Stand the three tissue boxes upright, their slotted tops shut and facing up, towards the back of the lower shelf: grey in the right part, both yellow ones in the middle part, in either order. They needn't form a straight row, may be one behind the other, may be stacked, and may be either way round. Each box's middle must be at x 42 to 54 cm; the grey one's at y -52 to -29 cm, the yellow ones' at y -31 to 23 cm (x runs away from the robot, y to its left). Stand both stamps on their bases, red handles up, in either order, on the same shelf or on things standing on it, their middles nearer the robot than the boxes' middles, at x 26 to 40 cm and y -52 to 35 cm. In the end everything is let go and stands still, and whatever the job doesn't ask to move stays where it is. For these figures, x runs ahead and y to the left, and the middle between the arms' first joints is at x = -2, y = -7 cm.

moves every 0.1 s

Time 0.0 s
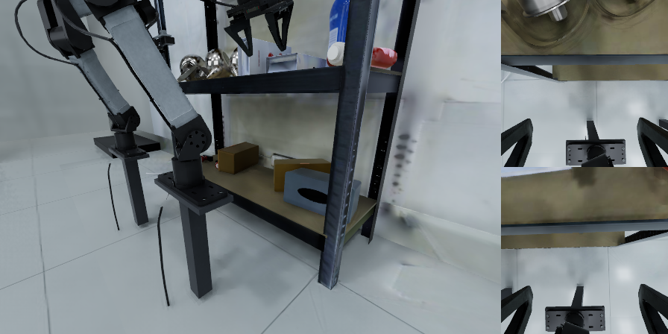C520 R509480387530590532569502428098 L413479484534589531570499428098

R497503503501504497500
R494505506502508494500
R482513518504505492500
R475517527505502491500
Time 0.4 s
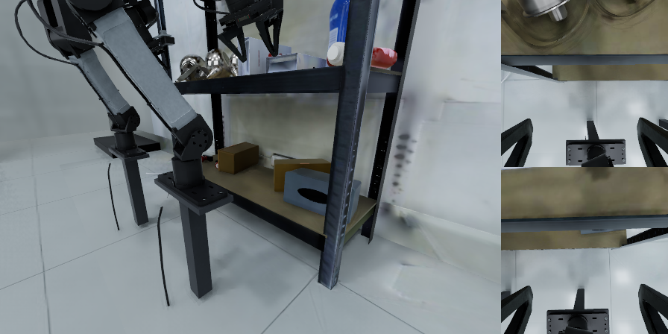C520 R505483389533589532569500428098 L413479484534589531570499428098

R470524540507497492500
R471527547508497493500
R470530554509497492500
R468531559510498491500
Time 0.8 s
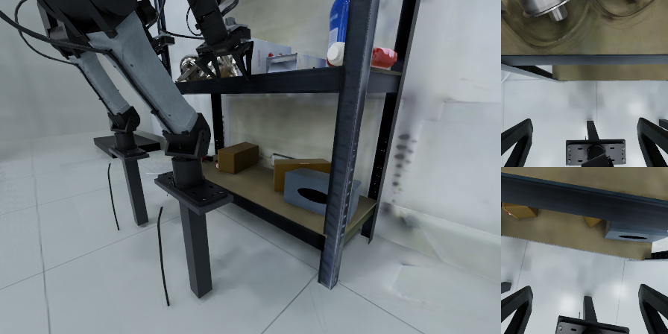C520 R487495405530586541584497446098 L413479484534589531570499428098

R465530562512500489500
R463529563514502488500
R462531564514504487500
R461531564514505487500
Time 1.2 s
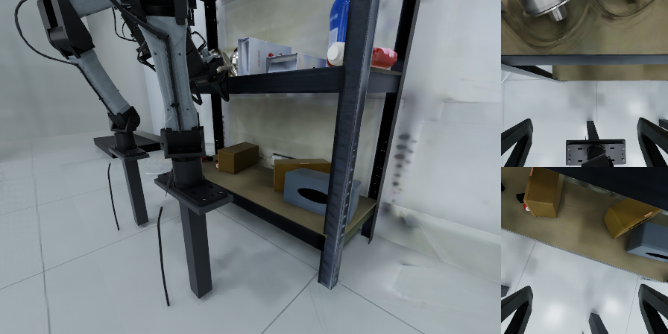C520 R470510423534582546589489456098 L413479484534589531570499428098

R463532564515506486500
R464533564515506486500
R466534563515507487500
R467535564514506487500
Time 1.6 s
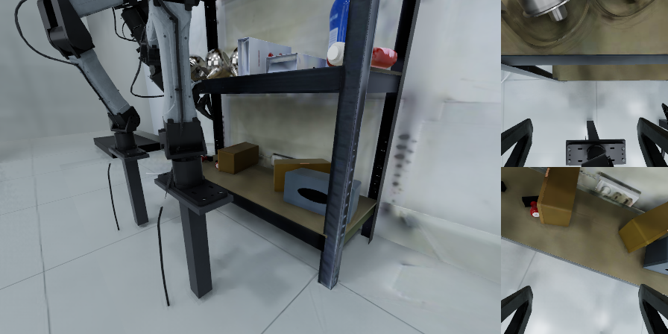C520 R457527440545575548587476456098 L413479484534589531570499428098

R469531567514506489500
R470527571515505492500
R477521567514505495500
R483520560512505496500
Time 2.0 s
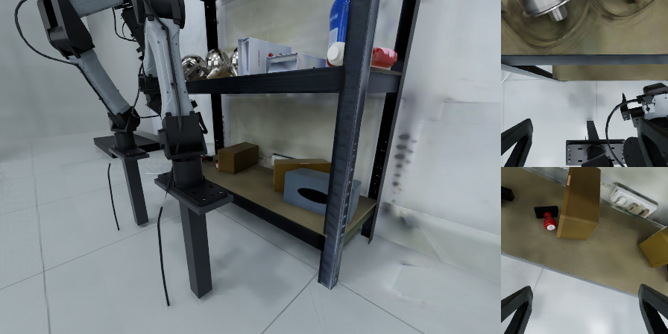C520 R447541459552569551583472453098 L413479484534589531570499428098

R492508540509504497500
R498499522507504497500
R503493509505503497500
R505492506504503497500
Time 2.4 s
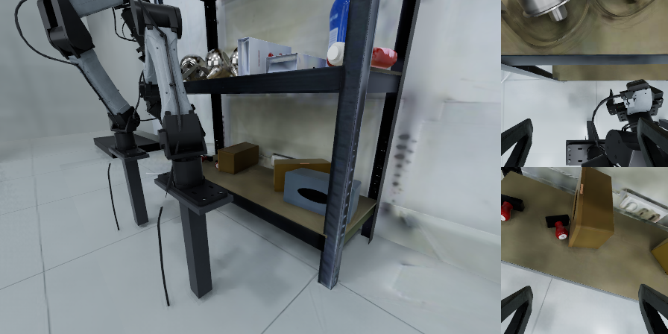C520 R444543466552567553583474451098 L413479484534589531570499428098

R505494504504503497500
R505494504504503497500
R504496503503502497500
R503498503
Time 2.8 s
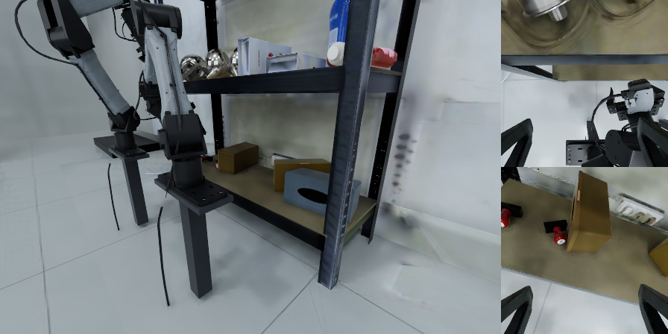C520 R445542466554564554582474449098 L413479484534589531570499428098

R502500501
hold
hold
hold
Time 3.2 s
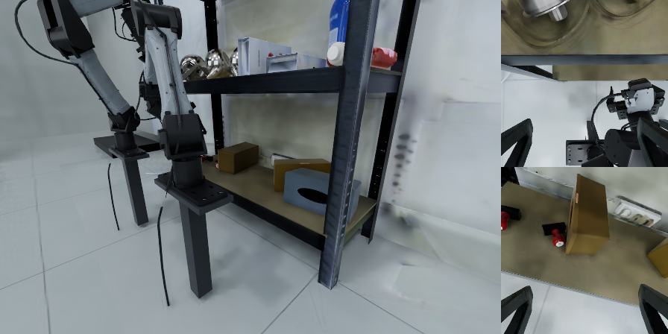C520 R445542467556563554581473448098 L413479484534589531570499428098

hold
R498502512510500502500
R497502525520501504500
R503515527526502503500
R511528523526503501500
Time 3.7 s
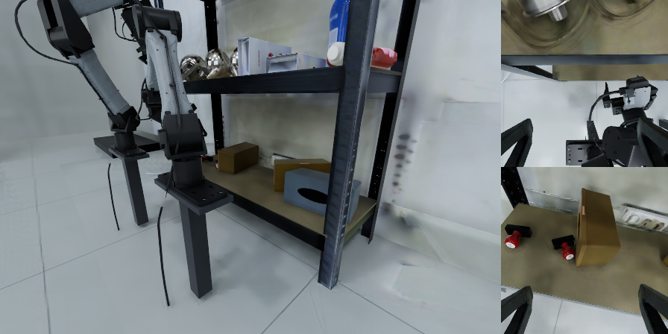C520 R446545472555555563581485443098 L413479484534589531570499428098

R516537517526503500500
R516537516527503500500
R516535515527502500500
R516534514526501500500
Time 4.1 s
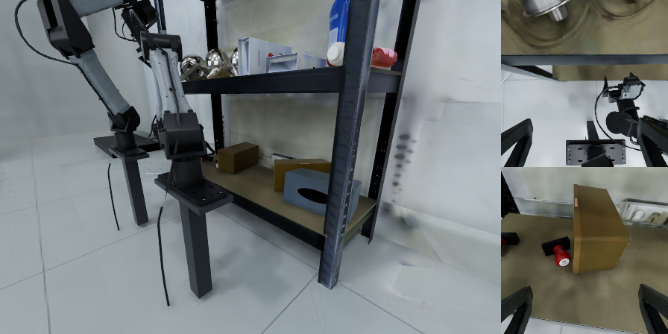C520 R452563474559541570578494438098 L413479484534589531570499428098

R518532513520500500500
R520530512516499499500
R524515516512500500500
R526503522511500501500
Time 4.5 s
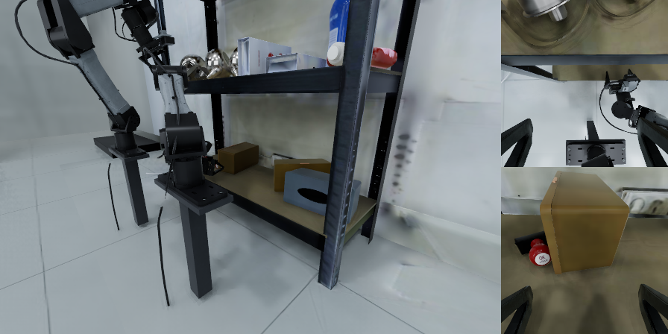C520 R462577475563532571575498434098 L413479484534589531570499428098

R516491521509499502500
R503490516506496502500
R494495508503495501500
R489499505500494500500
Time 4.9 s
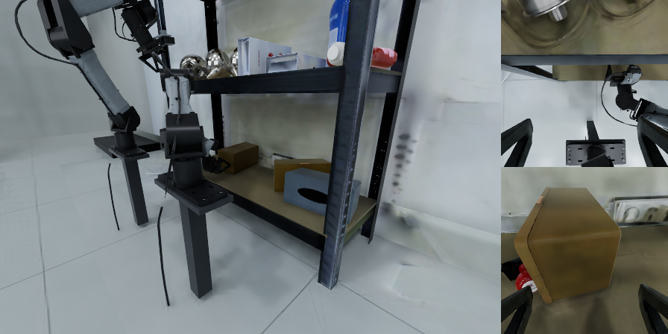C520 R468575479565527571573503431098 L413479484534589531570499428098

R489500504500494500500
R489501503500494501500
R491501502500495501500
R495502501499496501500
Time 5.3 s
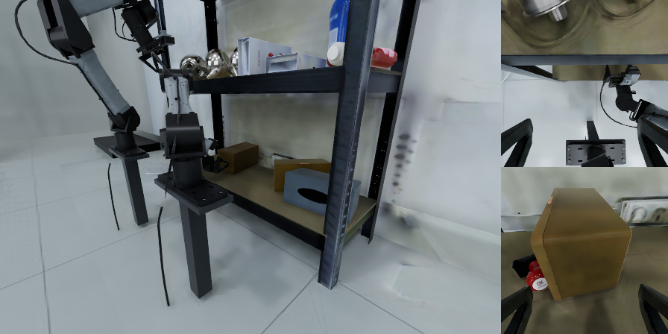C520 R465574480562527573575504434098 L413479484534589531570499428098

R499502499
R500502498
R502501498
R502500499
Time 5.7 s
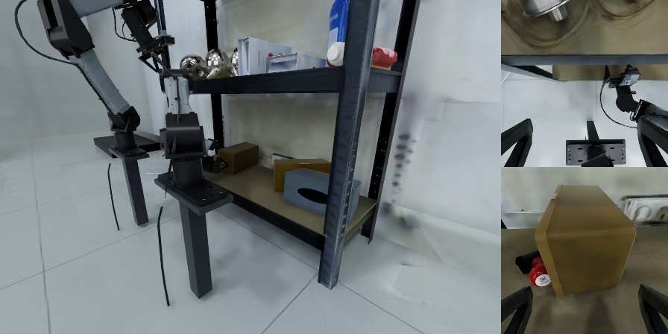C520 R464575480560528575577504436098 L413479484534589531570499428098

hold
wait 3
R506500508500500499500
R510500516500498499500
R514500521500497500500
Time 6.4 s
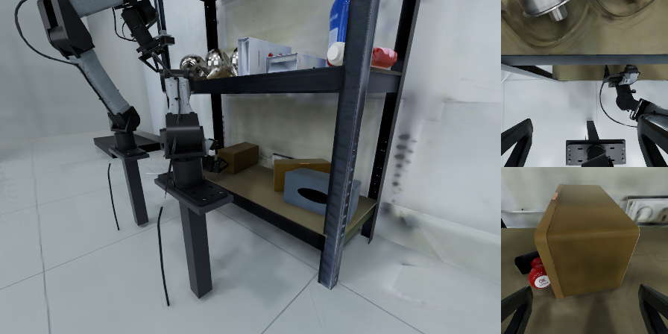C520 R465575481560529575577503437098 L413479484534589531570499428098

R519499522501497500500
R516500520501494500500
R510501519501492500500
R506501518501492500500
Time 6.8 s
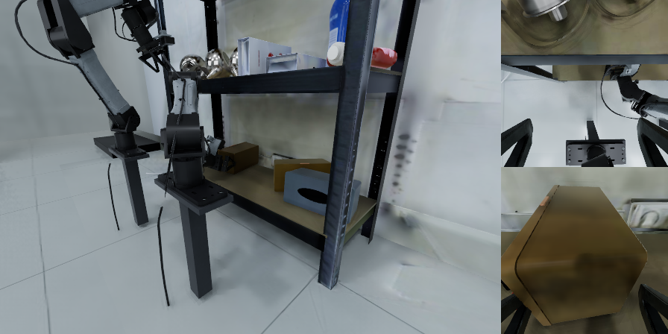C520 R472576486558529576579502439098 L413479484534589531570499428098

R505499518502493500500
R502497514503495500500
R500497510503497500500
R498498507
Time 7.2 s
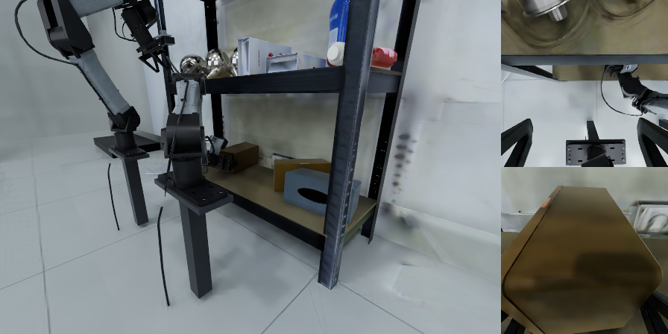C520 R474576489555529578582502442098 L413479484534589531570499428098

R498498506
R498498506502499500492
R498498505502499500492
R499498504502500500484
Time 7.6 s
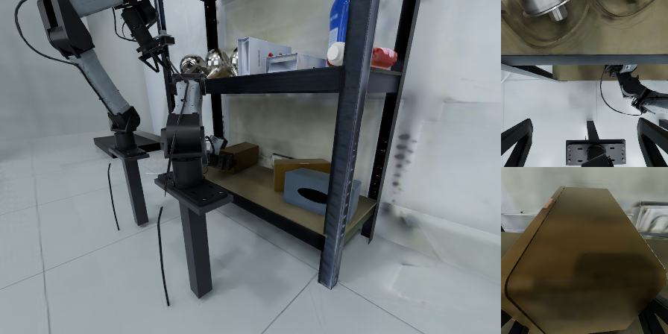C520 R473576490554529579582502443092 L413479484534589531570499428098

R499498503501500501484
R499498503501500501484
R500498502501500501492
R500498502501500501492
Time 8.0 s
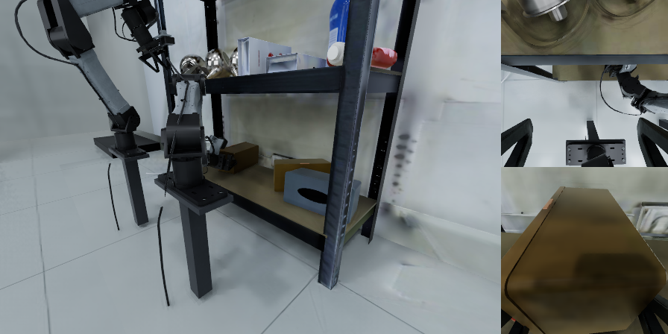C520 R473576490554528579582502443091 L413479484534589531570499428098

R500488501502501502492
R501478500504502504490
R505471497510506510490
R508464494516510516490
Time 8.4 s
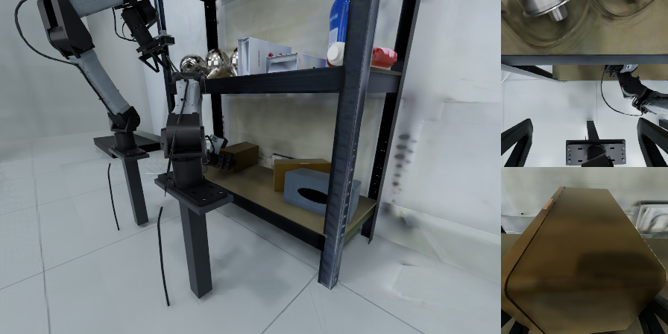C520 R473575489554530579581507442091 L413479484534589531570499428098

R509463493524515523490
R511464493530518528490
R511465492535520532490
R512467491538522533490
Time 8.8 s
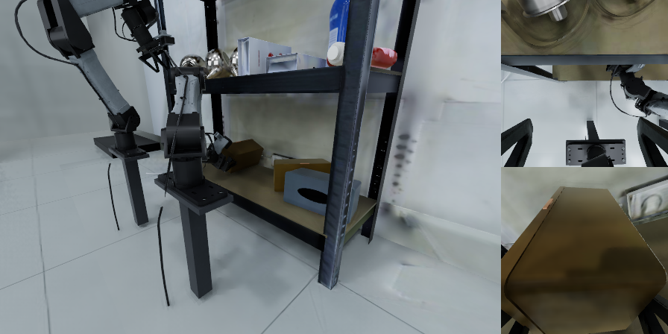C520 R475572487556529578568538437091 L413479484534589531570499428098

R512469490539522534490
R512471489540523534490
R511472488540522534490
R510473487540522534490
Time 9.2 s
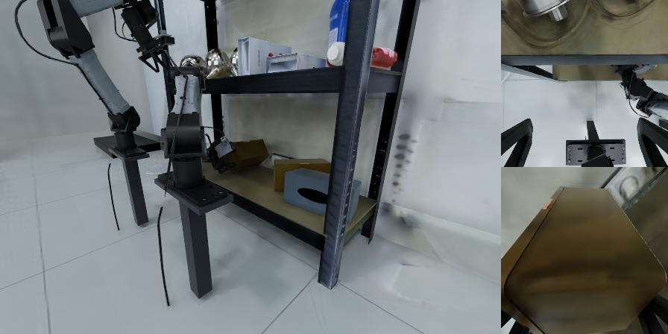C520 R477570485561525576542571443091 L413479484534589531570499428098

R508474487540521533490
R508475488539520532490
R507476490537518529490
R507478491535516527490
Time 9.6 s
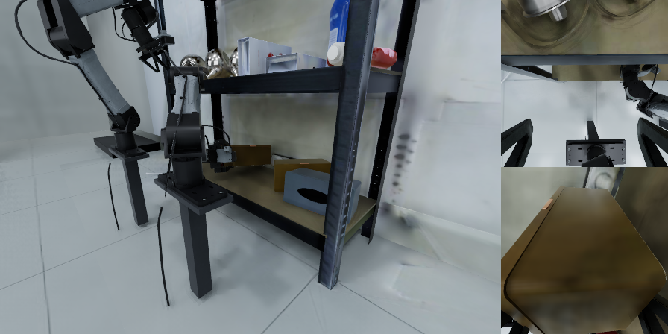C520 R479569482566521572504595468091 L413479484534589531570499428098

R509484495529513520490
R512489498523511515490
R516498500516509509490
R519506501511508504490
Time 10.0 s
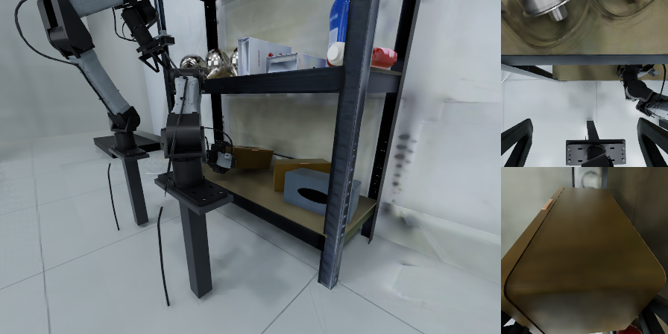C520 R480570482567519571487598486091 L413479484534589531570499428098

R516503500507507502490
R512501497504505500490
R508499494501504500490
R507499494500504499490
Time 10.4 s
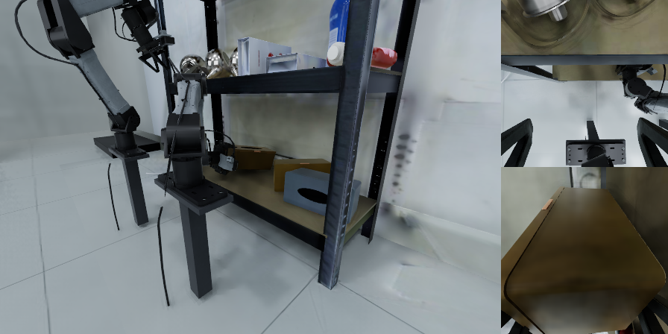C520 R482571483569517571485598491091 L413479484534589531570499428098

R507499494500504499490
R507499494500504499490
R507499494500503499490
R506499494500503499490
R505499495
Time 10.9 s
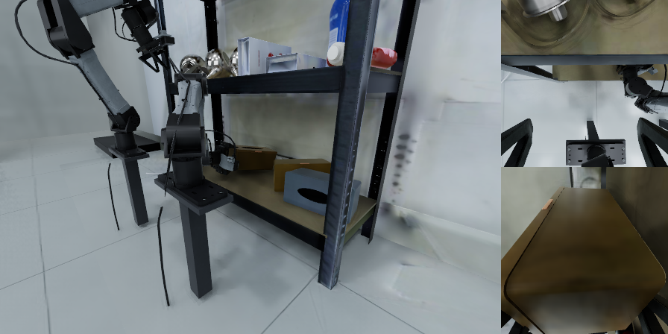C520 R483571483570517570486599491091 L413479484534589531570499428098

R502499496
R500499498
R499498500
R498498501
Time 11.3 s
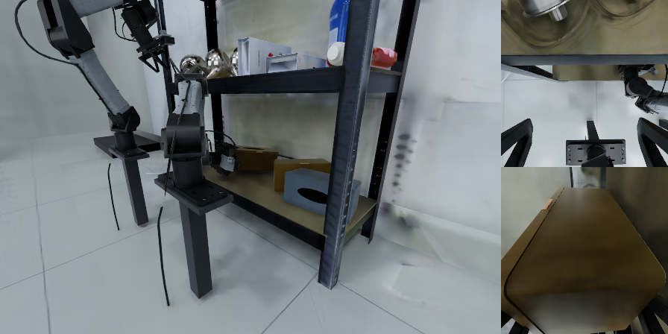C520 R484571482571517568486599491091 L413479484534589531570499428098

R498498501
R498498502
R499498502
R499498502
R499498501
R499498501
R499498501
R500498501
R499498501
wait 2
R500499501500500500514
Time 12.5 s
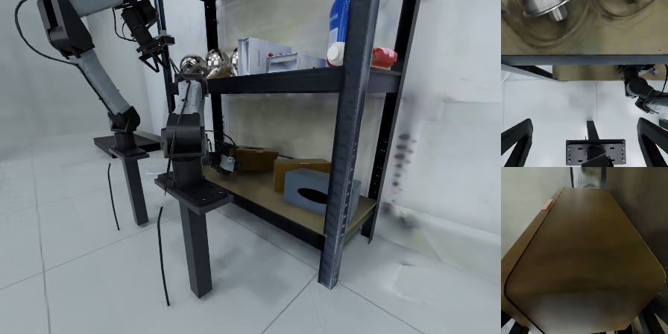C520 R484571482571516568486599491091 L413479484534589531570499428098

R500499501500500500507
R500499501500500500506
hold
R500502500
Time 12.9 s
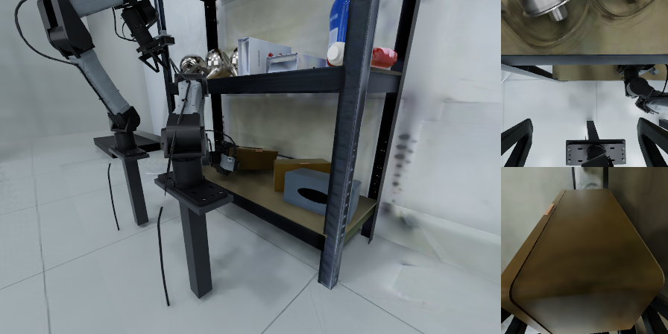C520 R484570482571515568486599493097 L413479484534589531570499428098

R500502501
R495504496499501500500
R490507492499502501500
R485510487499503501500
R479514484499503501500
R467515481498500501500
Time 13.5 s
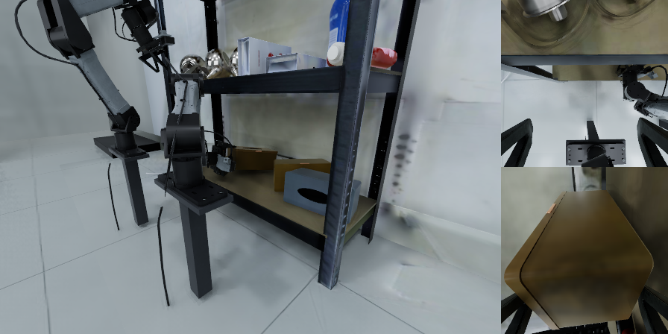C520 R481570480573515567486599494097 L413479484534589531570499428098

R460515480497497500500
R470515482497498500500
R486514487496499500500
R500513490496501500500
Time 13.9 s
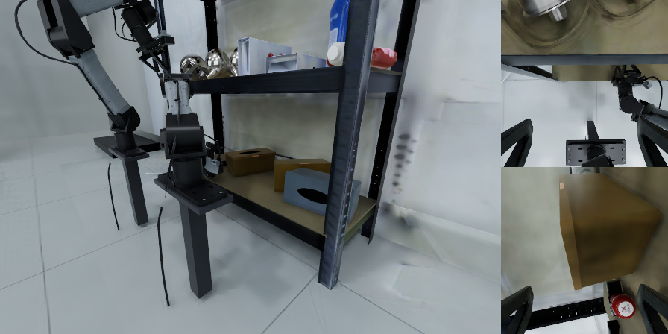C520 R469571477570514570485599495097 L413479484534589531570499428098

R506514491496502499500
R505513492495502499500
R504513492495501499500
R504513493495501499500
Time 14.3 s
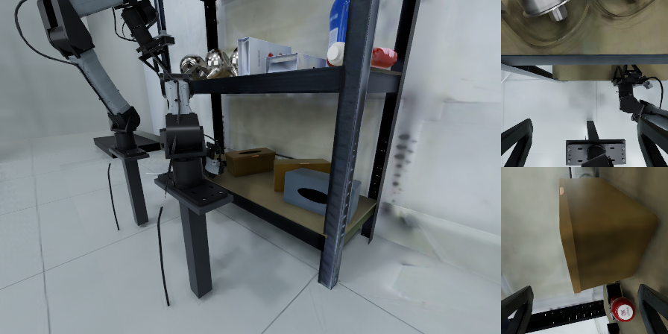C520 R470571476571514569485599495097 L413479484534589531570499428098

R503512494496500499500
R502509496497500500500
R500505498
hold
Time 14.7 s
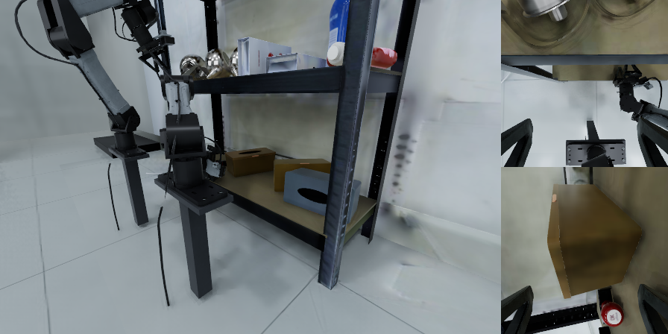C520 R471574475571516568486599491097 L413479484534589531570499428098

hold
R499498502
R499498502
R499498502
R499498502
R499498501
R499498501
R499498502
R499498501
R499498501
R499498501
R499498501
R499498501
R499498501
R495491501496498497500
R491483500491495493500
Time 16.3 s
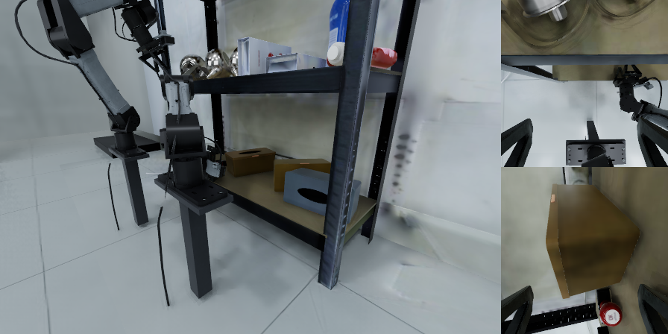C520 R471575474571517568486599490097 L413479484534589531570499428098

R483479507484489486500
R475478515478484481500
R464487525471476473494
R458496529466471467494
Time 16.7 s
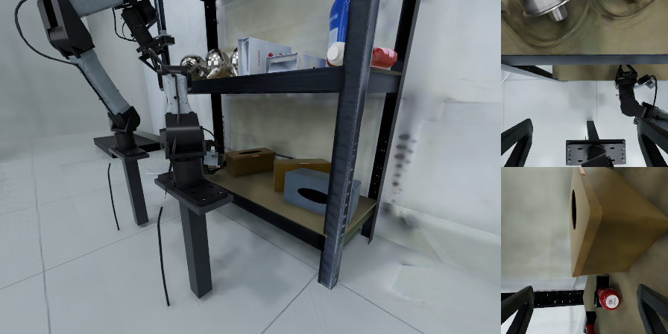C520 R465568478563519575507595470094 L413479484534589531570499428098

R455504535464467461484
R453507539464464458484
R453511540466462456484
R453518537466461454484
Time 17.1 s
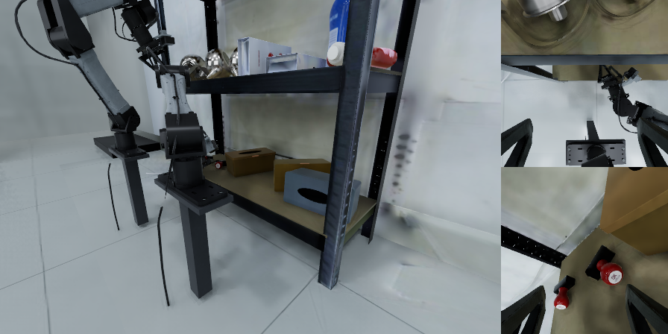C520 R452568490544525586551572453071 L413479484534589531570499428098

R454525535467459452484
R455532533468458451490
R459536532470458451500
R464536533473459453500
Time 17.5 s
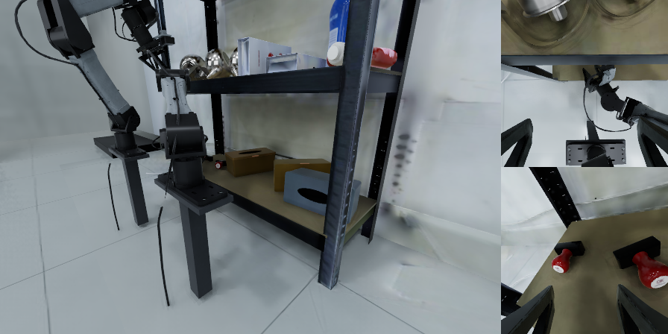C520 R440571501525533591587535464058 L413479484534589531570499428098

R470533536478464459500
R478531539483469466500
R488528540489479476500
R494526539494486484500
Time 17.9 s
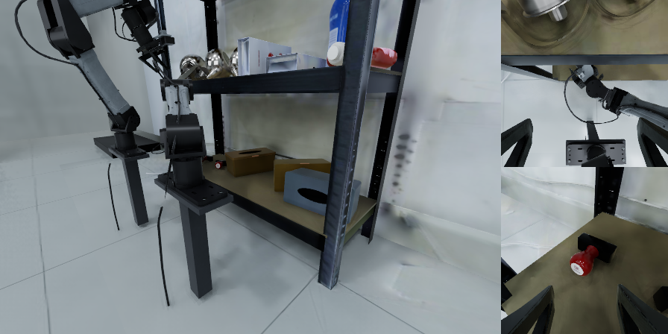C520 R431576517508540591600498492058 L413479484534589531570499428098

R497523524496492491500
R498519509496495494500
R499515500496497497500
R499510500498498498500
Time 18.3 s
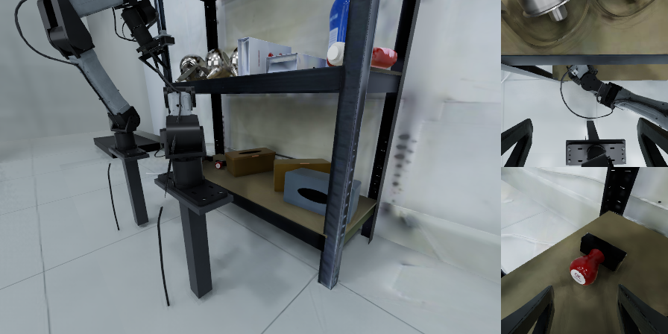C520 R431580521506543590600492496058 L413479484534589531570499428098

R499508501
R498506501
R499505501
R499504501
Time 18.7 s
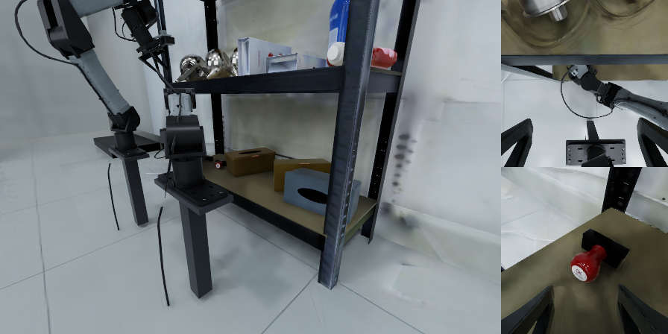C520 R431582520506544590600491498058 L413479484534589531570499428098

hold
R499498502
R500498501
R500498501
R500498501
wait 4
R501507510499501500500
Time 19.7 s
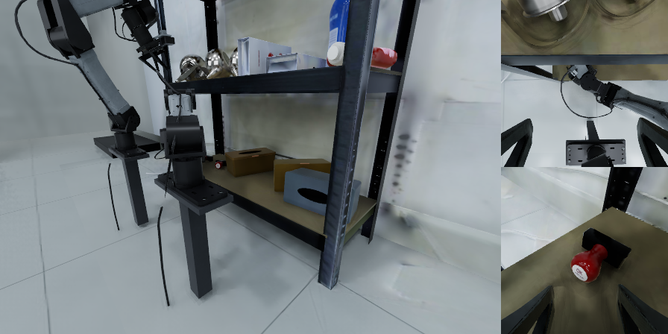C520 R431582521506544590600491498058 L413479484534589531570499428098

R503514519497501499500
R504516527498501500500
R508518525498502499500
R508518513497501499500
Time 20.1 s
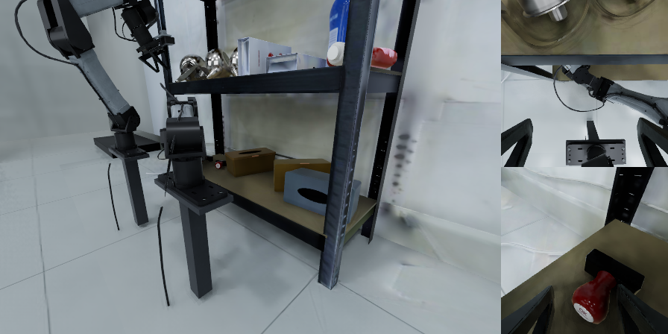C520 R431583531506539592600493496058 L413479484534589531570499428098

R506516503495501499500
R503513496495500499495
R501508497496500499495
R500506498497500499491
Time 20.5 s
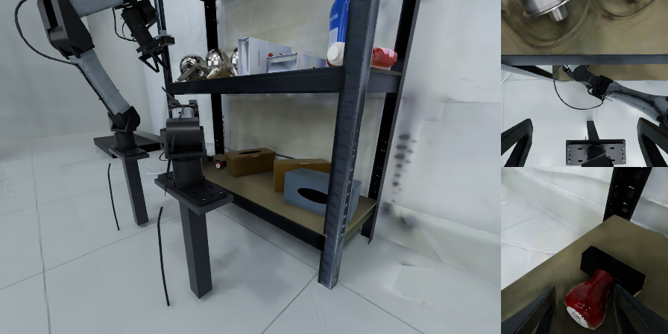C520 R432585532507542591600492496052 L413479484534589531570499428098

R500506498498500499491
R500505498498500499491
R501505498499500500491
R501504498499500500491
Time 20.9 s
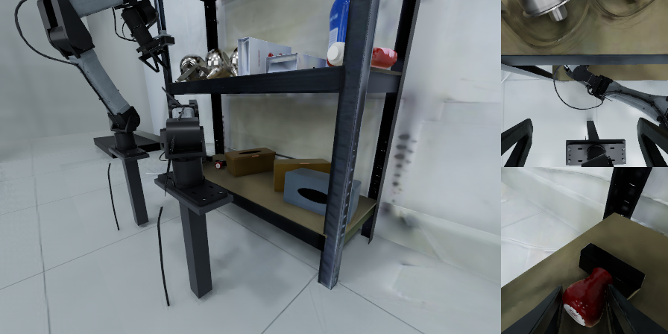C520 R432585531507542590600492496040 L413479484534589531570499428098

R501503499499500500491
R500503498499500500491
R500503498499500500495
R500503498499500500495
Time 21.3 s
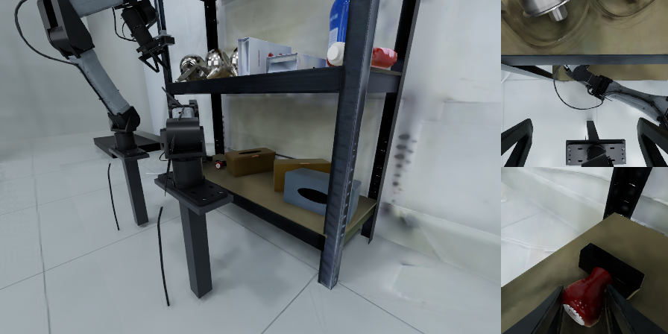C520 R432585531507542590600492496039 L413479484534589531570499428098

R501495496497502504495
R502487494496505508506
R502481489493510519500
R501476486491516529500
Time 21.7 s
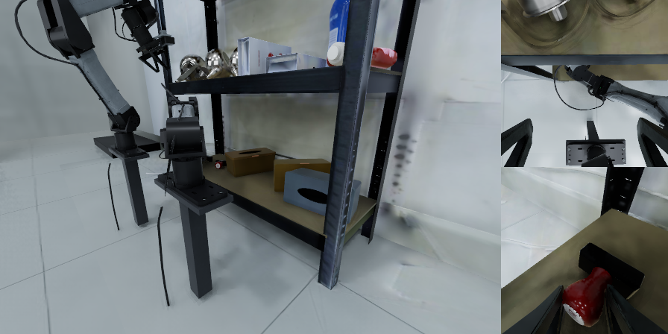C520 R432584529507546588600500492039 L413479484534589531570499428098

R500473483489522539500
R499471481489526545500
R499472479489529548500
R498473478489531549500
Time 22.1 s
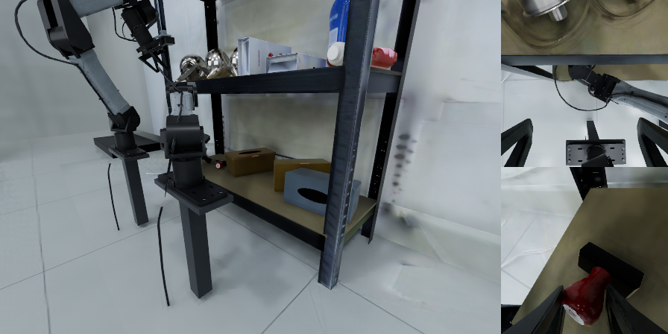C520 R433580524507560580588534467039 L413479484534589531570499428098

R497473478490532549500
R497474477489533550500
R497474477489534549500
R495474477488534549500
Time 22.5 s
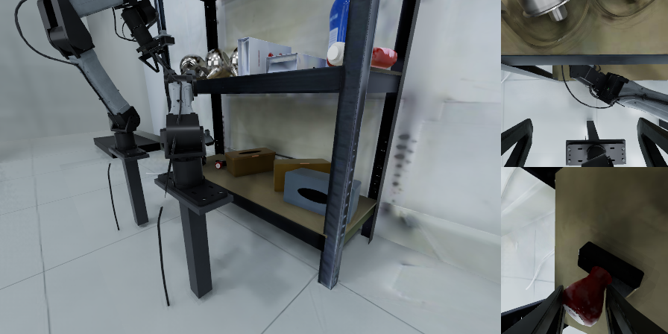C520 R432577517501571570551560439039 L413479484534589531570499428098

R497473480489534546500
R498470482490534544500
R500472488493530537500
R500473493496525532500
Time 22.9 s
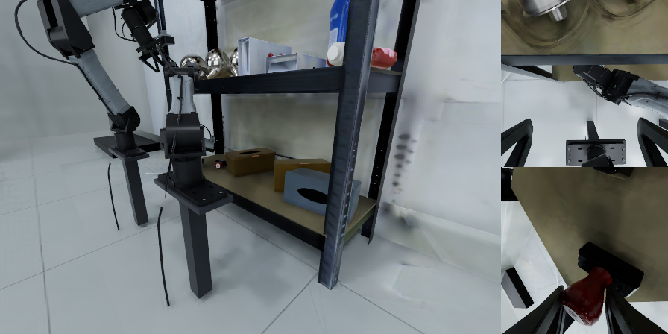C520 R432577510493579561505562421039 L413479484534589531570499428098

R500485496498518522500
R500497497498512514500
R500495500500507508500
R499492502501504505500
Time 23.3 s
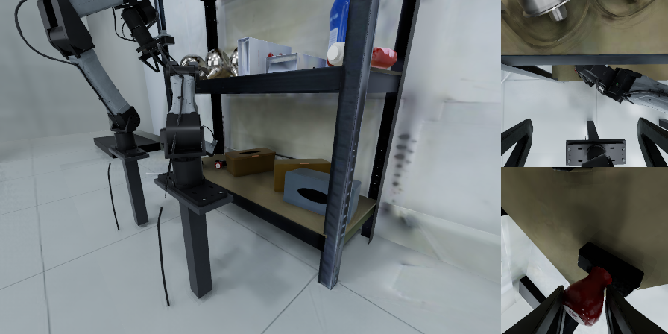C520 R432578509489580559487558420039 L413479484534589531570499428098

R500492502501503503500
R501492502502502502500
R502492502
R502492502
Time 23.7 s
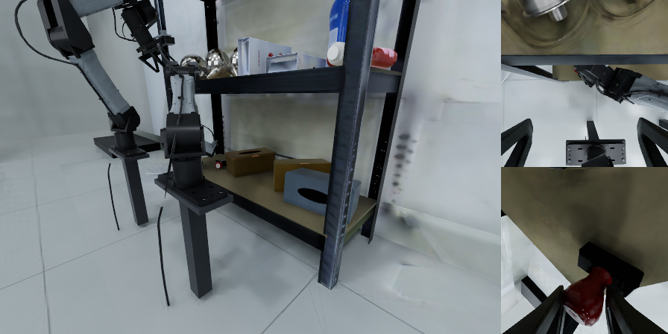C520 R432578508489580559485557420039 L413479484534589531570499428098

R502492502
R501490503
R500489504
R500489505
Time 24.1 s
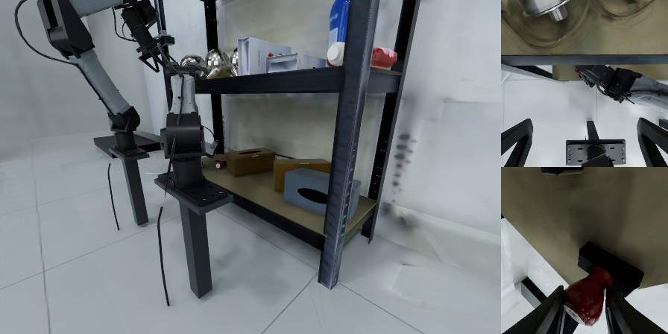C520 R433579508489580559484557420039 L413479484534589531570499428098

R500489504
R500489504
R500491503
R500494503
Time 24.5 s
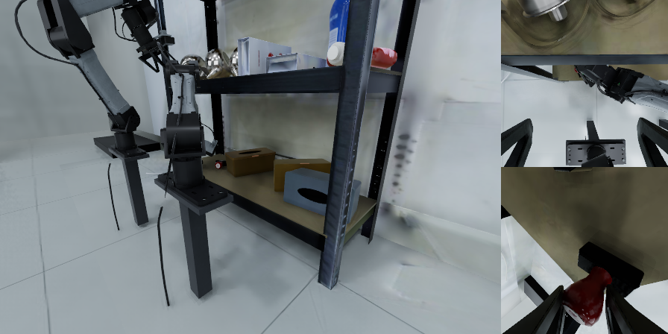C520 R432577509488579560484559421039 L413479484534589531570499428098

R500498501
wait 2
R500505500
R500509500
R500511500
R500514500
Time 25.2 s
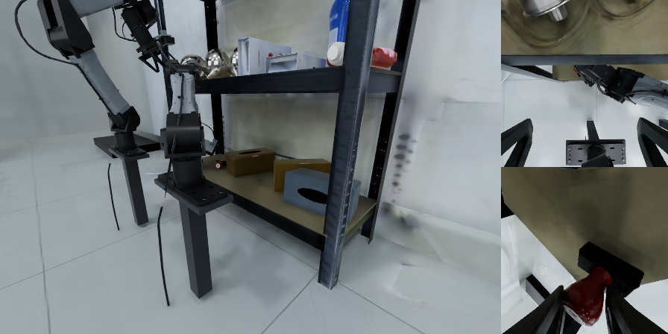C520 R432576509488578561484560421039 L413479484534589531570499428098

R500515499
R501515498
R501516497498500499527
R501516497497500499527
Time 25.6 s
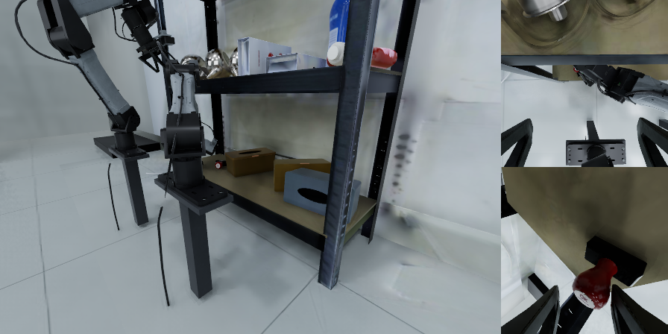C520 R432575510488577563483561422056 L413479484534589531570499428098

R501517496497500499517
R501517496497500499500
R501517496497500499500
R501516496
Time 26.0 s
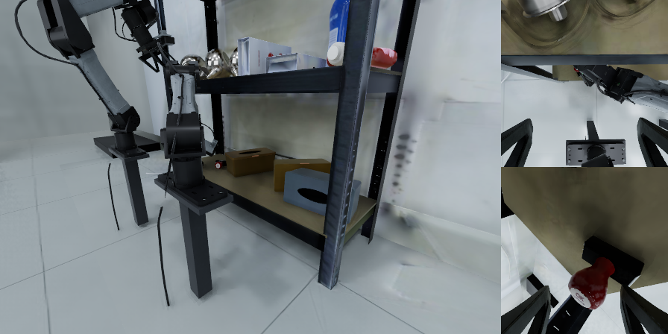C520 R432577509488578562484560421065 L413479484534589531570499428098

R501503495
R501487496
R501478492
R502472487501500500500
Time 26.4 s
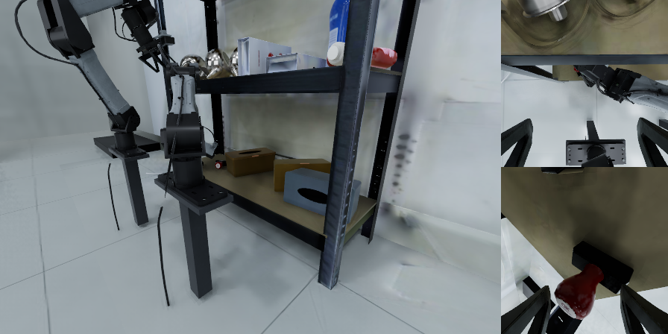C520 R433580507489580559484558420065 L413479484534589531570499428098

R506467484502500497500
R508463486505499495500
R512465493508496486500
R515470496510494478500
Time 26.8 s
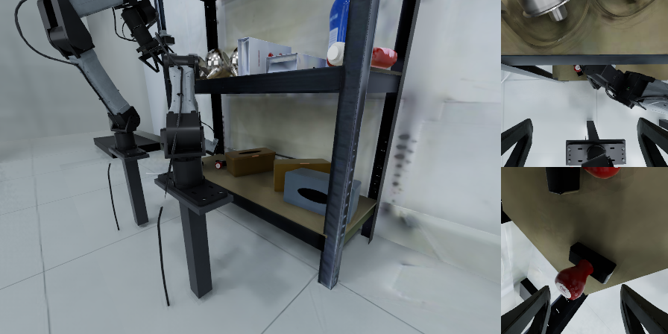C520 R436575502494580560489559420065 L413479484534589531570499428098

R521474496511491467500
R525475492512488458500
R524476488510485450500
R524474487510484445500
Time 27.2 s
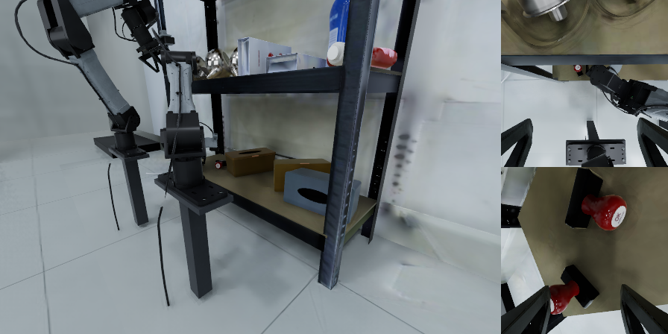C520 R443575498512576564516562423065 L413479484534589531570499428098

R523476489508484442500
R523477490506484441500
R519486492502485443496
R516500489498486444500
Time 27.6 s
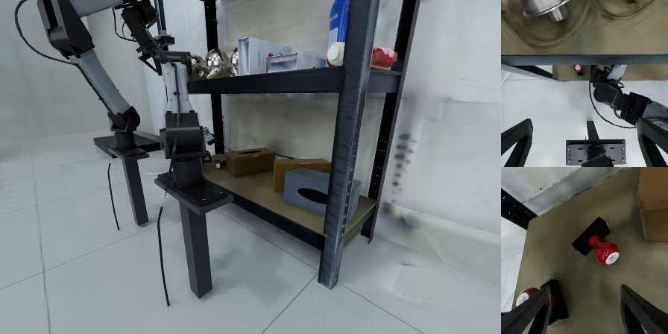C520 R449572494539557573564541435063 L413479484534589531570499428098

R514516489494489453500
R512523488492491460500
R516516501495495473500
R519508512499499483500
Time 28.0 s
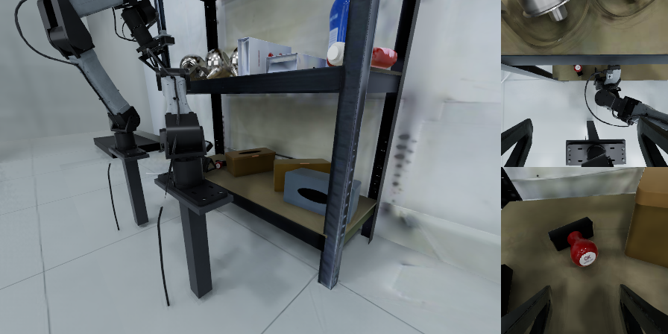C520 R452583491550547573580508440062 L413479484534589531570499428098

R513498515502500491500
R509492512503501495500
R505491505502501497500
R501494501
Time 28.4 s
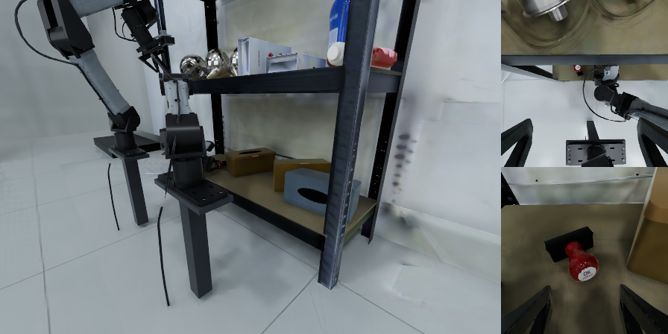C520 R455583495552544573580505440062 L413479484534589531570499428098

R500495500
R500496500
R500496500
R500497500
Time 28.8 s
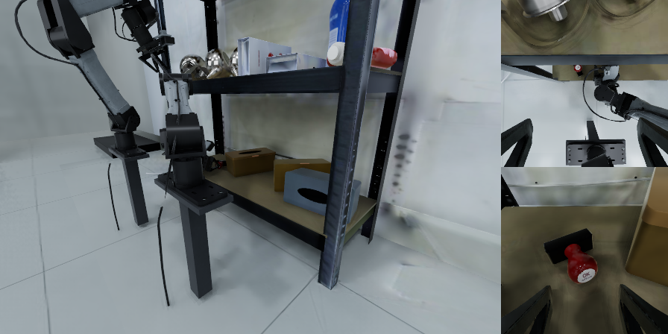C520 R456582495553543573579505439062 L413479484534589531570499428098

R500498500
R499498500
hold
hold
R504505510500499500500
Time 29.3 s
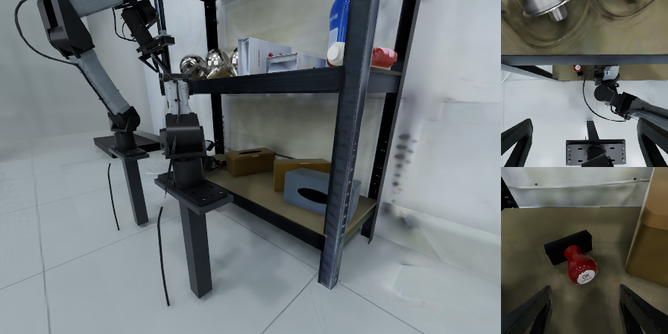C520 R456582495554543573579505439062 L413479484534589531570499428098

R508511520499498500500
R513514526500499500500
R518518525
R514517513
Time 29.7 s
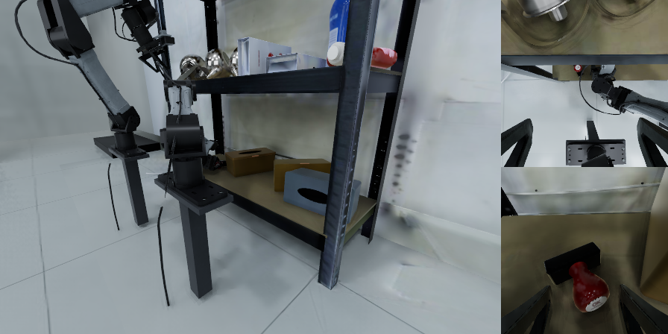C520 R460583502555540573578506438062 L413479484534589531570499428098

R506514506497498501500
R499510502498497501495
R495509502498497501495
R495509501498497501491
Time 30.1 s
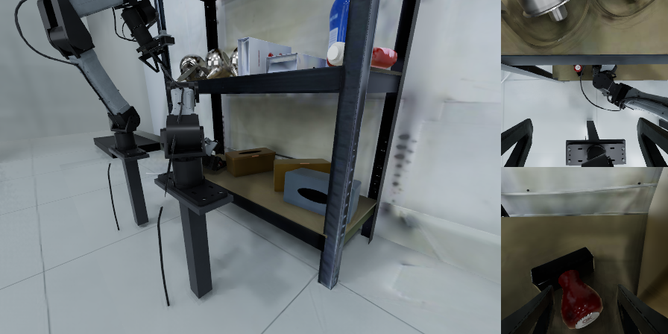C520 R462584503556540573578505438056 L413479484534589531570499428098

R495509501498497502491
R496508500498497501491
R497506500498498501491
R498503500499499501491
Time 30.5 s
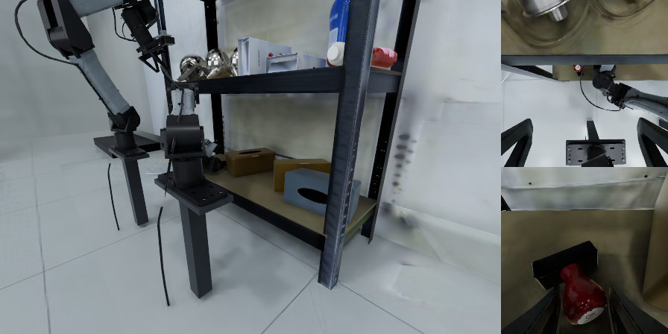C520 R461586503553542573579505439043 L413479484534589531570499428098

R499501500500500500491
R500500500500500500491
R500500499500500500491
R500500500500500500491
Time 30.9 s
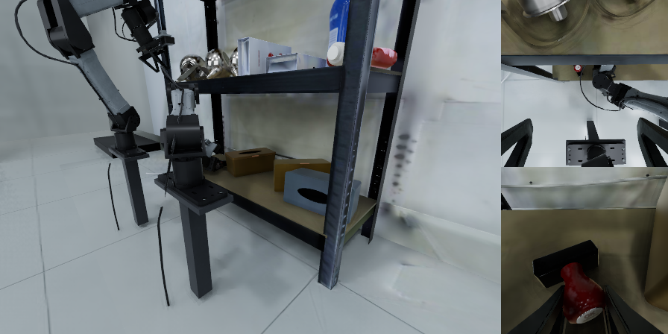C520 R461586503553542573580505440035 L413479484534589531570499428098

R500500499500500500495
R500500499500500500495
R499493497495498498495
R499487495490496495506
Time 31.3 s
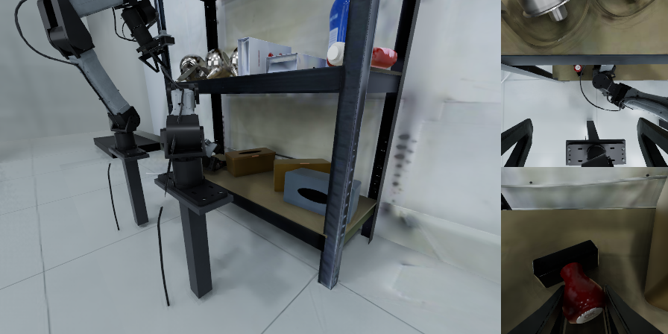C520 R461586503553543573580505440035 L413479484534589531570499428098

R494481493481490489500
R490476492473484484500
R487474491467478480500
R486473491463474478500
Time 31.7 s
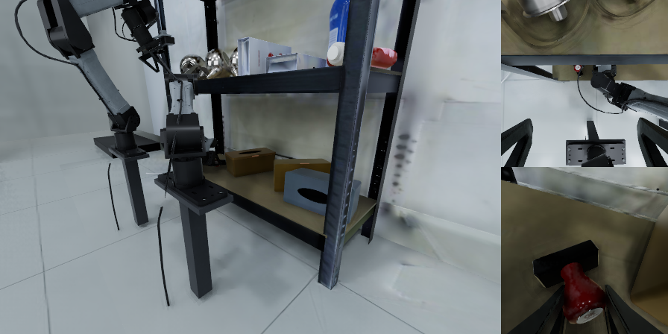C520 R458582501549553569586479454035 L413479484534589531570499428098

R488475488461471476500
R490477487461469475500
R491479486461468475500
R491480485460466476500
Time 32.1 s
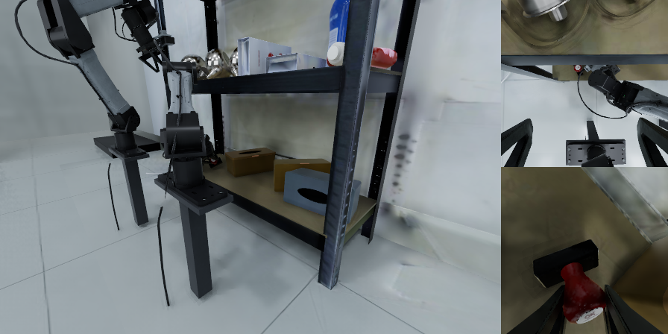C520 R455579498545567560586449493035 L413479484534589531570499428098

R491481484460465476500
R491481481459464477500
R492482479459463478500
R492481478459463479500
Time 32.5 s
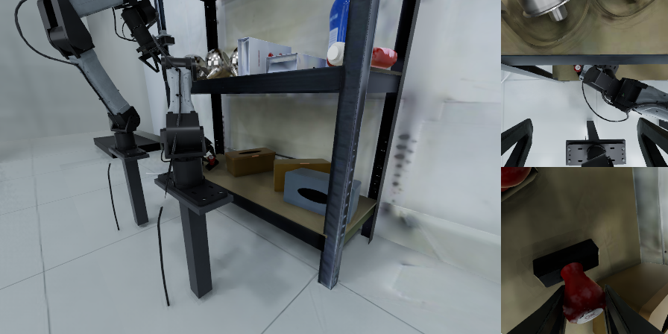C520 R452577494543578546567439542035 L413479484534589531570499428098

R492481479461462481500
R492480481463463484500
R494482490471468489500
R496485497477473493500
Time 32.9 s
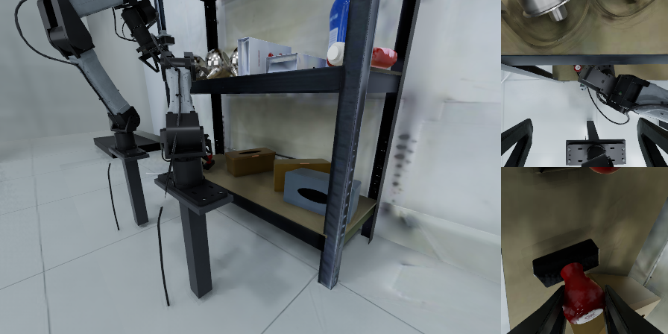C520 R449573492540585535539450577035 L413479484534589531570499428098

R500501496482481496500
R504516492485488498500
R506521488488494498500
R506517488491497499500
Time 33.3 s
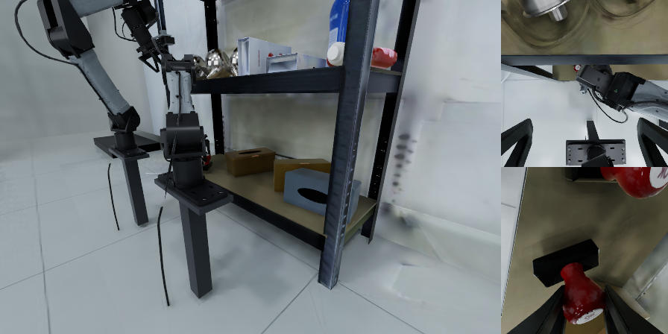C520 R448575491538587531527457586035 L413479484534589531570499428098

R506505493495499499500
R506497498
R506496498
R506496498
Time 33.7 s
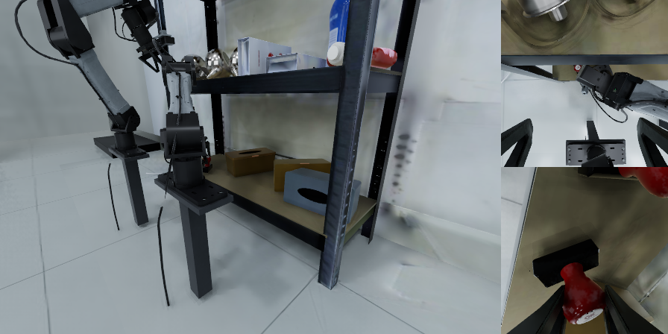C520 R448577490538588528526460588035 L413479484534589531570499428098

R505496499
R503496499
R500496501
R499496502
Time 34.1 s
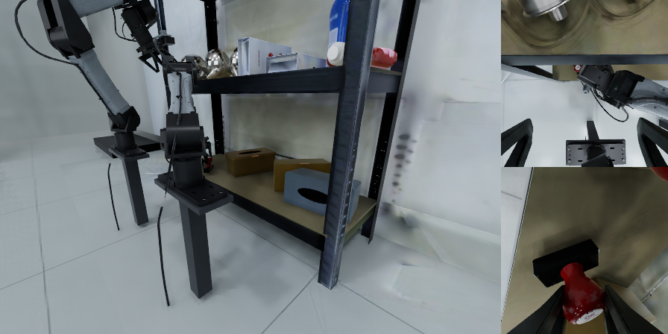C520 R450578489539588527526462589035 L413479484534589531570499428098

R498495502
R499496502
R499497501
R499497502
R499497501
R499497501
R499497501
R500497501
R500497501
R500497501
R500497501
R500497501
R500498501
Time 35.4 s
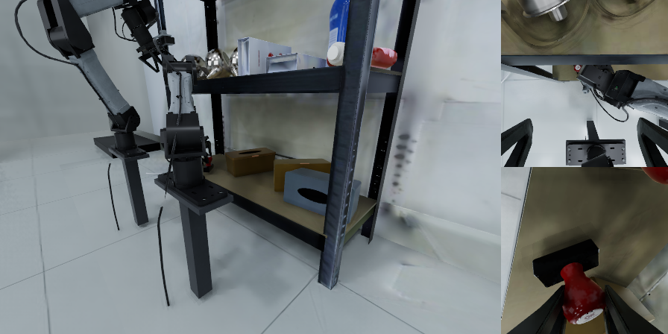C520 R449577490539588527526461588035 L413479484534589531570499428098

hold
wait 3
R500505500
R500509501
R500511500
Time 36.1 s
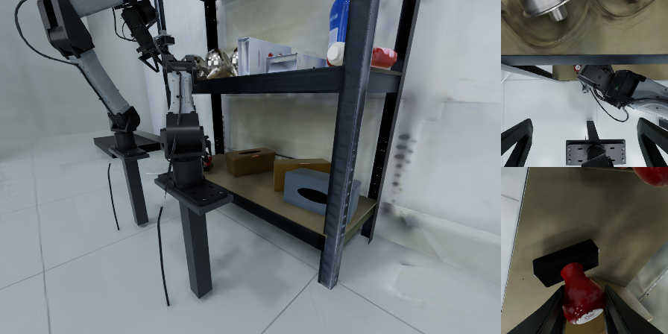C520 R449576490538588528526461588035 L413479484534589531570499428098

R500514498
R500514497
R501514496
R502515495497500500539
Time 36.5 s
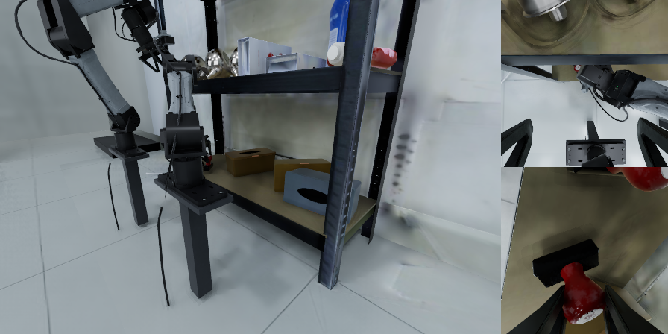C520 R449576491538588530526459587035 L413479484534589531570499428098

R502515494497500500539
R502515494497500500523
R501515493497500499500
R502515493496500499500
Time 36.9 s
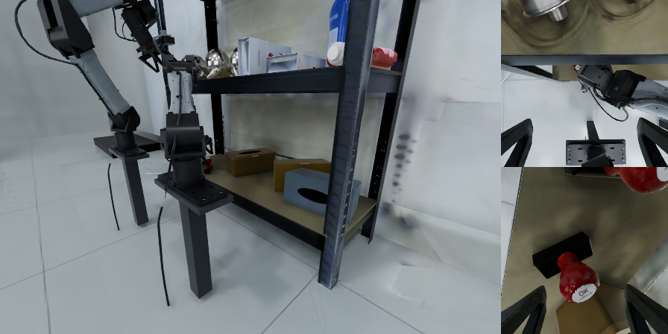C520 R449576492537588530526458587073 L413479484534589531570499428098

R502515492496500499500
R501507491496500499500
R500497489496501499500
R496486489
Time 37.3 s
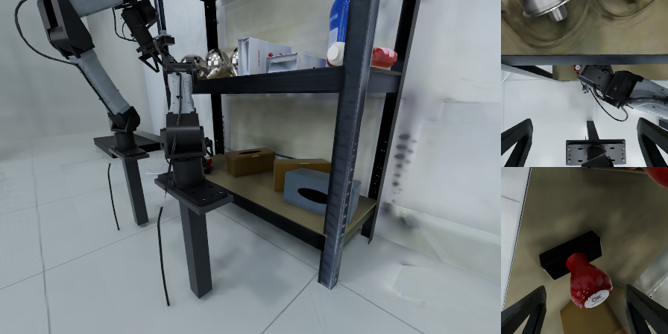C520 R449578489538588527526461588073 L413479484534589531570499428098

R493478489
R489471495502501501500
R483463501507501503500
R485459499511503505500
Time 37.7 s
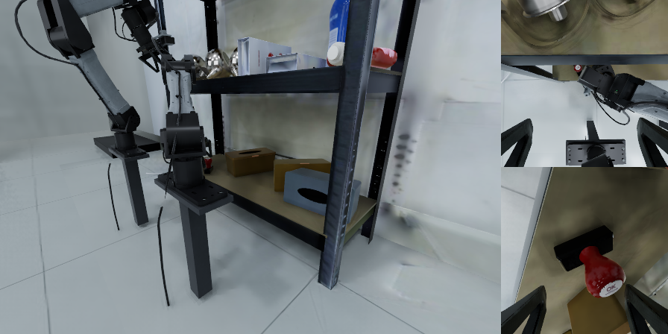C520 R448577486539589525526463589073 L413479484534589531570499428098

R490460493513506508500
R500460475514509511507
R507459463514511515507
R514455452515512519521 L507504499506503498500
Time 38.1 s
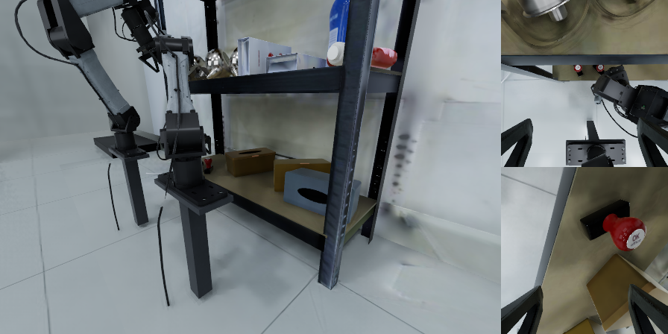C520 R449571474535590526533462586079 L413479484534589531570499428098

R516451451516513522518 L514509498511505495500
R522451450517514524510 L523524485514512492500
R523453449516514526500 L530533476516517490500
R523457447515514527500 L538542469516522488500
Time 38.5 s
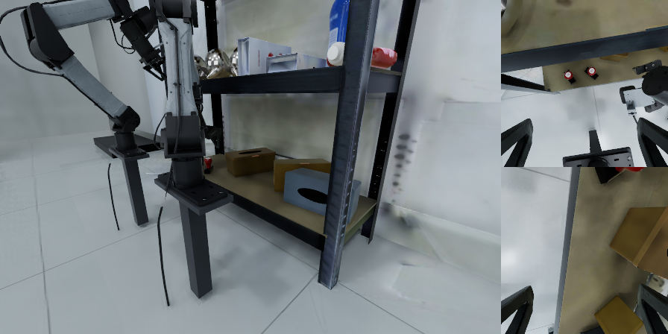C520 R460558449519593531554463575096 L419490474545583533555504416098

R522459445514514528500 L543544469515524486500
R522462444514515529500 L549544472514524484500
R522464442513515529500 L554543475512522482500
R522467441514517528500 L560538475511520479500
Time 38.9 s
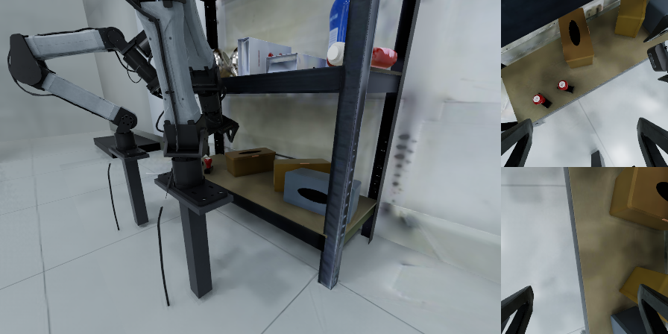C520 R473546429504590543578470555096 L432511459562576521523508403098

R521468440514518527500 L565532474509517477500
R521468442515522524500 L569529473506513477500
R522467445516525522500 L572527471503510478500
R521467448517529519500 L575526475500503480500
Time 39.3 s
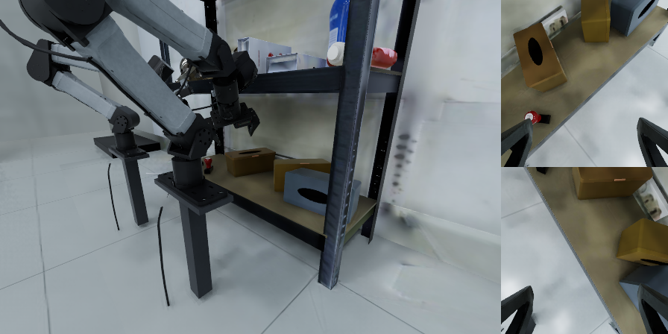C520 R489534410507581559596479518096 L448530447571570509502510401098

R521467450517531517500 L577523478497499481500
R522463454518534515500 L580519483495495480500
R527456457520537511500 L582517486493492478500
R531452455519538505500 L582519488492491477500
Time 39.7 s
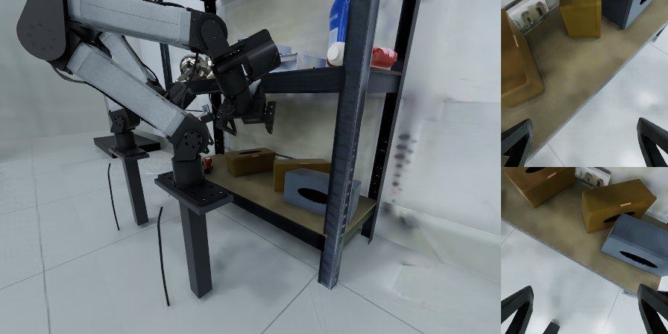C520 R503525391528574562594493466096 L465551441568573507502507400098

R533454452518539501500 L587516489492491474500
R519467471513523500500 L591515492492492473500
R505479493509508499500 L590518494493493475500
R496486509506497498500 L584519502494495478500
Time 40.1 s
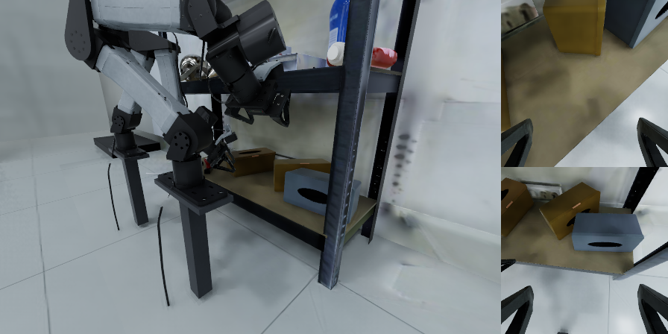C520 R510518379544569558579500439096 L487567438575565507508501400098

R497487508504497497500 L579520509496496482500
R498487507503497497500 L571506515497496484500
R499488506502497496500 L564494519498496486500
R499489505502498496500 L541488512499498489500
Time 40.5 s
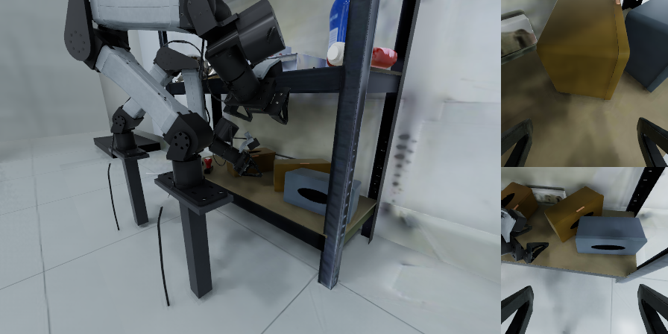C520 R510517380544567560580501440096 L507572442582556509512498401098

R500492503501498497500 L520492506499499493500
R500496502 L502502502
L498507501
L498506501
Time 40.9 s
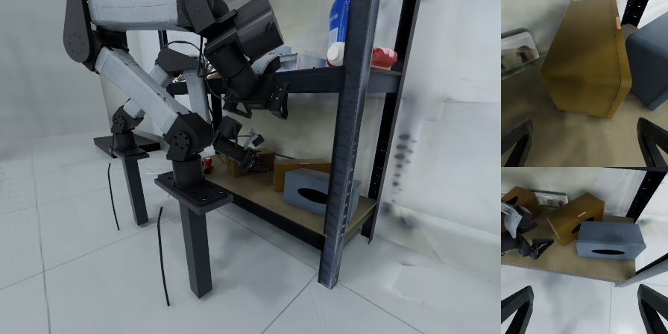C520 R510515381545565561581499442096 L513568444586551509513496401098

L499506502
L499504502
L500502502
L500499502
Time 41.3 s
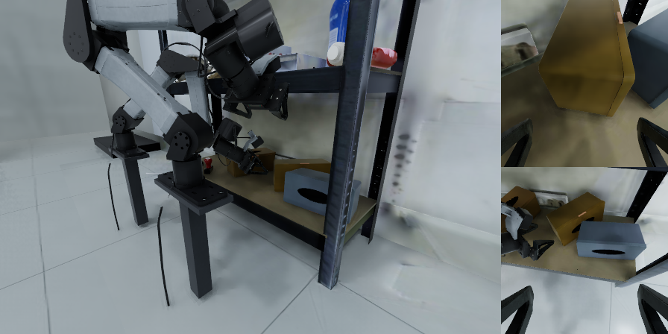C520 R510515381544565561581500442096 L513570444586551509513496401098

hold
hold
hold
hold
L509503499500501500500
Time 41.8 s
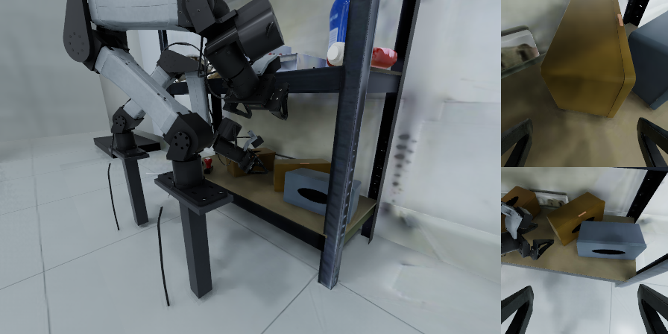C520 R510515381544565561581500442096 L513570444586550509513496401098

L520504499501502499500
L528503504
L529501509501501499500
L524499508
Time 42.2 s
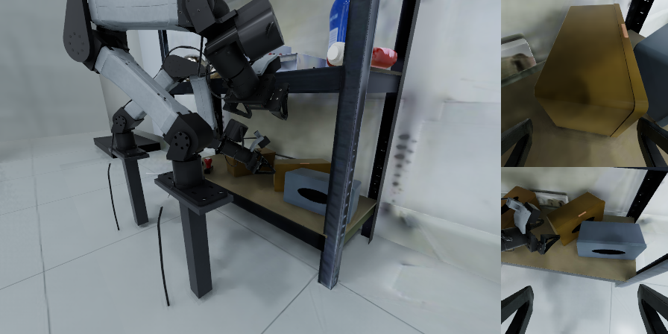C520 R510515381544565561581500442096 L520570446588548508512495401098

L521501503
L519502498
L520499497501500500500
L515497498
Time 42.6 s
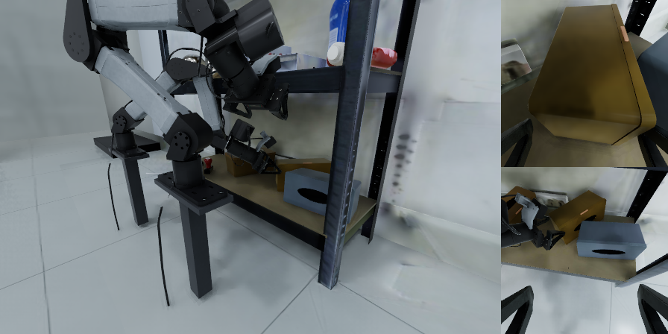C520 R510515381544565561581500442096 L525571446587548507511495401098

L510497498
L506497499
L506496499
L506496499501499500492
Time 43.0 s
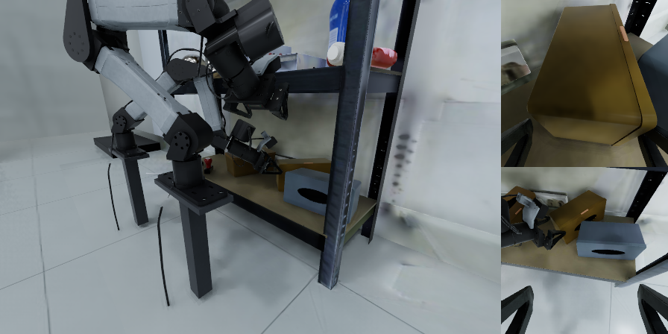C520 R510515381544565561581499442096 L526571445587548507511495401097

L506496499501499500492
L505497499501499500484
L503497500501499499484
L502498501501499499484
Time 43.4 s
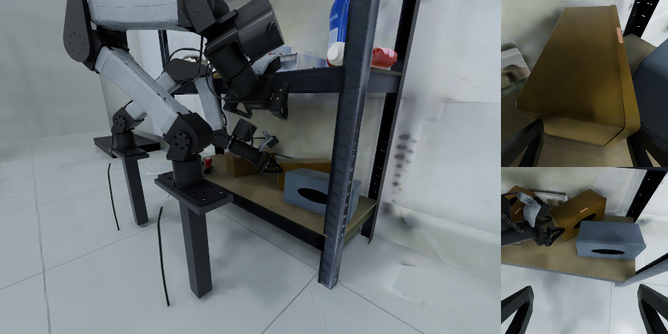C520 R510515381544566561581499442096 L527570446587548508512495401076

L501498501501500499484
L501499500501500500484
L501499500500500500484
L501499499500500500488
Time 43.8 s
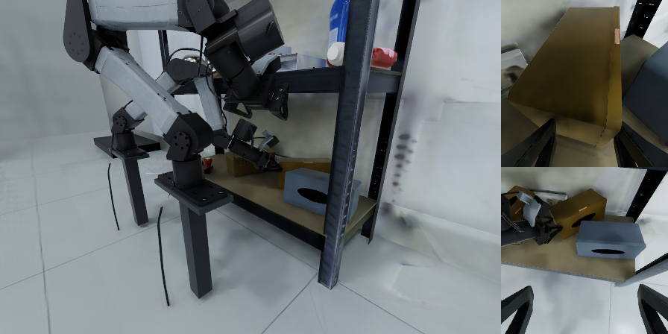C520 R510515381544566561581499442096 L527570446587548509513496401053

L500499499500501500494
hold
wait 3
L500489501499498499500
L501477504498496498500
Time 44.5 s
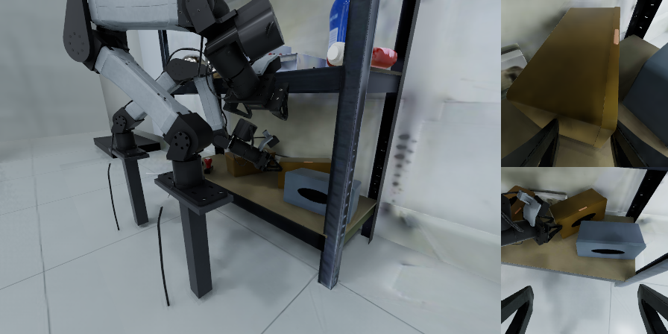C520 R510515381544566561581499442097 L527570446587548509513496401049

L494469506492489495500
L487462507487483492500
L480462506479476488500
L478467505473472486500
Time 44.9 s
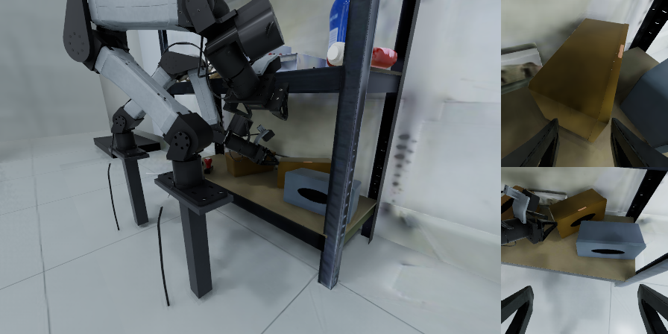C520 R510515381544566561581499442097 L523564447587546516526485405049

L477475502467471483500
L478479502464470481500
L482479501462470478500
L486479501461470475500
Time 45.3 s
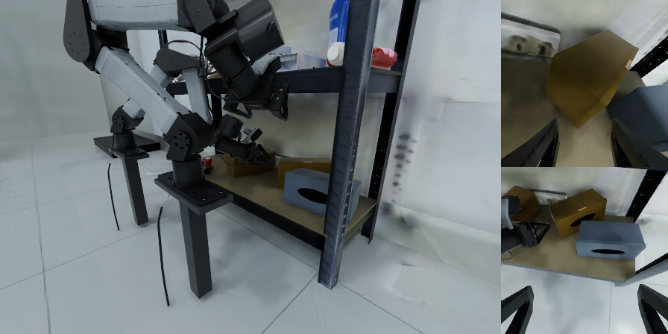C520 R510515381544566561581499442097 L516563445587542525544453424049

L490479500461471473500
L490484501461472472500
L489493501462473473500
L486502501462474474500
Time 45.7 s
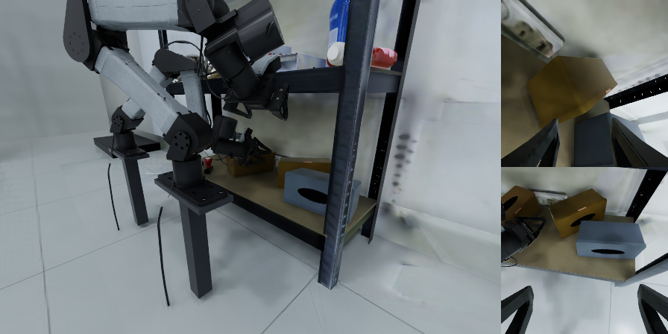C520 R510515381544566561581499442097 L514558443590529534542420458049

L486506501463475474500
L488504501463476473500
L492504501466478473500
L495504501468481474500
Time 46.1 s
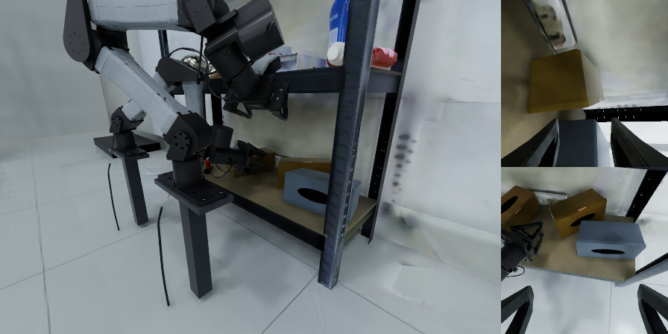C520 R510515381544566561581499442097 L512561441588521543526404494049

L498511504475485479500
L499517507481489485500
L500522513488492491500
L500525517493494496500
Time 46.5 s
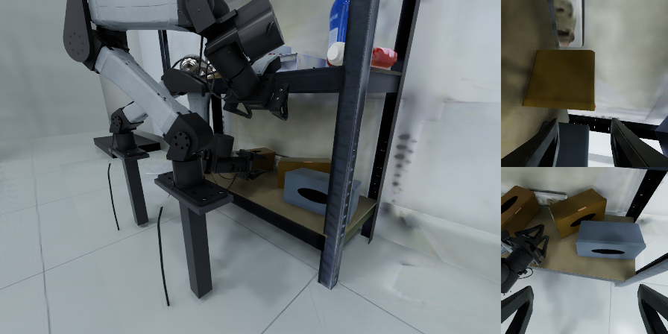C520 R510515381544566561581499442097 L513566441586516548511401512049

L499518514496495498500
L498510513497496499500
L497504508498497499500
L497502505
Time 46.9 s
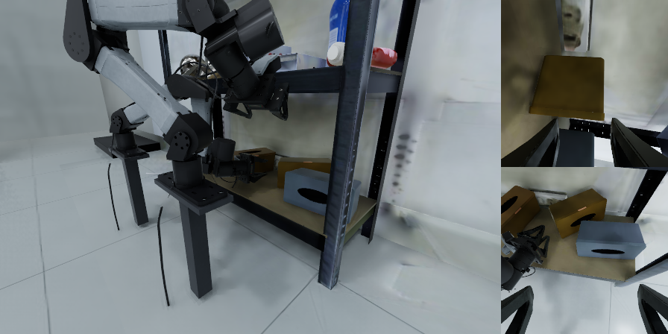C520 R510515381544566561581499442097 L514569443586516549510402514049

L497503505
L497504505
L496504505
L497504504
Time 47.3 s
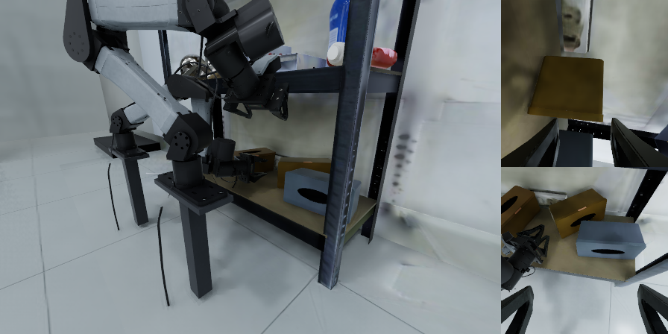C520 R510515381544566561581499442097 L514569444585515550509402515049

L497503503
L498503502
L498502501
L499502501
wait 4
L497501507513498508500
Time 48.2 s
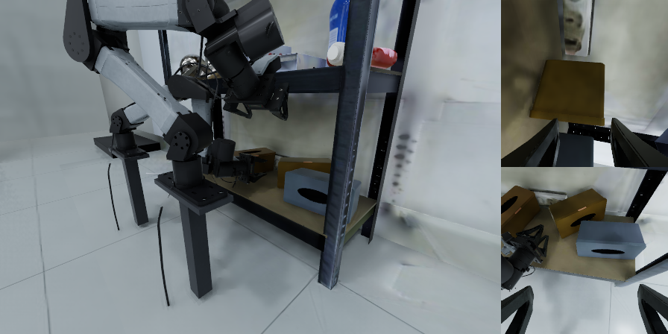C520 R510515381544566561581499442097 L513569445585516551509402515049

L495501514526495516500
L494500522539492525500
L495499527546489530500
L497497530550488535500
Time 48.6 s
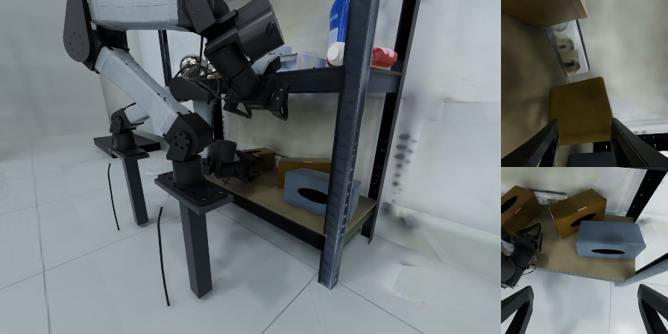C520 R510515381544566561581499442097 L511570451577514562529406484049

L497498532552486539500
L498499533552487543492
L500500533551487545492
L506503531547491545484
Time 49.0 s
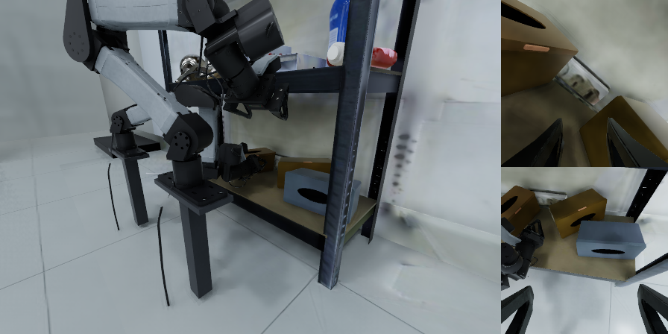C520 R510515381544566561581499442097 L511571461564508576564440452039

L512505529543494543484
L522506524536503537484
L530506520531510531484
L539505511523522522485
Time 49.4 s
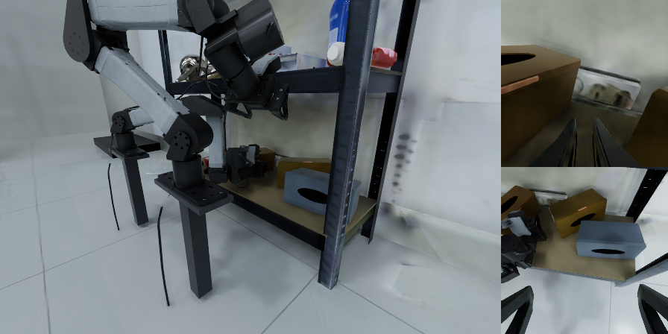C520 R510515381544566561581499442097 L516575471561504579578484440015

L547504501518531515488
L547504490512538510494
L546506483507542506500
L537505483504536504500
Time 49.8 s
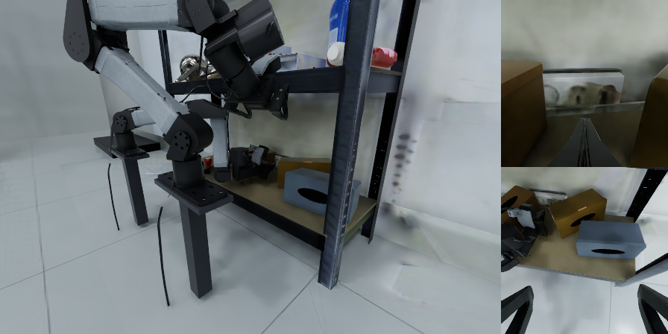C520 R510515381544566561581499442097 L526577474581504559559498419002

L530505487502529502500
L523501479502521501500
L520498469501516500500
L515497462501513500500
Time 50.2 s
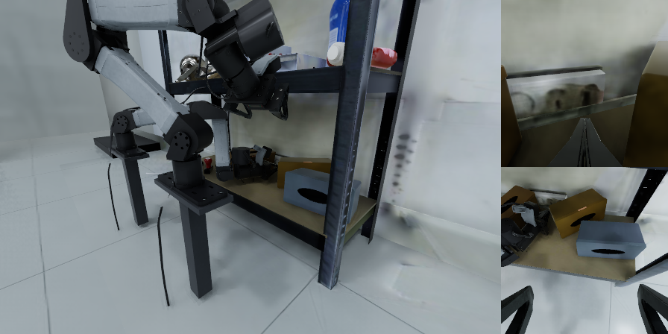C520 R510515381544566561581499442097 L531579472589505544545499410002

L511498459501512500500
L509498458501512500500
L507498461501511500500
L507499463501510500500
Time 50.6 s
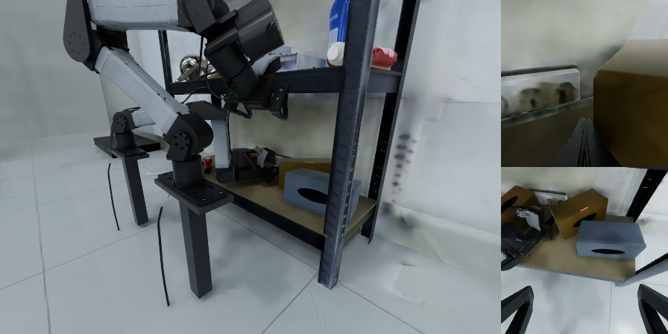C520 R510515381544566561581499442097 L533579464592505538538499408001

L507498461501511500500
L507498463501510500500
L507498467501509500500
L506498475501508500500
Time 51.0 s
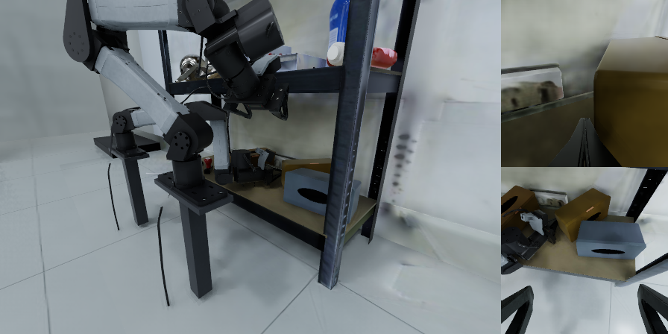C520 R510515381544566561581499442097 L533579457594505534534499406001

L505498481501507500500
L505498484501506500500
L505498485501506500500
L505498485501506500500
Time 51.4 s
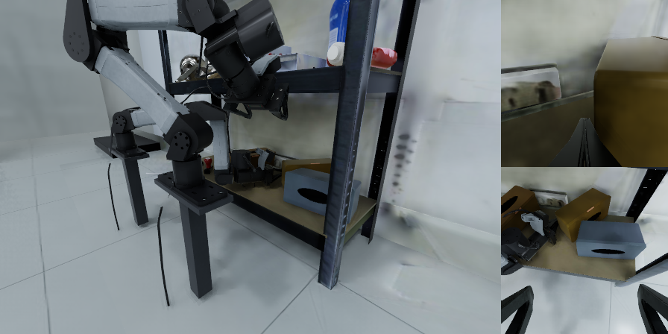C520 R510515381544566561581499442097 L534579456594505533533499406001

L505498485501506500500
L505498486501505500500
L505498487501505500500
L504498487501505500500
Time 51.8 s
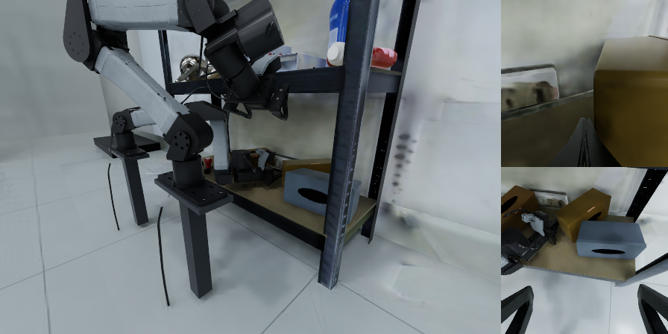C520 R510515381544566561581499442097 L534579456595505532532499405001

L504498488501504500500
L503498492500503500505
L503498496500501500505
L501498501
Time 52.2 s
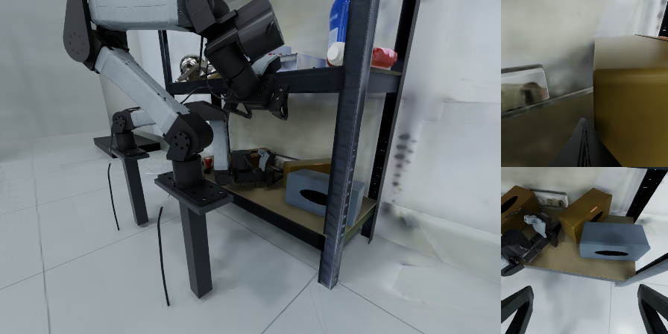C520 R510515381544566561581499442097 L535579452596505528528500404002

L501498503
L500498503
L500498503
L500498503
L500498503
L500498503
L500498503
L500498503
L500498503
L500498503
L500498503
L500498503
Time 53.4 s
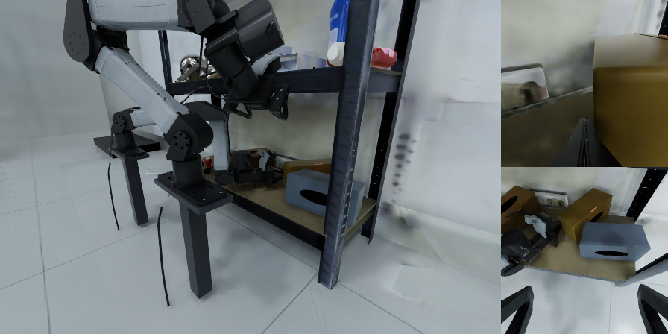C520 R510515381544566561581499442097 L535579452596506528528500404002

L500497502
L500496502
L501496502
L500496502
L493494516499491498500
L486492529498482499500
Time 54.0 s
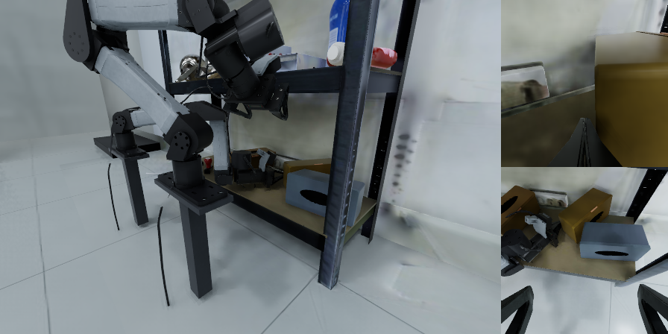C520 R510515381544566561581499442097 L534580453595507530530501405002

L476493523497477501500
L470493513496474502500
L466496493495480506510
L464502479495486510510
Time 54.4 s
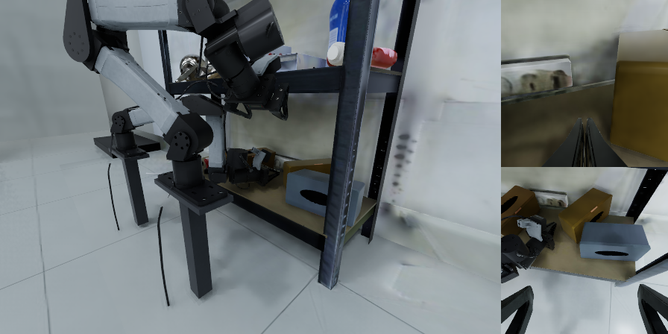C520 R510515381544566561581499442097 L526578453588513546546501411009

L467511472493496518533
L471518470492504524528
L480505468489511526540
L486492464486516526532
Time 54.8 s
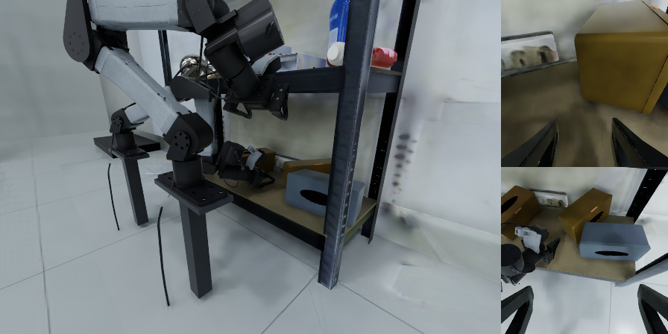C520 R510515381544566561581499442097 L518578441586534539540504408058

L497483470486515521532
L504483476488513517516
L510499491492508513522
L514511503495504510516
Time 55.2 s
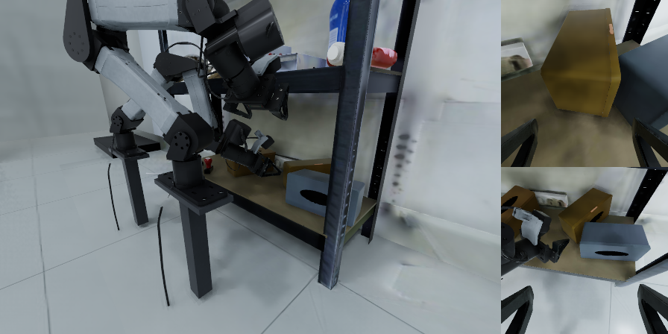C520 R510515381544566561581499442097 L521567433586545524528497404089

L510515508497501507509
L504514510498499505500
L497517508499499505500
L496516506499499505500
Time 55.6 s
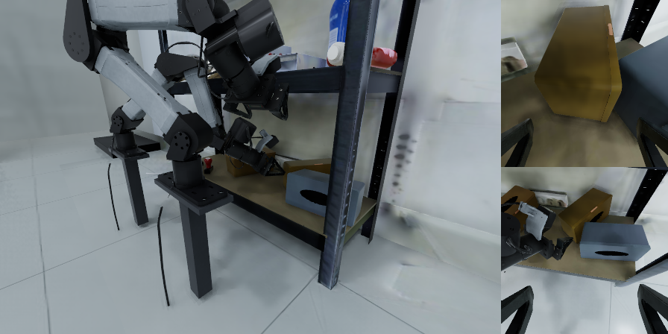C520 R510515381544566561581499442097 L525567434585549521526496404097

L497514506499499504500
L498513506499498503500
L499511506
L499510505
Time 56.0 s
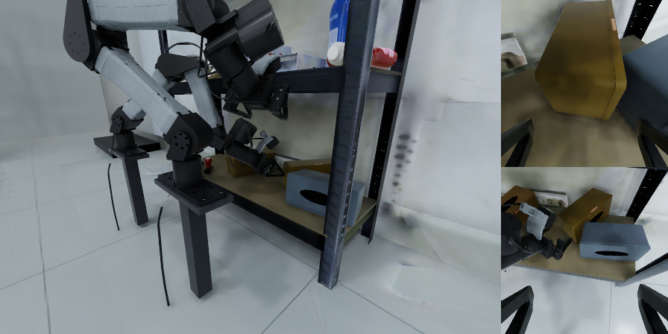C520 R510515381544566561581499442097 L524568434584550521527496404097

L498509504
L498505502
hold
hold
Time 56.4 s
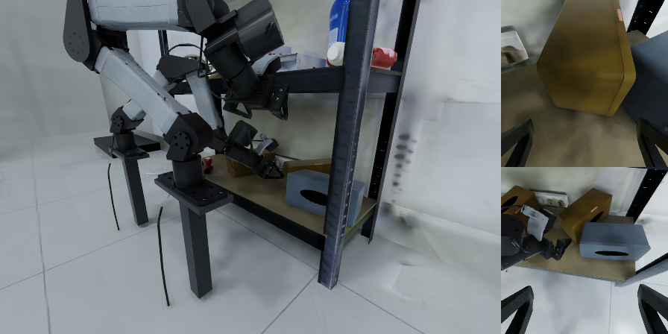C520 R510515381544566561581499442097 L524571435583552522528496404097

hold
L510500502501501499500
L520501504502502497500
L526501507502503498500
L524502510502504499500
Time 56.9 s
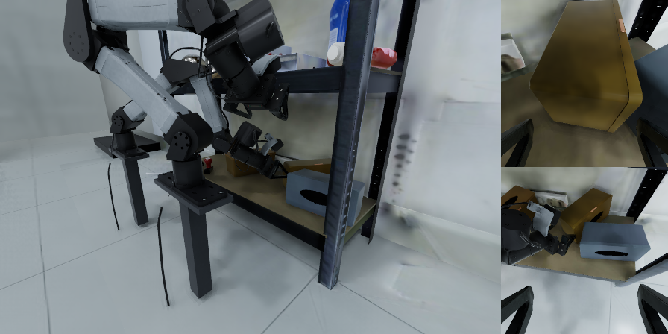C520 R510515381544566561581499442097 L529571436584549522528495404097

L520501507502506500500
L519501503502508501500
L517501501502508501500
L517500501501507500500
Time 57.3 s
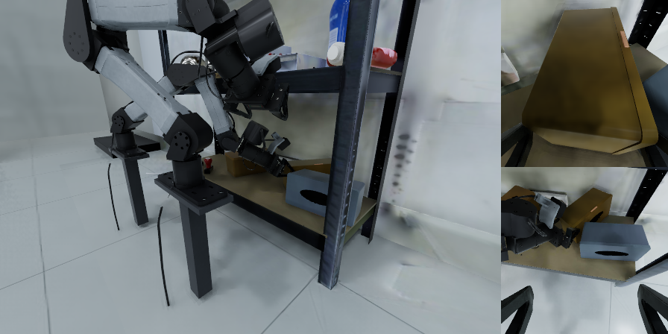C520 R510515381544566561581499442097 L536570439586548519524495403097

L510501501501506500500
L504502499501504501500
L500503498502503501500
L500503498502503501500
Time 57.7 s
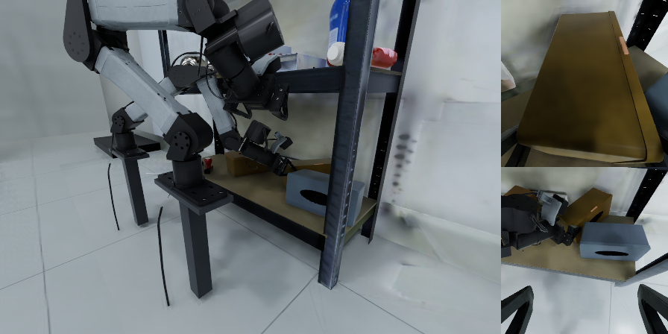C520 R510515381544566561581499442097 L538570440587547516521494402097

L500502498502503501492
L500502498502502501492
L500501499501501500484
L500501499501501500492
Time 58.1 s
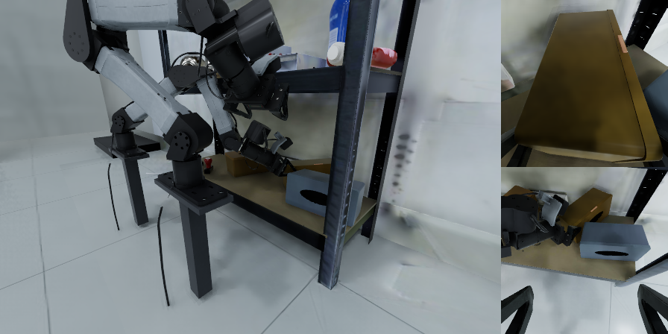C520 R510515381544566561581499442097 L538570439587548515520495402095

L500501499501501500492
L500501499501501500492
hold
hold
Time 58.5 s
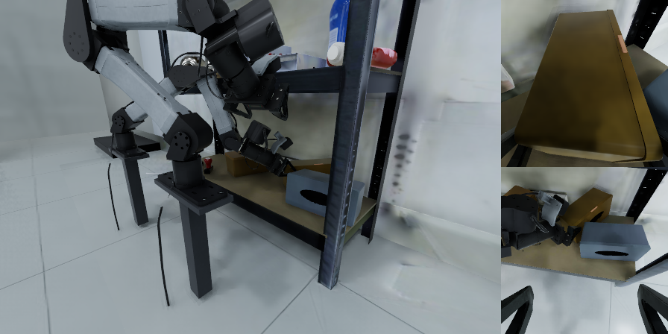C520 R510515381544566561581499442097 L538570439587548515520496402095

hold
L498487504499497498490
L497473507497494496490
L491464509491487490490
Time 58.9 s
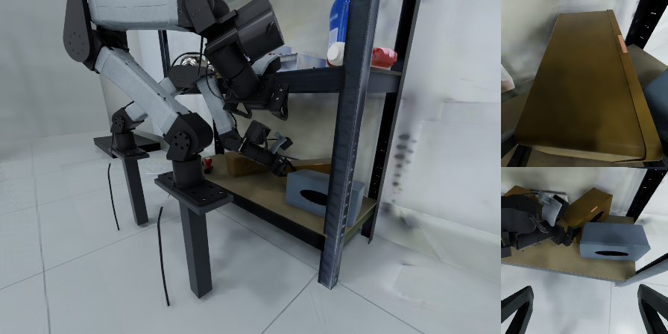C520 R510515381544566561581499442097 L538570439587548516520495402095

L486454511485481485490
L478452512476474479490
L474451513468470473490
L475452512461470468490
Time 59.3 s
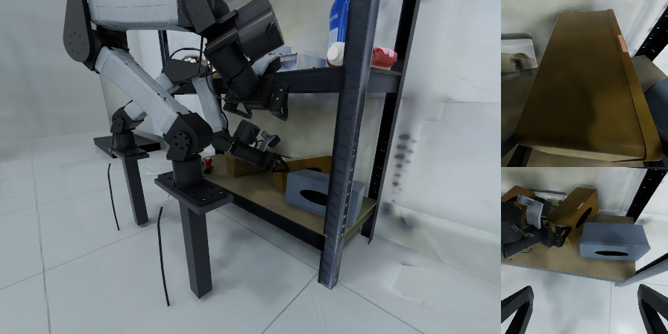C520 R510515381544566561581499442097 L528569443586545525538477410095

L477454511457472465490
L481457509454473464490
L482460506453475463490
L486463498453475463490
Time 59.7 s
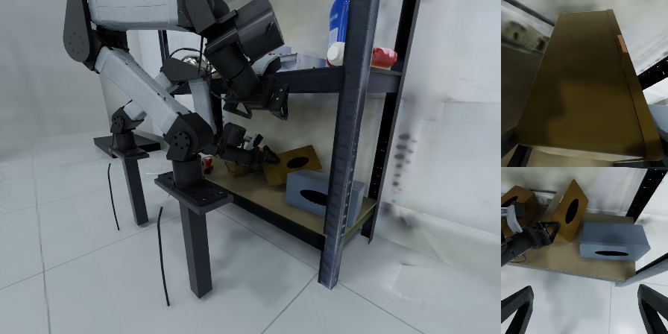C520 R510515381544566561581499442097 L520567444588536530546443432095

L485468501453472463490
L489470500453470462490
L491470496454471460490
L494471492457473461490
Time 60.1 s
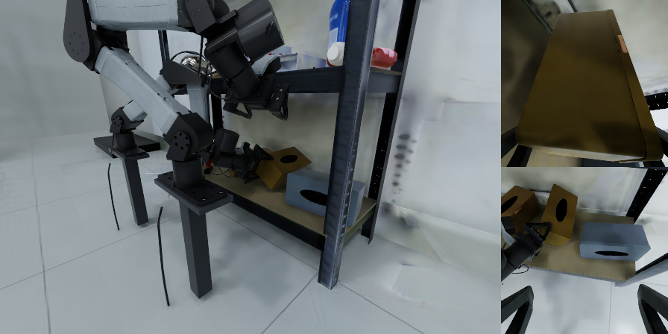C520 R510515381544566561581499442097 L514568442587530540541412476095

L497473491459475462490
L503480495466480467490
L506486500473484471490
L508494508481488478490
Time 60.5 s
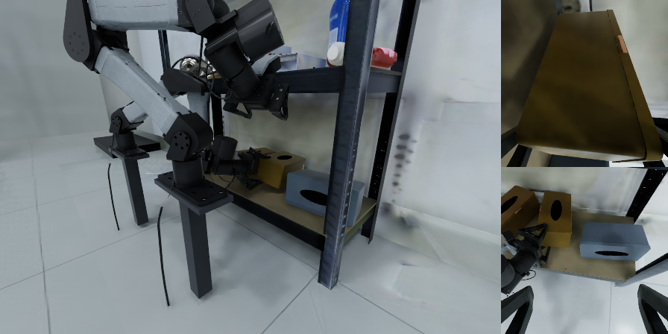C520 R510515381544566561581499442097 L514569439586523546524403504095

L508501514488491484490
L505498512492494489490
L502495510494496493490
L500493508495497495490
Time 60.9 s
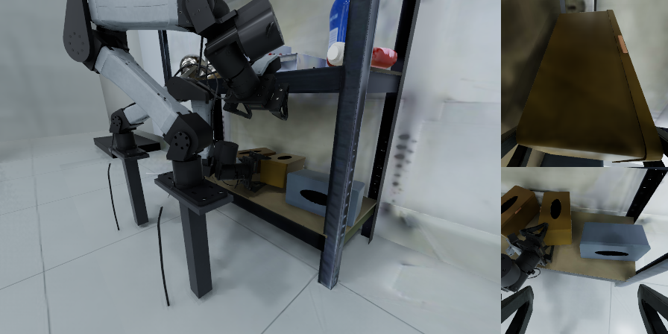C520 R510515381544566561581499442097 L516571441586517549513402512095

L500493507496497496490
L499493506496497496490
L499493505496497496490
L499494505497497497490
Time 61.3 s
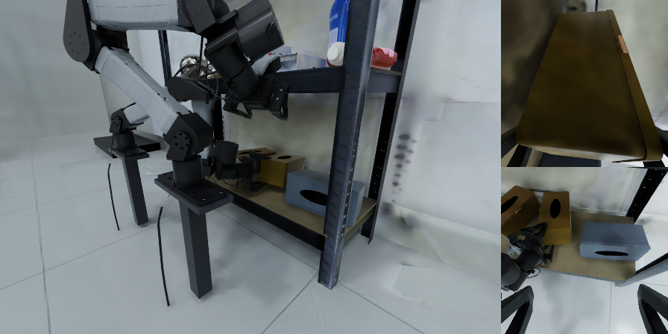C520 R510515381544566561581499442097 L516571441586517549512402514095

L499494504498497498490
L499494503
L499494503
L499495503
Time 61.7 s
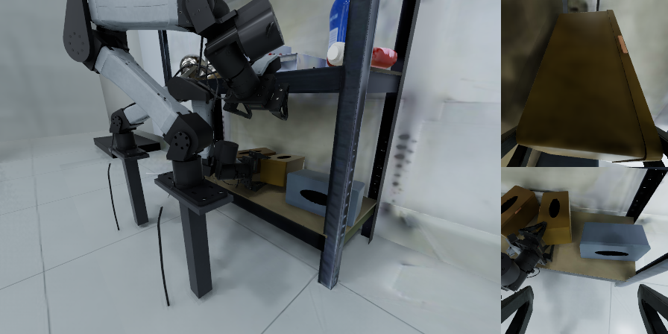C520 R510515381544566561581499442097 L515571442585517549510402516095

L500495502
L500495502
L501495502
L501495501
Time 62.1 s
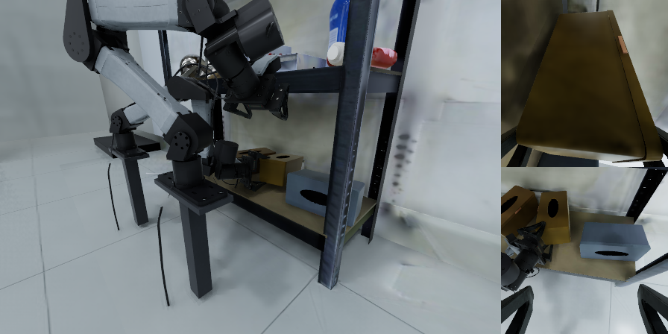C520 R510515381544566561581499442097 L515571442584517551511402516095

L502495499
L502495499
L503496498
L503496498
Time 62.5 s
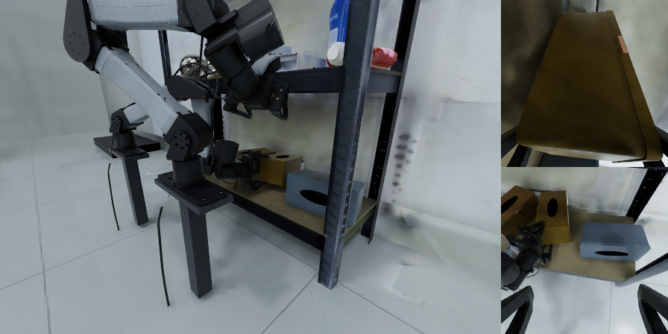C520 R510515381544566561581499442097 L515571443584518552511402515094

L503496498
L503496498
L503496498
L503496498
L503496498
L503496497
L503496497
L502496497
L502496497500502498514
L502496497
L502496497
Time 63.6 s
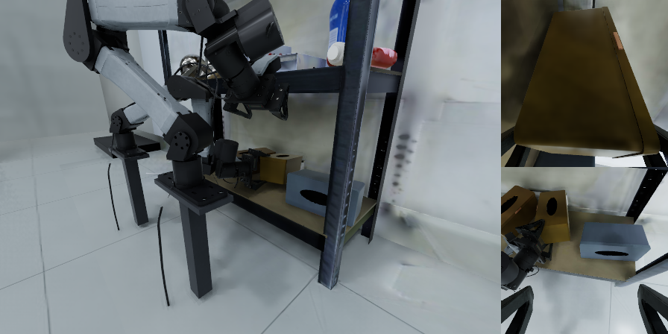C520 R510515381544566561581499442097 L515570443584516551510402515097

L501501497
L500505499
L499505499
L495507495500499501500
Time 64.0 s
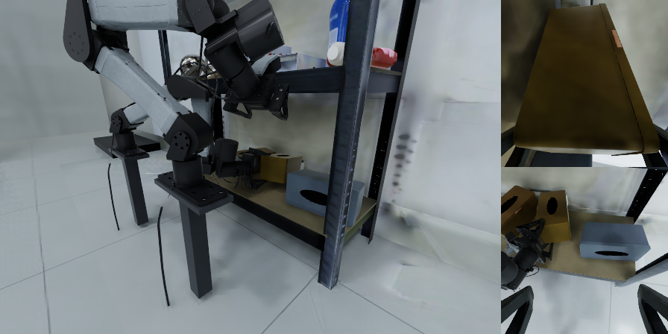C520 R510515381544566561581499442097 L516569443585515551509402515097

L490508490499498500500
L486511487499497500500
L481516482499496501500
L477519472500498503500
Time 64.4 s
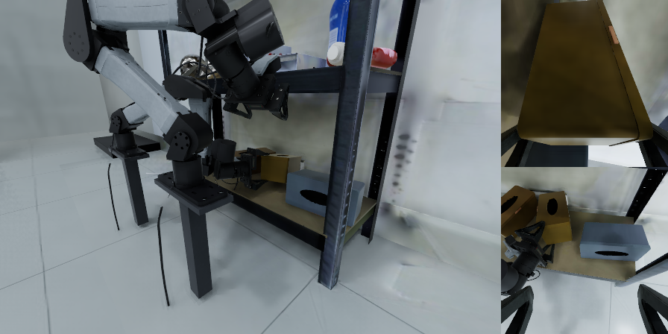C520 R510515381544566561581499442097 L514567438585513551505401516098

L473521465500500504500
L476522475501500505500
L480523490501499506500
L484525505502498507500
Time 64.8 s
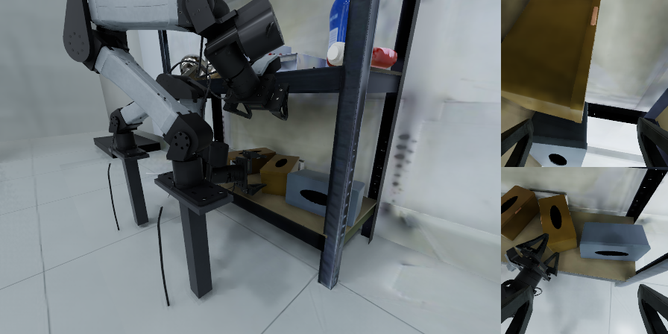C520 R510515381544566561581499442097 L512566426587511548503402517098

L485526512502496508500
L486527511503497509500
L486527511503497509500
L488526509503498509500
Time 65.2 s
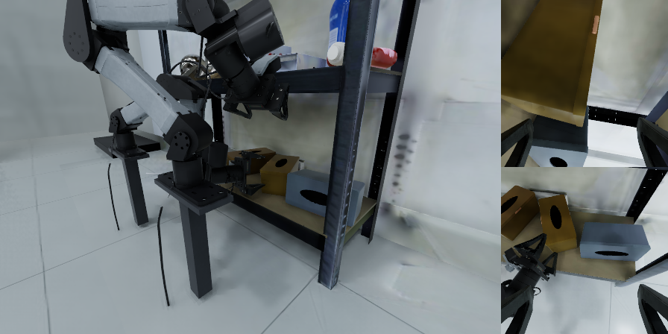C520 R510515381544566561581499442097 L510567428586512550504402517098

L490523507503499508500
L493518504502499506500
L497509502501500503500
hold
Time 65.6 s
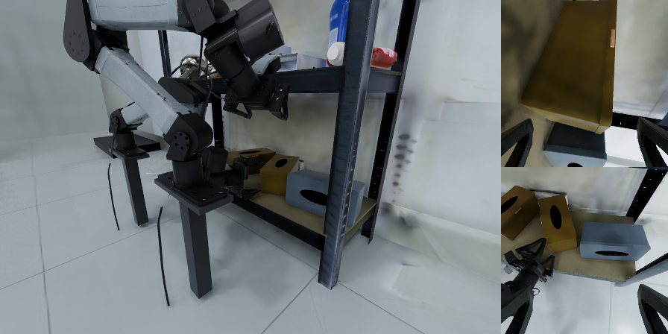C520 R510515381544566561581499442097 L508573430585516551510402515098

hold
L501498499
L501498499
L501498499
L501498499
L501498499
hold
hold
L501498499
L501499499
L501498499
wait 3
L507497498501500501500
L514496498501501503500
L522489496501501501500
L526482495500501499500
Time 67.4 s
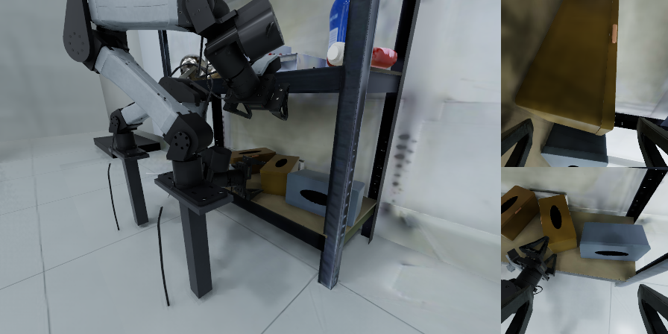C520 R510515381544566561581499442097 L511573429585517550510402515098

L521482501
L514485508
L508489516
L505491519501500500500
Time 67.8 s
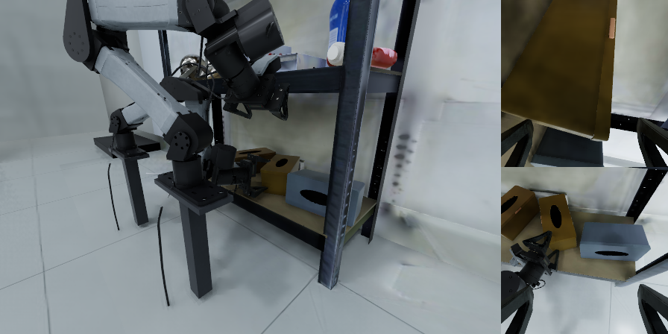C520 R510515381544566561581499442097 L514572432585517549510402516098

L503490515
L503488510
L504487505
L504486502
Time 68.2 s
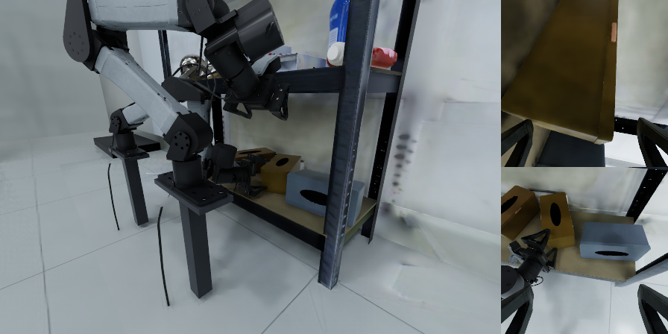C520 R510515381544566561581499442097 L514572434585518549512402515098

L504486502
L504486502
L504487502
L503489502
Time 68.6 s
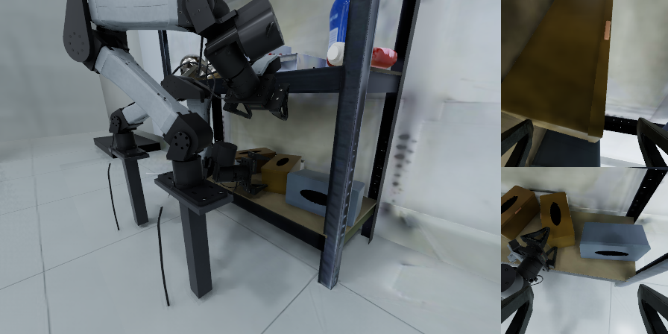C520 R510515381544566561581499442097 L515570435585517549511402515098

L502494502
L500498501
hold
hold
L495500491506499503500
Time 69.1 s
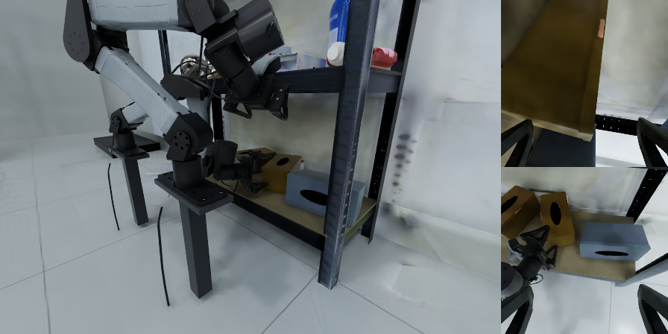C520 R510515381544566561581499442097 L515569435585516550510402515098

L491499481512500507500
L493497469524504512500
L497497459533509517500
L504503455544513522492
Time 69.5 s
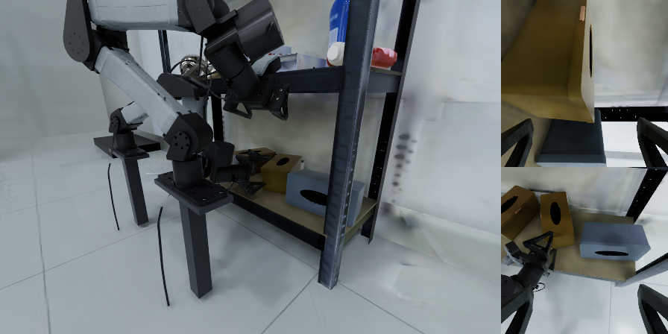C520 R510515381544566561581499442097 L514567428585514550520402493096

L509509455551515525492
L509520458557516527484
L505535460561516530484
L503544462563516532484
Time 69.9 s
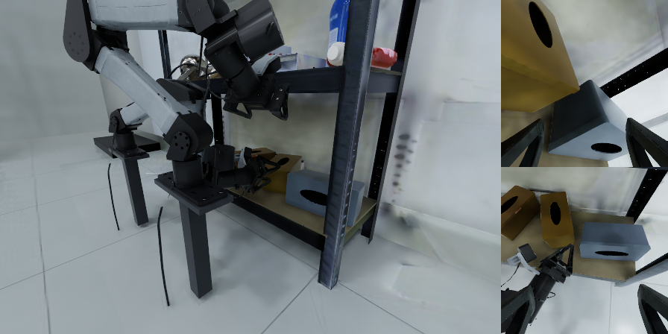C520 R510515381544566561581499442097 L519566416589508545535424445075

L504543460563517532484
L507538459559517529484
L509536458556517527484
L511536466546515523484
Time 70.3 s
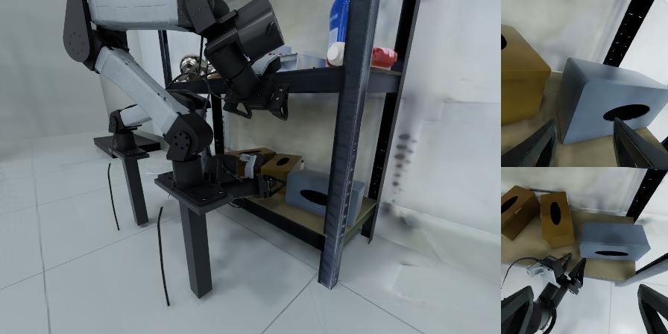C520 R510515381544566561581499442097 L523570406592507540540471413051

L512537475537514520484
L515535490525511516484
L517533499516508512484
L519530507509506509484
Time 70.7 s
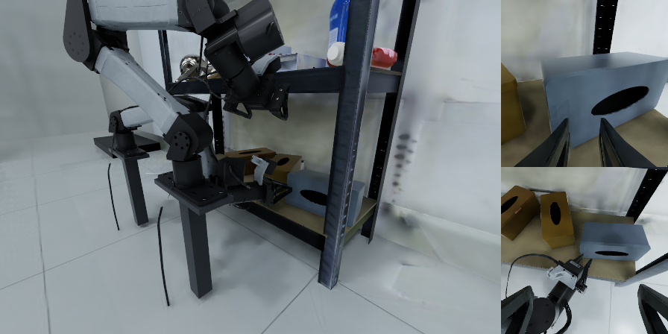C520 R510515381544566561581499442097 L529572403593507535536494407029

L520529511505505507484
L516529513504506507485
L513530514503506507489
L511532517503506507495
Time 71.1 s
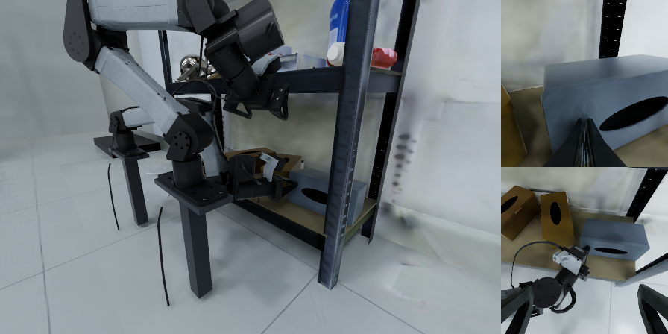C520 R510515381544566561581499442097 L536572410593507536536497407004

L511530520502506506500
L511528522501504505500
L510528524501503505500
L505529515501503505500
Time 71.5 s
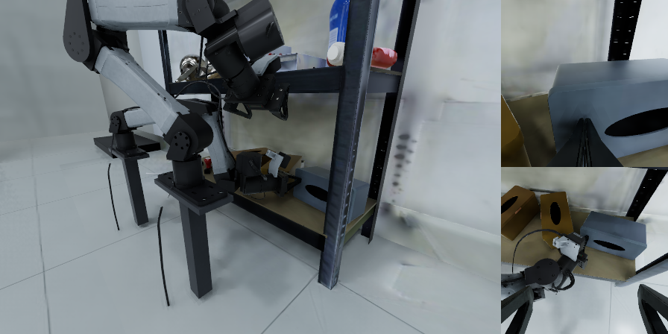C520 R510515381544566561581499442097 L541571419593506535535497407003

L500530505501503506500
L487530489501504507500
L476530478501504507500
L476530480501504507500
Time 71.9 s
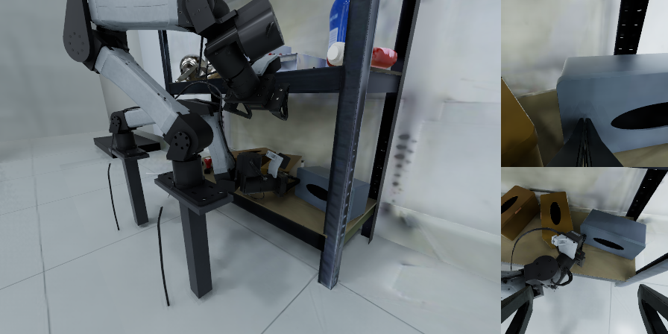C520 R510515381544566561581499442097 L540573421593508536536499407003

L483522481500504504500
L493511485499503500500
L496509491
L496509492
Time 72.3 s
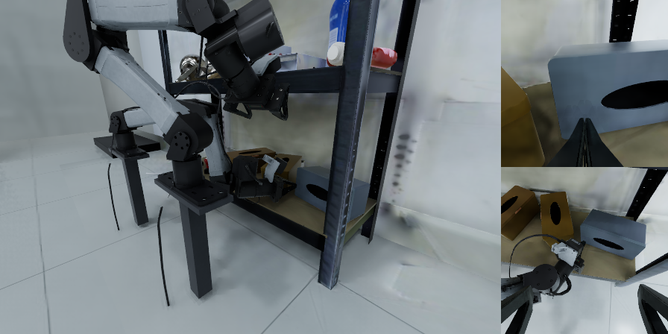C520 R510515381544566561581499442097 L537576417593511535535501406003

L496510492
L497510494
L497511495
L497511495
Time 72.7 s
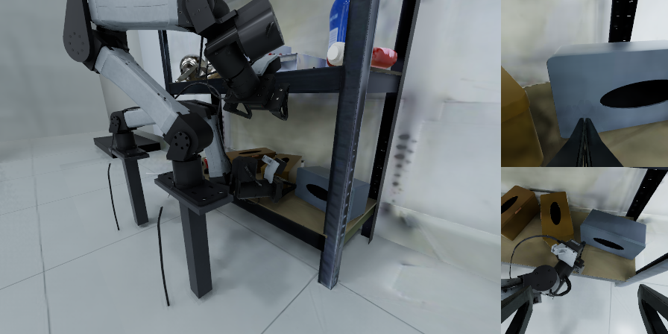C520 R510515381544566561581499442097 L537577417593510534534501406003

L498508496
L499503497
hold
L501498500
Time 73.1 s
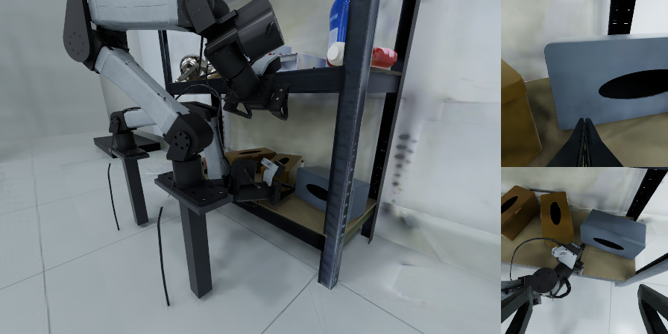C520 R510515381544566561581499442097 L536579416593511534534501406003

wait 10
R503500489500508500500 L501494497513502504500
R507500477500515500500 L501489493526504508500
R511500458500526500500 L501481488540506511500
R512501446501533501500 L501473482549508512500
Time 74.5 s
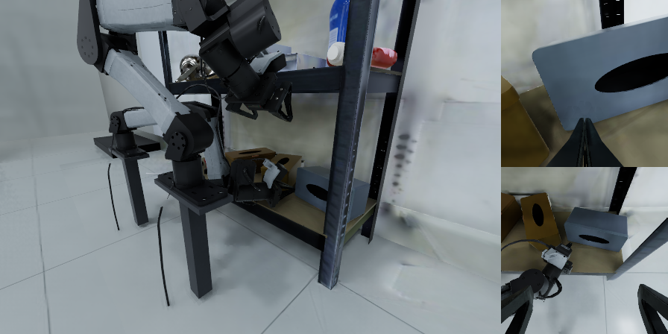C520 R513515372556566551568499427097 L535579415594511533530524408003

R507501461501523501500 L503468477555510512500
R502501482501511501500 L505465475559511511500
R500501498 L505469477562511511506
L504475479564511512506
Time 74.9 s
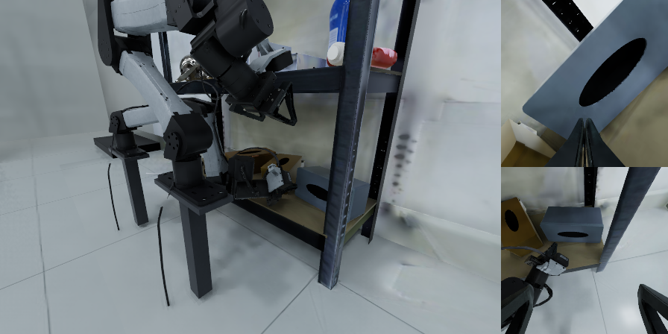C520 R514515364562566542556500417097 L536574409596508527514573432005

L504479480562511511515
L505480480559511510513
L509481482550510508513
L512482484541509507507
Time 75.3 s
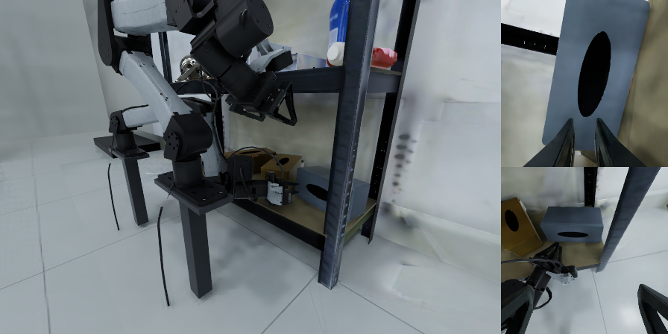C520 R514515364562566542556500417097 L536573405598507521497598479023

L522479492528505503540
L531476499517503499540
L526478500509502497525
L515490504506500500505
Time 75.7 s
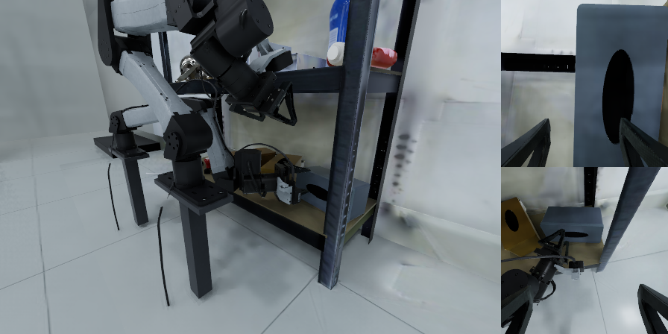C520 R514515364562566542556500417097 L544566402598501518500600495066

L504505506505500503500
L501509503504500504500
L500507502502500503500
L500506503502500503500
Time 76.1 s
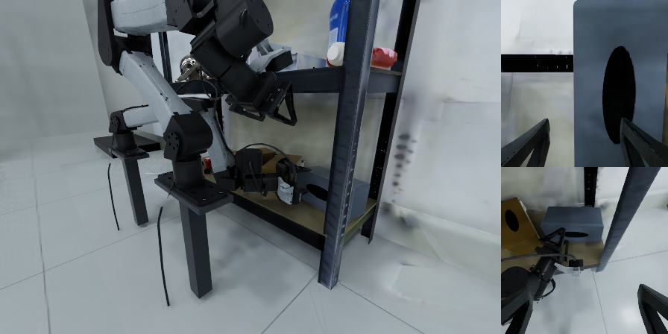C520 R514515364562566542556500417097 L544566402598502518498600497067

L500505502
L500504502
L500502502
L500501502
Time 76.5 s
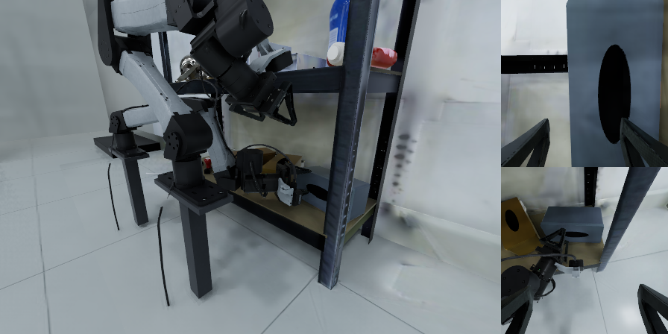C520 R514515364562566542556500417097 L544567403598504518496600498067

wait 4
L506502502
L513504504501500502500
L519505506
L521508507501500503500
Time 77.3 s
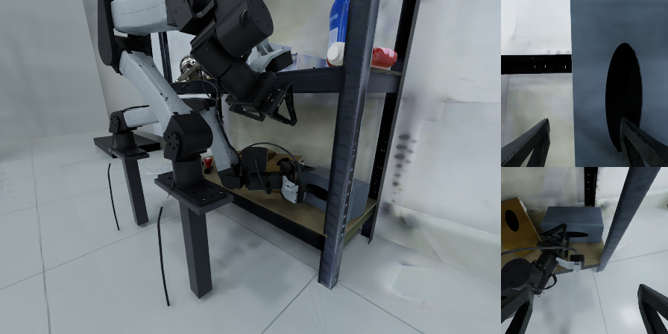C520 R514515364562566542556500417097 L547566404598504518496600498067

L524509509501499502500
L526508510500499500500
L519508507
L509509504
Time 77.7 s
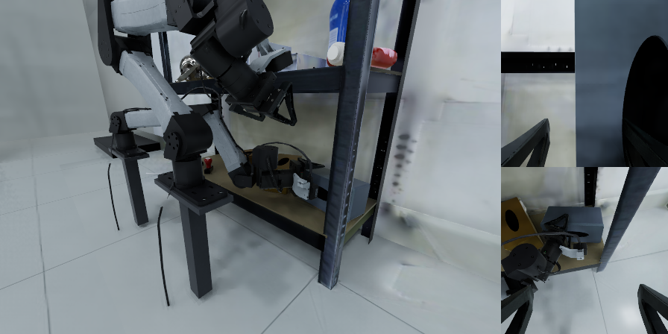C520 R514515365562566542556500417097 L556565408598502520498600498067

L501510500
L500508498
L500507497500501501492
L500506498500501501492
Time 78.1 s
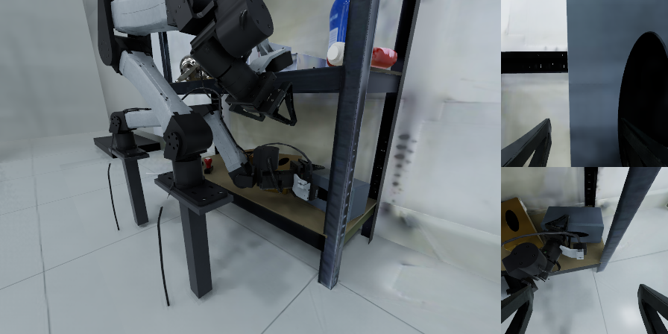C520 R514515365562566542556500417097 L556566408598503519497600498062

L500505498500500501485
L500503498500500500485
L500501498500500500485
L500498498500500499485
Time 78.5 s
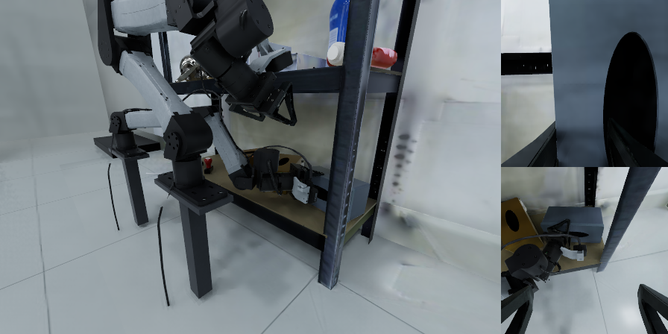C520 R514515365562566542556500417097 L556569408598505519495600498042

L500496499500500499485
L500496500500500499485
L500496500500500499485
L500497500500500499492
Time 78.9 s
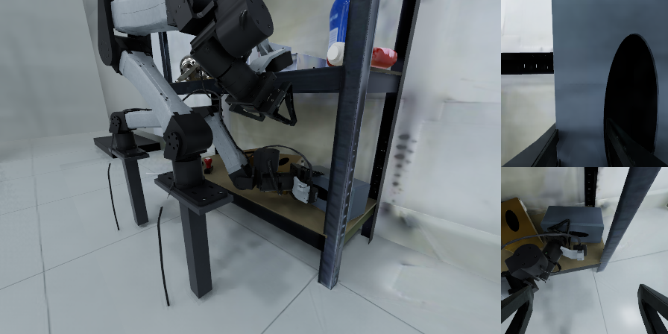C520 R514515365562566542556500417097 L556568408598505519496600498040

L500497500500500499492
L500497500500500499492
L500497500
L500497500
L500497500
L500497500
L500497500
L500497500
L500498500
L500497500
L500497500
L500498500
L500498500
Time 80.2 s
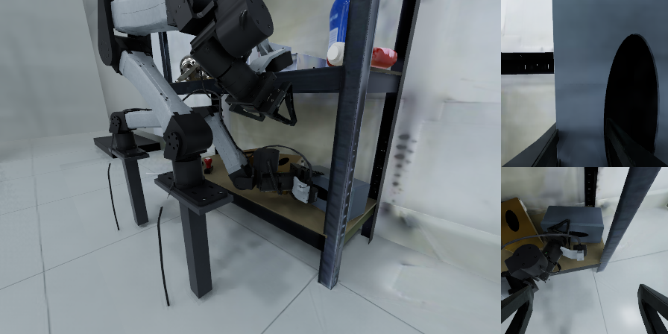C520 R514515365562566542556500417097 L556568408598504519496600498040

L500498500
L500498500
hold
L501498500
L501498500
L501498500
L501498500
L501498500
hold
L500498499
L500498499
hold
L501498500
L494494505500493500490
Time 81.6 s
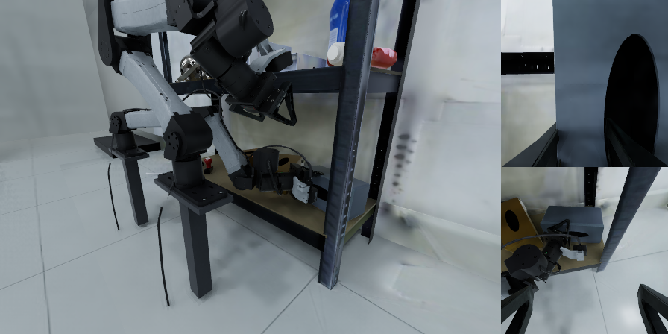C520 R514515365562566542556500417097 L556568408598504519496600498040

L487490510500487500490
L476492500500482500490
L469493487501479502490
L473496480501482501490
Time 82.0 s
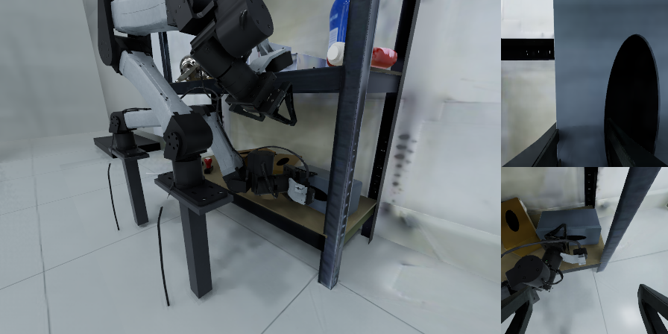C520 R514515365562566542556500417097 L549568407594503533497600497039

L479499476500486501490
L489500485500492501490
L496500494500495501490
L500501502499496500529
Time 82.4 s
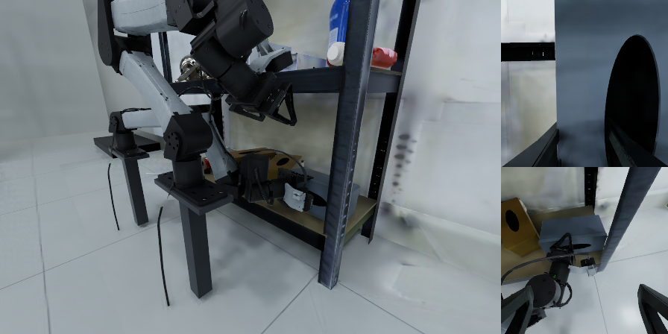C520 R514515365562566542556500417097 L545567399593503538497600498039

L501501506499496500529
L501502505499497500520
L500506505
L500508504500498502500
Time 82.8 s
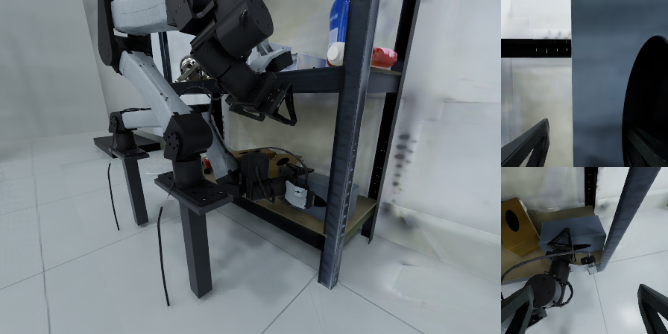C520 R514515365562566542556500417097 L545565400592502540499600497067

L500508503
L500509503501499503500
L503508506499500507500
L506505508497501510500
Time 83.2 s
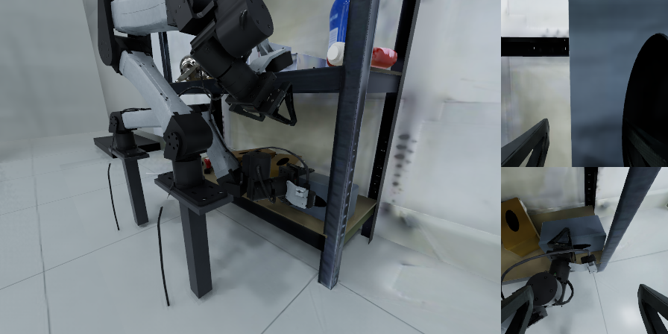C520 R514515365562566542556500417097 L546567401591504541497600497068

L508501509495502513500
L510491507494503514500
L518484515492503515500
L525478521489502515500
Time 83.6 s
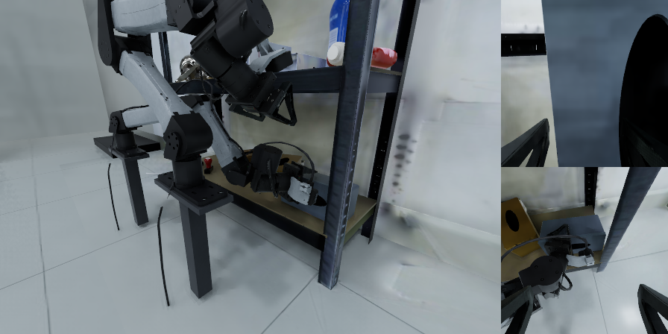C520 R514515365562566542556500417097 L549568405590519540483598491068

L530472525488501513500
L536463526487501509500
L536460521489502505500
L533463516492503503500
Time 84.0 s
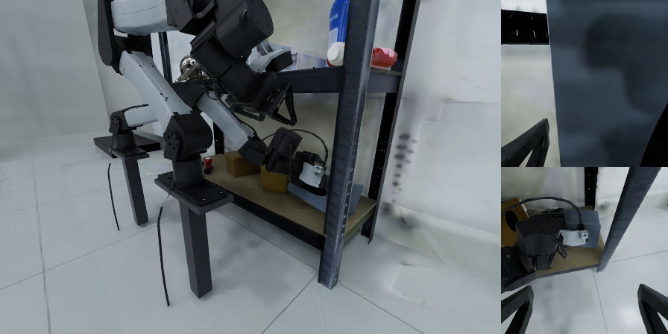C520 R514515365562566542556500417097 L559564416586532539473594481068

L532473516494502499500
L531488519496501497500
L518493511498501497500
L504491502499501499500
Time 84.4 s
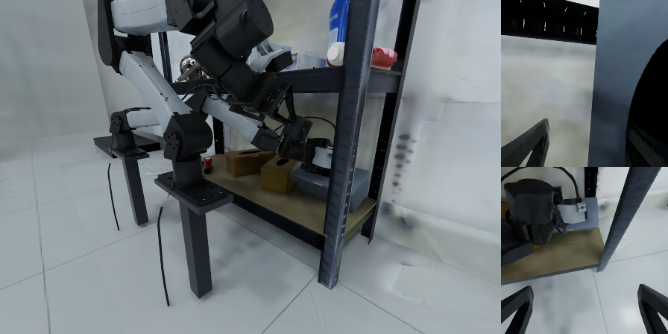C520 R514515365562566542556500417097 L568556422588529539479595476068

L486480488500502502500
L475472482501503504500
L479472484501502503500
L490470485
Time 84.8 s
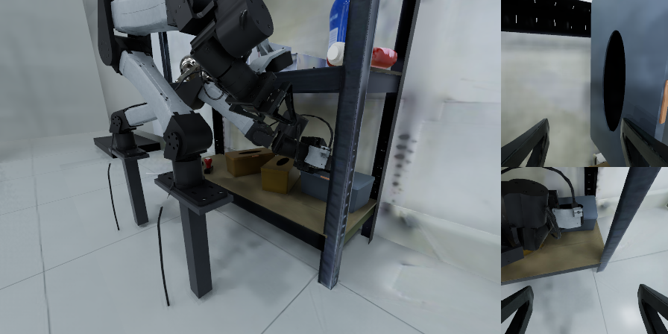C520 R514515365562566542556500417097 L562555421586534539473594478068

L499473487499502496500
L499480492499501497500
L499480494499501497500
L500479494499501497500
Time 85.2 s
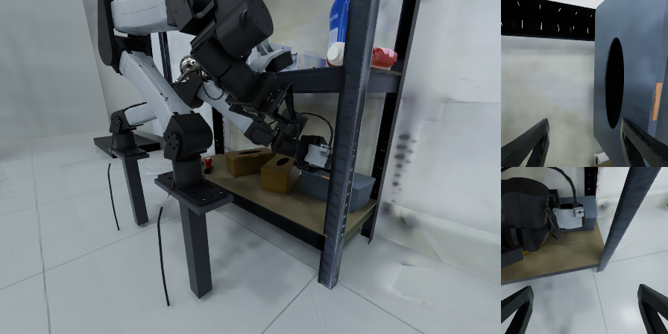C520 R514515365562566542556500417097 L562554420586534538472593478068

L501479494499501497500
L502481494499501496500
L501488495
L500498497
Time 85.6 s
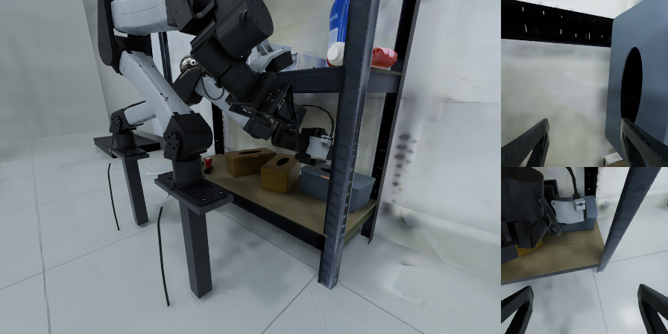C520 R514515365562566542556500417097 L562547419588531537476594477068

L499505499
L499508501
L499507501
L499506501
L499506501
L499506501
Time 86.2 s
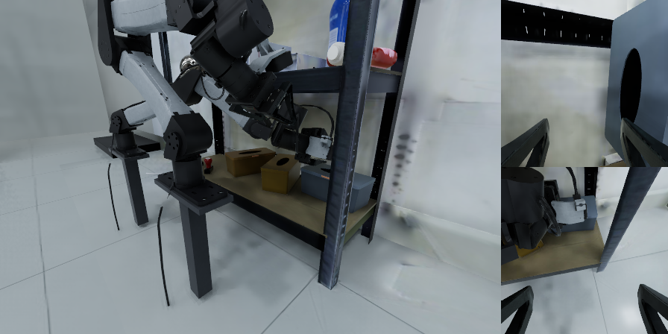C520 R514515365562566542556500417097 L562547418588531537476594477068

L499505501
L500505501
L500504501
L500503501
L500503501
L500503501
L500503501
L500503500
L500503500
L490503495500499500500
L481503490500497499500
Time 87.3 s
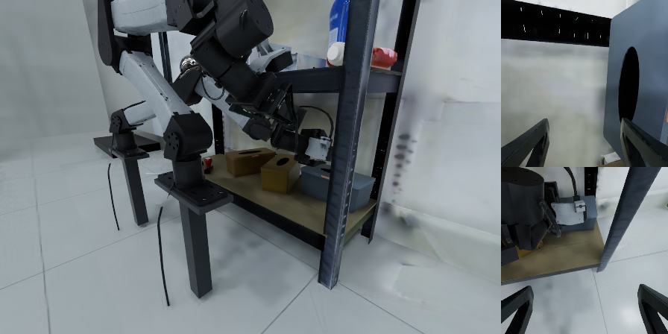C520 R514515365562566542556500417097 L561550419587532538475594477068

L473501479500499500530
L472483467499501498530
L486463471496501494516
L499453483495500490500
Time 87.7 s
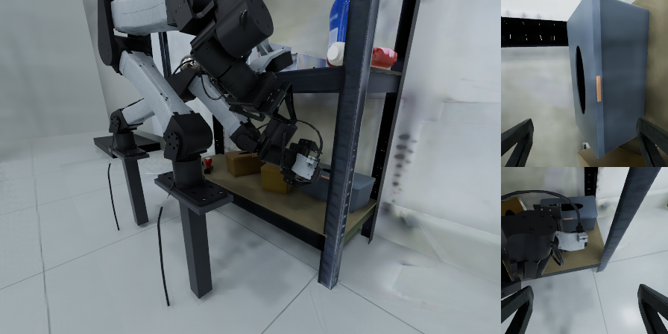C520 R514515365562566542556500417097 L551559411585538537467593481097

L506457496495499490500
L505469505496498493500
L503478506497498496500
L503479505498498497500
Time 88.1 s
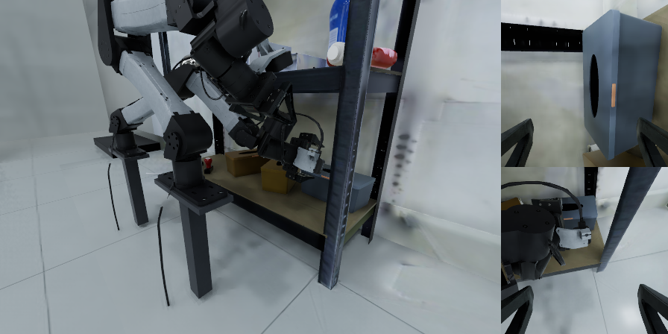C520 R514515365562566542556500417097 L552553409587534536472594479097

L503479504498498497500
L502483502499499497500
L501491501
hold
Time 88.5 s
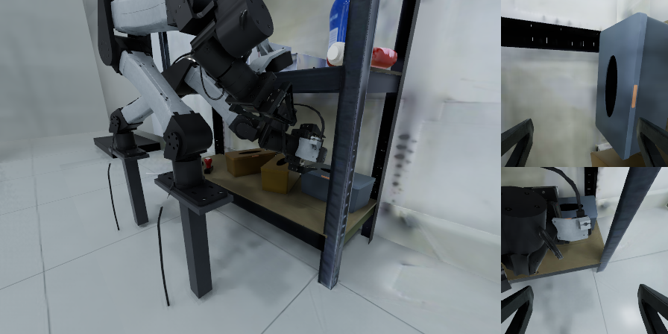C520 R514515365562566542556500417097 L553546409588531537477594477097

L499507500
L499507500
L499507500
L499507500
L499507500
L499506500
L499506500
L500505500
L500505500
L500504500
L500504500
L500504500
L500504500
L500504500
L500504500
L500504500
L500504500
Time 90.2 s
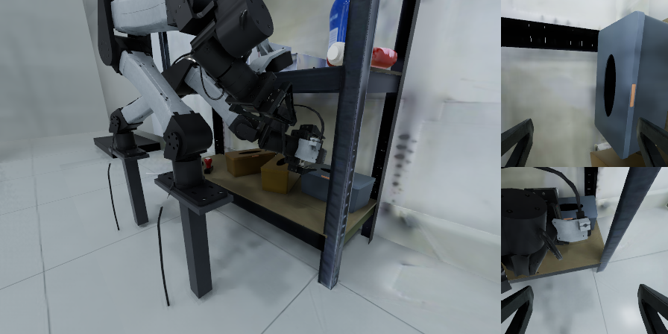C520 R514515365562566542556500417097 L552547410588531537476594477097

L500503500
hold
hold
hold
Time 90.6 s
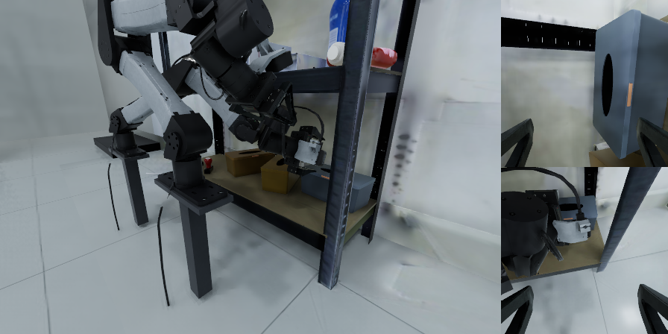C520 R514515365562566542556500417097 L552548410587532537475594477097

hold
hold
hold
hold
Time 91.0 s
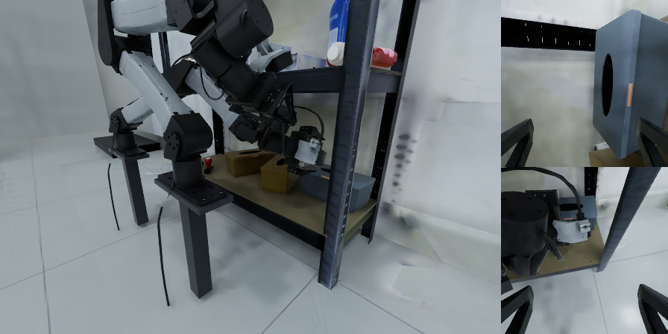C520 R514515365562566542556500417097 L552548410587532537475594477097

done
